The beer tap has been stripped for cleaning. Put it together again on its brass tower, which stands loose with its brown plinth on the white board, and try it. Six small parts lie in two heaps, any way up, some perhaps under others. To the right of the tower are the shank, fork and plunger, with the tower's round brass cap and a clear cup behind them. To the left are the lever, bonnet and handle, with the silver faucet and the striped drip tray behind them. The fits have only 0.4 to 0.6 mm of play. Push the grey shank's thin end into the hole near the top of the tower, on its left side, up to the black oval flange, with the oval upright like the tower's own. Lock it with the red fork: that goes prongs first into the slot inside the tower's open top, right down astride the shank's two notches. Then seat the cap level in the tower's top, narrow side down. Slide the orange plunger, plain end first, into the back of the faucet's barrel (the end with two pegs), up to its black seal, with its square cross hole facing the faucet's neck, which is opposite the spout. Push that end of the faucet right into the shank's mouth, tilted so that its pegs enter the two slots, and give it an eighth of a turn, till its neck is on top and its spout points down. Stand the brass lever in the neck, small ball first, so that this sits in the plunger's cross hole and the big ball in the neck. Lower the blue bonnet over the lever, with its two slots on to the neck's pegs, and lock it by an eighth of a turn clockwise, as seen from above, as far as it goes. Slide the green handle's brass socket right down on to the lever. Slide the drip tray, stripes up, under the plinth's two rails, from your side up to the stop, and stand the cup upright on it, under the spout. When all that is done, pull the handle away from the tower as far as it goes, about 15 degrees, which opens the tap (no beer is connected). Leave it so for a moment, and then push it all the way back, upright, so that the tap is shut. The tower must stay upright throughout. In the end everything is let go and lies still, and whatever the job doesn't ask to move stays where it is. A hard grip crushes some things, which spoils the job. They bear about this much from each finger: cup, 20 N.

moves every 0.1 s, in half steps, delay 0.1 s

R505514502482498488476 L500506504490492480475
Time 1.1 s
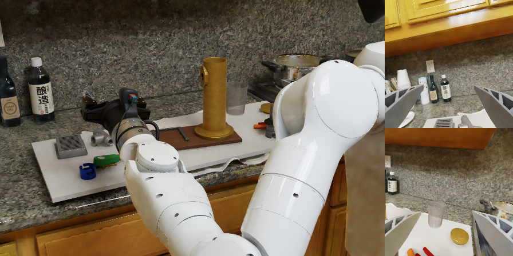C524 R568602558438502578577487562078e691578495 L448594496459478588588517545079e513611358

R510528503464496476476 L499514509479484463476
R510516503462494474487 L512500514480484461487
R505516502462494474500 L510496515482484460500
R501514504462498474500 L510496515484484459500
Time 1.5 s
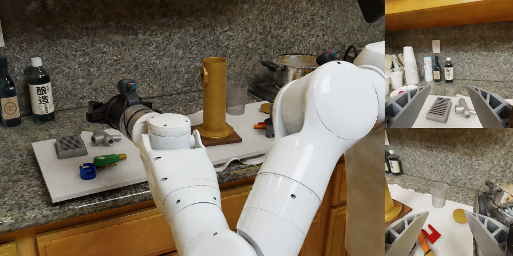C524 R570609558439534571573490567055e693574493 L446599497446505584584501554055e510612362

R494514502461500473500 L512498514488484460500
R500514485461500473500 L512500514492482458500
R511516468462500474500 L512504513494480457500
R519516456465498477500 L512502513497480456500
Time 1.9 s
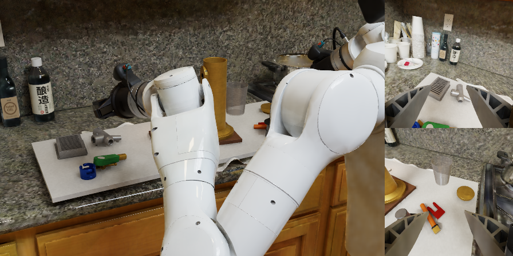C524 R571614555449566555571496570055e688571499 L448601498440532573572481567055e502617378

R523512454470498480500 L509506512497478454500e448480585
R519508467480498487500 L507508512497478456500e440456569
R511506478488498492500 L504510509496476457500
R505504491494500496500 L506514509497476454500
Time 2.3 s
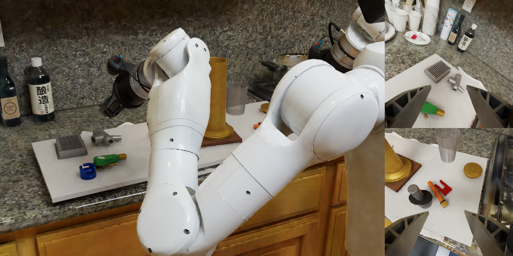C524 R576617546458581540570501571055e684568503 L450604500444554563549461578055e492612394

L501512502495476455500
L498516501493476455500
L499516503493474455500e468404513
L501516502495474455500
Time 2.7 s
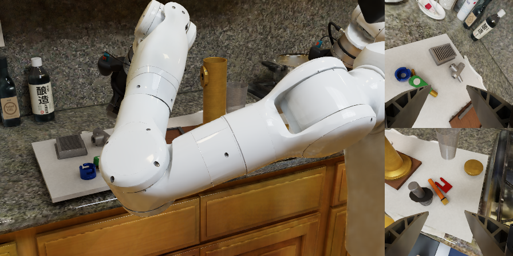C524 R576617545458582539570502571055e684567503 L453606502457574553520451585055e479589395

L499516503495476455500
Re500488500 L490526487502476462500
Re500486500 L479538470508476471500
L486534471507484480500
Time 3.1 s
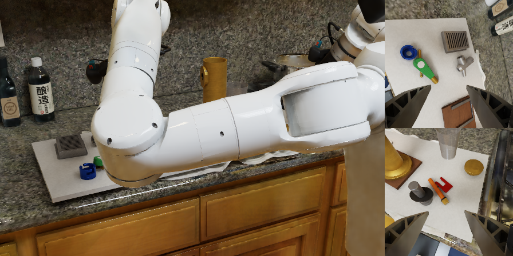C524 R576618545459582539570501572055e684567503 L453611501473584547490449585055e477578396

L490520480506490487500
L496508491501496493500
L497504497
hold
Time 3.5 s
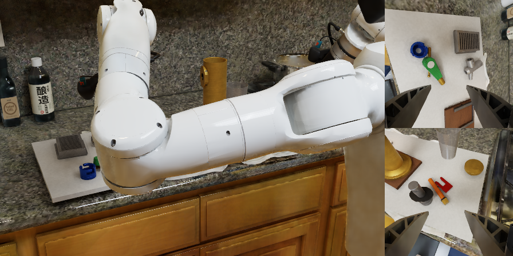C524 R576618545459582539570502572055e684566503 L451615497478585548480448583055e478577389

hold
hold
hold
R468498489513496506481
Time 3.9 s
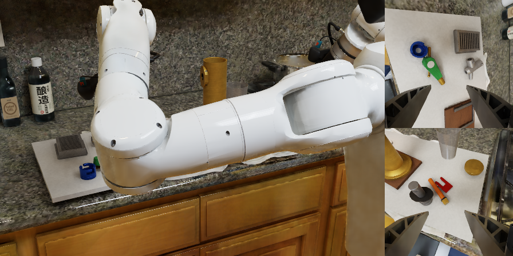C524 R576618545459582539570502571055e683566503 L451615497478585548480448583055e478577390

R432498482525490514481
R427512458516492513490
R442518457504502509500
R459514469502502506500
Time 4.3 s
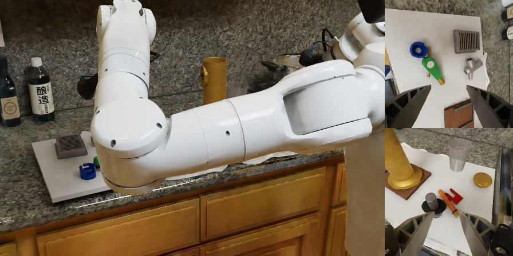C524 R565618542451573547569499572036e680567506 L451615497478585548480448583055e478577390

R471510477501500504500
R487506490
R495504493
hold
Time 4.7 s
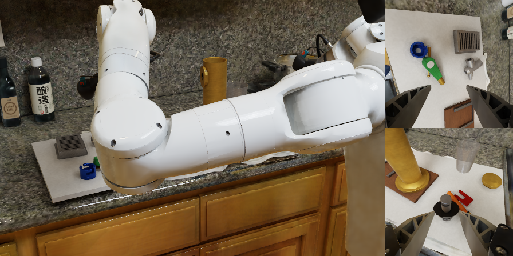C524 R560619539450572549570501571036e675568510 L451615497478585548480448583055e478577390

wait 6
R487516512500504500500
R475534523500508500500
R475538523
R480530521
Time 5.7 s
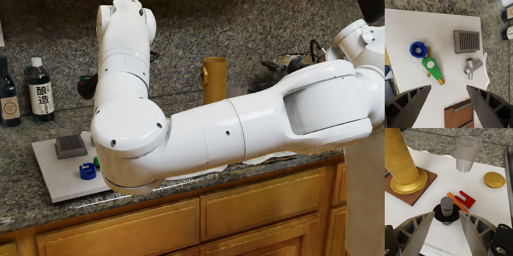C524 R556623541451571550572500569036e672569512 L451615497478585548480448583055e478577390

R490514513
R498504505
hold
hold
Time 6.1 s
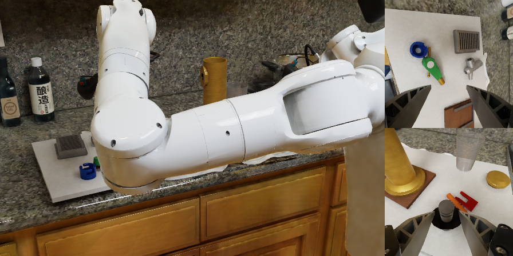C524 R555626543452572550572500569036e669571513 L451615497478585548480448583055e478577390

hold
R500498500500500500464
R500500500500500500464
R500500500500500500479
R500500500500500500481
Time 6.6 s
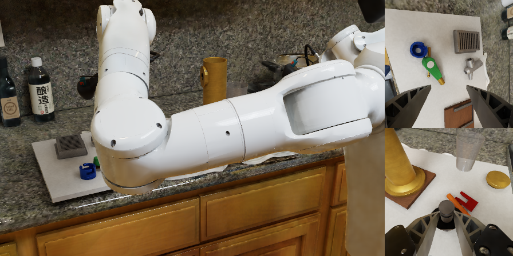C524 R555626543452572550572500569020e669570513 L451615497478585548480448583055e478577390

R500500500500500500481
R500500500500500500481
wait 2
R500482500
R500464500
R499452503
R501456502
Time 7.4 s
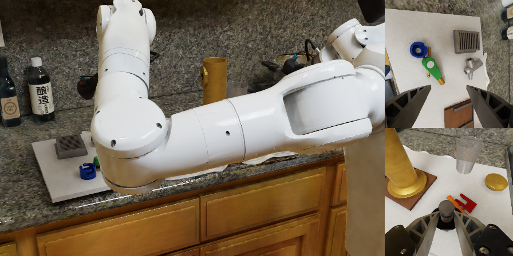C524 R555622543452572550572501569020e669569513 L451615497478585548480448583055e478577390

R499474503
R499490503
hold
hold
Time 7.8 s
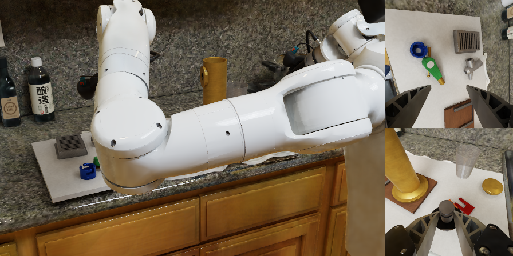C524 R555617543451572550572501569020e668567514 L451615497478585548480448583055e478577390

R467476481495504509490 L500498500496506523494
R431452463488510518490 L498496501493512546494
R410438454486508523490 L512498502491518553500
R412440458486508523490 L511500500491518553500
R411444460484508524490 L513504499490518551500
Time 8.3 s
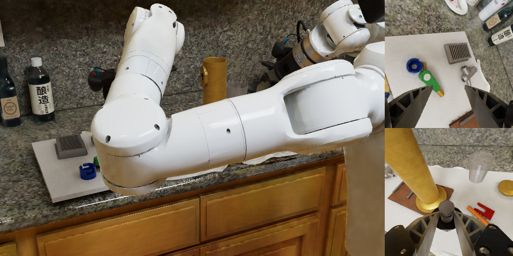C524 R541608536445570547575516564020e658565518 L449613497454576547503449586050e478577389

R409446461484504524490 L513506501488518550500
R408450464483502526490 L513504501489518552500
R403450463483500526490e443490508 L513506501490518551500
R404454465480500525490e441494504 L514510499488518550500
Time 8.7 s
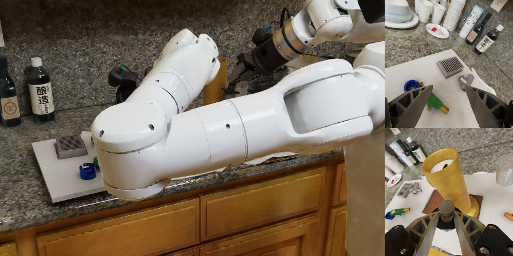C524 R522598528434564540572538558020e645563521 L449610498433555549532462587050e478578388

R403452468483500526490 L512510497488518550500
R403454468481498527490 L514506497488516550500
R403454468481498527490 L514506497487516548500
R404452476480500532490 L516502498487516548500
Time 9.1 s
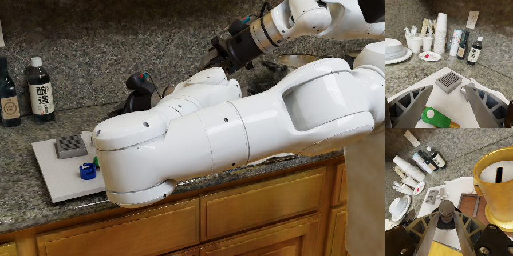C524 R501588520422555531562558552020e633564521 L449608498421529554552485584050e479580386

R402452477479498534490 L516496496488516550500
R403452483480496536490 L516492496486516551500
R400448488481496538490 L516488496485514549500
R413456492482498535490 L515482494487514548500
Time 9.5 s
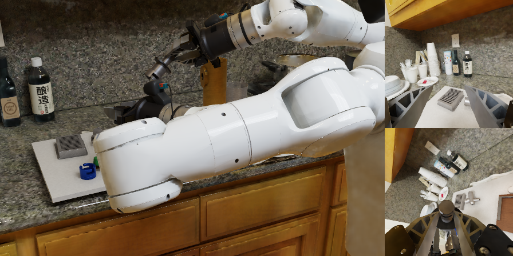C524 R481577515410537522543579543020e622570520 L452603498422502562562514577050e480581384

R424460494482498531490 L515478494488514550500
R449472497489498522490 L513476495487512553500
R466480501493500514490 L514474497487512553500
R484490502496500506490 L511472500487510553500
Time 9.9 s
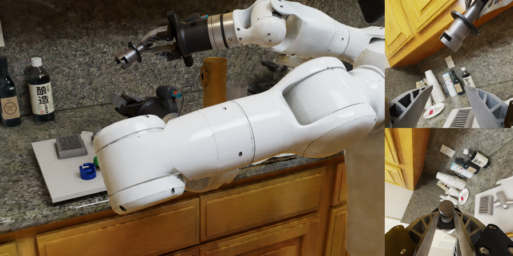C524 R467570514404521517526590535020e614576518 L456595498433477571558543569050e481579380

R496496500 L509472501489510552500
L509470505489508552500
L505470507489506552500
L504466511491506553500
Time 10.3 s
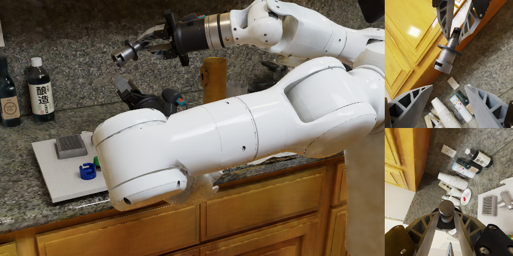C524 R466570514404520517525591534020e612577517 L459587499452459577540568561050e481576378

L503464512492506555500
L503464512493504548500
L499468509495504541500
L501478508497504529500
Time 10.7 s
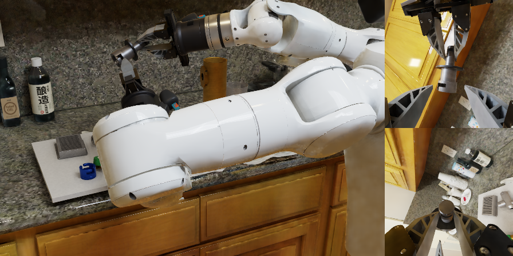C524 R466570514404520517525591534020e612577517 L462579502473449582515582556050e482574377

L495486504497500520500
L499494503497500510500
hold
hold
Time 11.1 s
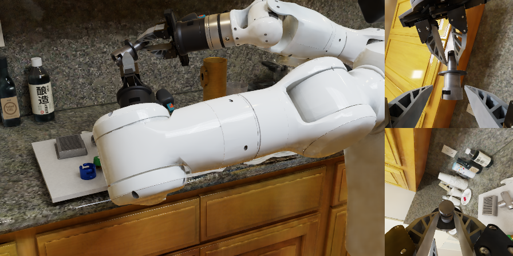C524 R466570514403520517525591534020e612577517 L461576503480447583505584555050e482574376

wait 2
L494494513
L491488527499502496500
L487484533
L487484533500500496500
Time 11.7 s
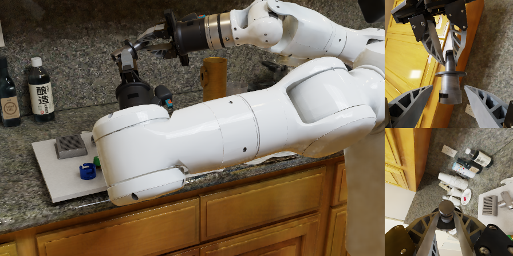C524 R466570514403520517525591534020e612577517 L460575506480449583506584553050e481574377

L492490518
L498496505
hold
hold
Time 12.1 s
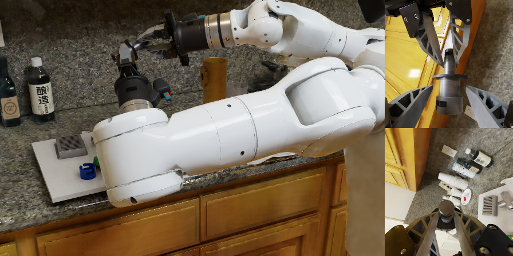C524 R466570514403520517525591534020e612577517 L459573509480449583508584554050e481576379

L500500500500500500460
L500500500500500500460
L500500500500500500465
L500500500500500500465
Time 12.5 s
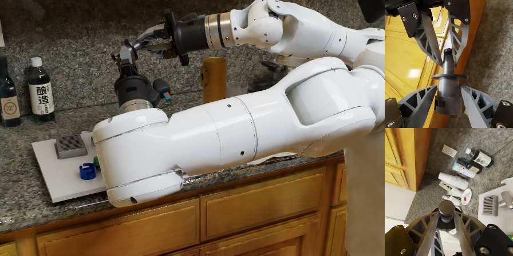C524 R466569514403520517524591534020e612577517 L459573510480449583508584554036e481576379

L500500500500500500465
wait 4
R501502502500500500515
R501502502500500500515
R501502502500500500512
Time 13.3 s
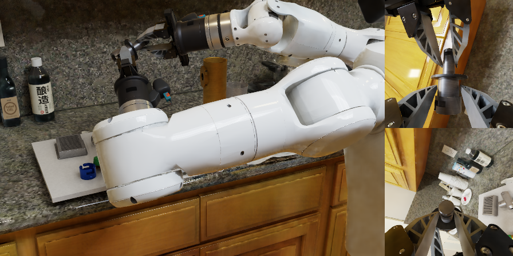C524 R466569514403520517524591534026e612577517 L459573510480449583508584554036e481576379

R500500500
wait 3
R533498487
R567496473
R587496491
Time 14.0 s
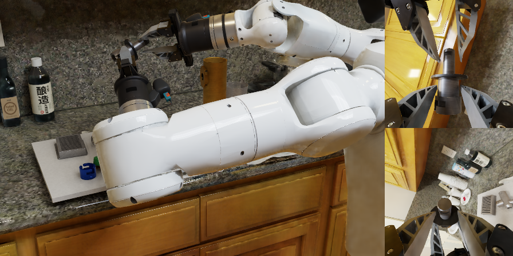C524 R470569513404520518525591534033e617577518 L459573510480449583508584554036e481576379

R595500516
R598504540 L522522523493510509490
R599502542 L547546548485520517490
R600502544 L551554557482522520490
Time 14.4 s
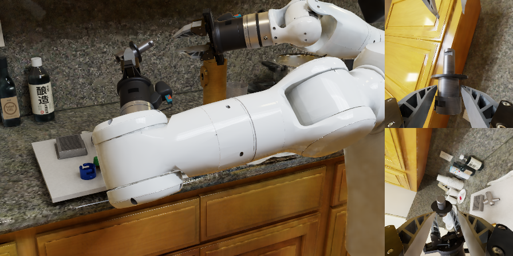C524 R490570517403520517525591534033e635580521 L463577513486451586506586550036e480577380

R598502547 L550554555482522520490
R598502547 L548554554482520520490
R599502549 L548554556482520520490
R599504549 L550552555483522517490
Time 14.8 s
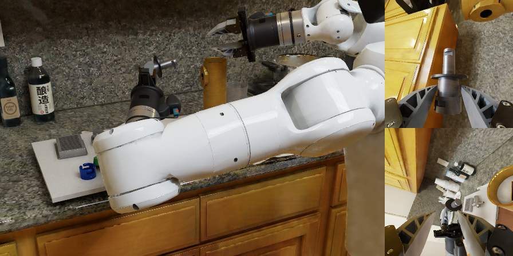C524 R510571527403520517524591534033e657581517 L475588525508463592500593537036e479583386

R599504549 L549552553483522517490
R599502549 L539534538488512513490
R600502550 L530514522494504507490
R588502547 L526506511
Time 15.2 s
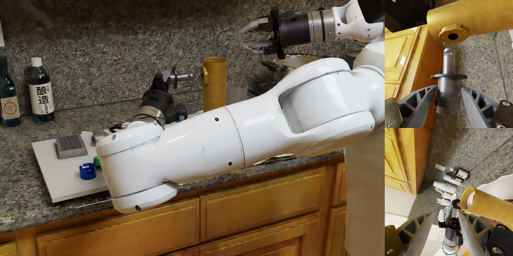C524 R531572536403520516524591534033e677580508 L484597534522474594494596528036e479587393

R577502542 L523504508500504500490e503514503
R553502530 L512502504
R535502523
R516500509
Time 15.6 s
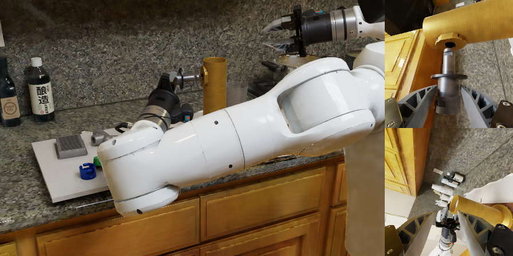C524 R544572543403520517524591534033e687577500 L487597536524474594494596528036e479588393

R506498504
hold
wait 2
L505502502499500503490
L511502506
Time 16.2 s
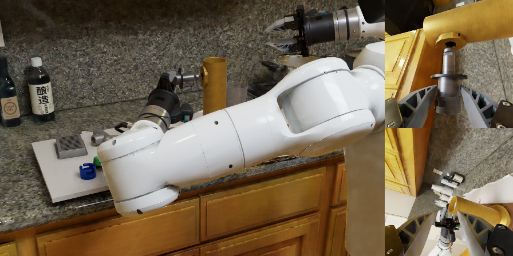C524 R546572544403520517525591534033e688576499 L487597536524475594494596528036e479588393

L510500504499500503490
L510498503
L507496501
L507496501
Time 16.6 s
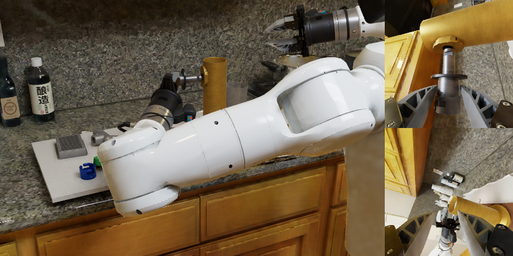C524 R546572544403520517524591534033e688576499 L489598536524476594492596527036e479588393

L507498501
L505498502
L506500504
L508498503
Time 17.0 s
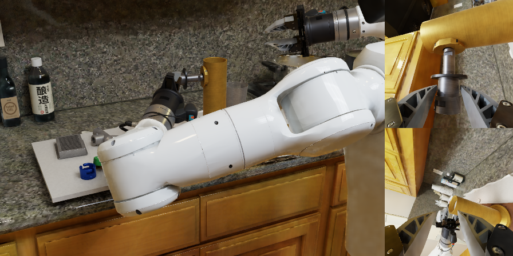C524 R546572544403520517524591534033e688576499 L490598537524476594492596527036e479588393

L510498503
L514498503
L519498505
L523500504
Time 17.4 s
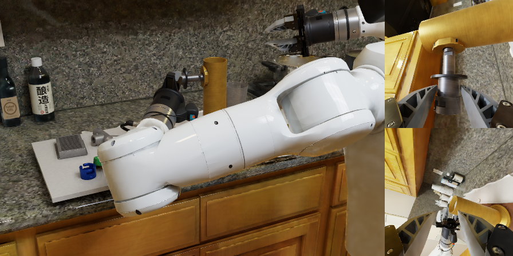C524 R546572544403520517524591534033e688576499 L490597537523476594491596527036e479589394

L523502504
L517502504
L517502504
L517502504
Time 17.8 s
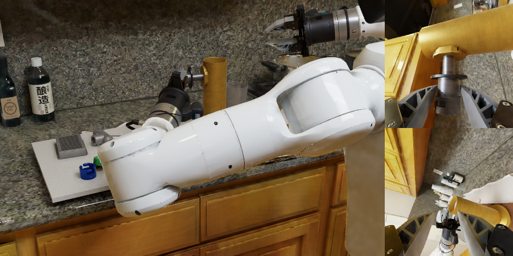C524 R546572544403520517524591534033e688576499 L494597538524476594492596527036e479589394

L517502504
L517502504
L517502504
L519502503
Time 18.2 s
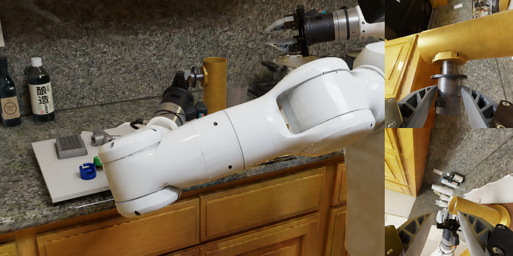C524 R546572544403520517524591534033e688576499 L496597539524476594492596527036e479590395

L521502504
L500500500500500500490
hold
hold
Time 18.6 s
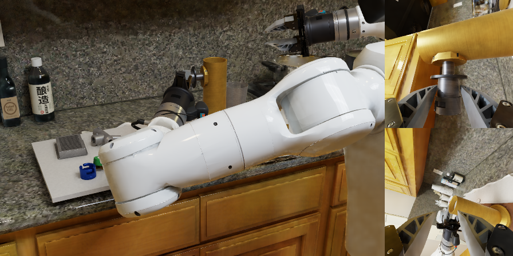C524 R546572544403520517524591534033e688576499 L496597539523476594491596527036e479590395

hold
hold
L501500502488500496490
L504502500474500493490
L509500501496500500490
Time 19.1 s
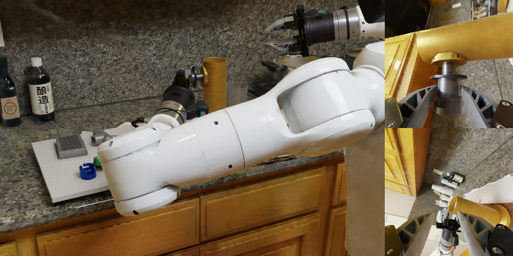C524 R546572544403520517524591534033e688576499 L496597539523481596493598521035e479589394

L510498503522500506490
L508500503531500507490
L503500503532500509490
L503502503504500500490
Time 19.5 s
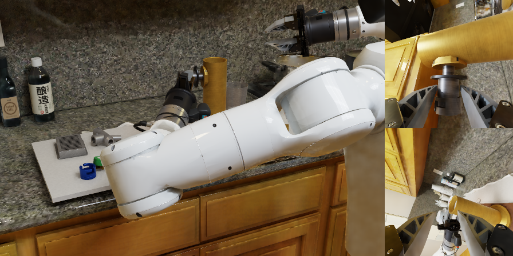C524 R546572544403520517524591534033e688576499 L498597539524470592489594534035e480591396

L503502503475498493490
L507500501467500492490
L510500503468500491490
L510498503497500499490
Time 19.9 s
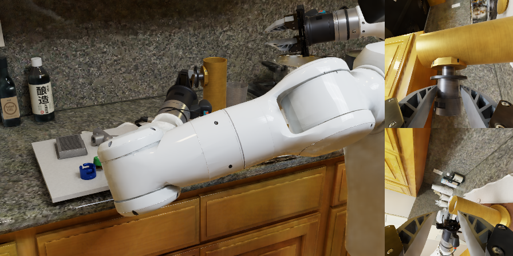C524 R546572544403520517524591534033e688576499 L498597540522482596493598520034e479589394

L512498502523502508490
L508500503531502507490
L503500503532500509469
L503502503504500500469
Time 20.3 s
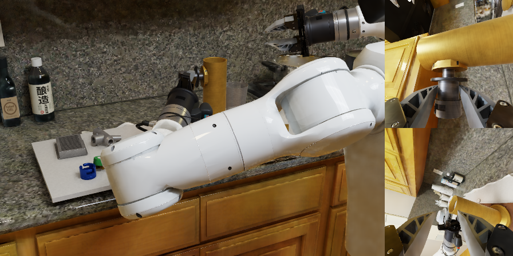C524 R546572544403520517524591534033e688576499 L499597540523470592489594534032e480591396

L503502503475500493469e498482473
L505500502467500492490e496470463
L507500501468500491490
L507500501497500499490
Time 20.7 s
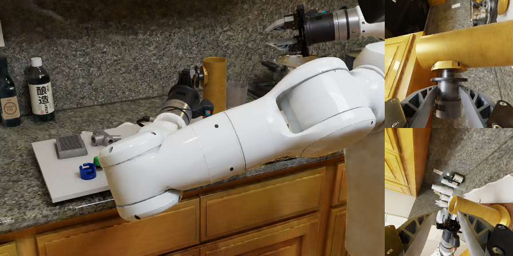C524 R546572544403520517524591534033e688576499 L499597540522482596493598520032e480590394

L507498501523500508490
L505500502517500504490
L505502502
L505500502
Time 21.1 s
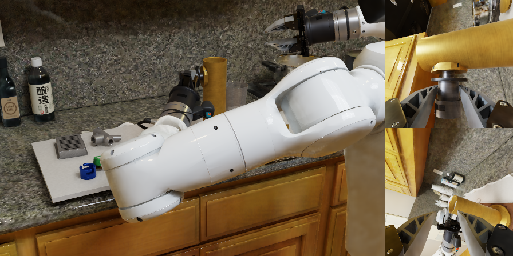C524 R546572544403520517524591534033e688576499 L499597540522476594491596527032e480591394

L505500502
L500500500
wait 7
L500502500488500496490
L504502500473500491490
L507498501496500500490
L510496503523500508490
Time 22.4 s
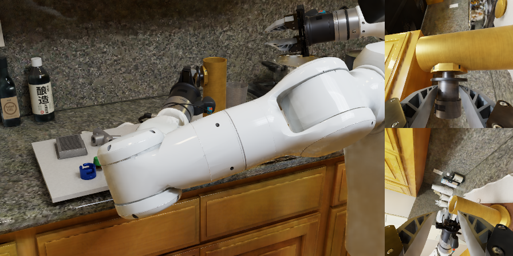C524 R546572544403520517524591534033e688576499 L500597540522483596494598518032e480590393

L510498503530500510490
L509498505530500510490
L509500505504502500490
L506502504478502494490
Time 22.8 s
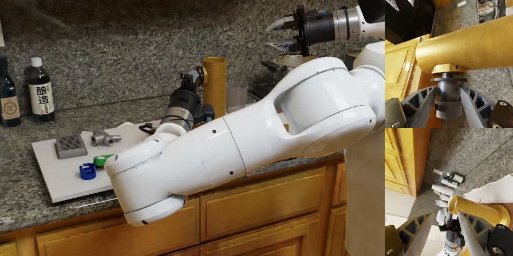C524 R546572544403520517524591534033e688576499 L500597540523469592489593535032e481595397

L507502501468500491490
L511502500468500491490
L511500500496500500490
L511498500523502508490
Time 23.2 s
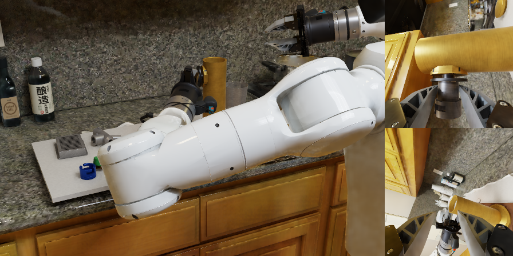C524 R546572544403520517524591534033e688576499 L500597541521484596493598518032e480590393

L512498502532502509490
L512498502532502509490
L512500502504502500490
L510502503478502494490e497484475
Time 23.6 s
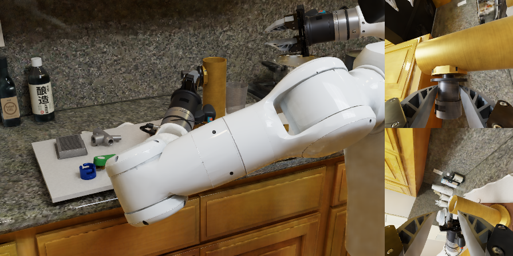C524 R546572544403520517524591534033e688576499 L500597541522468592488593535032e481596398

L512500502481502495490e498488479
L511498500
L511498500
L511500500
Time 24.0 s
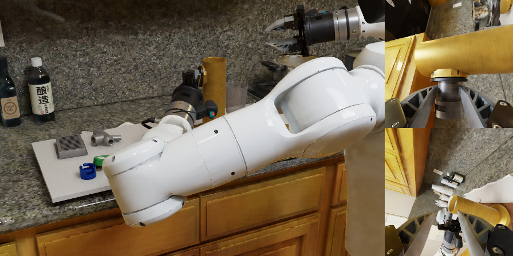C524 R546572544403520517524591534033e688576499 L501597541522476595491596526032e481594395

L500500500
L500500500
hold
hold
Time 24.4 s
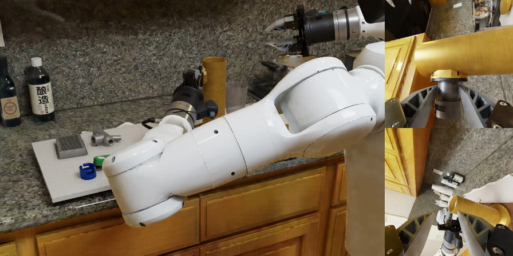C524 R546572544403520517524591534033e688577499 L502597541522476595491596526032e481594395

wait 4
R503546507520492490500 L500500500500498500515
R505592513539484478500 L500500500500498500515
R509612518540480471500 L502512467498500501512
R508600514541478473500 L499524434496498500500
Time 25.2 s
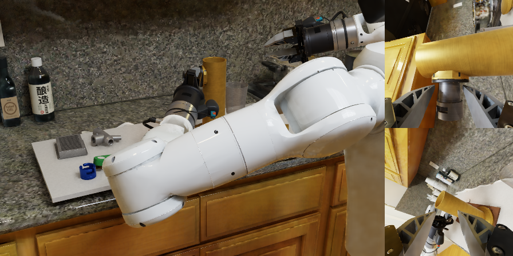C524 R547584545405527514530579553033e687578499 L502597540522476594491596527044e481593394

R506590515538480472500 L484544433481488495500
R506584509536480466500 L473554444470480490500
R513572506536478466500 L465548460462474487500
R519570505534478467500 L462546474457472485500
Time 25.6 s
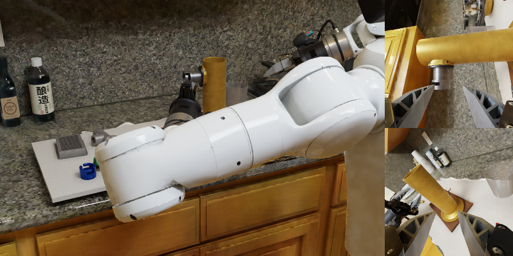C524 R549603548411546509535552578033e684579502 L496606528510490599494599510045e481583383

R537574507533478465500 L459522499461474483500
R549572504535478464500 L452506519465472482500
R562574505535478464500 L437500519465472484500
R570574502535478462500 L430508513464472484500
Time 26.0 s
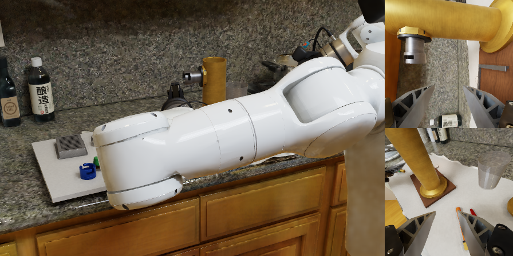C524 R557618549424565511530520593033e683578503 L486613528490522597508597479045e480577380

R565566502530482467500 L411516503461468490500
R554558500526482472500e514480488 L405524495460468492500
R539542500518488480500e512482491 L399526491461468494500
R527530498510492487500 L397528492460470492500
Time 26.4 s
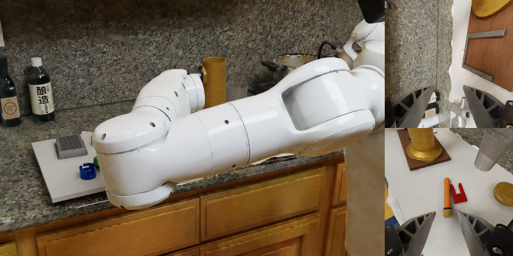C524 R569631550439577517519493598033e686576501 L468620527473551582523586454045e479581388

R514514497504496494500 L397530492460468492500e493528585
R506504498 L397534490458466493500e496520597
L413530492464470491500
L418524490469474493500
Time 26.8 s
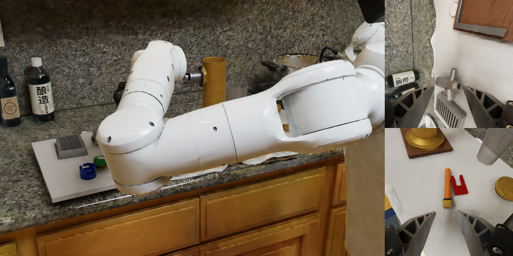C524 R572633550441579518516490598033e686575501 L449627525461574555539567437045e477585405

L442522489479482496500
L460514492486486497500
L481508495492492497500
L493502499
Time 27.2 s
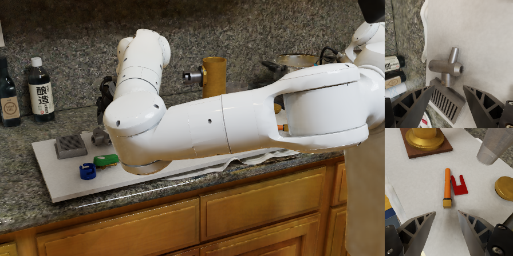C524 R572633550441579518516490598033e686575501 L439631524458582540548557433045e478584416

L497502497
hold
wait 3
R496506501 L498506501498500501493
R493510503502500499500 L494510502498500501493
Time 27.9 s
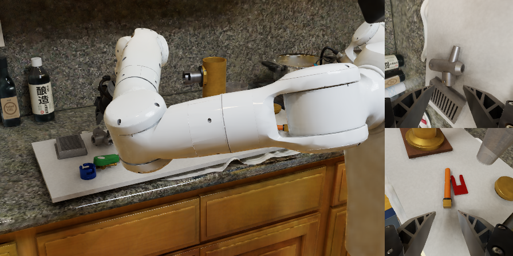C524 R572633550442579518516489598033e686575501 L438631524458582539549556433044e478583417

R492512501 L493510503
R491514499 L491508504
R492514501503500501500 L493512505499498503500
R492514501 L494512502
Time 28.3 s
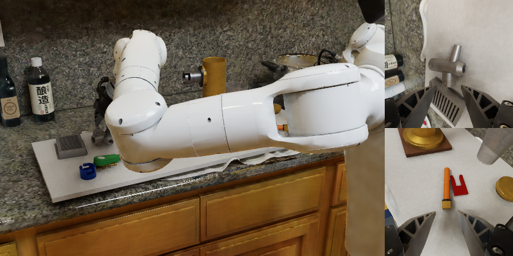C524 R571635551442579519516488598033e685575501 L437632525458582538549556433039e478584418

R493514499 L494514502
R491514499 L491512504
R492512501 L494512502498500501500
R490512502e492490507 L494512502e501492508
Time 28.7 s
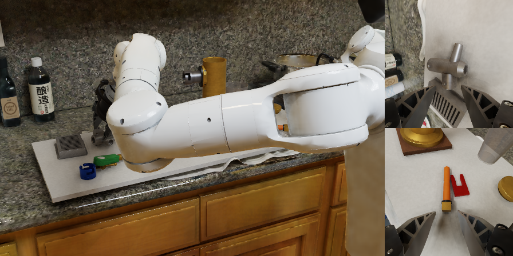C524 R569637551441579520516488598033e685576502 L436634526457582538549556433039e479584420

R491514504e492490507 L493512505496500501500e499492509
R494514502 L491508504
R492512501 L493508503
R488512503 L491510504
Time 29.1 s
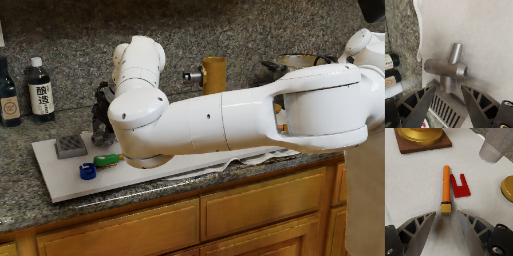C524 R568639552442579520516487598033e684575503 L435636527456582536549555432039e479583421

R490512502 L493510505
R496508500 L495512504
R497506499 L493514505
R497506499 L494512502
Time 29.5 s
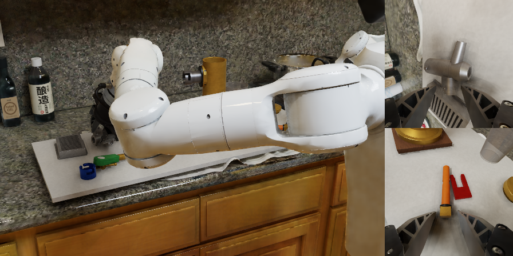C524 R567641552441579520516487598033e682576504 L433637528456582536549556433039e479584422

R497506499 L497510499
R497504499 L500508500
Re498490501 L500508500
Re500490500 L500506500
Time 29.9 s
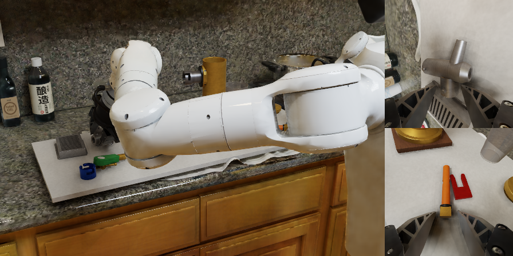C524 R567641552441579520516487598033e682576504 L432639528456582536549556433039e479584423

hold
hold
R500500500 L500500500
hold
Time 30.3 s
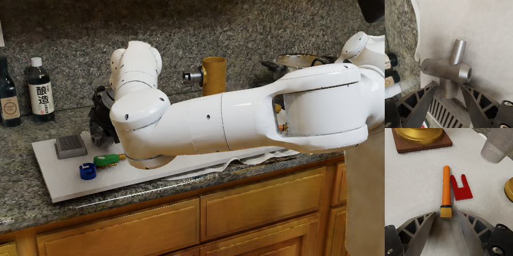C524 R566641552441578520516487598033e682575504 L432639528456582536549555432039e479585423

hold
hold
hold
R502500499500500500467 L501500502500500500461
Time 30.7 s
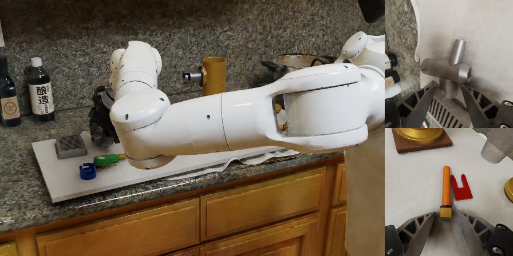C524 R566641552441579520516487598033e682574505 L432639528456582536549555432039e479585423

R502498499502500499467 L501502504500500500461
R502496499502500499481 L501500502500500500473
R500498500500500500485 L500500500500500500473
R501480502501500502485 L500484500500500500473
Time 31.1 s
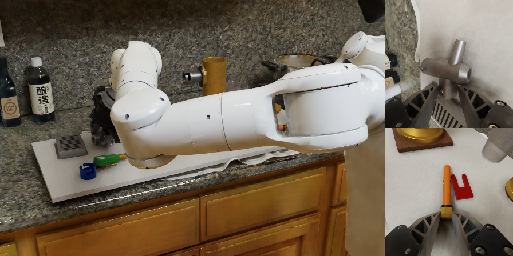C524 R566641552442579520516487598015e682574504 L432639528456582536549555432028e480584423

R501462502501500502485 L500466500
R499450503 L497452503
R496452501 L497450503
R498470501 L499468503
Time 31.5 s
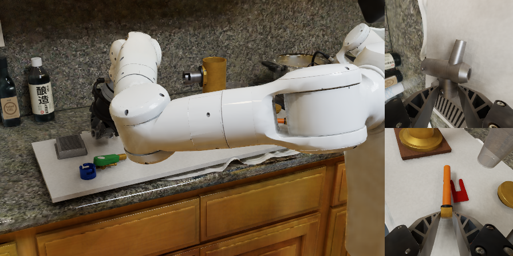C524 R567635552442579520516488598015e683573504 L433633528457583536549555432028e479582424

R498486501 L498486501
R499496498
R500496500
R500496500
R500496500
R498496501
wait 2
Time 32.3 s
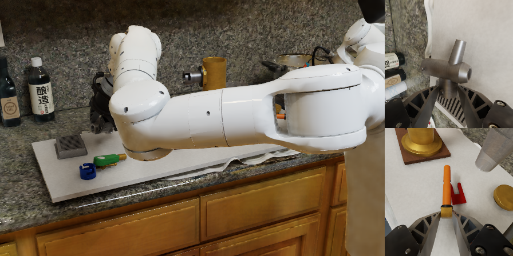C524 R567633552441578520516487598015e683572504 L433631528457583536549555432028e479581423

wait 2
R480456508507502501490 L530468520502518516490
R459412516513504506490 L559436541503536533490
R442388517520496507490 L582424553500548539490
R446398515525490503490 L581424552500548539490
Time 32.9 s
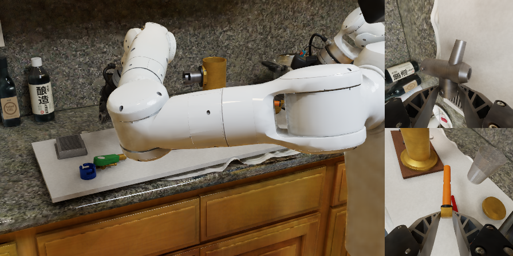C524 R562621554440576526518481597015e680570506 L440622533451575544528562426028e478580421

R445398518533480502490 L568430542502546538490
R444400516539472500490e473444513 L564440535504546537490
R443402514540468499490e471438509 L545458521505548535490
R448408515542468496490 L534472510506550530490
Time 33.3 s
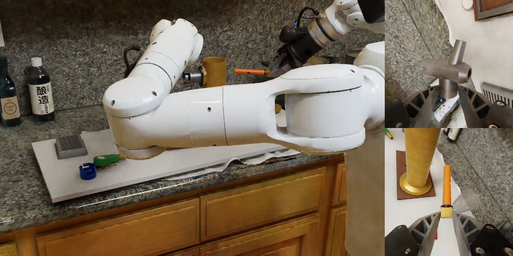C524 R550598557434567533502457590015e674562510 L453608542451559563483565426028e477577416

R443416503541470494490 L525478497506548526490
R435416489543470494490 L530476494508550525490
R429424468546468490490 L543460494507552523490
R425430457548470490490 L553450494504554520490
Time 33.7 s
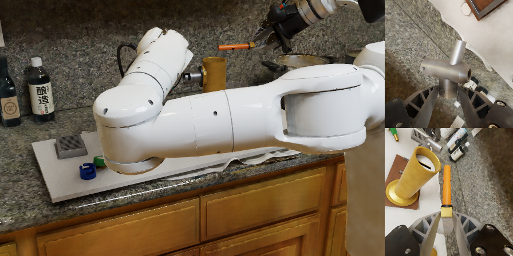C524 R537579557428558537481431570015e667552512 L459601542468547582445562444028e476576402

R434458460532480494490 L561428497506554519490
R449484469517488495490 L561416495506552519490
R468494485509494496490 L563412496505552517490
R477494492506496500490 L561412497507552517490
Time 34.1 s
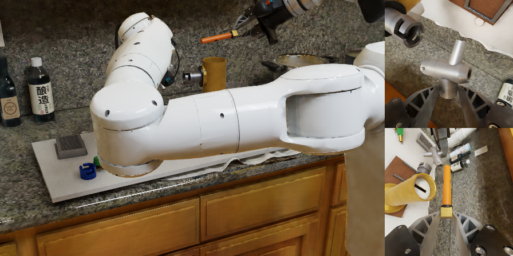C524 R525571549425554539470420552015e659546513 L474588541498542591419552474028e476573396

R488498498 L551422499506546515490
R496500500 L542434498505538513490e497498536
L528450500504526509490e497500529
L518464501504518505490
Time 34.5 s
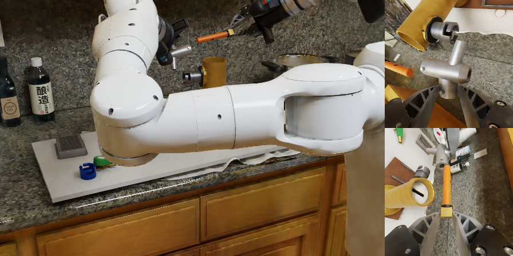C524 R523570549425553539469419550015e657545513 L486574540523541588410543504028e476571400

L507482501503508501490
L499490503
L498496501
L498496501
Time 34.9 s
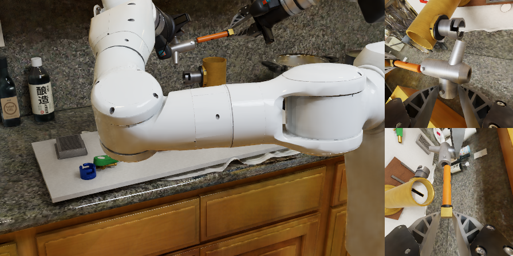C524 R523571549425553539469419550015e657545513 L488571540528541587409541509028e476571402

L501496502
L501496502
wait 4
R497504499
R495506498502500499490
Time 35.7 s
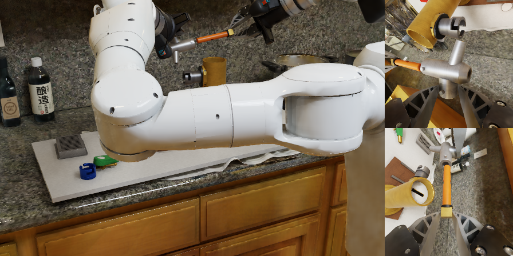C524 R523571549425553539469419550015e657545513 L488571540528540587410542509028e476571402

R492508497
R491508495
R494506496
R494504496
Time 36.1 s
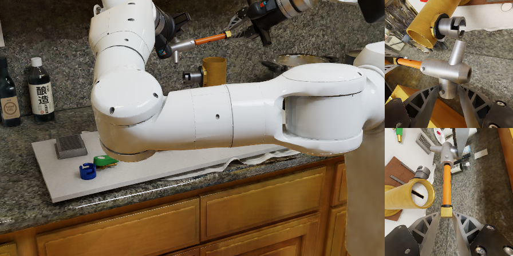C524 R521572548425553540469418549015e656545514 L488571540528540587410542509028e476571402

R495502498
R497502497
R497500497
R495500498
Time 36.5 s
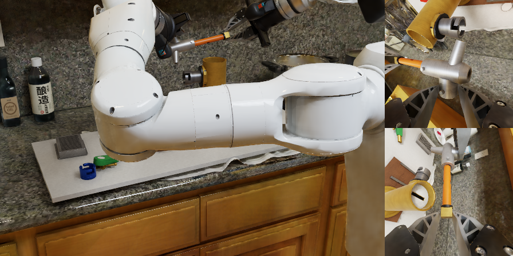C524 R520572548425553540469418549016e655545514 L488571540527540587410542509028e476571402

R494502496
R494502496
R491504493
R486504493
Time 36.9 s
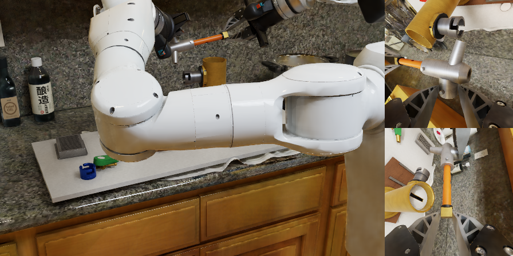C524 R519572548425552540469418548016e653545514 L487571540527540587409542509028e476571402

R489504494
R489504494499500498490
R489504494
R489502494501500497490
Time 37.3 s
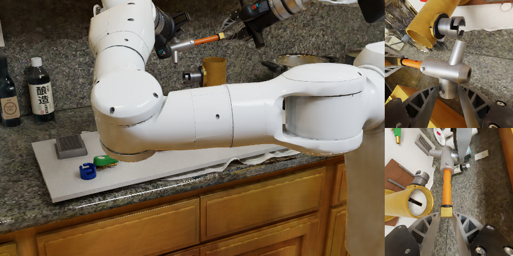C524 R516573547425552540469418548016e651544515 L487571540527540587410542509028e476571402

R490502496
R489504494499498496490
R491504495
R490504496
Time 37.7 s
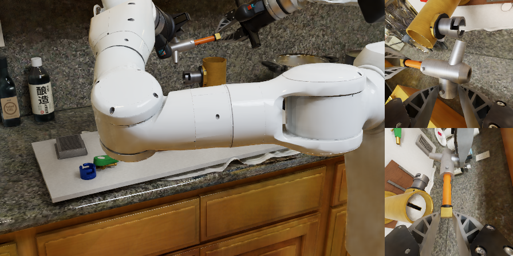C524 R514573546425553540467419548016e648543515 L488571540527540587410542509028e476571402

R489506494
R489506494
R488506492
R487506490
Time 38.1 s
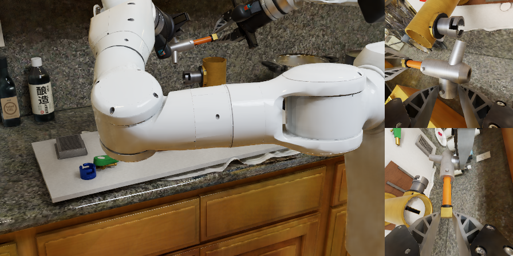C524 R512573546426554540467419548015e646543515 L487571540527540587409541509028e476571402

R488506492
R500500500
R500500500
hold
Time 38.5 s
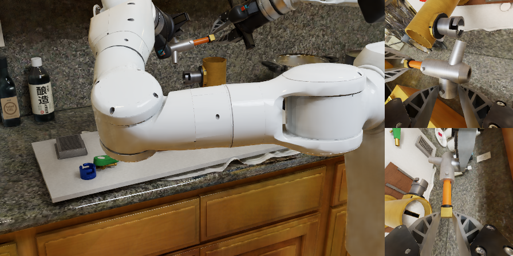C524 R510573545426554540467419548015e645543515 L487571540527540587409541509028e476571402

hold
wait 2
R500500500513498506490
R499498498528496510490
R501502497505500502490
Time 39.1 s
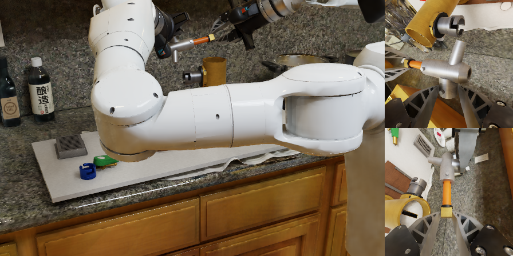C524 R510573545424549542468415542015e645543515 L487570541527540588409542509028e476571402

R501504497477504492490
R498500501470506489490
R498500501470506489490
R499500503496500500490
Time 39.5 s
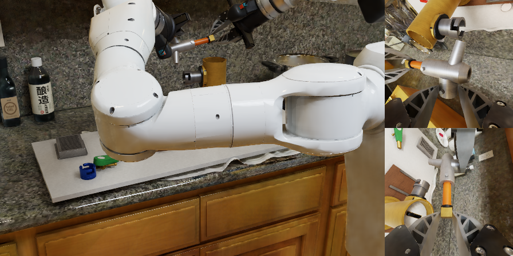C524 R510574545428558537465423553015e644542515 L488571540528540587410542509028e476571402

R497498503523496508490
R499502498530494511490
R499502498530494511490
R499502498504500500490e503492497
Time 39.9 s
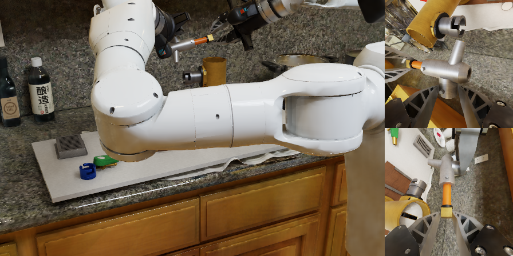C524 R509573545424549542468415542016e644543515 L488570541527540587410542509028e476571402

R500504496479504491490e482476492
R498500501470506489490
R496502501470506489490 L496500500
R497500503496502500490 L496500500
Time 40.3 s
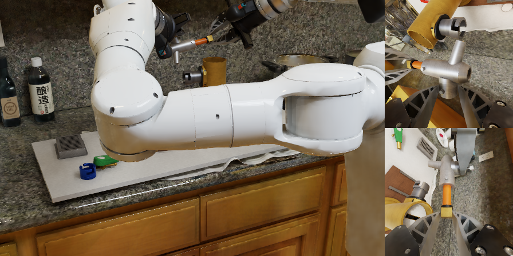C524 R509574544427558537465423553016e643541515 L488571540528540587410542510028e476571402

R499498503521498509490
R499502498530494510490
R499502498530494510490
R499504498505500502490
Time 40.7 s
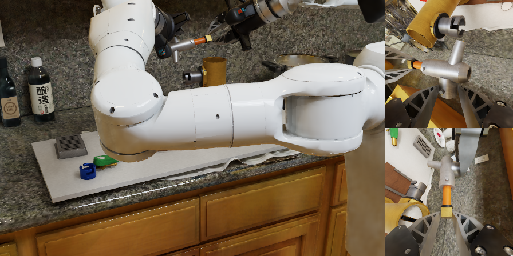C524 R508573544424549542468415542016e643542515 L487570540527540588410542509028e476571402

R501506497479504491490
R501500502470506489490
R496500501470506489490
R494500500496502500490
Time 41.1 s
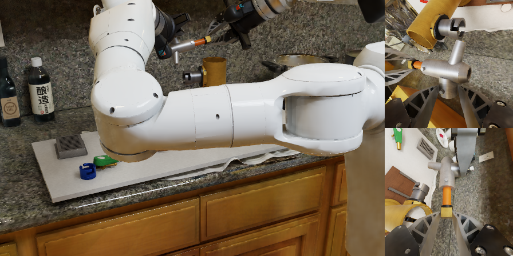C524 R508574544428558537465423553016e642541515 L488571540528540587410542509028e476571402

R494498502521498509490
R499502498530494511490e524506501
R499502498530494511490e523504499
R502502499504500500490
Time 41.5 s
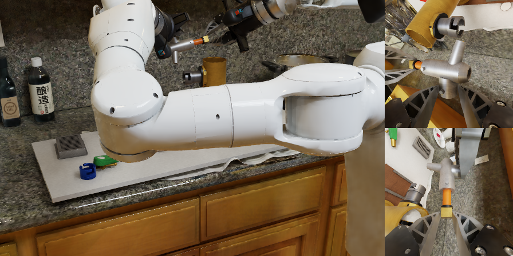C524 R506574544424549542469415542016e642541515 L487571540527540588410542509028e476571402

R502504499479504491490
R498500501470506489490 L499496503
R494502500470506489490
R494500502496502500490
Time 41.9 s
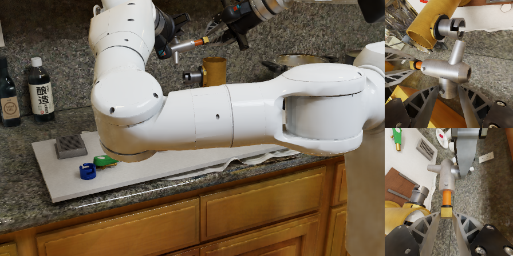C524 R506574543427558537465423553016e640539514 L488571540528540587410542509028e476571402

R497498503521496509490
R502502499530494510490
R501502497530496510490
R499504496504500500490
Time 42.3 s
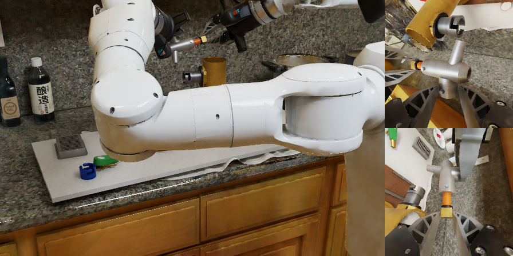C524 R505574543424549542468415542015e640540514 L487571540527540588410542509028e476571402

R496506495479504491490
R498502501483504494490
R498500501
R498502501
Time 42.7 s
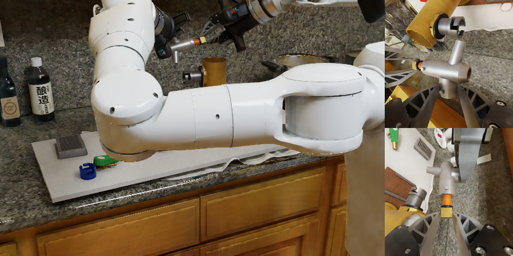C524 R504574543426553540467418547016e639539514 L487571540527540587410542509028e476571402

R498502501
R500500500
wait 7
R500500500513498506490
R497498497526494511490
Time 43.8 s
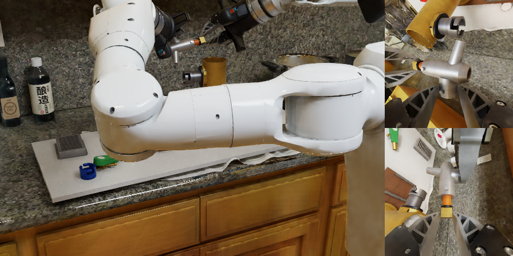C524 R504574543425552541467418546016e639539514 L487571540527540587410542509028e476571402

R494502496505498502490
R496506495479504491490
R496502500471506488490
R496500501471506488490
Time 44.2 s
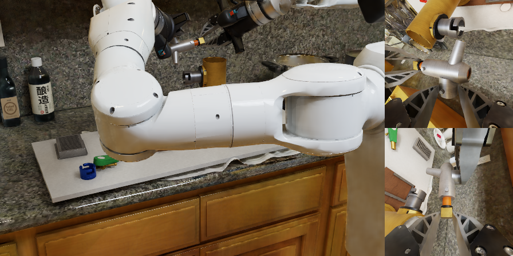C524 R503575542426554540467419549016e638540514 L487571540527541587409541509028e476571402

R494498502495500498490
R492498501521496509490
R495500498530494511490
R499500496530494511490 L504502499
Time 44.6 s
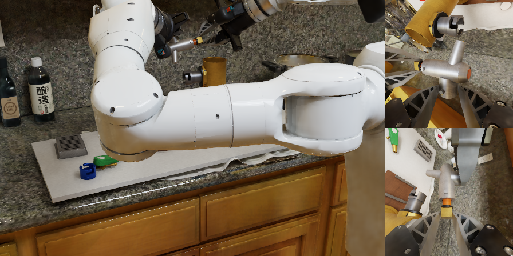C524 R502574542426553540467418547016e636539514 L487570541527540588409542509028e476571402

R500502496505498502490 L504502499
R500504496479502491490e487478488
R497502499471506488490e475470486
R496502500472506490490
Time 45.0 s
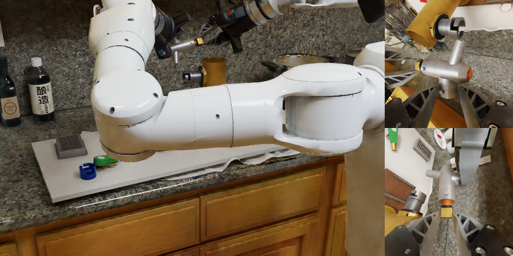C524 R502575542426555540467419549016e637538514 L488571540528540587410542509028e476571402

R494502502497500499490
R494500502523496508490
R497500499530494511490
R500500500530494511490
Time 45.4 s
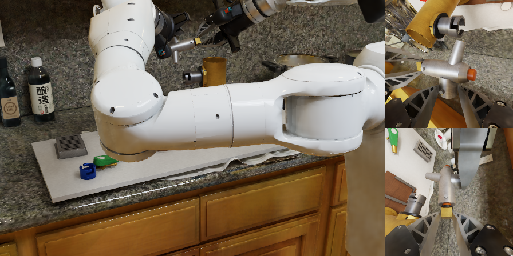C524 R501574541425553540467418547016e636537513 L487571540527540588410542509028e476571402

R499502498504498500490
R499504498479504491490
R499498503483504494490
R496498501
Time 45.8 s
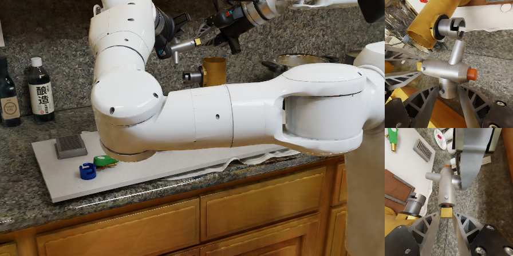C524 R501575541425553540467418547016e636538513 L488571540527540587410542509028e476571402

R496500500
R496500500
R500500500
hold
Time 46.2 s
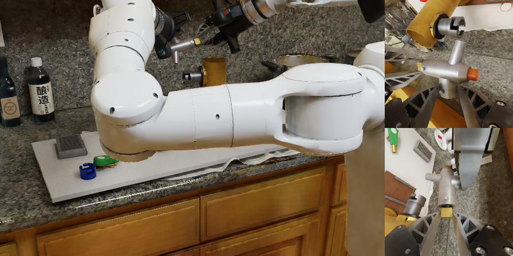C524 R501575541426554540467419548016e635537513 L487571540527540587410542509028e476571402

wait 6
R500500500500500500532
R500500500500500500532
R500500500500500500525
R500500500500500500506
hold
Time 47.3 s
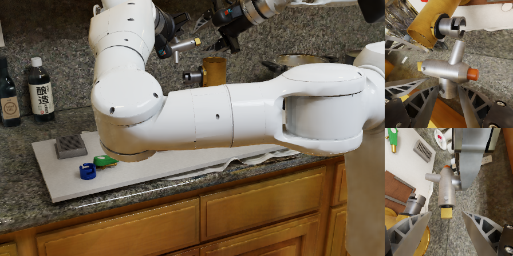C524 R501575541426554540467419548046e636537513 L488571540528540587410542509028e476571402

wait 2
R527482487
R557466475497500499500
R576488491483506500500
R583526514468512500500
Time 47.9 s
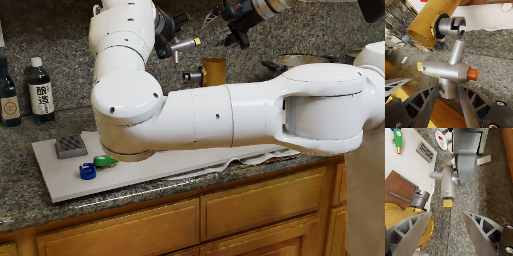C524 R508572539426555539467420551046e642537512 L488571540528540587410542509028e476571402

R588552532461516499500 L469512471491502504490
R585552535461516499500 L438524443481506507490e501480480
R581562534461516499500e556526495 L415526433483498505490e503476464
R579568535462516498500e553526492 L419530433484490502490
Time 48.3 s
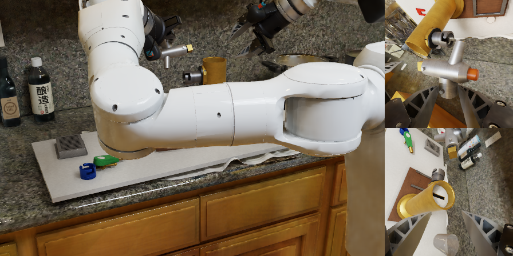C524 R526582544431566530473438574046e656543513 L480573533528548583408539509028e476569399

R576574534464514497500 L429536429487480501490
R571578532465514499500 L430538427490472497490
R568582531468514500500 L436540427494468496490
R568582529470514499500 L441536429497468497490
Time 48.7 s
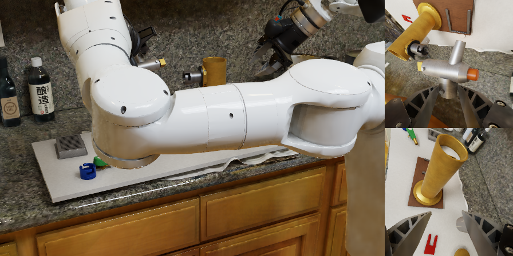C524 R541598551434573518481460590046e665550512 L464579518514554583409539490028e478566386

R565586528470512499500 L441542429504474499490
R561588527470512499500 L442544431511480500490
R561590527471512499500 L447546437515488500490
R558590526473512498500 L458542448518494501490
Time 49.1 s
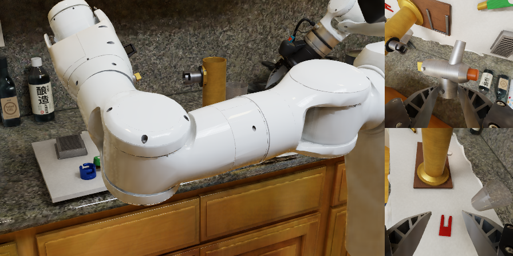C524 R554616556436576507489481597046e671557511 L451585504499548588412541477028e485569370

R553580524476512499500 L472534462512496502490
R546570523478510500500 L483526473506498500490
R531546518485506500500 L496512489
R522532513491504499500 L495512493
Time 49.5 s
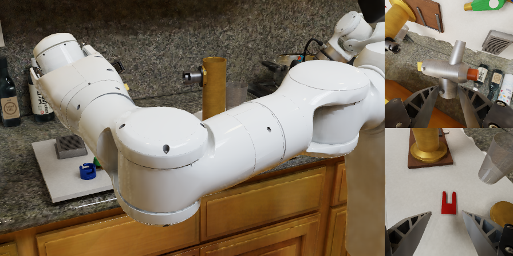C524 R564632560437577499495497600046e672562511 L445590497496540592411541478028e489570363

R506510504 L499506498
R502504499 L499506498e501490497
L499506498e501490497
hold
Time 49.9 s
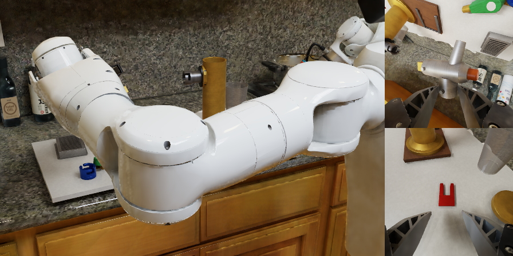C524 R566635561437577498497500600046e672563511 L445591497496540591412541478028e490570362

hold
hold
hold
hold
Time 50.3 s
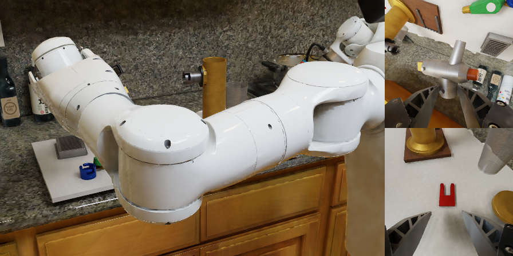C524 R566635561437577498497500600046e672563511 L445591497497541591412542478028e490569362

hold
hold
hold
R496504501
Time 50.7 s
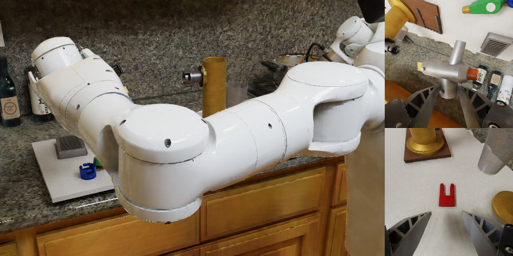C524 R566635561437577498497500600046e672563511 L445591497496540591412542478028e490569362

R492510501
R491510499
R493510499
R492512501
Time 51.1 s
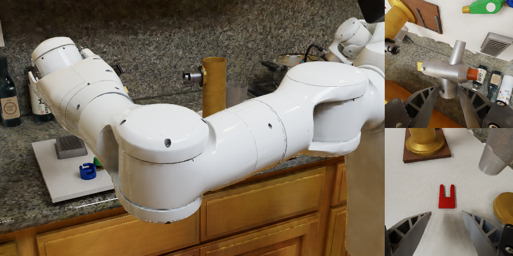C524 R565636561436577498496500600046e671564512 L445591497496540591412542478028e490569362

R494512500
R491510499
R491512499
R493510499
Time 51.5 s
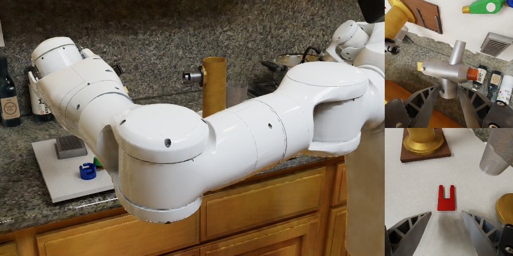C524 R563638561436577498496500600046e670564513 L445591497496540591412542478028e490569362

R492510501
R490512502
R491510499
R491508499
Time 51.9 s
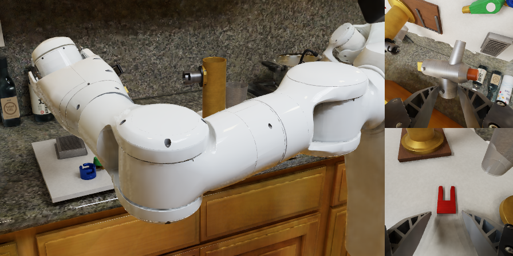C524 R561640561436577498496500600046e668565513 L445591497496540591412542478028e490569362

R489510500
R491510499
R496508500
R498506501
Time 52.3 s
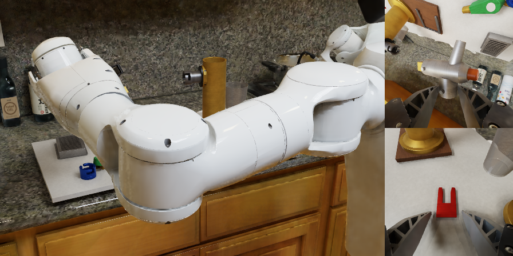C524 R560641561436577498496500600046e667565514 L445591497496540591412542478028e490569362

R500508500
R500508500
R500508500
R500508500
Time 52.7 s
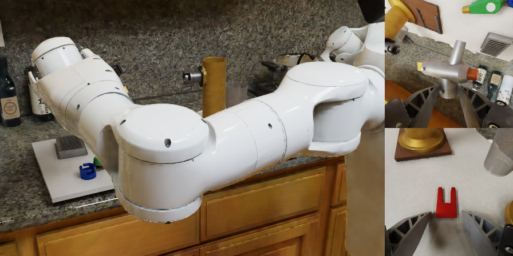C524 R559642561436577498496500600046e667566514 L445591497496540591412542478028e490569362

R502508499
R502508499
R500500500
hold
hold
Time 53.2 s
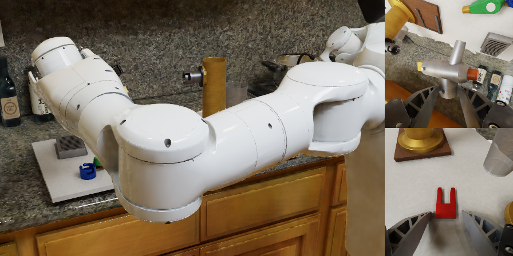C524 R559642561436577498496500600046e667566514 L445591497496540591412542478028e490569362

hold
hold
R502500499500500500460
R504500499498500501460
R504500499498500501468
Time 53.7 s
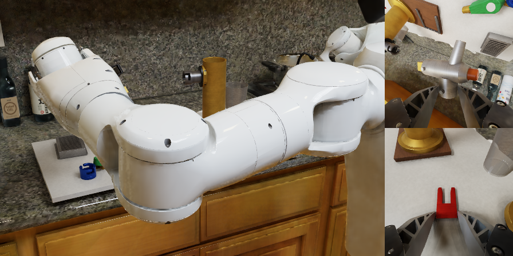C524 R559642561436577497496500600032e667566514 L445591497496540591412542478028e490569362

R503500501500500500469
R503482501501500502469
R502466499501500502469
R500456500
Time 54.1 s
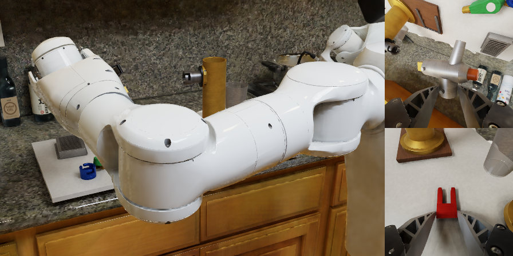C524 R560640561436577497496501600032e667565514 L445591497496540591412542478028e490569362

R497454499
R500472500
R500490500
hold
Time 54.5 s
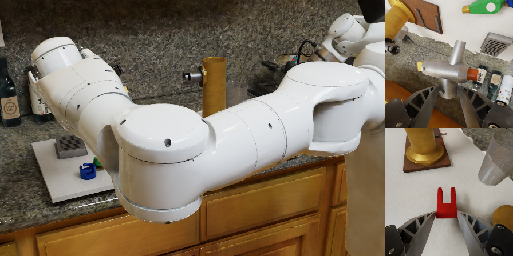C524 R560633561436577498496500600032e668563513 L445591497496540591412542478028e490569362

hold
R492484497520486501490
R481466497539472501490
R474454493545466506490
R475458493545466506490
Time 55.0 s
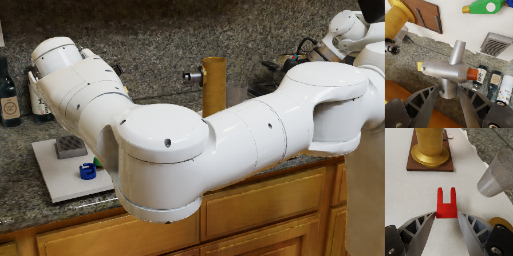C524 R557628560435576503483482597032e669561512 L445591497496540591412542478028e490569362

R476460494545466504490
R474456493545466504490
R476456494546468503490
R476458494546466503490
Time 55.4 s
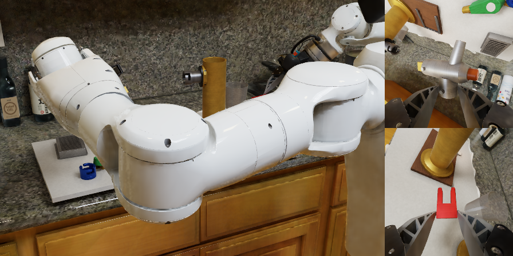C524 R552619560431572511462451578032e671558511 L445591497496540591412542478028e490569362

R475458493545466506490
R477458496545466506490
R478458494545466504490
R476456494545466504490
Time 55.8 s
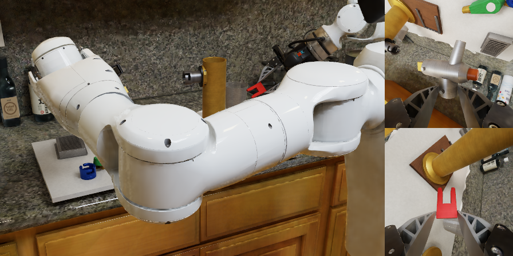C524 R547611558425565516447428545032e673557510 L445591497496540591412542478028e490569362

R475456493545466504490
R478454494545466504490
R477452490545466504490
R477452492545466504490
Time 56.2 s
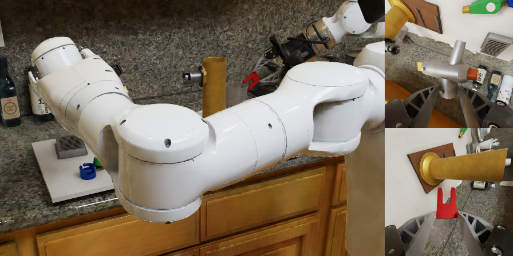C524 R543602557420558516442419505031e673555509 L445591497496540591412542478028e490569362

R478454487545464504490
R478454489545464504490
R478452489542464503490
R478450489542464503490
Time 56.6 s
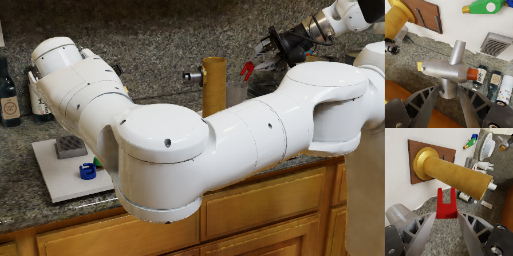C524 R538593554415551512448423463031e672554509 L445591497496540591412542478028e490569362

R479450491544464502490
R480452489544464502490
R480450487542464503490
R481452486542464503490
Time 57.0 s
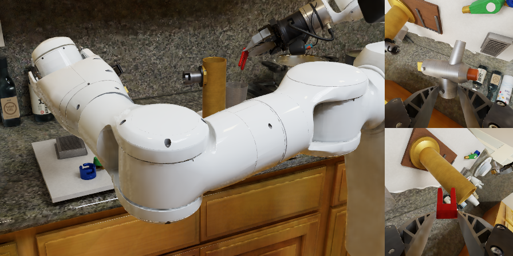C524 R535583552412548504464441428031e669553511 L445591497496540591412542478028e490569362

R480454489543462500490
R478456487543462500490
R468462485538462498490
R460470481535460495490
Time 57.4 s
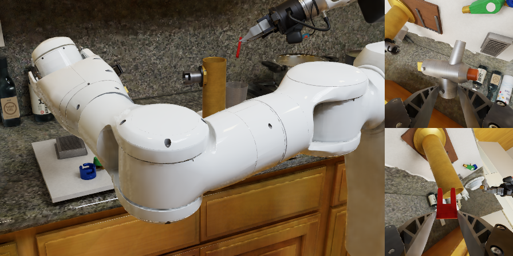C524 R530575548413549494488467406031e662549513 L445591497496540591412542478028e490569362

R447480480532458489490
R439492481530458484490e380444503
R439502483526462483490e377454495
R448512489524468484490
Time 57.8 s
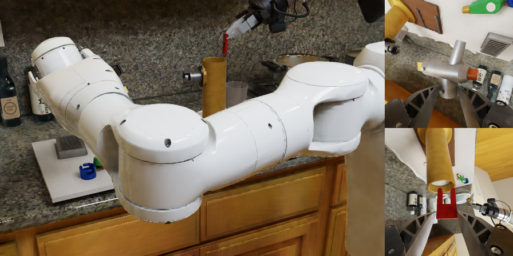C524 R519572542422558479518489402031e643541515 L445591497496540591412542478028e490569362

R469524497514482492490
R487532501506494498490
R500532504
R500520500
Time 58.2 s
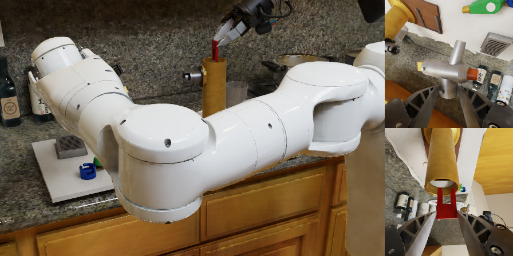C524 R514577541428564476529496404031e631539514 L445591497496540591412542478028e490569362

R500510500
R500504500
hold
hold
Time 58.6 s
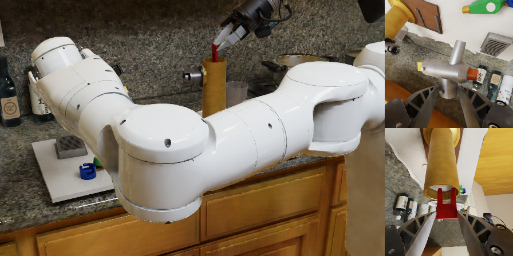C524 R514579541428565476529496404031e631540515 L445591497496540591412542478028e490569362

hold
R501502504500504500490
R501504508501506502490
R500504506501508504490
R500504506501508504490
R502506499
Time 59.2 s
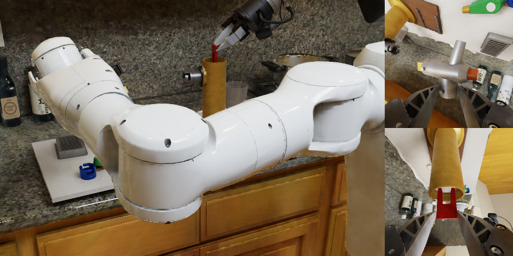C524 R514579543426564480524498403031e634541515 L445591497496540591412542478028e490569362

R499508498
R499508498
R499506498
R499504498
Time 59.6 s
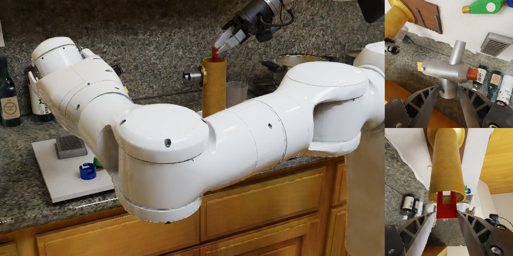C524 R514581543425564481523498403031e635541515 L445591497496540591412542478028e490569362

R500504500
R500506500
R500508500
R500510500
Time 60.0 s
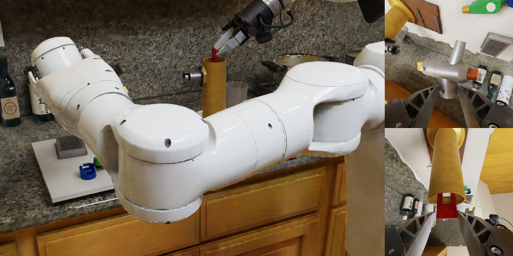C524 R514582543425563481523498403031e636542515 L445591497496540591412542478028e490569362

R500514500
R500512500
R500514500
R500514500
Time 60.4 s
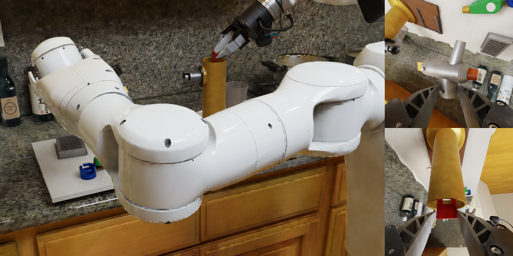C524 R514584543425563481523498403031e636543516 L445591497496540591412542478028e490569362

R500514500
R500508500
R500506500
R500504500
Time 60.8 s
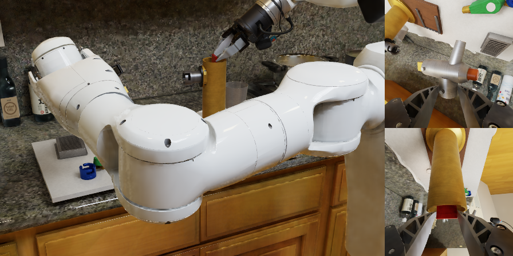C524 R514586543425563481523498403031e636543516 L445591497496540591412542478028e490569362

hold
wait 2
R500500500500500500514
R500500500500500500512
R500500500500500500509
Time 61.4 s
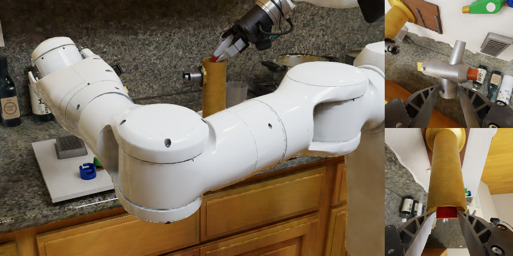C524 R514586543425563481523498403037e636543516 L445591497496540591412542478028e490569362

hold
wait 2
R501496502
R501490502
R500488500
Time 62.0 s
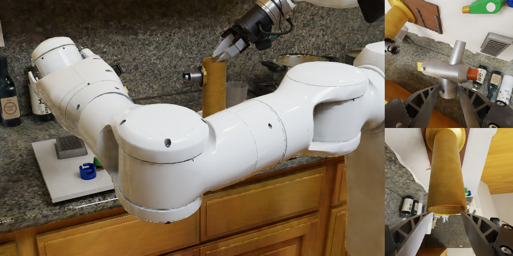C524 R514586543425563481523498403042e636543516 L445591497496540591412542478028e490569362

R499486498
R499486498
R497488499
R494492502501498497500
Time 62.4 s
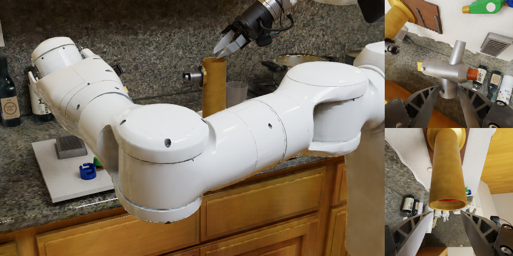C524 R514584544425563481523498403042e636542516 L445591497496540591412542478028e490569362

R494494507
R492494512
R492498512504500499500
R492502507
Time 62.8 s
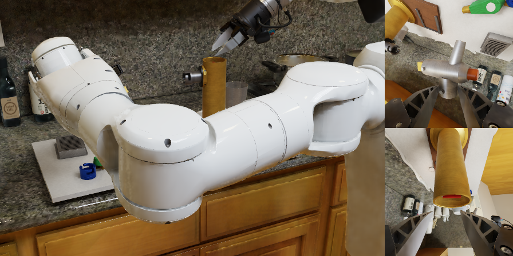C524 R513583546426564481523499403042e633542515 L445591497496540591412542478028e490569362

R494500507
R493500509501498497500
R494500507
R493504505
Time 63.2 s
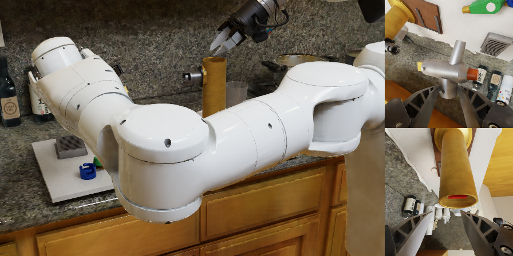C524 R512583548427566482524500403042e630542515 L445591497496540591412542478028e490569362

R496510506
R498516501
R499514498
R499512498
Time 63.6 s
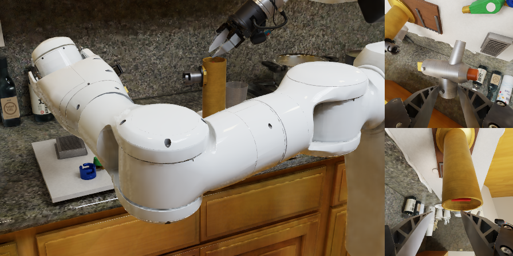C524 R511585548427566482524500403042e628543515 L445591497496540591412542478028e490569362

R500512500
R499512498
R501512497
R501508497
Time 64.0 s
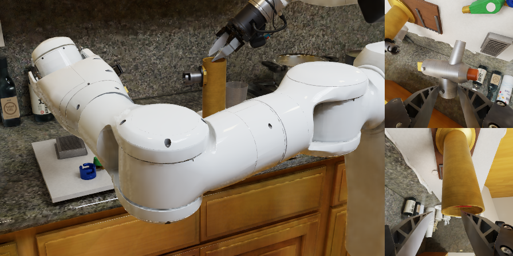C524 R511587548427566482524500403042e629544516 L445591497496540591412542478028e490569362

R500506500
R500506500
R500506500
hold
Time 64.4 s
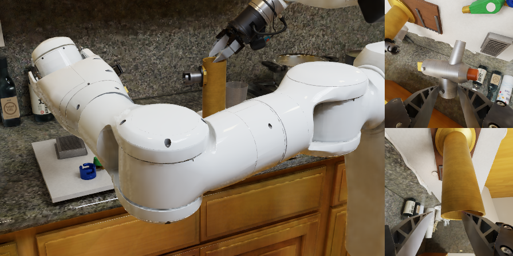C524 R511589548427566482524500403042e629544516 L445591497496540591412542478028e490569362

hold
R499496498
R499490498
R499486498
R499484498
R499484498
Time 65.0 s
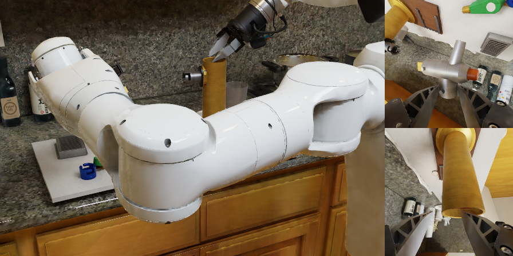C524 R511587549427566482524500403042e629544516 L445591497496540591412542478028e490569362

R499484498
R497484497
R497484497
R499484496
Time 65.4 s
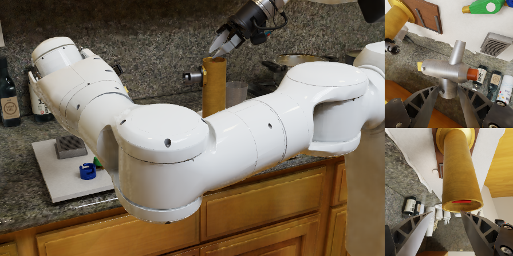C524 R511585549427566482524500403042e628543515 L445591497496540591412542478028e490569362

R499490498
R499496498
R499498496
R499498496
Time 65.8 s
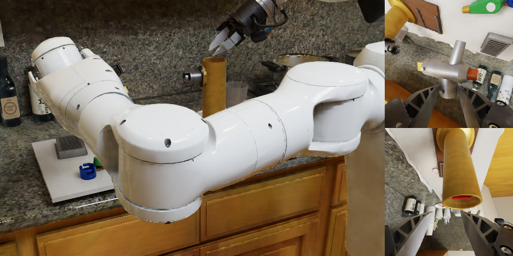C524 R511583549427566482524500403042e629542515 L445591497496540591412542478028e490569362

R499498496
R499498496
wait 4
R540502514499498498536
R581504526499498498536
R590526548498506494522
R579548546494510491500
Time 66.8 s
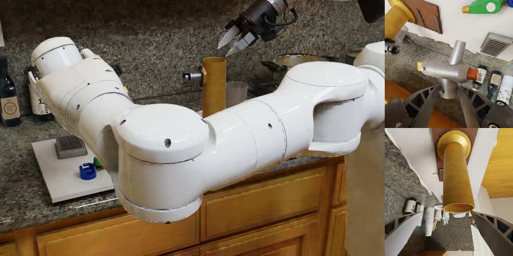C524 R521584552428567481525499403075e634542515 L445591497496540591412542478028e490569362

R568566546494514490500
R567572553493518488500
R565574554492518486500
R565574554493518488500
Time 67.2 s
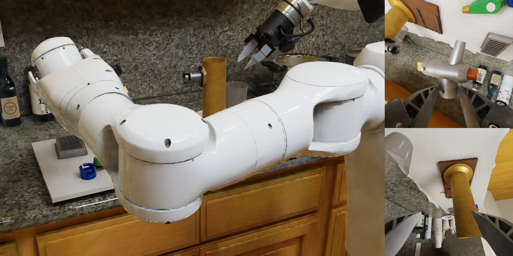C524 R535597561432572484515493401077e640545517 L445591497496540591412542478028e490569362

R565572556493518488500
R565574556493518488500
R565572556496518489500
R567572555496518489500e504516505
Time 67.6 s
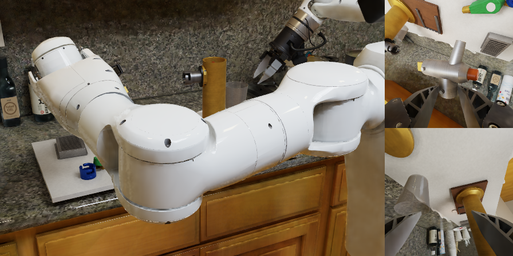C524 R547612571437577489502487401077e643550518 L445591497496540591412542478028e490569362

R566570558504518494500e522516502
R564572558512518497500
R559566545514516503500
R549556536515512505500
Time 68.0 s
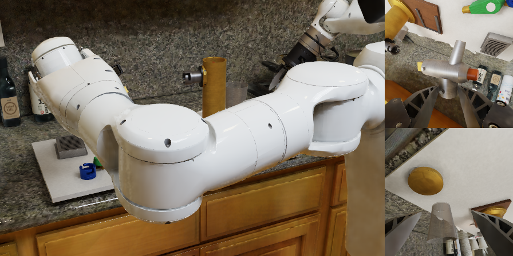C524 R560626583439579501489493401077e648553518 L445591497496540591412542478028e490569362

R535538523512508504500
R525528514507504501500
R511514506
R507508506
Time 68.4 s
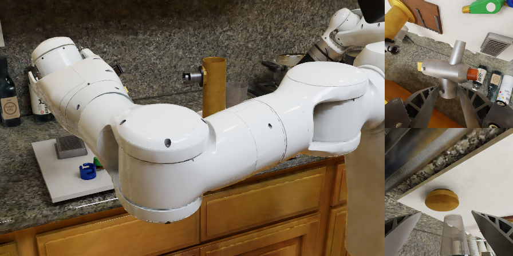C524 R566633588437577509485499401077e656556517 L445591497496540591412542478028e490569362

R504502505
R503502503
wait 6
R486520508501508504500
R470538516503516507500
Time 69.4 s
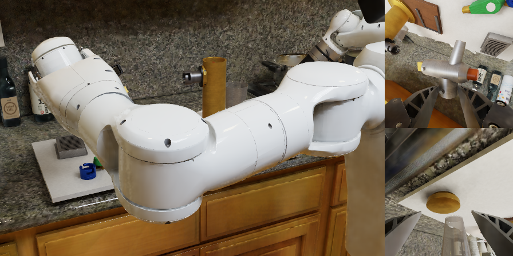C524 R567634589437577511483500401077e656557517 L445591497496540591412542478028e490569362

R467540504500510504500
R471526503
R480510504
R492502501
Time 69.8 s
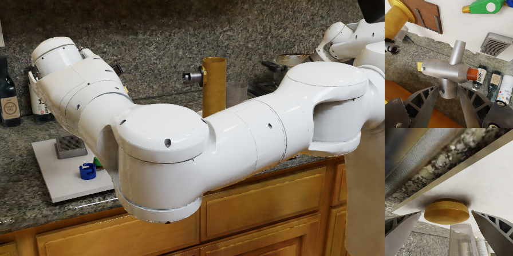C524 R562641591436576515477500403077e654561519 L445591497496540591412542478028e490569362

R496496501
R496496501
R496496500
R497498499
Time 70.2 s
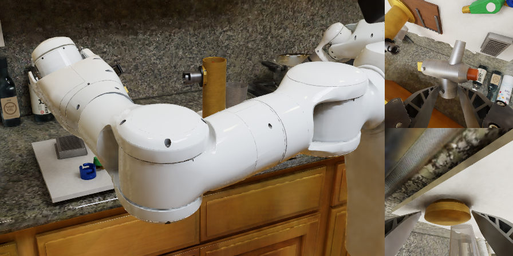C524 R561641591436576515477500403077e653561519 L445591497496540591412542478028e490569362

hold
R499498498500500500460
R499498498500500500460
R500500500500500500460
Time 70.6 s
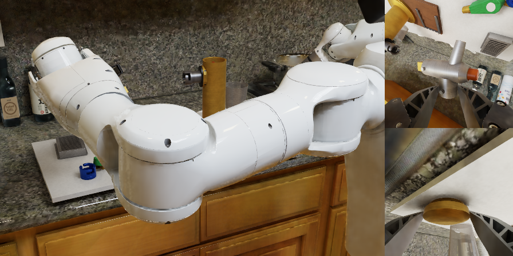C524 R561641591436576515477500403065e653561519 L445591497496540591412542478028e490569362

R501500502500500500460
R501500502500500500460
hold
hold
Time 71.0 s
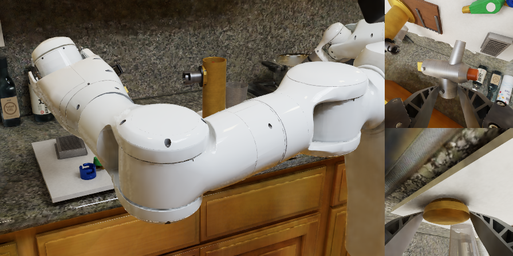C524 R561641591436576515477500403065e653561519 L445591497496540591412542478028e490569362

R500482500
R500464500
R498452501
R501454502
R500474500
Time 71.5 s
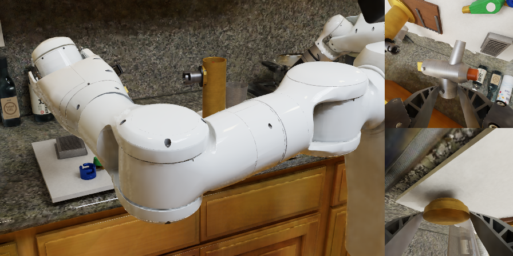C524 R561634591436576515477500403065e654559518 L445591497496540591412542478028e490569362

R501490502
hold
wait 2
R482468477493496503490
R459438452483490505490
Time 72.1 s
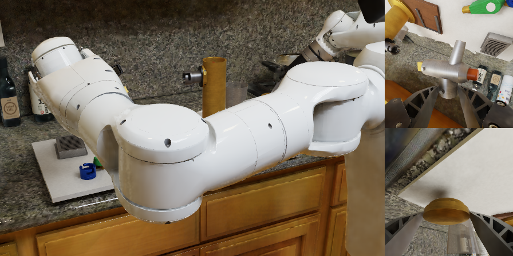C524 R561632590436576514478499403065e654557518 L445591497496540591412542478028e490569362

R442416441482488509490
R445418442484488509490
R447424444487486505490
R443422443491486506490
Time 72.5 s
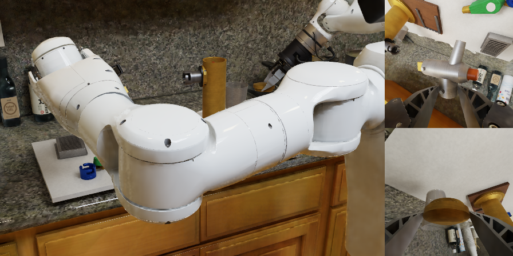C524 R551617578432574498486485402065e650552518 L445591497496540591412542478028e490569362

R444420445496484506490
R445422442500482504490
R443422443503480503490
R444422445503480503490
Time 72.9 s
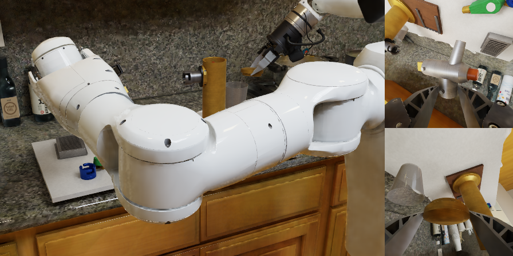C524 R540601566431571488499483402065e644546517 L445591497496540591412542478028e490569362

R445424444504480505490
R446424446506480504490
R439438445509482501490
R431452446514482499490
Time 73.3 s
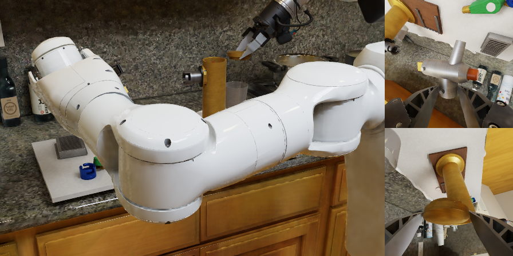C524 R528586554432571481513486402065e635540515 L445591497496540591412542478028e490569362

R434482449517486495490
R435500455519490494490
R454508467515492494490e467478481
R468504474511494496490e474480484
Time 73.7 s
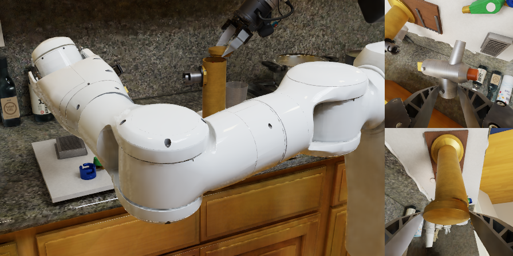C524 R515583545436575483522497403065e627536512 L445591497496540591412542478028e490569362

R487500494506498498490
R496500495
R499500503
hold
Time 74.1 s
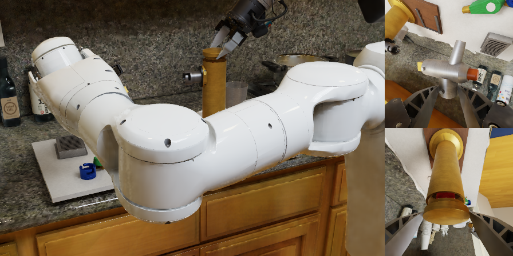C524 R513583542437576484524500403065e624534510 L445591497496540591412542478028e490569362

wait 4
R500506500
R500510500503500501490
R500512500
R500508500
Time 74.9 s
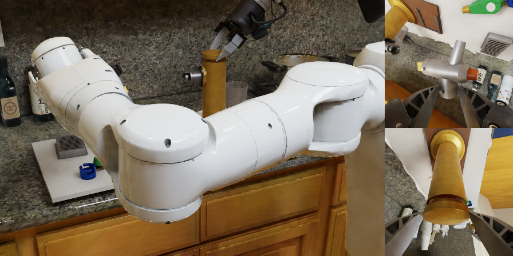C524 R513585543437577485524501403065e624534510 L445591497496540591412542478028e490569362

R497506499
R499506498
R501504497
R502504499
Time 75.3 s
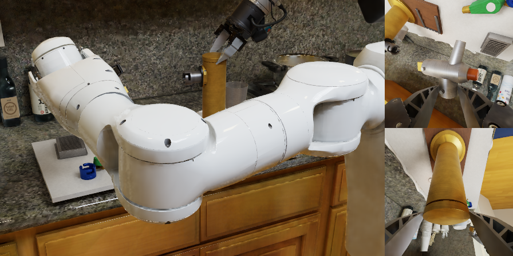C524 R512587543437577485524501403065e625535511 L445591497496540591412542478028e490569362

R503506501
R501508504
R500510504
R499510503500494500490
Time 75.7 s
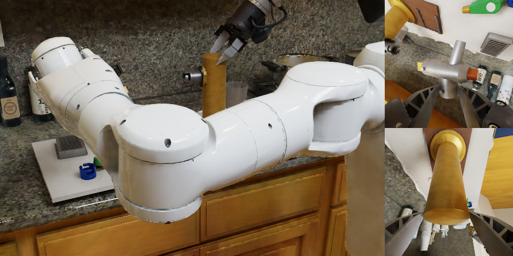C524 R512587543437576485524501403065e625535511 L445591497496540591412542478028e490569362

R498510501500488500490
R498512501499506498490
R501512502499524498490
R500512500502510499490
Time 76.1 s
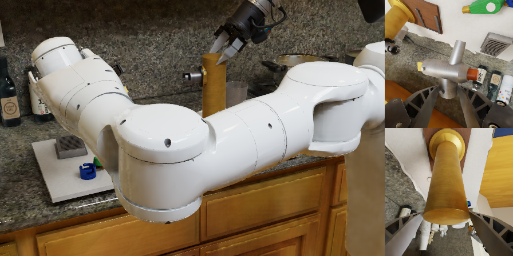C524 R512587543436575485523500403065e625536511 L445591497496540591412542478028e490569362

R502508499502490499490
R500508500501492497490
R501510502
R501510502
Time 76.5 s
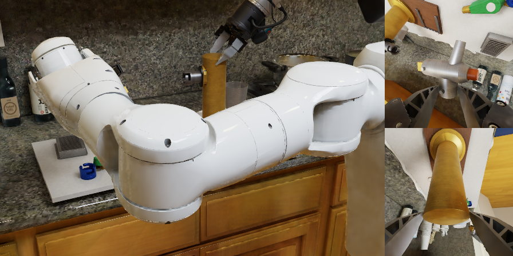C524 R512587543436575485524501403065e626535511 L445591497496540591412542478028e490569362

R501510502
R500500500500500500490
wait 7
R500502500500500500514 L532506537486516493490
R500502500500500500513 L563514572472534483490
R524472506500500500511 L570498595472540490490
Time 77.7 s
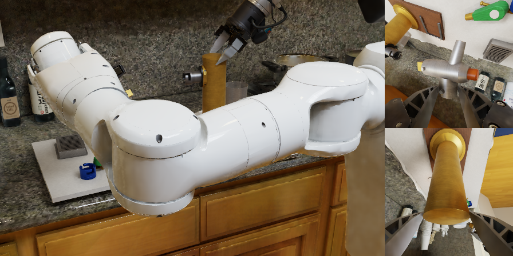C524 R512587543436575485524501403071e626535511 L450594501506548587412544482028e486568369

R546442512 L552492593472536500490
R541410516496502512500 L553488595474536506490
R527400513494504522500 L552498598471536509490e493392660
R516406509493502525500 L543502601487526512490e506420633
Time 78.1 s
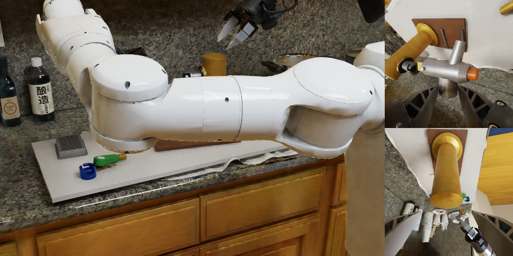C524 R519575544433572484524501403077e631532510 L465593521531563571410543500028e477561396

R512412504494502522500 L529504598505516513490
R509440505495502515500 L529510566507510508490
R506456504496500512500 L536506542508506503490
R503480501498500505500 L525500524507502501490
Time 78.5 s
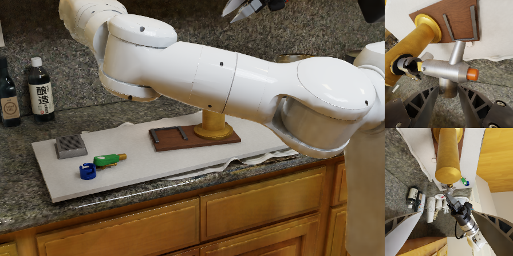C524 R521560545424562482523500403077e636531510 L473593538534564568408537512028e478552415

R503492501 L522500517
R502496499 L510498509
L506498504e503488501
Le502490499
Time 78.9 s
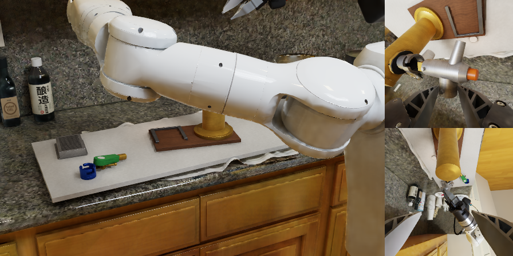C524 R521558546423561482523500403077e637532510 L476593541535563570408536513028e478553416

hold
hold
hold
hold
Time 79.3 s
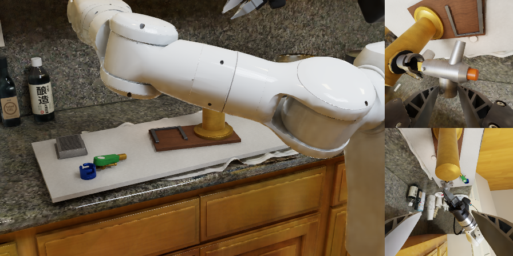C524 R521558545423561482523500403077e637531510 L476593541534563570408536513028e479552416

hold
L506500500
L513500499
L511498500
L511496500
L513496501e504484500
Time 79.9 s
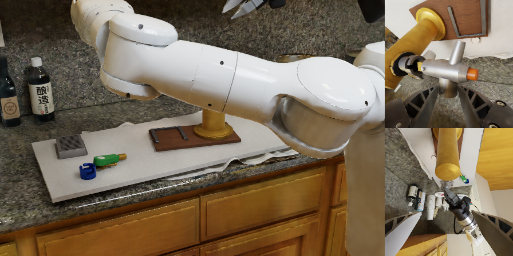C524 R521558545423561482523500403077e637531510 L478594541534563569408536513028e479551416

L511496500499502498490e505480502
L508502499
L504502500
L509498501
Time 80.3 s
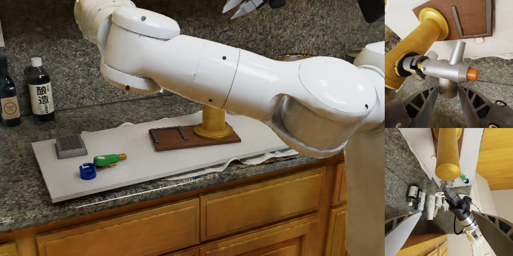C524 R521558545423561482523500403077e637531510 L481593542536563569408537514028e479549416

L506498500
L505496502e504484500
L505496502e507480501
L504500500
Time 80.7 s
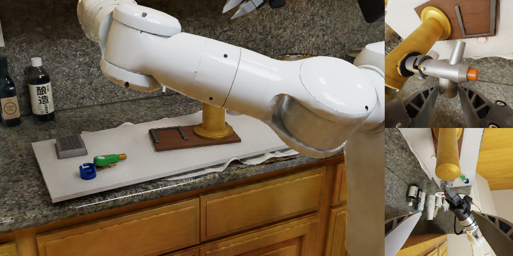C524 R521558545423561482523500403077e637531510 L482593542536563569408537514028e479548415

L504502500
L505500502
L505498502
L507498501
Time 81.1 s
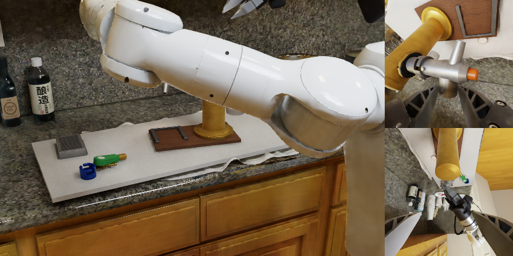C524 R521558545423561482523500403077e637531510 L483593542536563569408537514028e480547415

L510498503e507484501
L514498503e507480501
L512502502
L512500504
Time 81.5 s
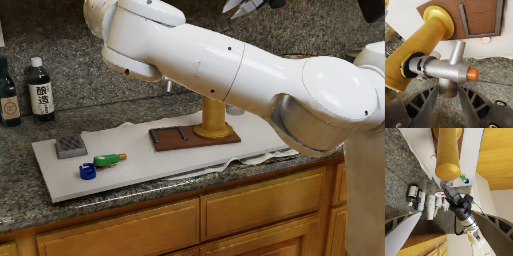C524 R521558545423561482523500403077e637531510 L485593542536563569408537514028e481544415

L514498503
L514498503
L512498504
L510500503
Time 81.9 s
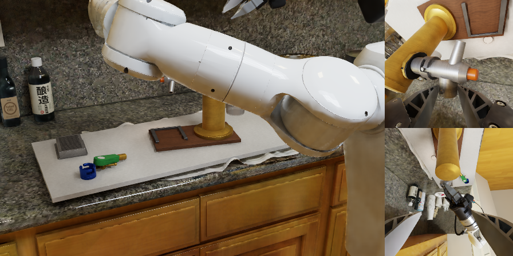C524 R521558545423561482523500403077e637531510 L487593543535563569408536513028e481544415

L509500501e505490502
L509498501e505490502
L509500501
L509500501
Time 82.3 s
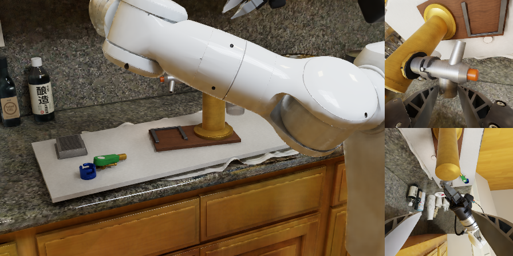C524 R521558545423561482523500403077e637531510 L487593543534564569408536513028e481543415

L509498501
L509498501
L509500501
L506496498512502502490
L502494495526502507490
L503492492533500508490
L505492491535500507490
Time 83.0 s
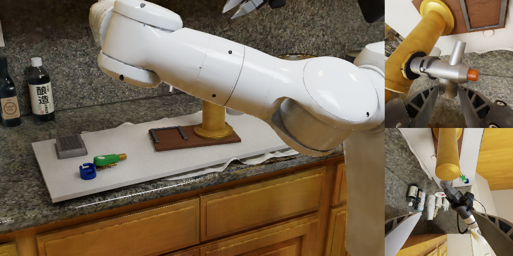C524 R521558545423561482523500403077e637531510 L487592543533555576407531518028e479546409

L506494489536500509490
L504496490536500509490
L504496490535500507490
L504496490535500507490
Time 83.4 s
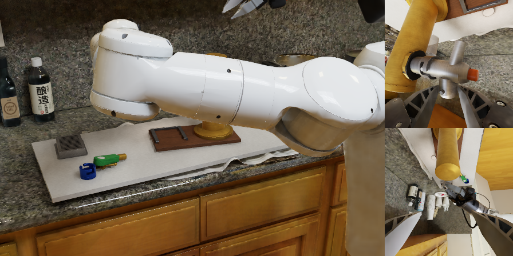C524 R521558545423561482523500403077e637531510 L487591541530535589405519524028e477554398

L504498490535500507490
L504498490535500507490
L504500490533500506490
L504500490528500506490
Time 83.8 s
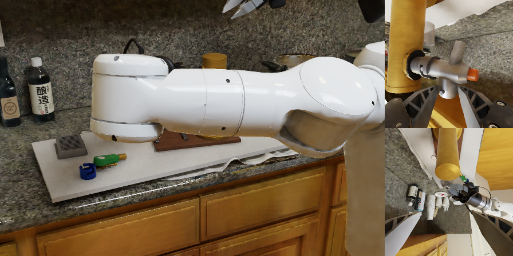C524 R521558545423561482523500403077e637531510 L488590539528513595404506527028e477560393

L503500492522502506490
L504502494517502504490
L503502497510500503490e498514501
Le499512498
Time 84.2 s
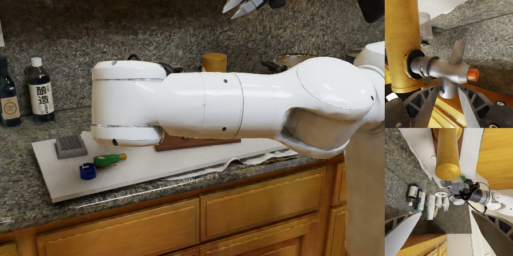C524 R521558545423561482523500403077e637531510 L488589538528499596404498528028e477563393

hold
hold
hold
L502500499500502500526
L502500499500502500526
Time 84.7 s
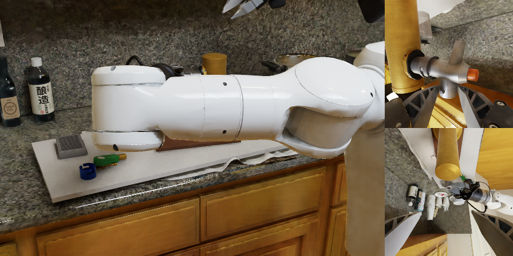C524 R521558545423561482523500403077e637531510 L488590538528499596404498528030e477564393

L498500501500500500521
L494502500
L496502500
hold
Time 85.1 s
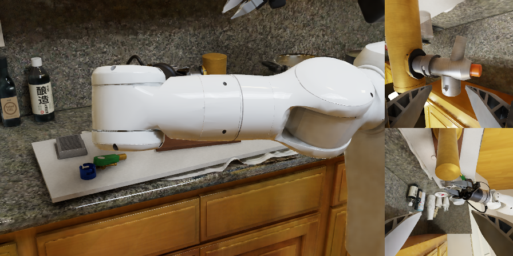C524 R521558545423561482523500403077e637531510 L489589538529498596404498529052e477564392

hold
L486504465
L476506430
L455528425491500504500
L445542434485500506500
L428548438483498507500
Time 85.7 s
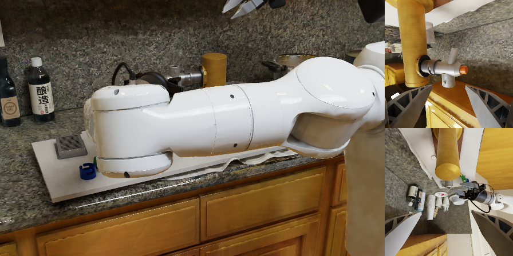C524 R521558545423561482523500403077e637531510 L482593525529503596404497529052e479568382

L426556439480498508500
L424556440475496508500
L425552437473496507500
L427550437471494507500
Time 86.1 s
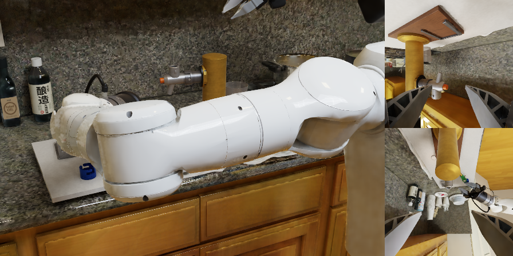C524 R521558545423561482523500403077e637531510 L468606512528522594404498529052e482571375

L425552437469492508500
L429550436466492507500
L429550436464492508500
L427550437466490507500
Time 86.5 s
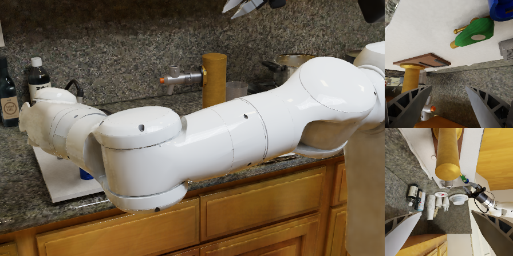C524 R521558545423561482523500403077e637531510 L454619498522546586403499525052e484573372

L427550437466488507500
L436540442472486505500
L443530450477482503500
L462520464485486500500
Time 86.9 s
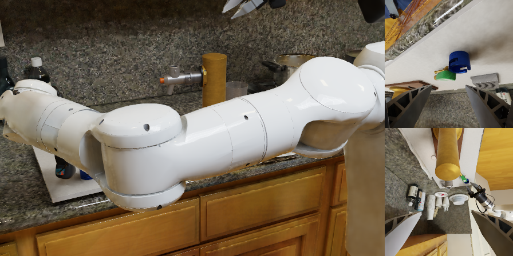C524 R521558545423561482523500403077e637531510 L440629485512566574401501516052e483572373

L473512476491490499500
L487504488496496501500
L495500498
Le500490500
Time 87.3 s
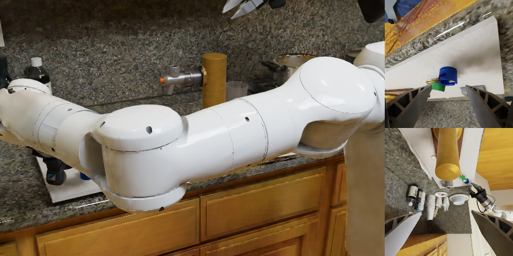C524 R521558545423561482523500403077e637531510 L435632481508570571400501510052e484572372

hold
hold
hold
hold
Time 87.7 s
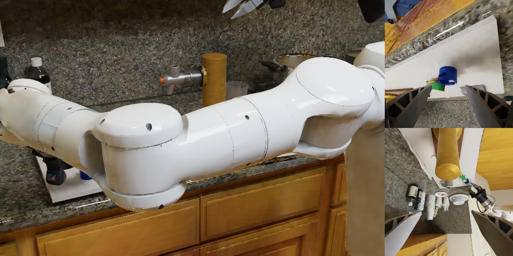C524 R521558545423561482523500403077e637531510 L435632481508570571401501510052e484572372

hold
hold
hold
hold
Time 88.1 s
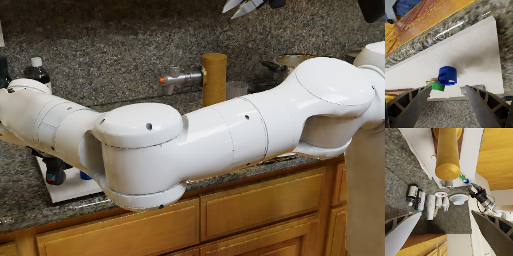C524 R521558545423561482523500403077e637531510 L435632481508570571400501510052e483572372

L507516519501496502500
L512534536501492502500
L520542533
L512536525
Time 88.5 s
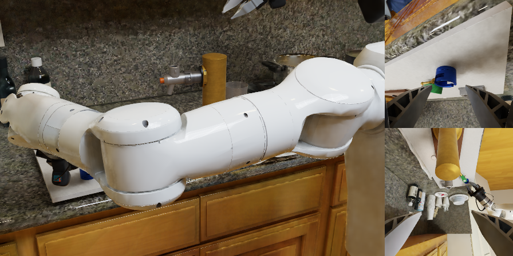C524 R521558545423561482523500403077e637531510 L436635485504570572400500506052e483571373

L503520512
L500510500
L499504498
L501504497
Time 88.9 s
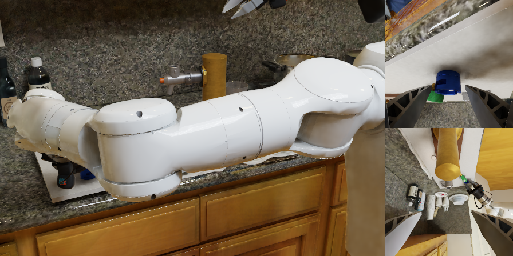C524 R521558545423561482523500403077e637531510 L437638488504570571400500506052e482571375

L501504497
L501504497
hold
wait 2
L500500500500500500460
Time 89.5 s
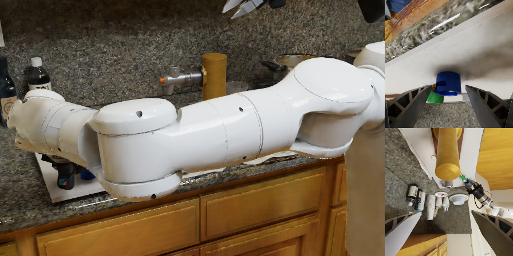C524 R521558545423561482523500403077e637531510 L437639488505570571400500506052e482571375

L500500500500500500460
L500500500500500500462
L500500500500500500463
L500500500500500500463
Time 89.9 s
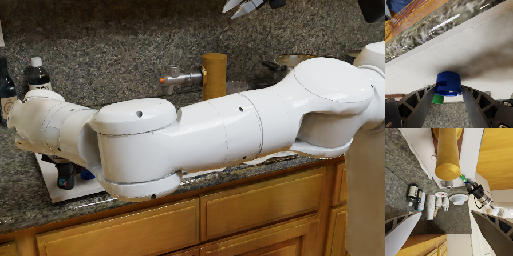C524 R521558545423561482523500403077e637531510 L437639488505570571400500506038e482571376

L500500500500500500463
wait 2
L490498497
L481496495
L481482495
L488468496
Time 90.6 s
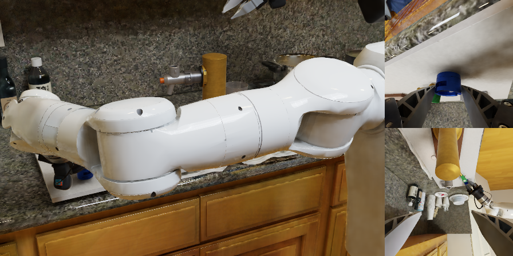C524 R521558545423561482523500403077e637531510 L435638487505570571400500507038e482570376

L493450503
L493446503
L495466504
L498484505
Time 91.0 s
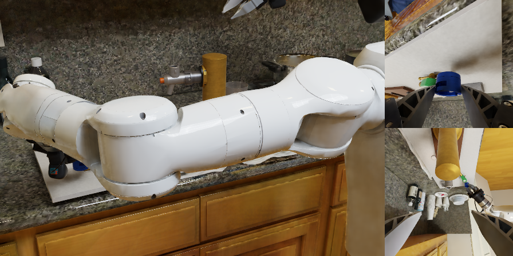C524 R521558545423561482523500403077e637531510 L434631486505571571400500506038e482570376

L499496503
L501496502
L501496502
L499496503
L499496503
L499496503
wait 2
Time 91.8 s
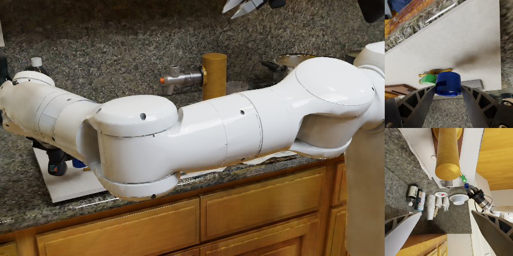C524 R521558545423561482523500403077e637531510 L433630487505570571400500506038e482570376

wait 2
L527474513500508494490
L553446526499516487490
L567462538497514497490
L571498536494508507490
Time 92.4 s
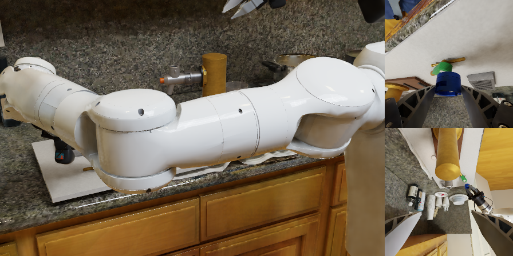C524 R521558545423561482523500403077e637531510 L440624490512570570401505513038e481569378

L590524537493508509490
L593528538492508512490
L597538537496500506490
L594544536501492502490
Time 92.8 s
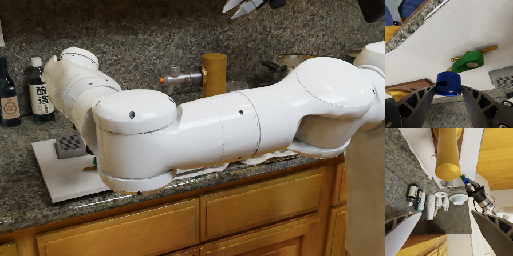C524 R521558545423561482523500403077e637531510 L456627499509574567401498515038e481569377

L572548519504492499490
L551542510507492495490
L529534501504492494490
L524526501501496497490
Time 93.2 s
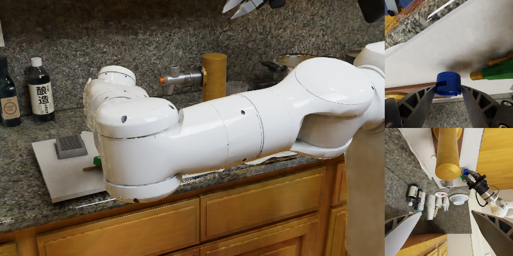C524 R521558545423561482523500403077e637531510 L468634503505571570400499508038e482571375

L511512500
L509508496
L503506497
L504506499
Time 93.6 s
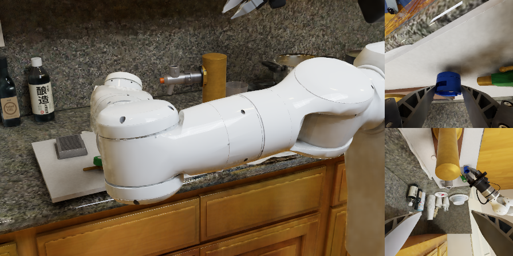C524 R521558545423561482523500403077e637531510 L470636504504571570400499506038e482571374

L501506497
L503504497
hold
L502506499
L500510500
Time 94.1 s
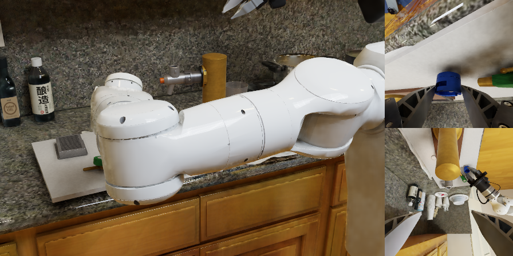C524 R521558545423561482523500403077e637531510 L470637503504571570400499506038e482571374

L500510500
L498508501
L497508499
L497508499
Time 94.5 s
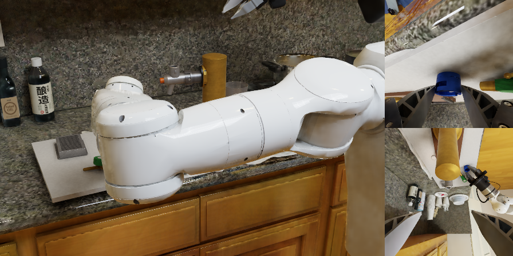C524 R521558545423561482523500403077e637531510 L470638503504571570400499507038e482571375

L497506499
L497504499
L497504499
L497504497
L497504497
L497504497
L500500500
hold
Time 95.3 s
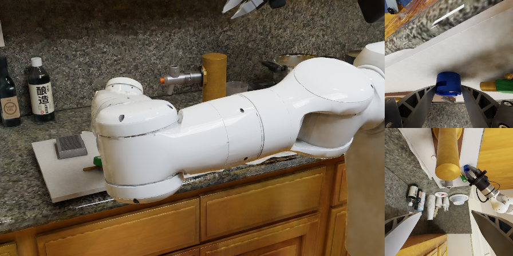C524 R521558545423561482523500403077e637531510 L470639504504571571400500506038e482571375

L500498500
L499496498
hold
hold
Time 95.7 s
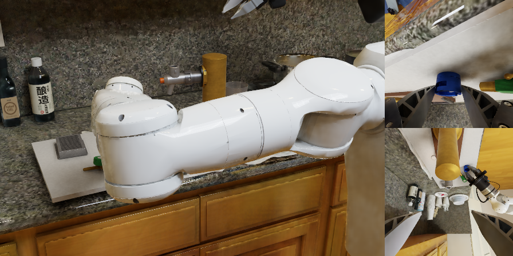C524 R521558545423561482523500403077e637531510 L470639504504571570400500506038e482571375

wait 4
L503498501502500499515
L503498501502500499515
L501498502502502499512
hold
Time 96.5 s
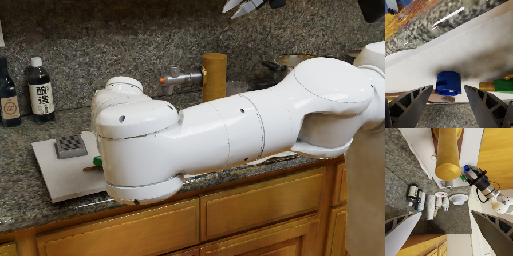C524 R521558545423561482523500403077e637531510 L470638503504571570400500506050e482571374

hold
hold
hold
L491478484499496498500
L485456467498490494500
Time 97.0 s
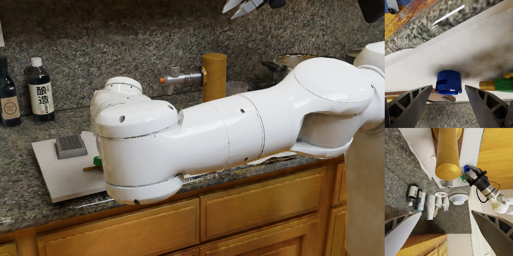C524 R521558545423561482523500403077e637531510 L470638502504571570400500506051e482571375

L457448500496476484500
L439458535491464473500
L422466542489458472500
L422472536489456472500
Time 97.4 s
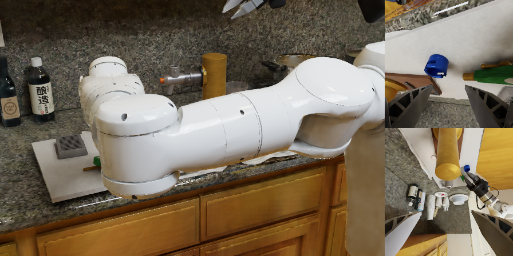C524 R521558545423561482523500403077e637531510 L461631504502575566402515486051e481569378

L426478521488456470500
L432484508488456470500
L438490490486456471500
L447496480485458469500
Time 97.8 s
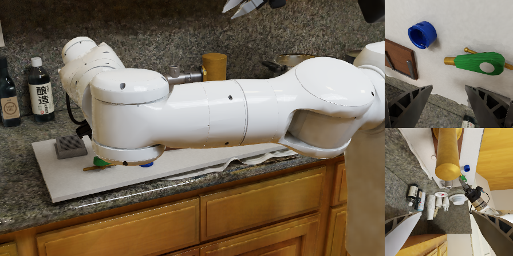C524 R521558545423561482523500403077e637531510 L448628507499581559418533453051e478564389

L450498473485456469500
L450502466484456472500
L455504468484456472500
L460504471484456472500
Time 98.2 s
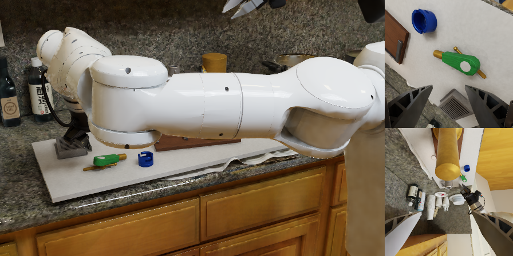C524 R521558545423561482523500403077e637531510 L439628501502587549447542427051e477561395

L468506470483456474500e497498525
L475506469482454477500e498502522
L488506477482454477500
L494506479483454479500
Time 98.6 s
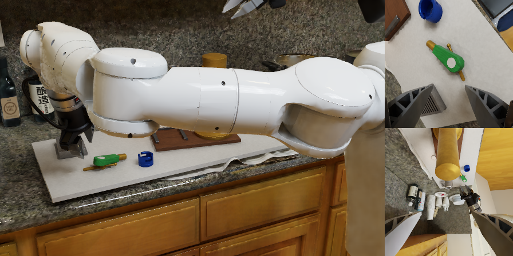C524 R521558545423561482523500403077e637531510 L434630494505592538483538409051e476560400

L496508478483460483500
L497510477483464485500
L499506487489474489500
L498504490493484494500
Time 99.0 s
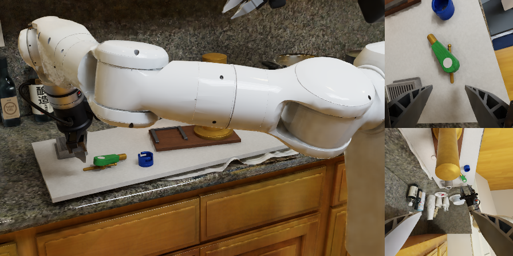C524 R521558545423561482523500403077e637531510 L434631490507596528513527405051e476559404

L498502494497492497500
hold
hold
hold
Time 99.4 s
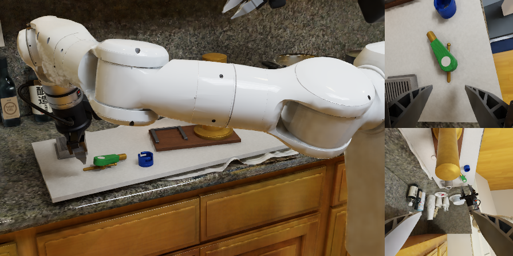C524 R521558545423561482523500403077e637531510 L434632489508596526519525405051e476558405

hold
L499506503501500502471
L500512504501500502471
L501512504501500502484
L501510502499498503500
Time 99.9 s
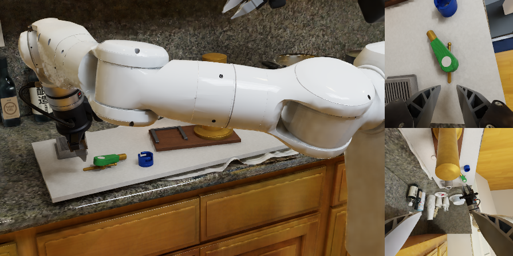C524 R521558545423561482523500403077e637531510 L434633490507596527519525405024e476559405

L501512504
L501510504
L500512504500500504500
L498512505
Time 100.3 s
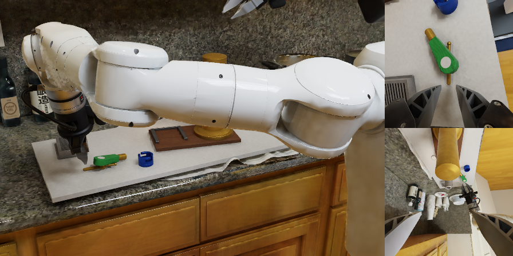C524 R521558545423561482523500403077e637531510 L434635490505596526520525405023e476559405

L503510503
L501510502499498503500
L500512504
L501510504
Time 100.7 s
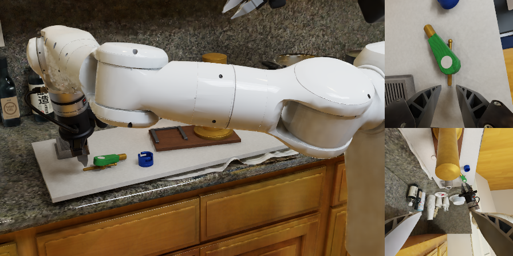C524 R521558545423561482523500403077e637531510 L433637491503596526520525405023e476559405

L501510504499500503500e501492502
L500512504e501492502
L501508504
L500508504
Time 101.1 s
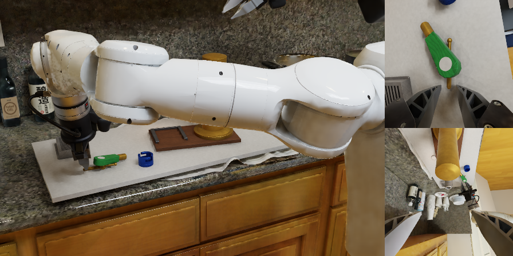C524 R521558545423561482523500403077e637531510 L434640492502597525520524405023e476559406

L500510506
L501510504
L501506502
L500506500
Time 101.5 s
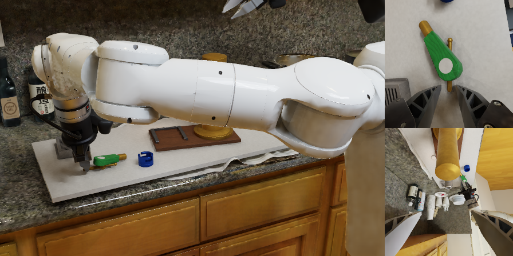C524 R521558545423561482523500403077e637531510 L434641493502597525520525405023e476559407

L500506500
L500506500
L500500500
hold
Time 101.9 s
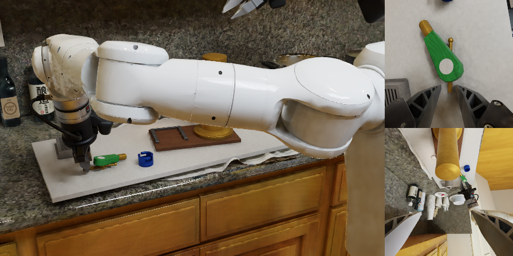C524 R521558545423561482523500403077e637531510 L434642493502597526520525405023e476559407

hold
hold
L499500498500500500477
L499498498501500502477
L499498498501500502491
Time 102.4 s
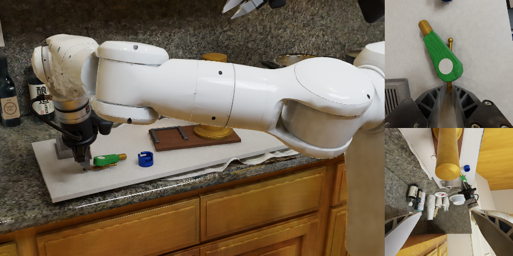C524 R521558545423561482523500403077e637531510 L434642493502597526520525405009e476559407

L500500500500500500494
L493500492500500500494
L486498482500500500494
L481498475
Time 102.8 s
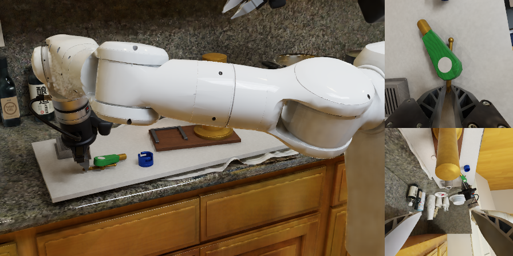C524 R521558545423561482523500403077e637531510 L433642492502597526519525405007e476559406

L481498475
L482498477
L482496477
L484480481
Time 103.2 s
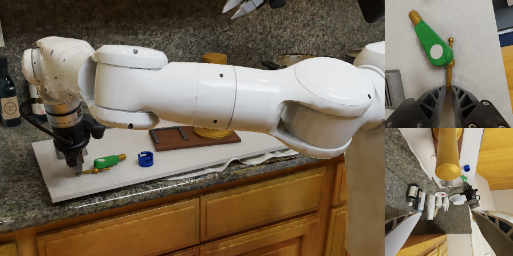C524 R521558545423561482523500403077e637531510 L430642487502597526520525405007e476560404

L488466487
L491454495
L492450497
L494466500
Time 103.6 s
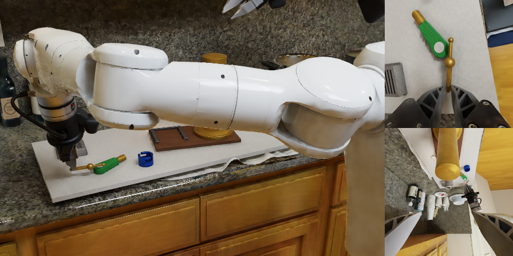C524 R521558545423561482523500403077e637531510 L428636483502597524520524405007e476559402

L497486503
L501496502
L501496502
L501496502
L501496502
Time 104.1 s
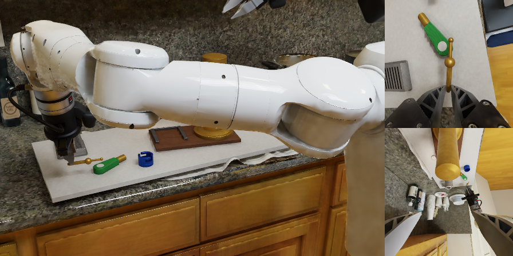C524 R521558545423561482523500403077e637531510 L427633483502597525520524405007e476558402

hold
hold
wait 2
L523472532507512519494
L546446561517526538494
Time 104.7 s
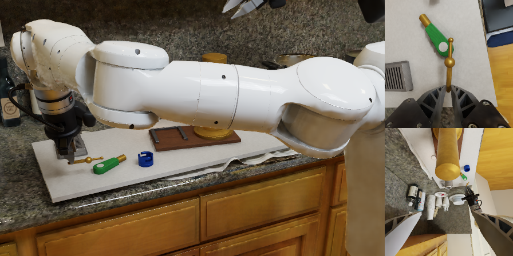C524 R521558545423561482523500403077e637531510 L427632484499597526519526405007e477558400

L571430586522536543494
L573432581519536542494
L571434579519536542494
L568434578522534543494
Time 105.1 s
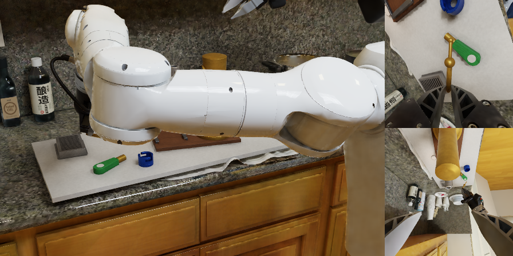C524 R521558545423561482523500403077e637531510 L438619499477588541487539409007e478559391

L570432573522534543494
L572430568521534541494
L571426560523532540494
L571424553523532540494e501520487
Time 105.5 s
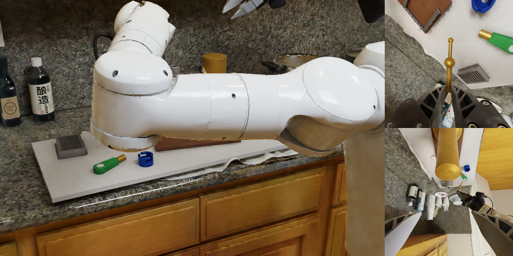C524 R521558545423561482523500403077e637531510 L451604514463570561453543423007e478560388

L573422548525532540494e501522487
L574420546526534539494
L575420541526532539494
L572424540524532538494
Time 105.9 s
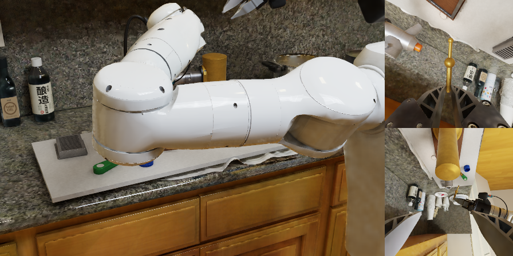C524 R521558545423561482523500403077e637531510 L464585524462544581425537445007e479563385

L573424542524532538494
L569426539524530538494
L565446532528530536494
L559462528531528535494
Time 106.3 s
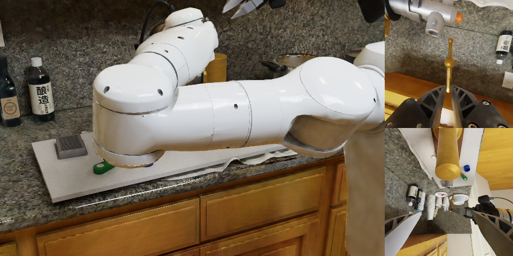C524 R521558545423561482523500403077e637531510 L479567533473515595406520471007e479564385

L534506514522518522494
L518530508513510510494
L505532502507504506494
L503524503503504503494
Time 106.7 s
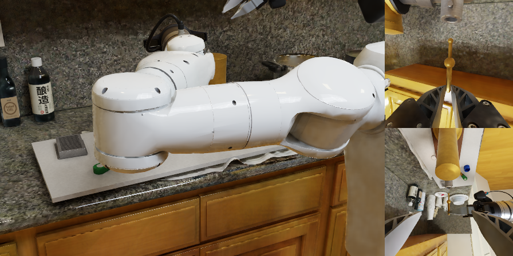C524 R521558545423561482523500403077e637531510 L486565536484496599402509485007e479566384

L501514502
L498510501
L500508500
L500508500
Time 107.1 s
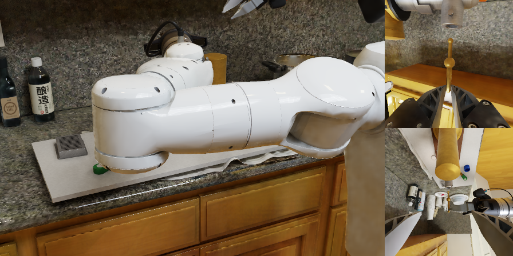C524 R521558545423561482523500403077e637531510 L486567536486494599401508486007e479566385

L498508501
L498506501
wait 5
L502518499503496501494
L503534497503492503494
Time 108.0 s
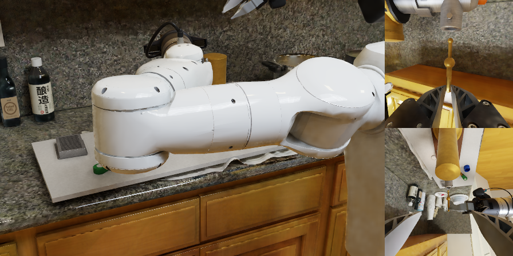C524 R521558545423561482523500403077e637531510 L486568536485494599401508485007e478566385

L510548498
L509546501
L503528503
L498510501
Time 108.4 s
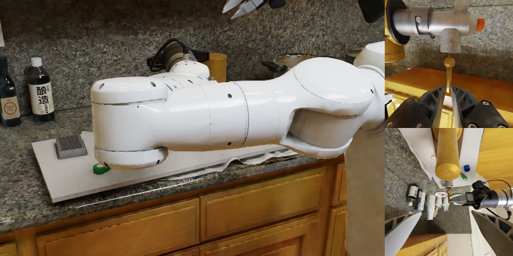C524 R521558545423561482523500403077e637531510 L487576536483493598402507483007e478566387

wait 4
L500500500
L500500500499498498494
L500500500
L504502500
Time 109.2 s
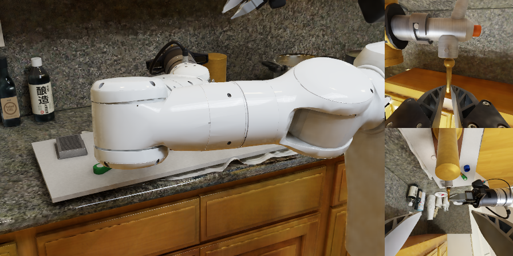C524 R521558545423561482523500403077e637531510 L486577536481494598402507482007e478566387

L503504501
L503506501
L500508500
L498510501
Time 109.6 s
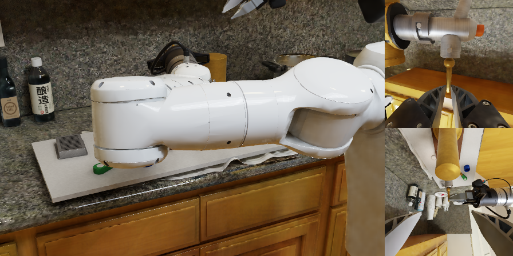C524 R521558545423561482523500403077e637531510 L487577536482493598402507482007e478566388

L498512501
L497512499
L497514499
L498514501
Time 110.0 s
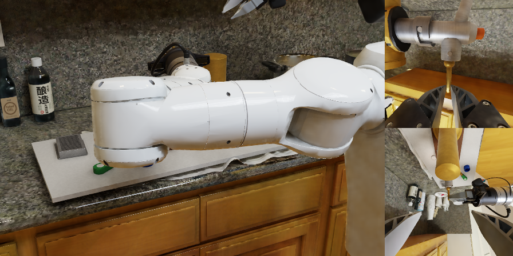C524 R521558545423561482523500403077e637531510 L487577536482493598402507483007e478566388

L498518501
L498518501
L498516501
L498510501
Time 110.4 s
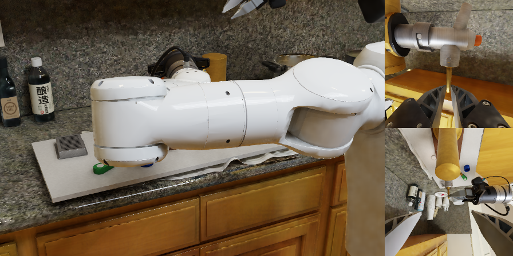C524 R521558545423561482523500403077e637531510 L487579536482493598402507482007e477567388

L500506500
L499506498
L499506498
L500504500
L500504500
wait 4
R500500500500500500476 L500502500500500500515
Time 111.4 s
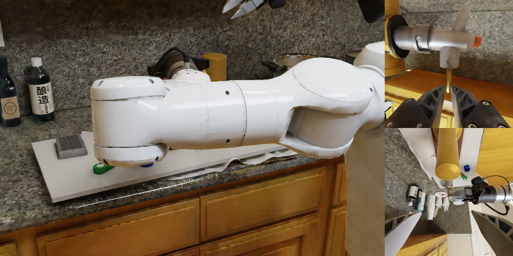C524 R521558545423561482523500403077e637531510 L487580536481493598402507482007e477567389

R500500500500500500476 L500502500500500500515
R500500500500500500486 L500502500500500500511
L500494500
L500496500
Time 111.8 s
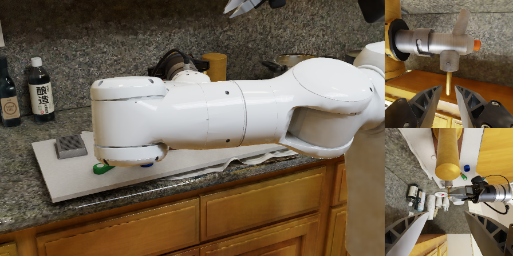C524 R521558545423561482523500403053e637531510 L487581536481494598402508482020e478567388

L500496500
L500496500
L502500462
L505504427501498502500
R477528475507500495500 L469522424501478504500
R451556448513502490500 L436532437504462505500
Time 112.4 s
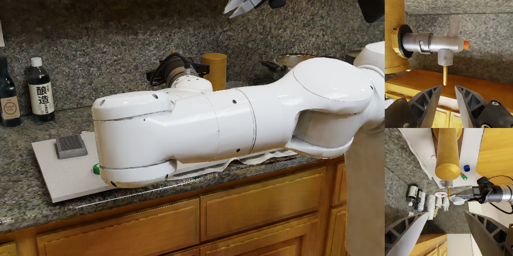C524 R521559545423561483522501402053e637531510 L485581527477492597403506478020e480569380

R439568423514498486500 L418544445504456505500
R442568424514498486500 L412548447505454507500
R441568427514500488500 L409548446509460501500
R443570428514502488500 L407548445512466493500
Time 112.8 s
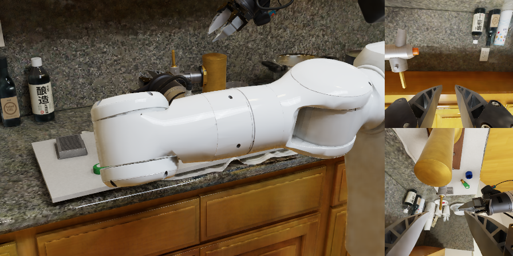C524 R509572534428569491521509403053e634530508 L468587514448485584414505448020e480570381

R443572428511504489500 L402544443511472489500
R445576432509506490500 L404540444508480488500e509512475
R447578433506510493500e448496489 L398538440496480491500e517510457
R447578433505512496500e445496486 L397530442488480496500
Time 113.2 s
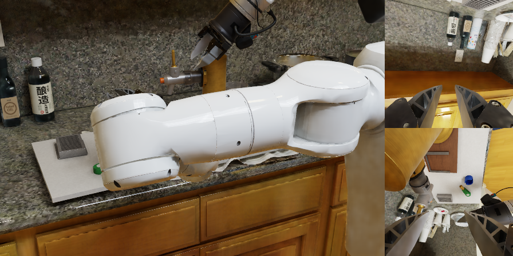C524 R497586521432574501516516402053e625530507 L448596503432485572426514434020e480572380

R454586443501512493500 L411520450487482499500
R452588446497512493500 L421522454487484499500
R454590454494512490500 L445512470492490501500
R453590458491512488500 L461506479494494500500
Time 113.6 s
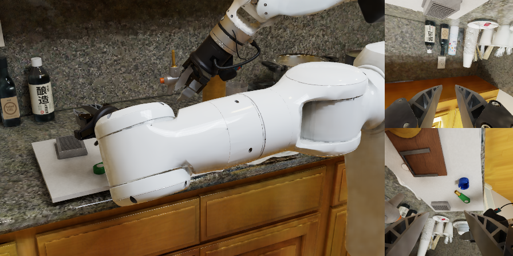C524 R487603510436577507506515401053e612532505 L431602493424493565435509425020e483572373

R453592469488512487500e416532473 L481502490
R457596472485512484500e416540467 L490498496
R460582480486512486500
R465572484489510489500
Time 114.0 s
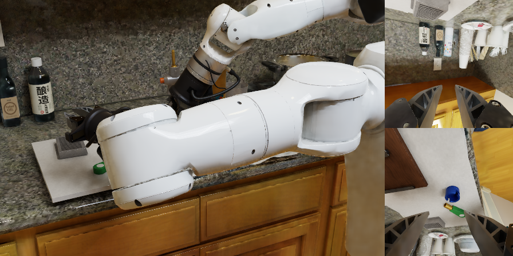C524 R478623503445583504499505400053e596540501 L428602491423494564436507424020e484572372

R473548491493506494500
R483534494496504495500
R490514497
R497504497
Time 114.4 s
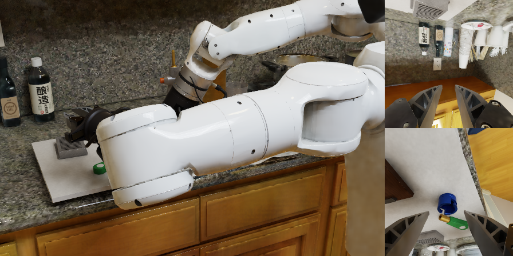C524 R473632501449586503495500400053e588548497 L428602491423494564436507423020e484572372

hold
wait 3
R487518501501502502500
R473536502501504504500
R474542500
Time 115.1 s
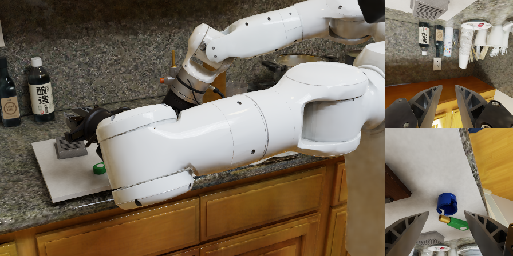C524 R471634501449586503494500400053e586550497 L428602491423494564436507423020e484572372

R479532502
R489514504
R496504501
hold
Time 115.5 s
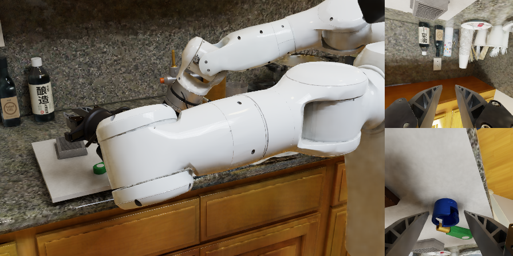C524 R468640501448586504493500400053e582554495 L428602491423494564436507423020e484572372

hold
hold
R498498501500500500460
R500500500500500500460
R500500500500500500461
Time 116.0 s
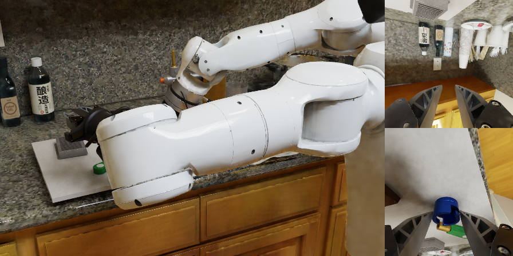C524 R468640501448585504493500400038e582554495 L428602491423494564436507423020e484572372

R500500500500500500463
R500500500500500500463
R500500500500500500463
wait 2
R500484500
R500466500
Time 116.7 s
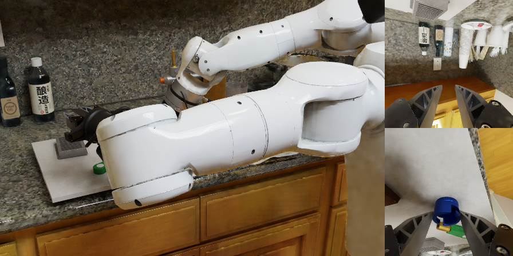C524 R468639501448585504493501400037e582554495 L428602491423494564436507423020e484572372

R498454501
R500454500
R500472500
R498490501
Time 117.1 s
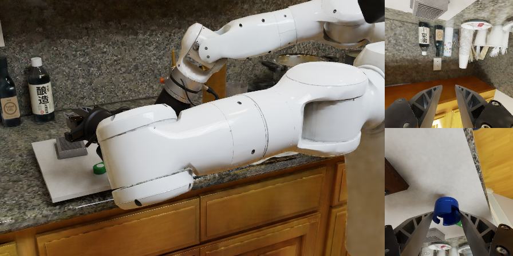C524 R468632501448585505493501400037e583551494 L428602491423494564436507423020e484572372

hold
hold
hold
hold
R511480500479508513490 L500500500500500500535
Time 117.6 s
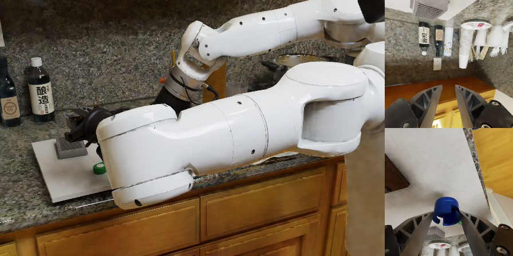C524 R468631501448585504493501400037e585550495 L428602491423494564436507423020e484572372

R520458501460514525490 L500500500500500500535
R529450512455518529490 L504494505502496478521
R527452502455516527490 L508488510501492454500
R530454499455514527490 L533462517504492451500
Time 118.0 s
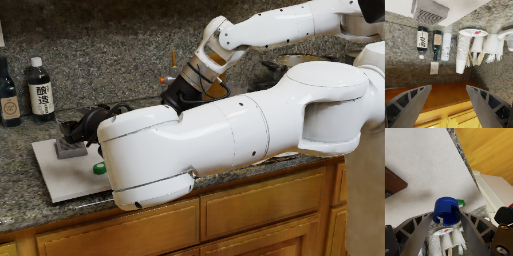C524 R471623502434574489485472405037e598550506 L427604491421505561440515421054e484572371

R526450500454516529490 L545452516504492451500
R525450503453516528490 L568442518504490451500
R522448502455514529490 L582430521505486453500
R519446505456514530490 L594426525503488454500
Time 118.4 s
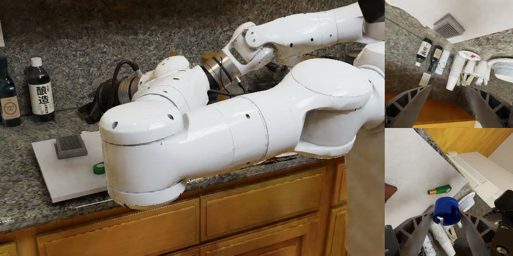C524 R476613503418552476484440422037e614557516 L437597493423536553459536416054e483570374

R517448504454514529490 L590426520503488454500
R514446507454512529490 L585426518505486453500
R512444508456512530490 L580430517505484453500
R508444514456512530490 L574440518509488451500
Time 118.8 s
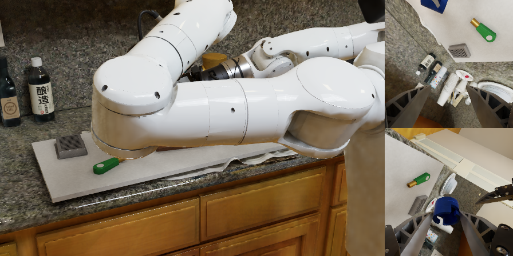C524 R479601504407524472494415448037e625567521 L458585497437562547482548414054e478561388

R506444510454510531490 L566452510509490451500
R505444513454512531490 L558468511513496452500
R505446513454512531490 L553478515518500454500
R504448509456510530490 L543486515520502458500
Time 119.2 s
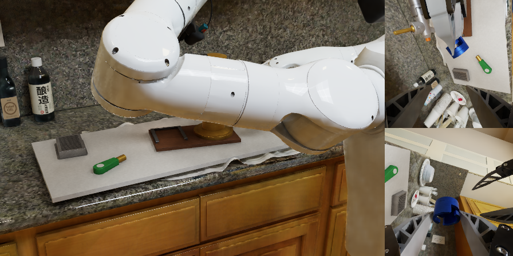C524 R480590507403493477512403479037e630579521 L473577500461577551505557418054e479550392

R502454510456512530490e492552490 L538492513517504463500
R500462504462510528490 L525498507511502474500
R499470496467506524490 L515500505509500484500
R498478501475506519490 L507502501503500492500e504498488
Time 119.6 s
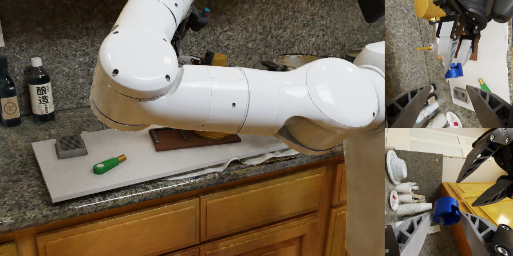C524 R480582509406468491532405506037e629589519 L480575503481578560517563424054e479554389

R499484503486504512490 Le504490490
R499490503493502505490 L499504498
R499494503 L499504498
hold
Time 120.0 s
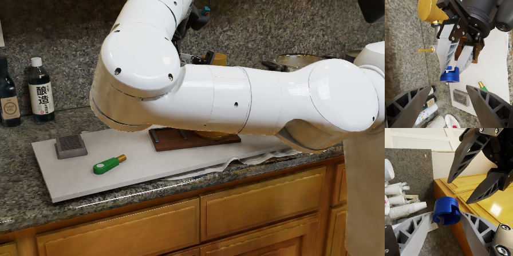C524 R480579509408460497539409514037e627594517 L481575503482577561519563425054e479553388

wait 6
L496514512
L494528524503500503500
L494532524
L497530519
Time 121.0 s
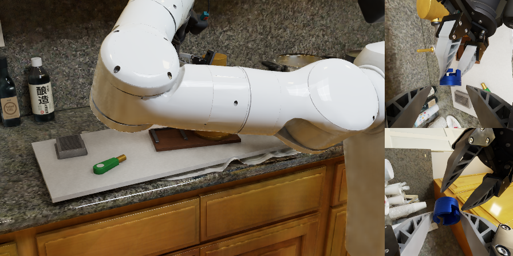C524 R480579509408460497539409514037e626594517 L480578506482576562518565426054e479553388

L495520515501498502500
L496514510
L500508504
hold
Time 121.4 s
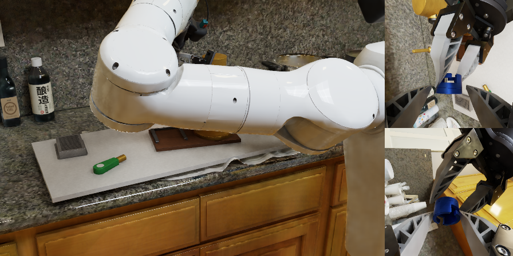C524 R480579509408460497539409514037e626594517 L480581509481576562518565426054e479554389

hold
hold
L498500501500500500460
L500500500500500500460
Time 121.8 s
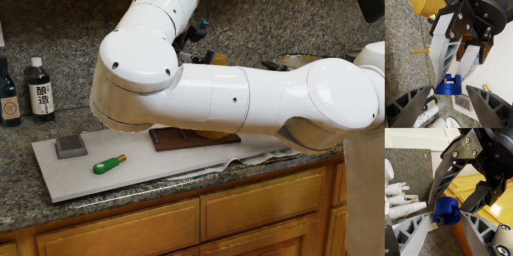C524 R480579509408460497539409514037e626594517 L480582509481576562518565426048e479554389

L500500500500500500460
L500500500500500500463
L500500500500500500463
L500500500500500500463
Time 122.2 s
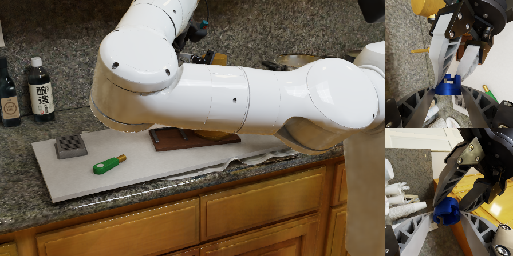C524 R480579509408460497539409514037e626594517 L480582509481576562518565426038e479554389

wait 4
R500500500500500500515
R500500500500500500515
R500500500500500500512
hold
hold
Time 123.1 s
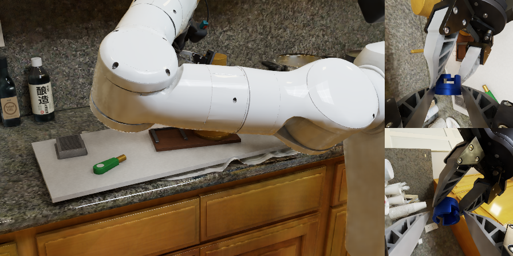C524 R480579509408460497539409514050e628594517 L480582509481576562518565426038e479554389

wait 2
R535510501502500499500
R570522502506500498500
R575500509525496492500
R564468509542492487500
R558438516551492488500
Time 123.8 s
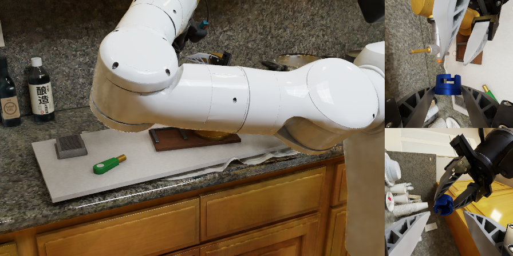C524 R492579509407465489535406504050e639589519 L480582509481576562518565426037e479554389

R556444512554490485500
R553446515556490484500
R549448521554492485500
R542458529555494487500 L504484520497510519490
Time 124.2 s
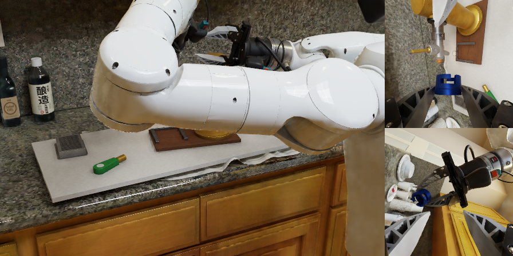C524 R503567510406483470526409469050e650571520 L480582509481576562518565426037e479553390

R536464535557494486500 L507470540491520538490
R528476543557494486500 L512466547489526543490
R521482548556494488500 L508466546490526540490
R516490550555494487500 L507470549490524540490
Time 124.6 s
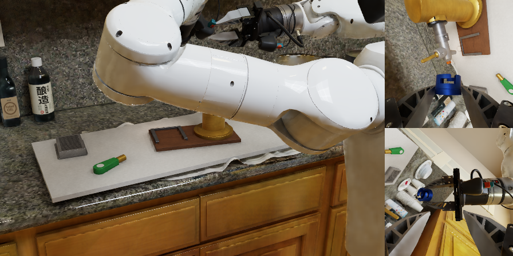C524 R510561516408508462521427435050e653559518 L481576517471573562490562422037e480545398

R515490554554494485500 L508472553491524542490e520448546
R520488561554492485500 L511478554489524543490e522450545
R522490566554492485500 L509480555489522543490
R523490575554494485500 L509488548491524542490
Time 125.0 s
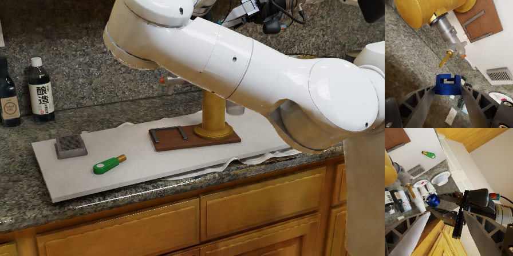C524 R514560526413534464520457412050e648549517 L483570528460566563458548423037e483536407

R527490578553494483500e461434477 L506496541491524542490
R524490570545494484500e462440476 L505510528489524541490
R523492564542496485500 L507516519489526541490
R517498547529498491500 L504520509489522537490
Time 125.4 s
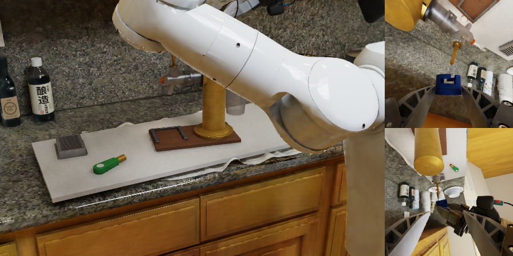C524 R519558540420555476522489403050e641537513 L484569536452556567432525431037e486532413

R510494530519498494500 L505518507491520532490
R507502517509498496500 L504512505494514524490
R502498506 L503510501495508515490
R501500504 L502504499499504507490
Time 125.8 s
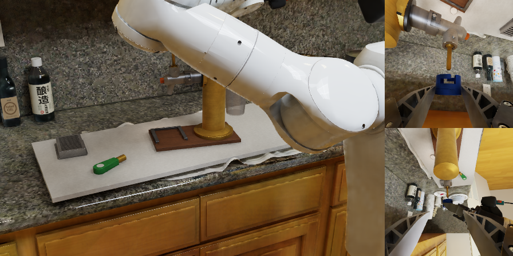C524 R521558545422560481524500403050e638534511 L485572537450550571421507439037e486532413

L500500500
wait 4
L501506502498500501490
L499512503
L499512503496500501490
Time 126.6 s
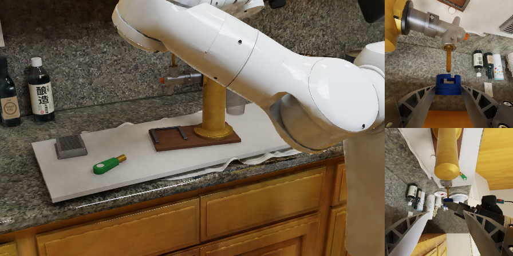C524 R521558545422560481524500403050e638534511 L485572538449549571420504440037e486532413

L500516500
L500516500
L500516500
L500516500
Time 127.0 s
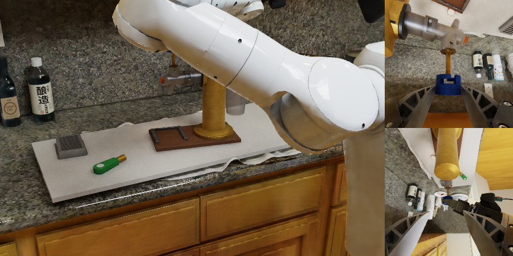C524 R521558545422560481524500403050e638534511 L485575538449549570420503440037e486532414

L503518501
L503516501
L502516499
L502516499
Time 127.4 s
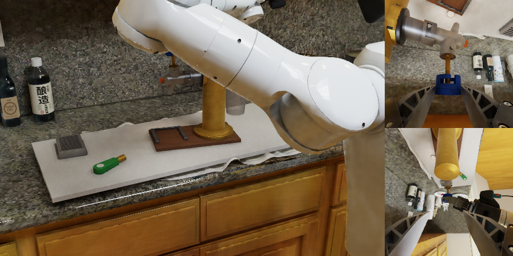C524 R521558545422560481524500403050e638534511 L485577538449549570420503440037e486533414

L502516499
L501516502
L501518502
L502518499
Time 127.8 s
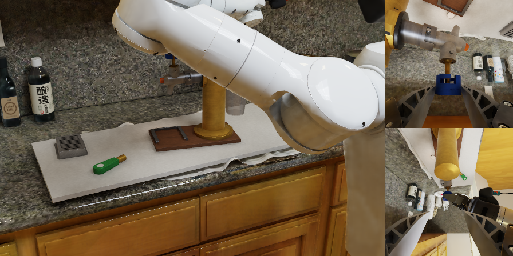C524 R521558545422560481524500403050e638534511 L485579538449549570420503440037e486534415

L504520499
L504526499
L506528498
L500500500500500500490
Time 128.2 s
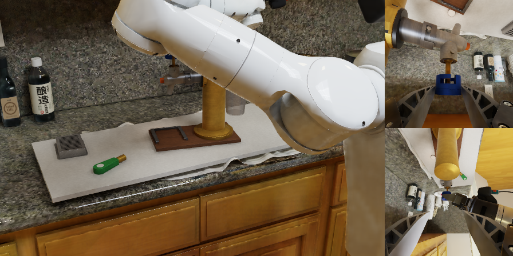C524 R521558545422560481524500403050e638534511 L485579539448547571420504440037e485534415

L500500500
hold
L500504500
L499490498
L499474498
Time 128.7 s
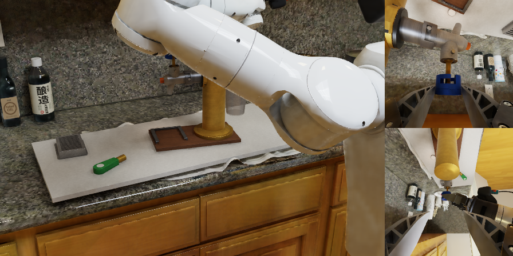C524 R521558545422560481524500403050e638534511 L485579539449548571420504440037e486534415

L500462500
L500456500
L500474500
L499486503
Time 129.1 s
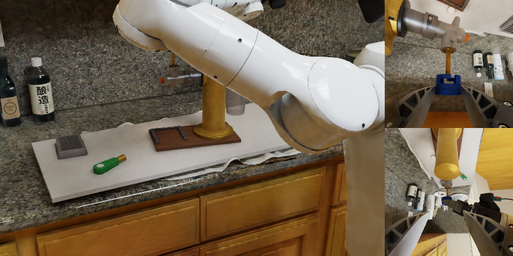C524 R521558545422560481524500403050e638534511 L485573539449548571420504440037e486532414

L500498500
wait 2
L504504499497500497490
L506510498492502497490
L503504501495502498490
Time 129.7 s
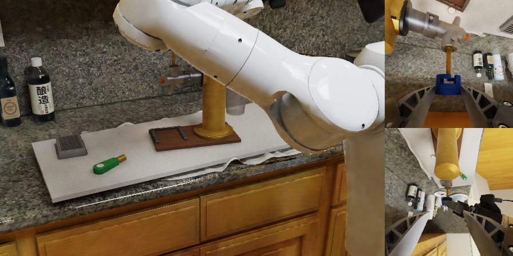C524 R521558545422560481524500403050e638534511 L485574538449550570420504440038e486532414

L501506502
L503510501
L503512501
L500516500
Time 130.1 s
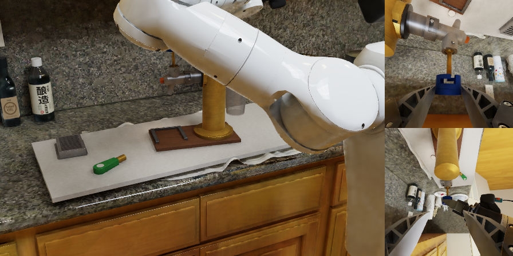C524 R521558545422560481524500403050e638534511 L485575538450551570420503440038e486532414

L500518500
L500516500
L500516500
L500516500
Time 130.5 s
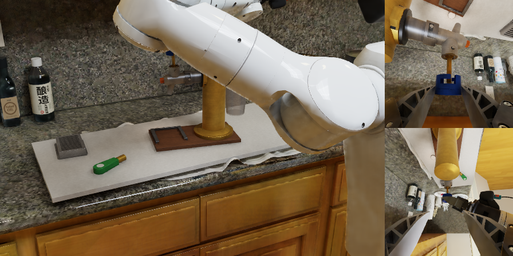C524 R521558545422560481524500403050e638534511 L485577539450551570420503440038e486533415

L502516499
L502516499
L500518500
L500516500
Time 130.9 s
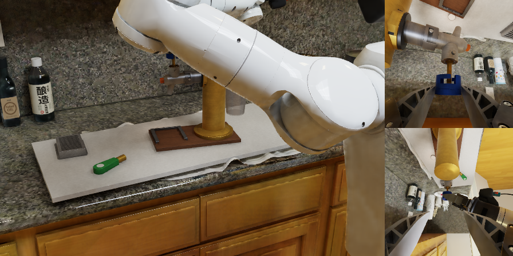C524 R521558545422560481524500403050e638534511 L485579539450551570420503440038e486533415

L500514500
L502516499
L502516499
L502510499
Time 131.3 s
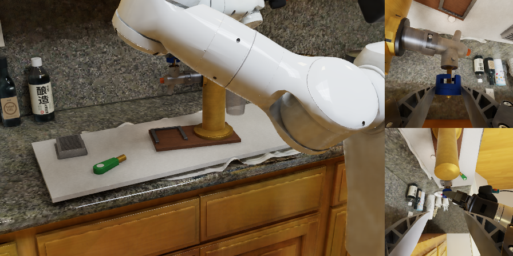C524 R521558545422560481524500403050e638534511 L486582539450551570420503440038e486534416

L500504500
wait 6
L499504498
L501506497504500499490
L501508497
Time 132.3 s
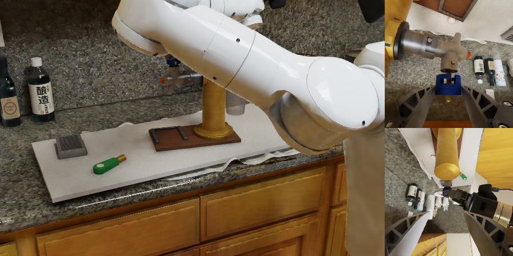C524 R521558545422560481524500403050e638534511 L486583539450551570420504440038e485534416

L501510497
L500508500
L500506500
L500506500
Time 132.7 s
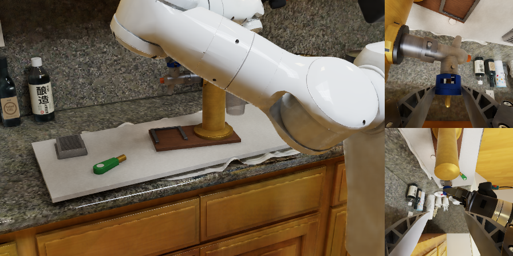C524 R521558545422560481524500403050e638534511 L486585538450550571420505440038e485535415

L500506500
L500506500
L500506500
L500510500
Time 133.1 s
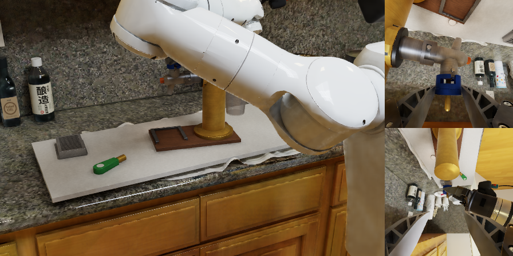C524 R521558545422560481524500403050e638534511 L486586538450550571420505440038e485536416

L502514499
L502516499
L500514500
L500514500
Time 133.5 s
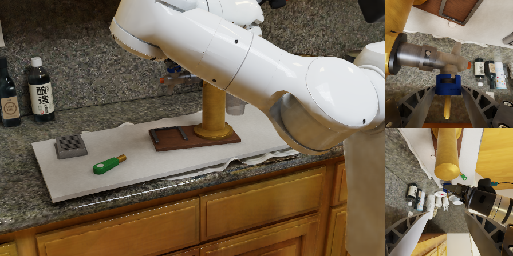C524 R521558545422560481524500403050e638534511 L486588538450550571420505440038e484536416

L500514500
L500508500
L502506499
L502506499
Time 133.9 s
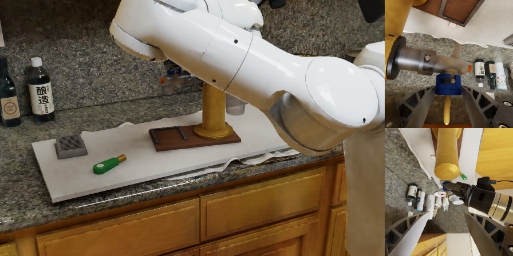C524 R521558545422560481524500403050e638534511 L486589539450550571420505440038e484537416

L500506500
L500506500
L502506499
L500500500
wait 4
L502502499500512500490
L503504501500524500490
L503506501500532500490
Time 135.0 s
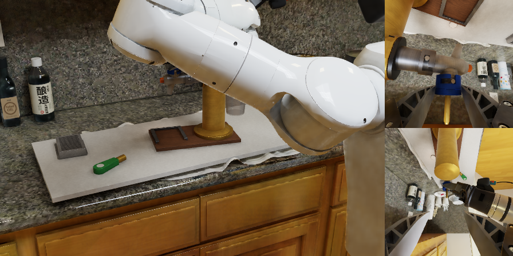C524 R521558545422560481524500403050e638534511 L486589539455550574416505445038e483538413

L502504499500536500490
L504504499499536498490
L502504499499536498490
L502502499502536499490e489544457
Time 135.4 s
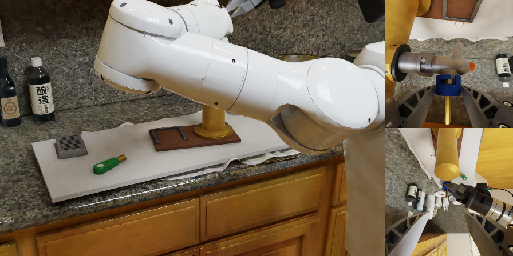C524 R521558545422560481524500403050e638534511 L486589539475549584405504470038e480545401

L502502499502536499490e493540466
L502502499500536500490
L502502499500536500490
L502502499499532498490
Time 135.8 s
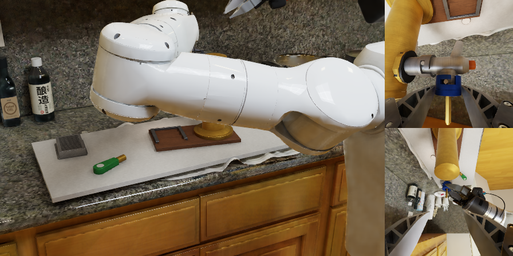C524 R521558545422560481524500403050e638534511 L487589539499548588400503497038e478552395

L499502498499528498490
L500502500500526500490
L500502500500526500490
L500502500500514500490
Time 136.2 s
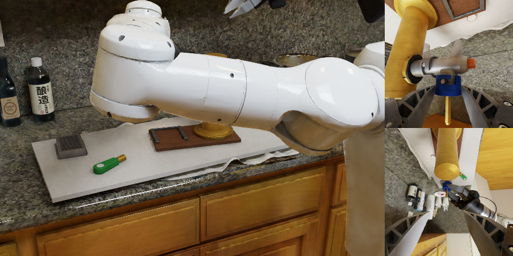C524 R521558545422560481524500403050e638534511 L488589539518548586402503519038e478552396

hold
hold
hold
L500502500500500500515
L500502500500500500515
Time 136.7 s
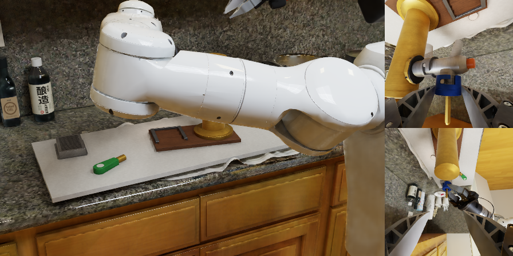C524 R521558545422560481524500403050e638534511 L488589539521548585403503523038e478552397

L500502500500500500512
hold
hold
hold
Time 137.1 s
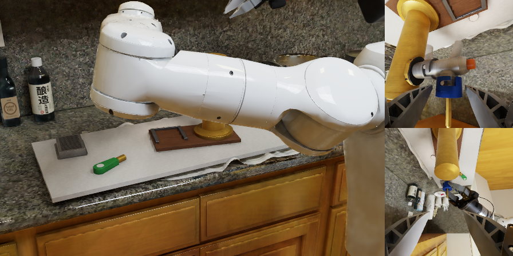C524 R521558545422560481524500403050e638534511 L488590539522548585403504523051e478552396

hold
L489484468
L478470435498502501500
L460502432491508506500
L448540441485516510500
L431566441478516511500
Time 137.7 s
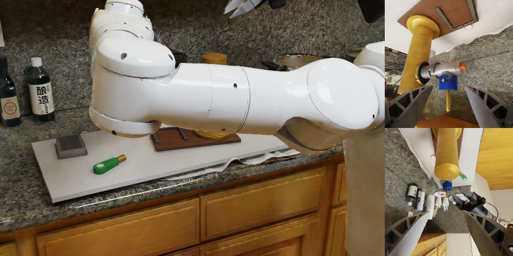C524 R521558545422560481524500403050e638534511 L483590528525552582404501528051e479555390

L426570444478516511500
L426572445479516513500e496502521
L425578442479516513500e494502528
L428570445481518512500
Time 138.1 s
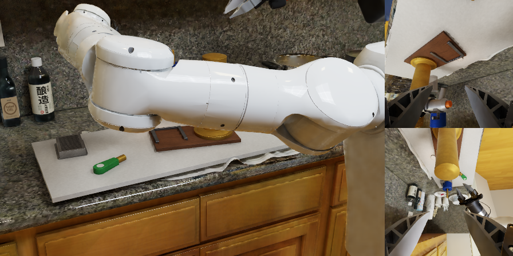C524 R521558545422560481524500403050e638534511 L470605515530567568409497542051e478554393

L426574444479518513500
L425578442477516513500
L426578439477516513500
L435568446480514510500
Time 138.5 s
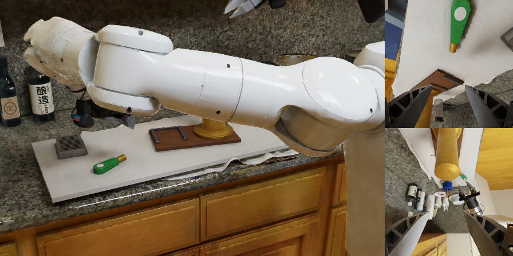C524 R521558545422560481524500403050e638534511 L456620504532579553417496556051e477553402

L440560453482512509500
L457542468486508508500
L470528478491504506500
L487514488
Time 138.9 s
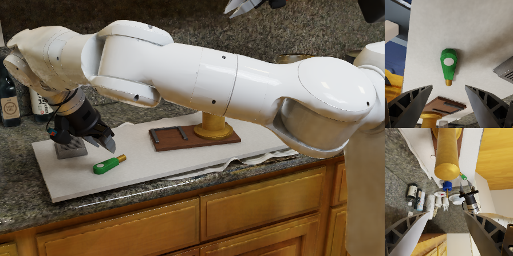C524 R521558545422560481524500403050e638534511 L447630496531586541423497563051e477554411

L493506494
hold
hold
hold
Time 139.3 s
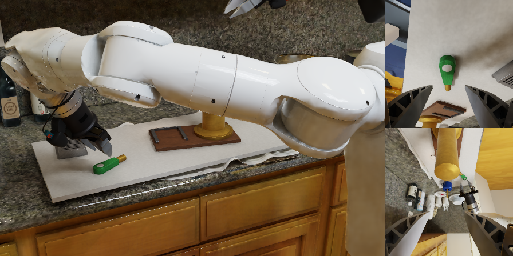C524 R521558545422560481524500403050e638534511 L445631495530586540423497564051e477555412

hold
L502506499500500500487
L505512502500500500487
L504512500499502498492
L504512500
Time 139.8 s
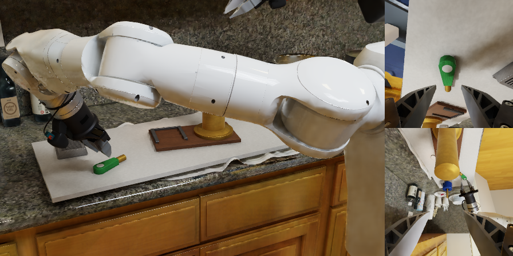C524 R521558545422560481524500403050e638534511 L446633495531586540423497564039e477555412

L503510503
L504508505
L506510504
L506512504
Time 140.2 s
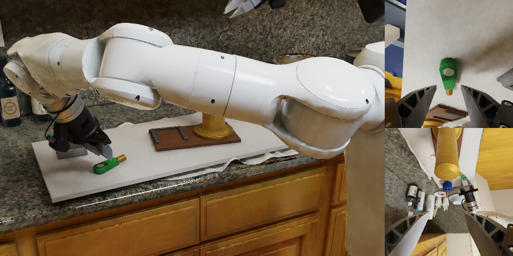C524 R521558545422560481524500403050e638534511 L446635495531586540423498564038e477556413

L506508504
L505508502
L504512505e502496510
L503510503e503496512
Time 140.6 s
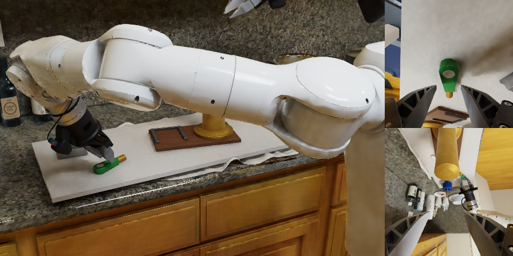C524 R521558545422560481524500403050e638534511 L447637496531586540423498564038e477556413

L503510501
L504510505
L506508504
L506510504
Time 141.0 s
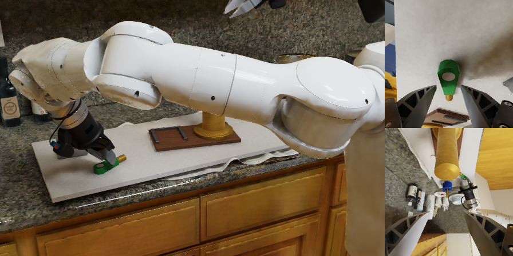C524 R521558545422560481524500403050e638534511 L448639497531586540423498564038e477555414

L507512506
L506510504
L503506503
L501504504
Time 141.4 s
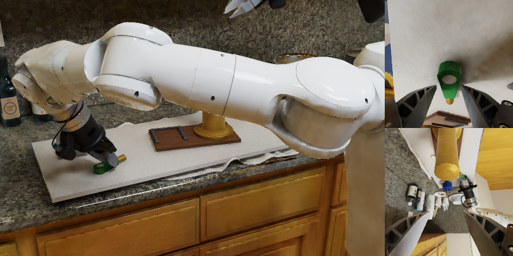C524 R521558545422560481524500403050e638534511 L449641497531586540423498564038e477556415

hold
hold
hold
hold
L500500500500500500462
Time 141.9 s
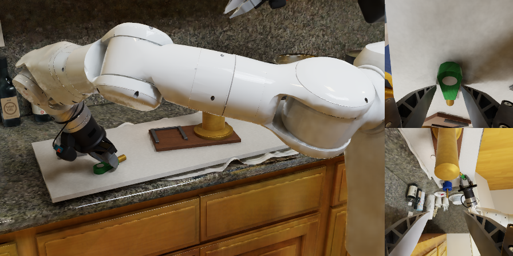C524 R521558545422560481524500403050e638534511 L449641498531586540423498564038e477556415

L500500500499500498462
L500500500499500498477
L500500500500500500478
L500500500500500500478
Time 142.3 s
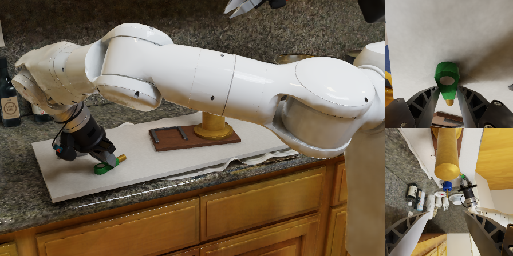C524 R521558545422560481524500403050e638534511 L449641498532586540423499564023e477556415

hold
hold
L500482500
L500466500
L498456501
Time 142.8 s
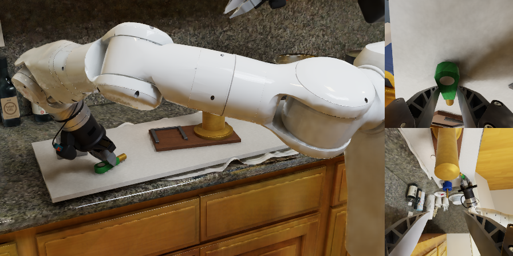C524 R521558545422560481524500403050e638534511 L449639498532586539423499564023e477556415

L500456500
L500474500
L498492501
hold
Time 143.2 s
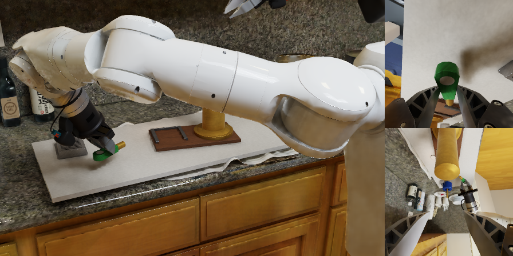C524 R521558545422560481524500403050e638534511 L449632498532586540423498564023e478553414

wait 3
R496506500524494506500
R494512500546488512500
R494514491552484511500
R494514491552484511500
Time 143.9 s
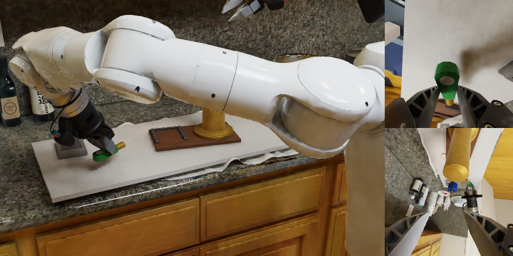C524 R520559546420559490528523407050e643534511 L449632498532586540423499564023e478553414

R493514492553482513500
R493514494553482513500
R495516493552484511500
R494516491552484511500
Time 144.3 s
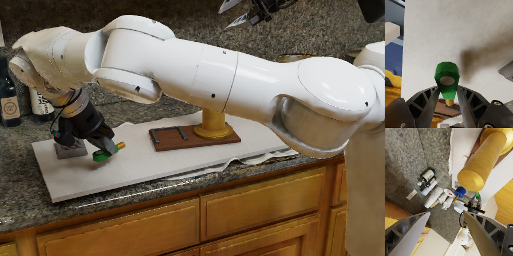C524 R518561546415552503534560428050e652536510 L449632498532586540423499564023e478553415

R493516492552484511500 L503470529494516517490
R493516494550484512500 L506440558491530536490
R493514494552484511500 L511416582495536541490
R493516494551484510500 L506424573493534542490
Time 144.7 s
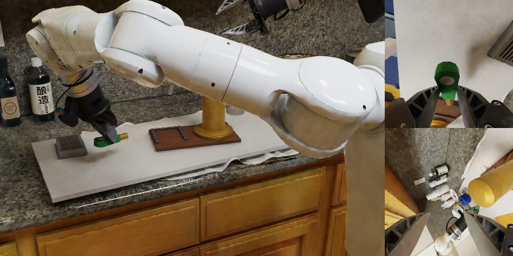C524 R516564545409541512534586462050e658538509 L450625505522592531434490575023e481547423

R493514492552484505500e511498496 L506426569491534542490
R493512494552484505500e507496495 L509422570492534540490
R491508495553484504500 L515420563492532540490
R491510495553484503500 L520418556493532542490e565442545
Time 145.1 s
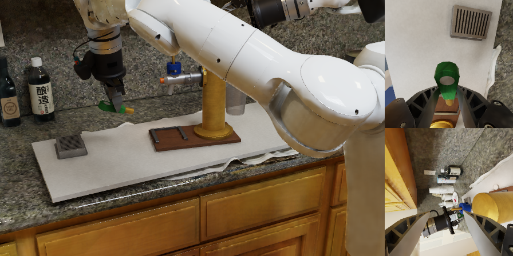C524 R514565545406531515531595503050e660537508 L452610520500598522461480590023e491538437

R491506493552484501500 L535416544492532544490e568430524
R491506493554486500500e465422460 L539418534491530547490
R489504494555486497500e423362421 L551416529490530545490
R496512500558486494500 L557416529490530545490
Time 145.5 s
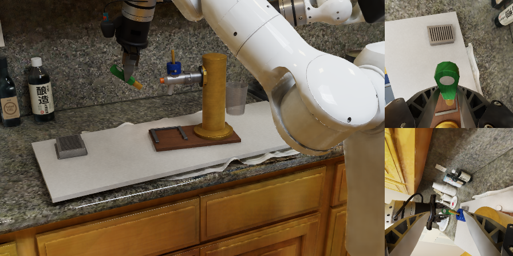C524 R512565543404522515527586543050e655530504 L459593529473595519489478597023e505525442

R500520506555486493500 L559414528492530544490
R499518503553484494500e377436424 L558416526492530544490
R503514503552480494500e376464438 L556424523494530543490
R509516505550476495500 L558434522496532543490e580452479
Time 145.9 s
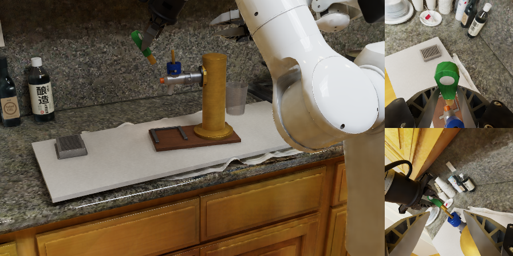C524 R511567542402519511520561576050e632511488 L470575535448582522517485597023e519514442

R516516509550472495500 L556454512497534542490e573450462
R519520505547468494500e406524492 L549468500500534543490
R522522506545466493500 L545488493502530536490
R525520509543464494500 L545498493501528530490
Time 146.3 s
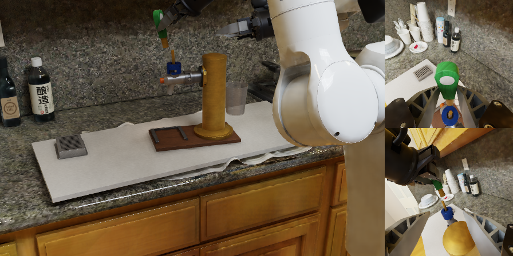C524 R514570543402520496502531595050e613513485 L481566538432564536543494590023e532506435

R525516509537466496500 L532502494502520521490
R520514507533470496500 L522502496501514514490
R513510506525480497500 L512500497500508506490e532492487
R509506505516486498500 L508500499e530494494
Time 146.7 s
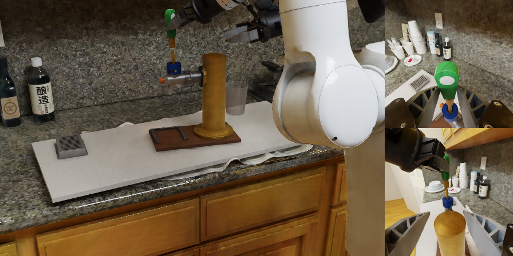C524 R519573544406526479480506598050e605520490 L486566537429554546555500584023e538502429

R504502500508492499500e484514502 L497494497
Re486506497
hold
hold
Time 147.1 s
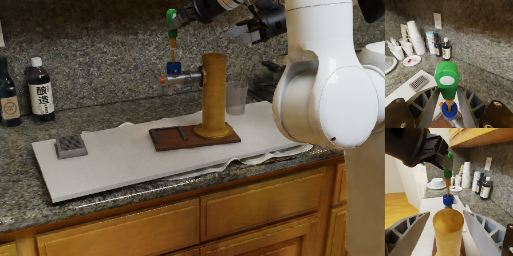C524 R519574544407528476476501597050e603523491 L487566537429553547555500583023e541501428

hold
L496502500501502497490
L493504499502502495490
L492504497
L497506499
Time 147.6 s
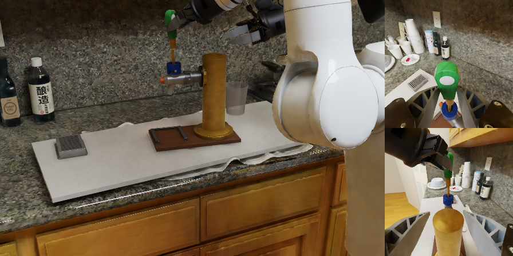C524 R519574544407528476476501597050e603523491 L486566537431554548556498583023e540501427

L500506500e520498501
L500506500e522498502
L497504499
L497506499
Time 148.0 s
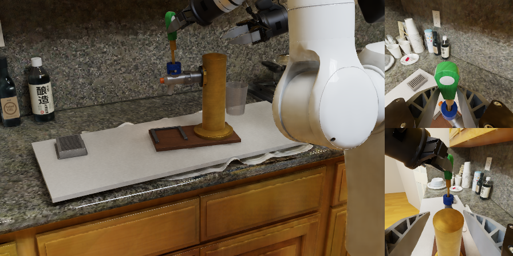C524 R519574544407528476476501597050e603523491 L486567537431554548556498583023e542501428

L500508500
L502510499
L502516499
L502520499
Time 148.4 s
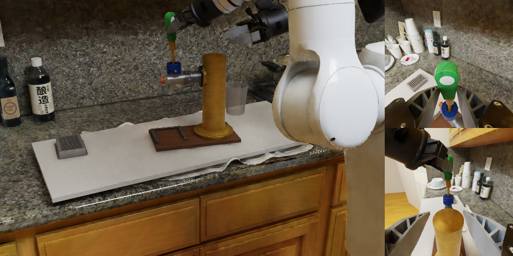C524 R520574544407528476476501597050e603523491 L486568537431554548556498583023e542501428

L500512500e512500504
L500512500e515500505
L500512500
L500510500
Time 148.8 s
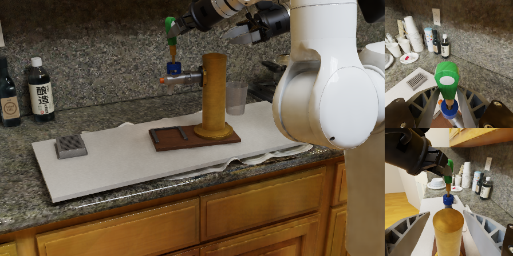C524 R520574544407528476476501597050e603523491 L486571537431554548556498583023e544501429

L502514499
L502518499
L502518499
L500500500500500500490
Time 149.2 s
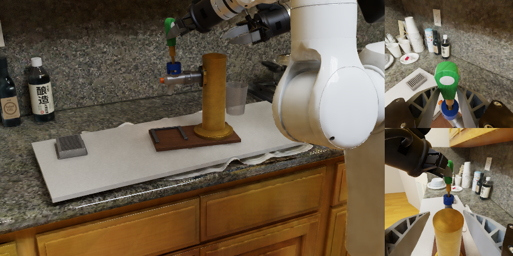C524 R520574544407528476476501597050e603523491 L486571537430553548556498583023e544502429

L500500500
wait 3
L500500500500486500490
L500504500498472501490
L502506506500496500490
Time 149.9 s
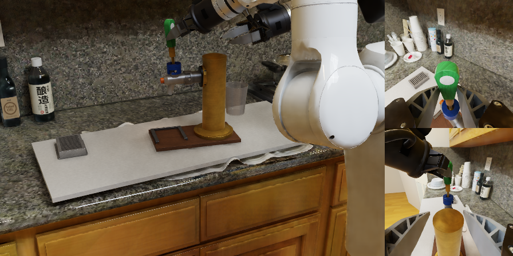C524 R519574544407528476476501597050e603523491 L485572536427554543549498587023e545502430

L502508506502524499490
L500508496502532499490
L502510495500532500490
L502512495497504499490
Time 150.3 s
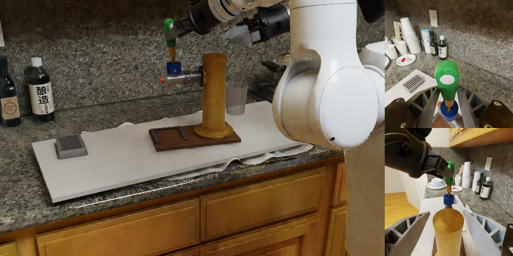C524 R519574544407528476476501597050e603523491 L485572538434552554561497579023e544501428

L501512493497476497490
L505508502497470499490
L503510503496470501490
L503510503498496501490
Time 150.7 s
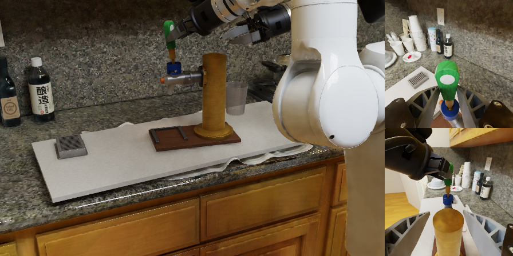C524 R519574544407528476476501597050e603523491 L485573536427553543550498587023e545502431

L503510503502524499490
L500506496501518497490
L502510495
L504508499
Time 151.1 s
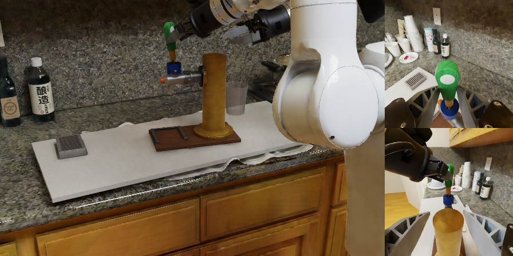C524 R519574544407528476476501597050e603523491 L485574537430553549556497583023e544502430

L504510499
L500500500
L500500500500500500490
hold
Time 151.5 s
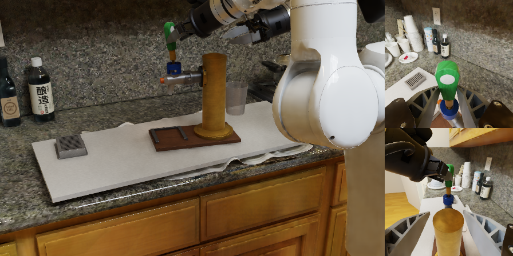C524 R519574544407528476476501597050e603523491 L485574537430553549556497583023e544502430

hold
hold
hold
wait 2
R500514517481516506527 L500502500500500500540
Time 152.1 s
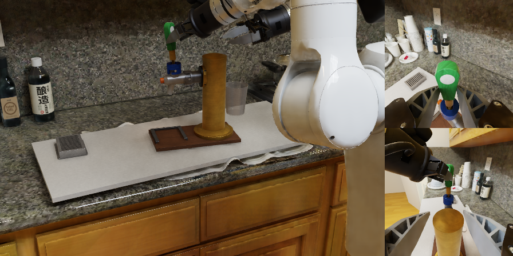C524 R519574544407528476476501597050e603523492 L485574537430553549556497583023e544502430

R500526532460530512527 L500502500500500500540
R503536535450532514515 L525484481501498497540
R504532533451532513500 L548466464503496497528
R507526527453528517500 L542470464512486487514
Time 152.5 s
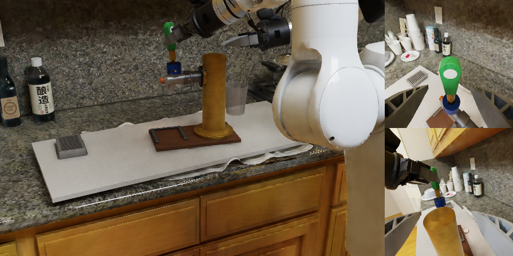C524 R519578550402515489493526596077e605524495 L488572534430553548554496584068e545501428

R508526520450524520500 L521490466519474477505
R512526519449524523500 L508502467523468471500
R512520514450522525500 L505504470524466469500
R512522513450520525500 L503506469525464466500
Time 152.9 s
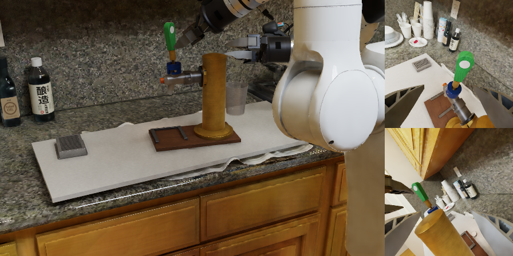C524 R521583555400499505503558581077e610527500 L493572526431560541534476591077e545500422

R512522514450520525500e563522544 L503506471526464468500
R514522514450520525500e572526545 L495510472526464468500
R514516514448520527500 L490514474525464466500
R511518511448520527500 L474526478525464466500
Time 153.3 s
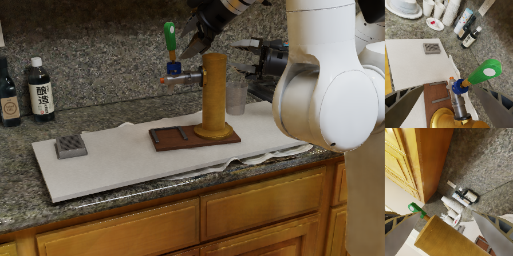C524 R523587558404485522500583555077e620532508 L492574520437569536500454589077e538499419

R513520510450520525500 L460536481523462467500
R513522510450520525500e555538530 L441550483523462467500
R512520513450520526500e558544531 L429556490525464466500
R514518514450520526500 L423564490523462465500
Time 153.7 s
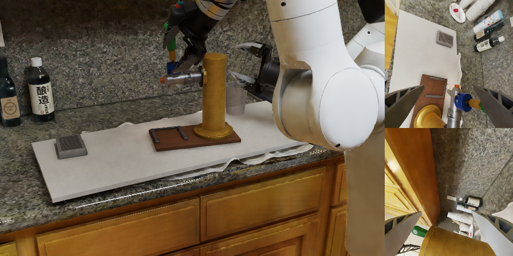C524 R526591561412480543489597522077e628539513 L483582517446577534465443574077e525502417

R511516511450518526500 L421566491523462465500
R511520511450518526500 L418564494525462466500
R511520511450518526500e535540516 L417566492525462466500e434542490
R512518508450520526500e534542514 L417566492523464465500e443542493
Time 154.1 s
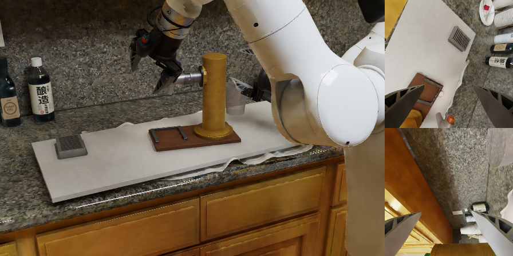C524 R529596565424484563471595490077e634546517 L468595516458583535433445550077e506511414

R513516510450520526500 L413564492523462467500
R510516509452518526500 L411564493523460467500
R511516511452518526500 L415566493523462467500
R511518511450518526500 L412562496525462466500
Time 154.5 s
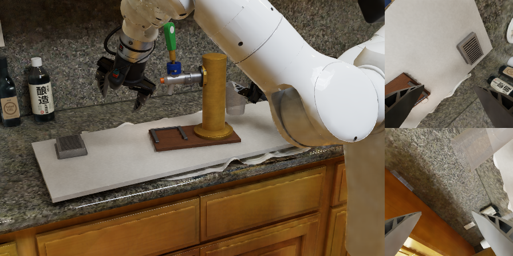C524 R532600568437496577451579464077e639553519 L451609515469586540411459520077e494522412

R508516510450520526500 L412562496525462466500
R509520512453522528500 L409560498524460469500
R507522512455520527500e509528505 L409558500524460469500
R509532522454524525500 L418550500521464472500
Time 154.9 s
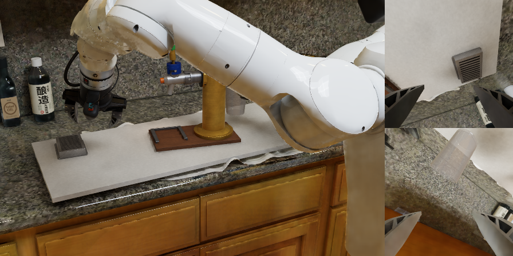C524 R534606570448515584432552448077e641557520 L434622514478585548402482488077e484535411

R508536525455526527500 L426544499519468477500
R505544524457526526500 L449528503513480484500
R504550526456528524500 L463520500509486490500
R502546525461526520500 L480504504505492496500
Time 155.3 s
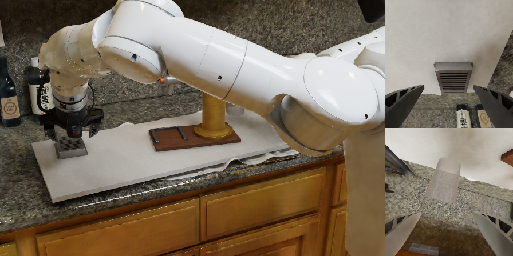C524 R536616574460536584415520451077e640563521 L422631514481582554405500468077e480544413

R501538523466522518500 L491500499
R500528517477516513500 L498496501
R499516513487510510500
R498508505493504505500
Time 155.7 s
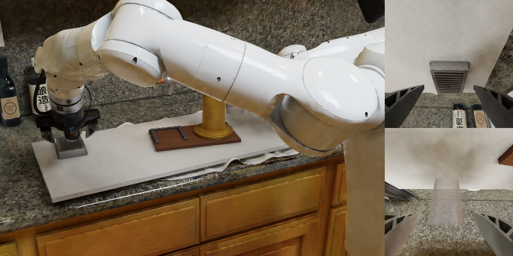C524 R537624578467550580408501462077e638567521 L421631514481582554406501466077e480545414

Re497492499
R497498499e497490499
R498496501
hold
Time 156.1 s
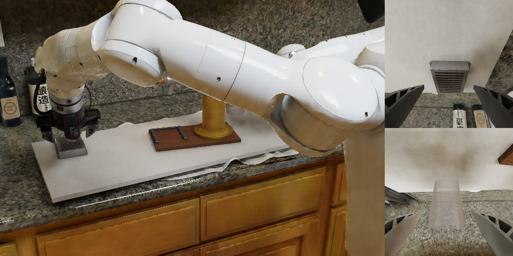C524 R537625579468551579407499463077e637567521 L421631514481582554406501466077e480545414

R498496501
hold
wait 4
L493520516
L489540530501500502500
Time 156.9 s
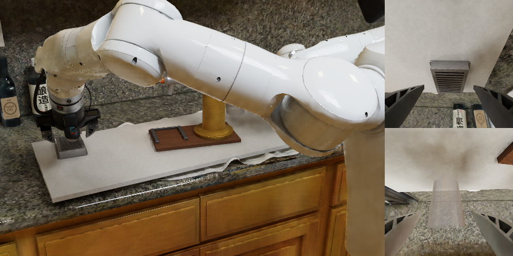C524 R537624579467551579407499463077e637567521 L420631515481582555406501466077e480546415

L490546528
L491538521
L494518511
L497506503
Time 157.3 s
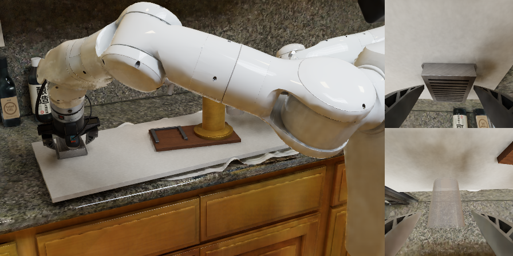C524 R537624579467551579407499463077e637567521 L419639520480581555406500466077e480550422

hold
hold
hold
L501502502500502500460
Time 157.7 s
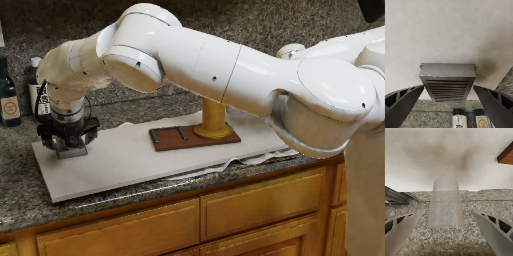C524 R537624579467551579407499463077e637567521 L418639520480581555406500466077e480550422

L501500502500500500460
L499500498499500503460
L502502499498500501460
L502502499500500500460
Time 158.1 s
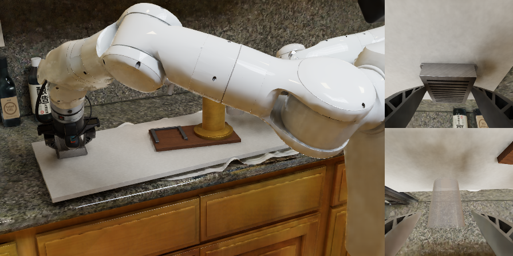C524 R537624579467551579407499463077e637567521 L418639521480581555406500466066e480550422

hold
hold
L499484498
L499466498
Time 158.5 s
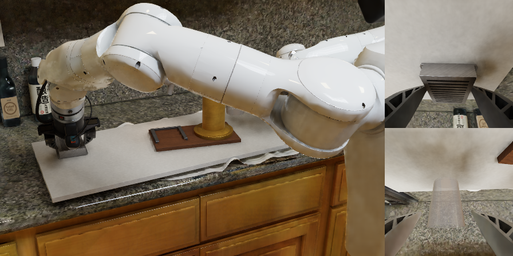C524 R537624579467551579407499463077e637567521 L419639520480581555406500466066e480550422

L497452503
L499452503
L499472503
L499488503
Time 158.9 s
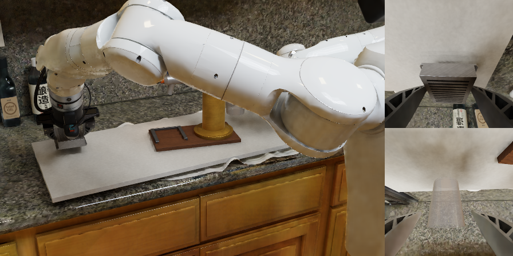C524 R537624579467551579407499463077e637567521 L419631520480582554406500466066e481547421

hold
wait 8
L547498494498504501490
L596496487494508500490
L629498489493514499490
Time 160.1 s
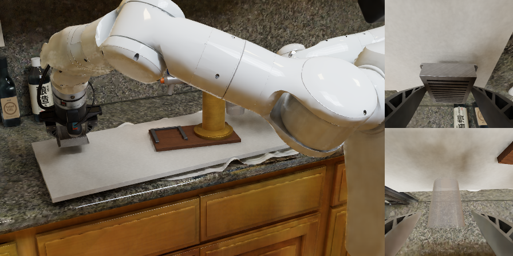C524 R537624579467551579407499463077e637567521 L423630519479582554406498466066e481545417

L629498489493514499490
L625500484493510499490
L626498486496508500490e498500451
L626500486497506499490e497510454
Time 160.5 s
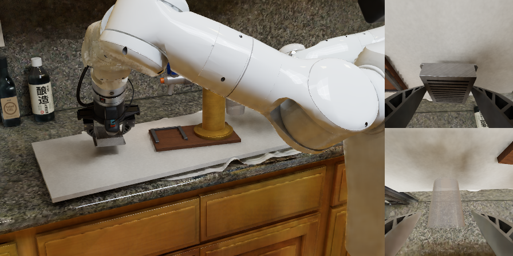C524 R537624579467551579407499463077e637567521 L448630516482584551404496473066e482540407

L629496494501506497490
L627498494503504497490
L625504489505502496490
L608516485507502497490
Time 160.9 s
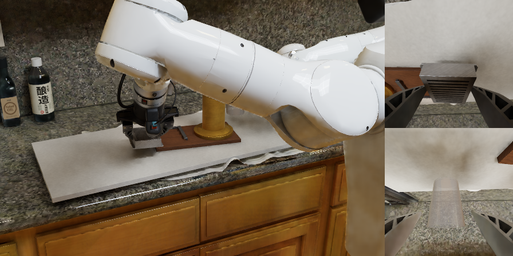C524 R537624579467551579407499463077e637567521 L472630514484584552403498474066e481541400

L593524484509500496490
L565524485506500498490e490530485
L545518488504502499490e492526490
L523506497
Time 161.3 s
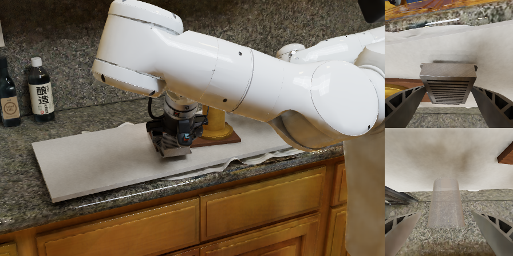C524 R537624579467551579407499463077e637567521 L488634511485581556404501474066e480544396

L508502499
hold
hold
L498506501497504499490
L497510503496506500490
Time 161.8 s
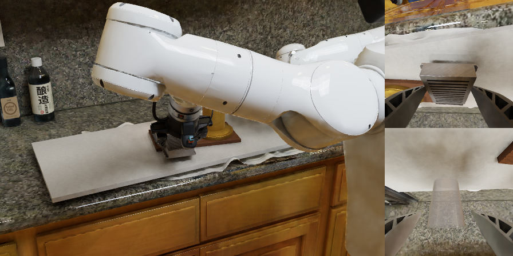C524 R537624579467551579407499463077e637567521 L490634511487581557403502475066e480545396

L493510505
L496506506
L499504507
L499502507
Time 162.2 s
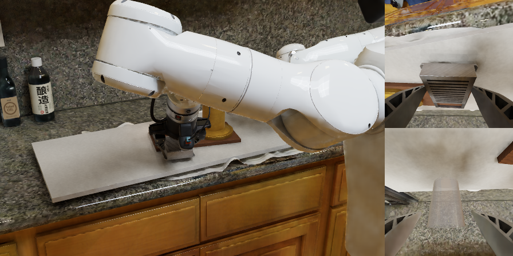C524 R537624579467551579407499463077e637567521 L489636512488582556403501477066e480545398

L499502507
L499502507
L499502507
L499502509
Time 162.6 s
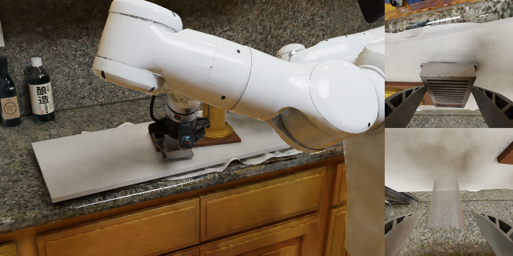C524 R537624579467551579407499463077e637567521 L489636513487582556403501477066e480544399

L498502512
L496502512502500499490
L497500514
L497502514
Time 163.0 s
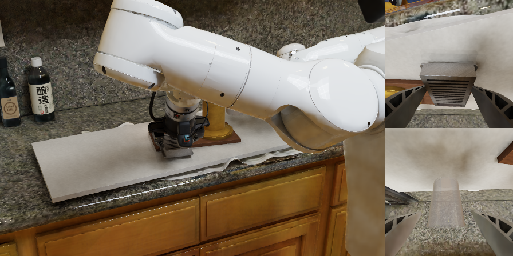C524 R537624579467551579407499463077e637567521 L488636515488581557403501477066e480543401

L498502512
L498502512
L496502512
L497502510
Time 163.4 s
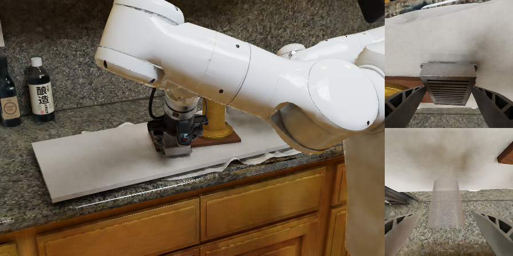C524 R537624579467551579407499463077e637567521 L487636518488581557403501477066e481543404

L498502512
L497502514
L497502510e499506507
L497500510e499506507
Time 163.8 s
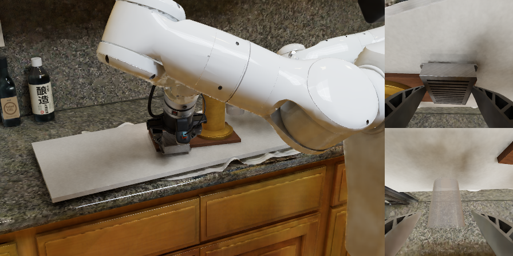C524 R537624579467551579407499463077e637567521 L487636520488581557403501477066e481542407

L496500512
L498500512
L498500512
L497500514
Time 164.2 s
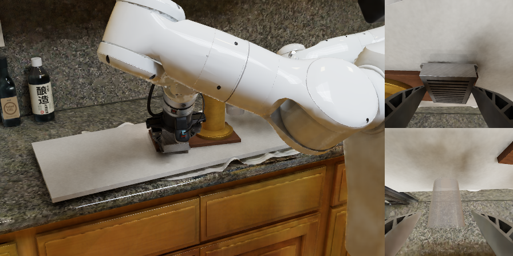C524 R537624579467551579407499463077e637567521 L486636523488581557403501477066e481542408

L496500512
L496500512
L497500514
L496500512
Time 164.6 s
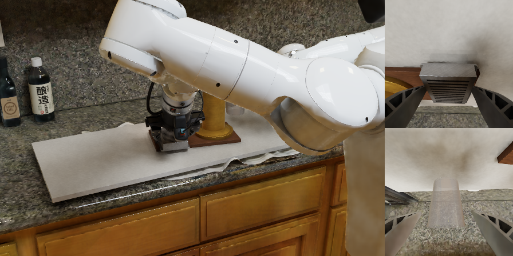C524 R537624579467551579407499463077e637567521 L486636525488581557403501477066e481542411

L496500512
L497500514
L496500512
L496500512
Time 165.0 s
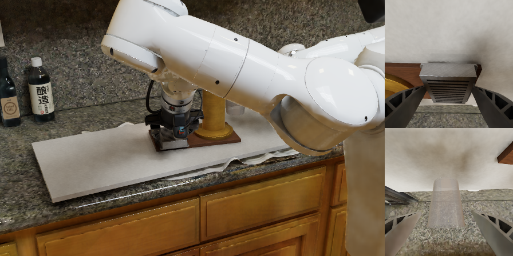C524 R537624579467551579407499463077e637567521 L485636527488581557403501477066e481541413

L497500514
L498500512
L496500512
L497500514
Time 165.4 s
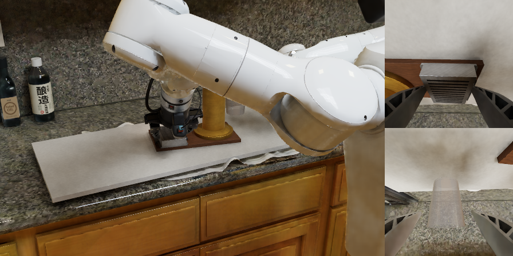C524 R537624579467551579407499463077e637567521 L485636530488581557403501477066e482541415

L496500512
L497500514
L497500514
L498500512
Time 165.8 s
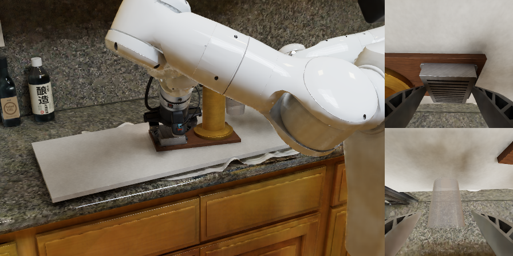C524 R537624579467551579407499463077e637567521 L484636532488581557403501477066e482541418

L497500510
L497500510
L499500509
L500500500
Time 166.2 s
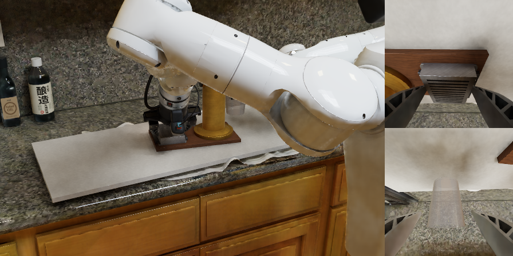C524 R537624579467551579407499463077e637567521 L484636534488582556403501477066e483541419

hold
hold
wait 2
R494512522498492501500
R487522544498482501500
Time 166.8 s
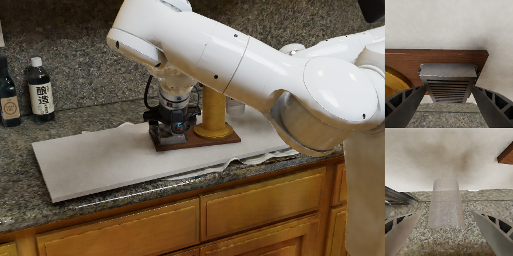C524 R536625579466551579408498461077e638567521 L484636534488581557403501477066e483541419

R494528556498484501500
R494526550498488501500
R491522538
R491520532
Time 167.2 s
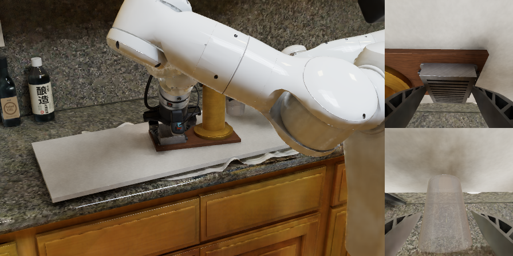C524 R533629589457552574413497451077e640569521 L484636534488581557403501477066e483541419

R490512513
R497504503
hold
hold
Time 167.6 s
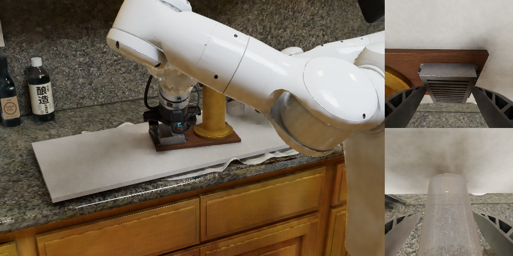C524 R532631591457552574413497451077e639570522 L484636534488581557403501477066e483541419

R499502498502498499495
R499502498502500499495
R499502498500500500493
R500500500500500500493
R500500500500500500493
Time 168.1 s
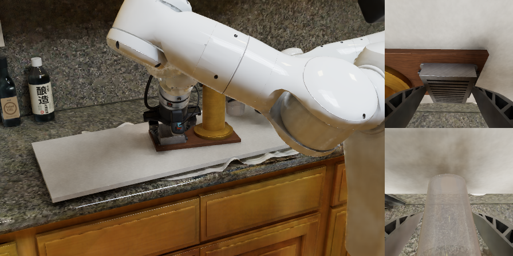C524 R532631591457552574413497451070e639570522 L484636534488581557403501477066e483541419

R500500500500500500493
R501500502500500500493
R501500502500500500493
R500500500500500500495
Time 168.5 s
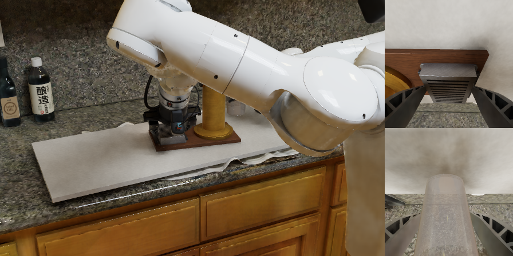C524 R532631591457552574413497451064e639570522 L484636534488581557403501477066e483541419

R500500500500500500495
R500500500500500500506
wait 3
R500482500
R500466500
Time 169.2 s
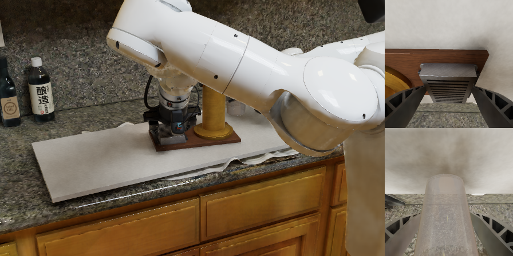C524 R532631591457552574413498451064e639569522 L484636534488581557403501477066e483541419

R501452502
R501454502
R500472500
R500490500
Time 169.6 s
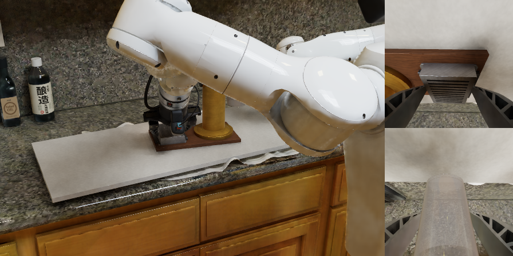C524 R532623591457552574413497451064e640566521 L484636534488581557403501477066e483541419

hold
hold
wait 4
R510498455496508501500 L502500499498500501514
R518496411494514502500 L502500499498500501513
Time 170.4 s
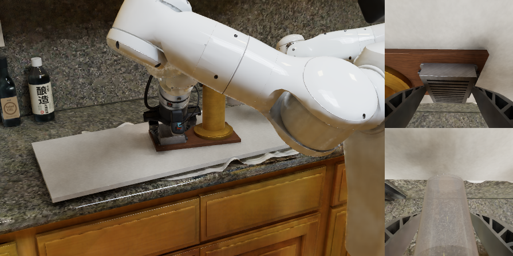C524 R533623590458552575412497453064e640566521 L484636534488581557403501477066e483541419

R510494384495512504500 L501468482500500500511
R512492385495512504500 L499436466
R511494383495512504500 L471432454500484500500
R510492384495512504500 L444446445500472500500
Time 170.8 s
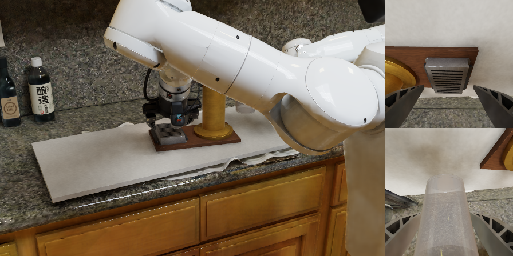C524 R538622569467554577407493464064e639565521 L483628529486582556403501474077e482539413

R498492387496508501500e448454495 L429454440498466501500
R485486392496504501500e435438489 L422456441498464501500e493520445
R469480402499496496500 L420454441500462500500e490526448
R458482405500492494500 L424452444502462499500
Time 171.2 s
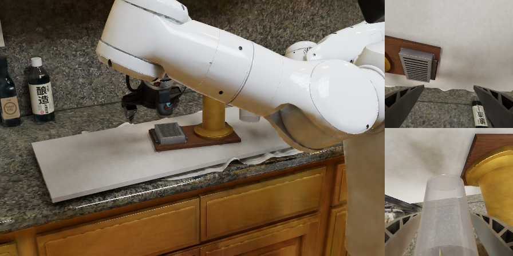C524 R538620547471556577405491471064e628557520 L467618516472582550413501450077e482541401

R440474410500488496500e419428464 L423450447503464501500
R432472415500484496500 L419454442501462502500
R424480429497486497500 L425460446500466500500
R419484438494486496500e439462460 L435464455500472500500e498514484
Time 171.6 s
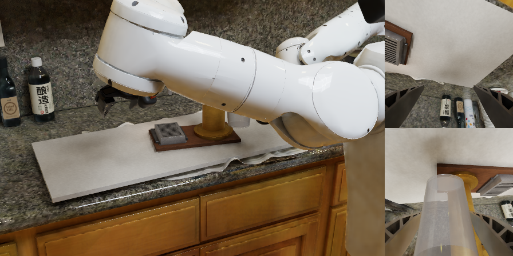C524 R526616529467559574407494463064e614547514 L451609505460582541430501429077e481543394

R409492455488486498500e447462459 L452476467500480500500e496514491
R399494469487486501500 L474484483500486500500
R395506484481488501500 L487492490500494500500
R389512491477488503500e457510478 L495494498
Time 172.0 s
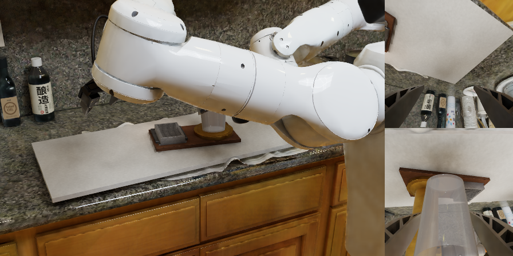C524 R507616519461566564412493454064e603544508 L442604499454582535440501420077e481544392

R403510500478490504500e462504476
R415504502484492502500
R441506502487496501500
R456502498493496503500
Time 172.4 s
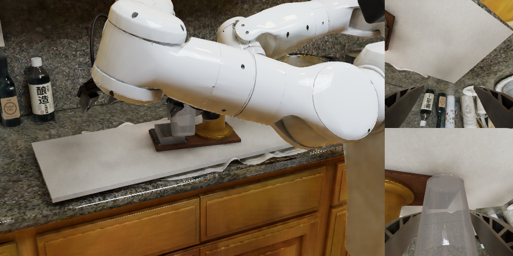C524 R489619518456574551416485449064e596547504 L442604498454582535440501420077e481544392

R478500500
R491500499
R497498497
R497498497
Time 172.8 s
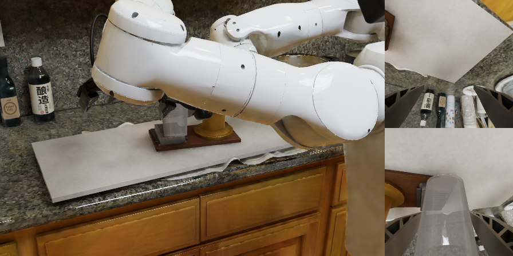C524 R485619518455575548416483448064e594549503 L442604498454582535440501420077e481544392

R497498497
R497498497
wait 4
R495502526501500497500
R493502552
R494504561508504499500
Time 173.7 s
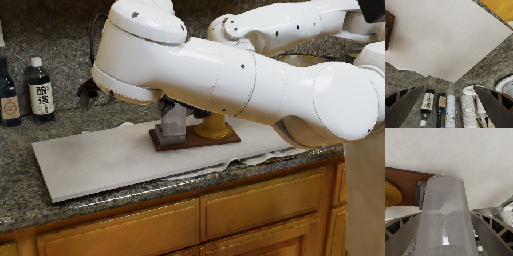C524 R484619521455575548417484447064e593549503 L442604498454582535440501420077e481544392

R496504555515504500500
R493508537523500504500
R495508530529500508500
R497510520531500507500
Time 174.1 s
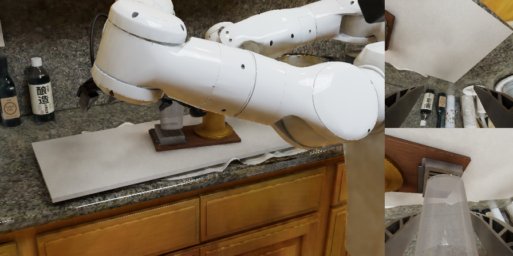C524 R482619532454566559416489447064e592550502 L442604498454582535440501420077e481544392

R497510520532500504500
R496512523523500504500
R497514525514500503500
R499506520507500501500
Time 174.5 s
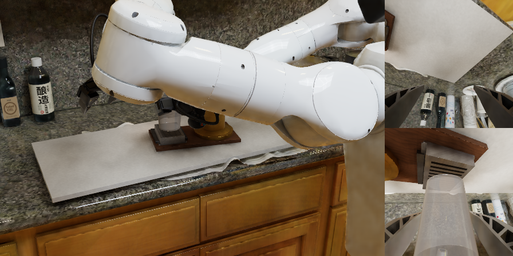C524 R481620536451552570417495445064e589552501 L442604498454582535440501420077e481544392

R500502506
R501500502
hold
R501504502
R503508501
R503510501
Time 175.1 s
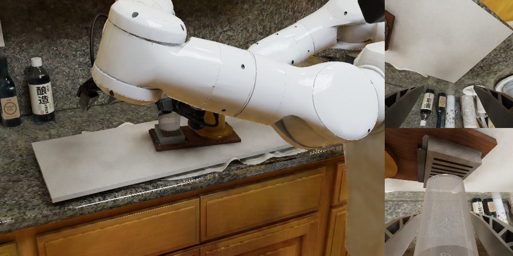C524 R481621538451550571417496445064e589552501 L442604498454582535440501420077e481544392

R500510500
R500510500
R501510502
R501510502e501520508
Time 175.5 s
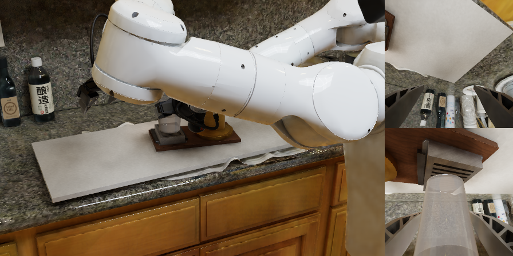C524 R481622538451550571417496445064e588553501 L442604498454582535440501420077e481544392

R502508499e501522508
R504512500
R500500500
R500500500500500500500
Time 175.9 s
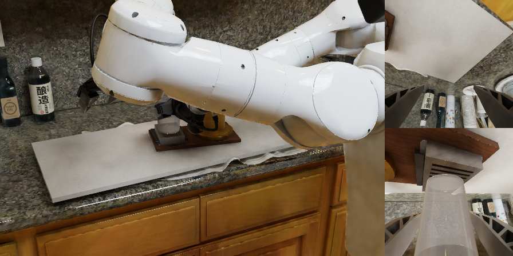C524 R480623538450549571417496445064e589556502 L442604498454582535440501420077e481544392

hold
hold
hold
hold
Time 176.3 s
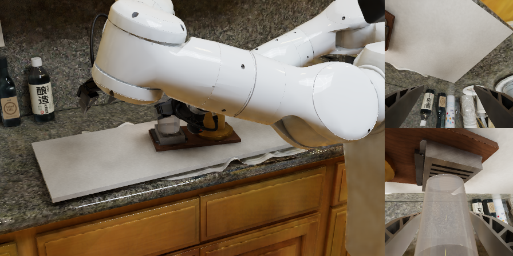C524 R480623538450550571417496445064e589556502 L442604498454582535440501420077e481544392

R503502501500500500514 L532470520507512506500
R501502502500500500514 L561442540514524509500
R521480472500500500509 L579428552517532510500
R540460445 L577428551518532512500
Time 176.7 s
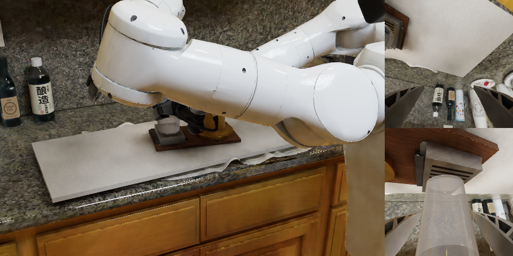C524 R482622537450549571417496445077e589555502 L449597504455577545432503427077e481545390

R550452431499498503500 L577428551518532512500e497512493
R558454436500500504500 L578428550518532512500e497512497
R577450456501502508500 L578428550517532510500
R591446470503502514500 L578430549517532510500
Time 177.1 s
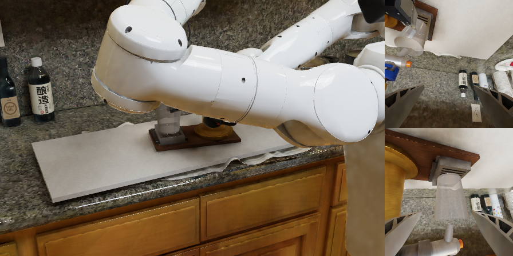C524 R493612526449547572416494446077e596545503 L465582514462567564416504445077e481546388

R597442495503502507500e574422503 L575428547518530512500
R592442510501500497500e581416493 L576428549516530513500
R589434533503502492500 L567436544515528511500
R589440540503502486500 L557444535514524509500e495504515
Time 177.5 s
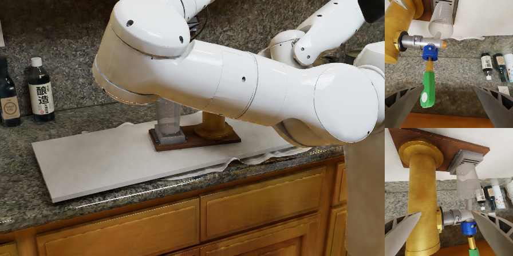C524 R512599526449544574416492447077e612531504 L480567524473555579406502466077e482544390

R584434544500502489500 L539464523509516505500e494506513
R584434548500500494500e616458484 L528474517505510502500
R583434551497498499500e627468479 L511488511
R584436555497498499500 L503496503
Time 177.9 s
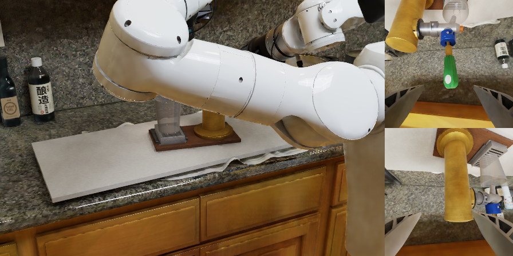C524 R529586535453548574415499447077e634524503 L488561529479550584403500476077e482543391

R574446550496498501500
R563452544495498504500
R546468529
R530478520496498501500
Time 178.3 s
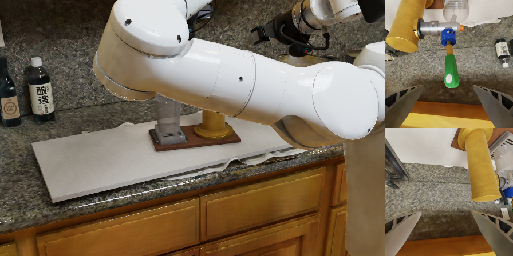C524 R543575545451549572416497445077e656525501 L488560529479550584403500476077e482543392

R514492507
R506496504
hold
hold
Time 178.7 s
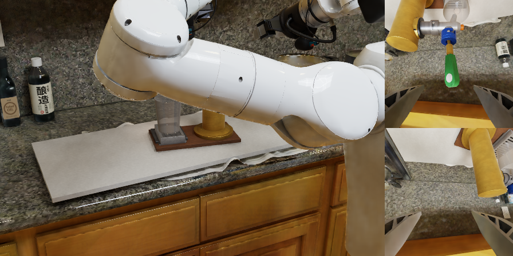C524 R546573547450550571417496444077e661527501 L488560529479550584403500476077e482543392

L500500500500500500464
L500500500500500500464
L500500500500500500478
L500500500500500500495
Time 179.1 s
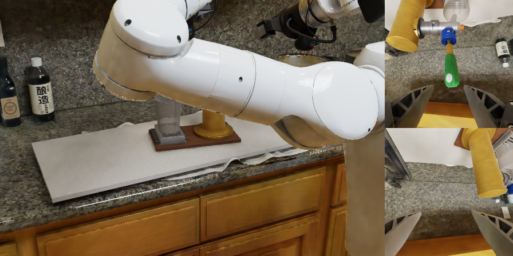C524 R546573547450550571417496444077e661527501 L488560529479550584403500476045e482543392

hold
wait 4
L494510517
L489520532
L485526538
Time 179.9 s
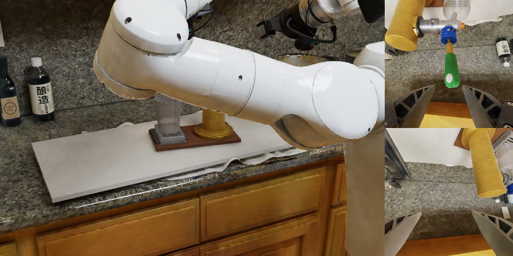C524 R546573547450550571417496444077e661527500 L487561532479549585403500476042e482543393

L483526539
L484524535
L486522529
L489516522
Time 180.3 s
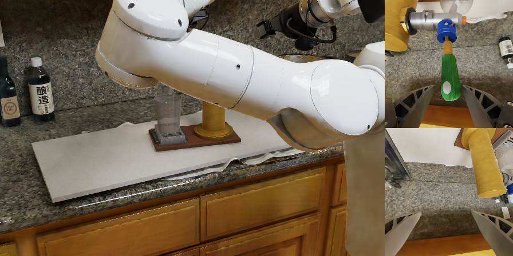C524 R546573547450550571417496444077e661527500 L485565539480549585403500476042e482541398

L493510516
L495504509
L496502501
hold
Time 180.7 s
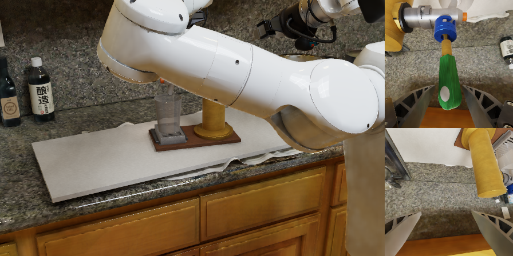C524 R546573547450550571417496444077e661527500 L484567542479550584403500476042e482540401

hold
L493502499
L488502496
L488502498
L488500498
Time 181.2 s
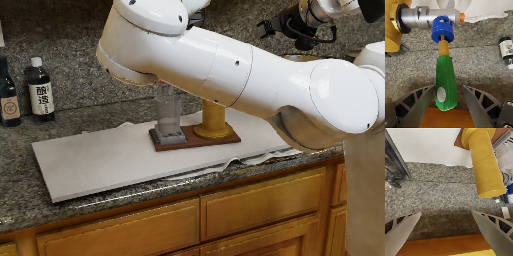C524 R546573547450550571417496444077e661527500 L483567541479550584403500476042e481541400

L486500497
L486500497
L488500496
L486500497
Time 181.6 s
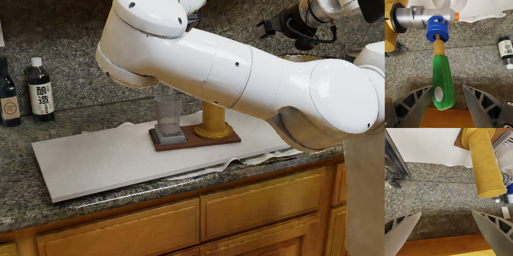C524 R546573547450550571417496444077e661527500 L481567541480550584403500476042e481541400

L487500499
L488500496
L485500495
L488500496
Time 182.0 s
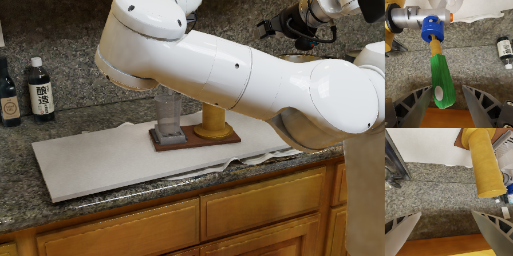C524 R546573547450550571417496444077e661527500 L479567540480550584403500476042e481542399

L488500498
L486500497
L486500497
L488500496
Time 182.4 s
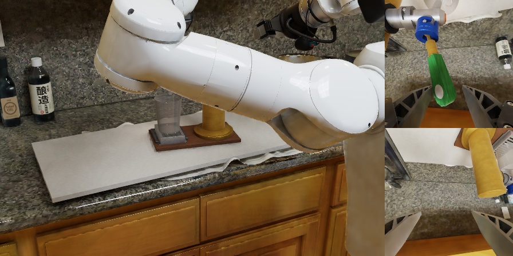C524 R546573547450550571417496444077e661527500 L476567540480550584403500476042e481543398

L483500496
L484500498
L500500500500500500500
hold
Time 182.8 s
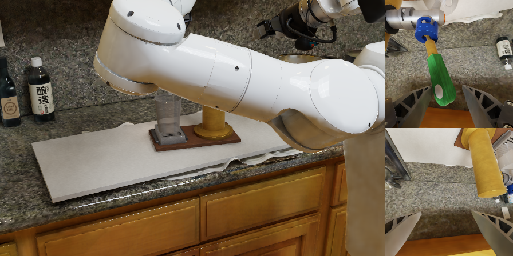C524 R546573547450550571417496444077e661527500 L476567539481550585403501478042e481543398

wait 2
L503500501
L510500503
L509500501
L507500501
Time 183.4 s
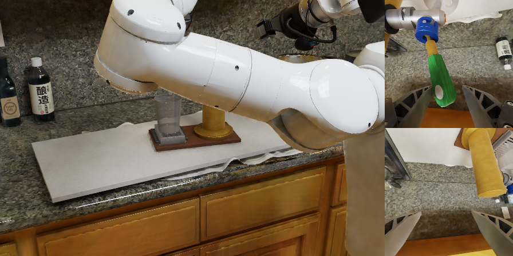C524 R546573547450550571417496444077e661527500 L477568540480550584403501477042e481543398

hold
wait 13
L505498502
L512498502
L512498502
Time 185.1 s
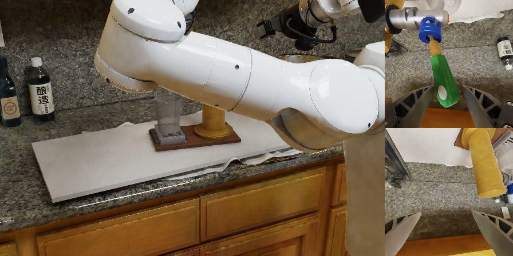C524 R546573547450550571417496444077e661527500 L478568540481550585403501477042e481542399

L510500503
L510500504
L510500503
L512500502
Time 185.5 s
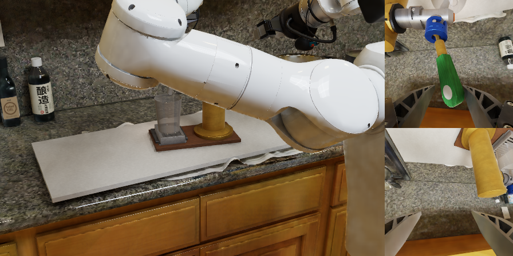C524 R546573547450550571417496444077e661527500 L481567541481550585403501477042e481542399

L512500504
L512500504
L512500502
L512502502
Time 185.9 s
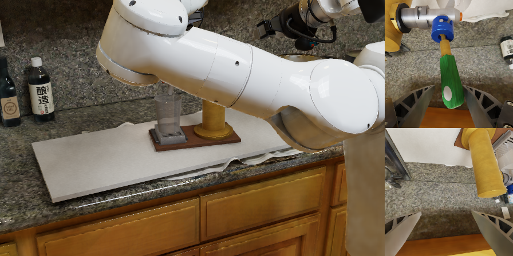C524 R546573547450550571417496444077e661527500 L483567541481550585403501477042e482541400

L512500502
L510500503501498502500
L512500504
L512500502
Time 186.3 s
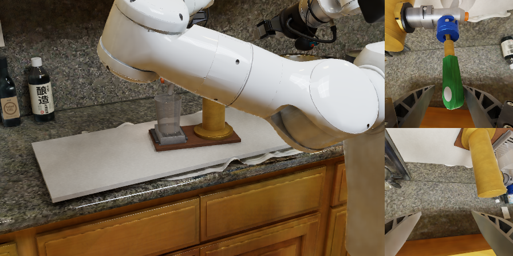C524 R546573547450550571417496444077e661527500 L485567542480549585403500476042e482540401

L507500501
L505500502
L508500503
L507502501
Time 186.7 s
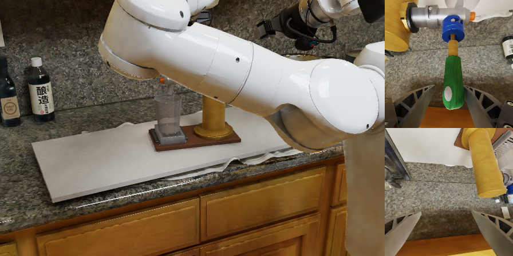C524 R546573547450550571417496444077e661527500 L487567542480549585403500476042e482539402

L509502501
L509502501
L510502503
L510502503
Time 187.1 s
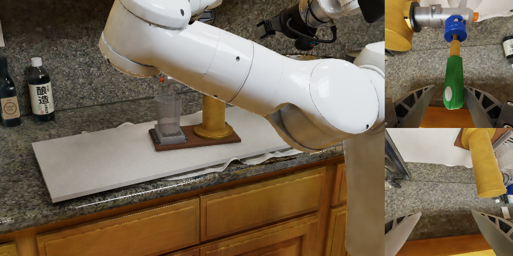C524 R546573547450550571417496444077e661527500 L489567543479549585403500476042e482538403

L506504500
L504504499
L502504499
L502504499
L502504499
L502504499
L502504499
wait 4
L496500500
L490500497
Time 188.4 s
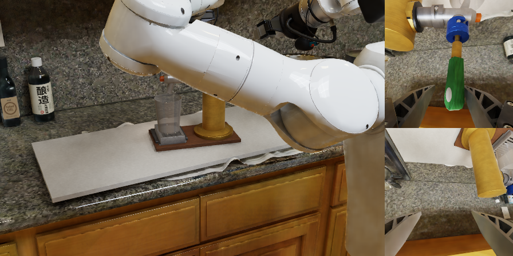C524 R546573547450550571417496444077e661527500 L490567543479549585403500476042e482538403

L487500499
L484498498
L481498497
L480496497
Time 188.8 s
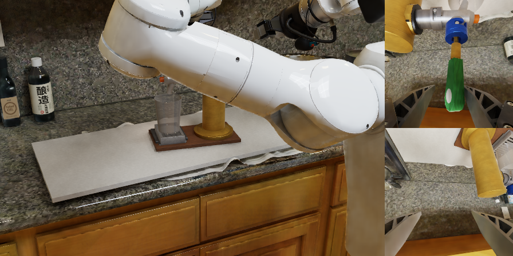C524 R546573547450550571417496444077e661527500 L489567542480550585403500477042e482539402

L480494499
L478494500
L484490493
L490488485
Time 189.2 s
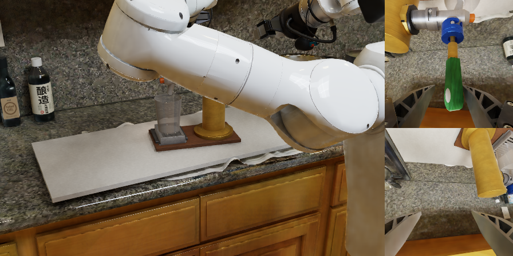C524 R546573547450550571417496444077e661527500 L487567542481550585403500477042e482540401

L497478471
L503470460
L507460452
L510456449
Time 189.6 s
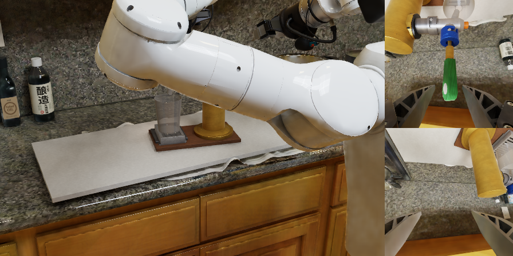C524 R546573547450550571417496444077e661527500 L487565535480550584403501477042e482542396

L505462459
L504472473
L499484486
L497488497
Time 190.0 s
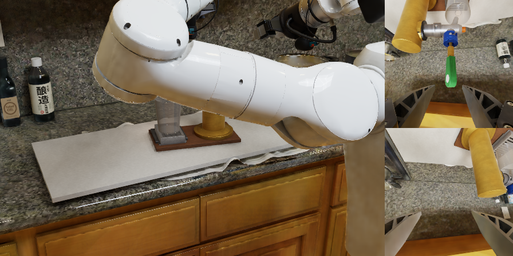C524 R546573547450550571417496444077e661527500 L490560527480550584403500477042e482544391

L494492500
L494492500e497506503
L494490500
L494494500
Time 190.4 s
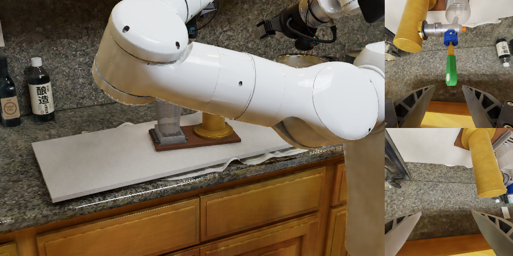C524 R546573547450550571417496444077e661527500 L490559527480550584403500477042e481544390

L494496500
L494498500
L496496500
hold
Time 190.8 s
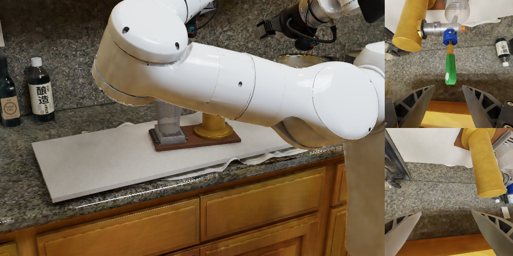C524 R546573547450550571417496444077e661527500 L489559527480549585403500477042e481545390

hold
hold
hold
hold
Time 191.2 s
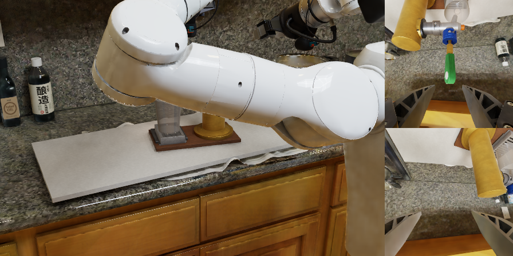C524 R546573547450550571417496444077e661527500 L489558527480549585403500476042e481545390

hold
hold
hold
hold
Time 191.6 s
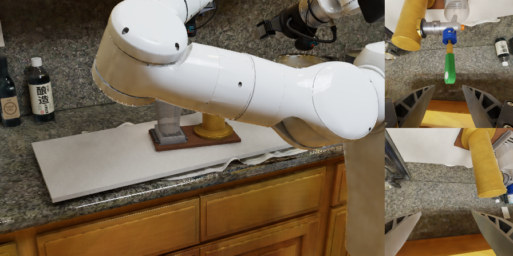C524 R546573547450550571417496444077e661527500 L489558527479549585403500476042e481545390

hold
hold
hold
hold
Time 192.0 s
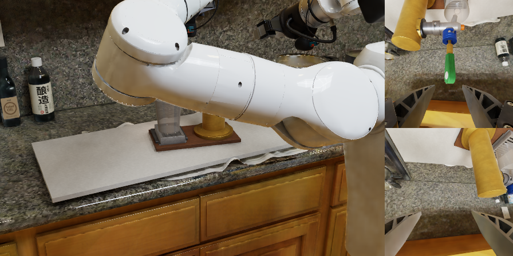C524 R546573547450550571417496444077e661527500 L489558527479549585403500476042e481545390

hold
hold
hold
hold
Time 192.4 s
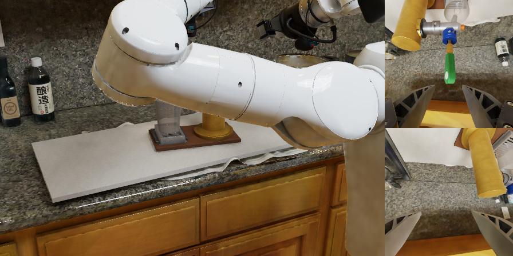C524 R546573547450550571417496444077e661527500 L489558527479549585403500476042e481545390

done
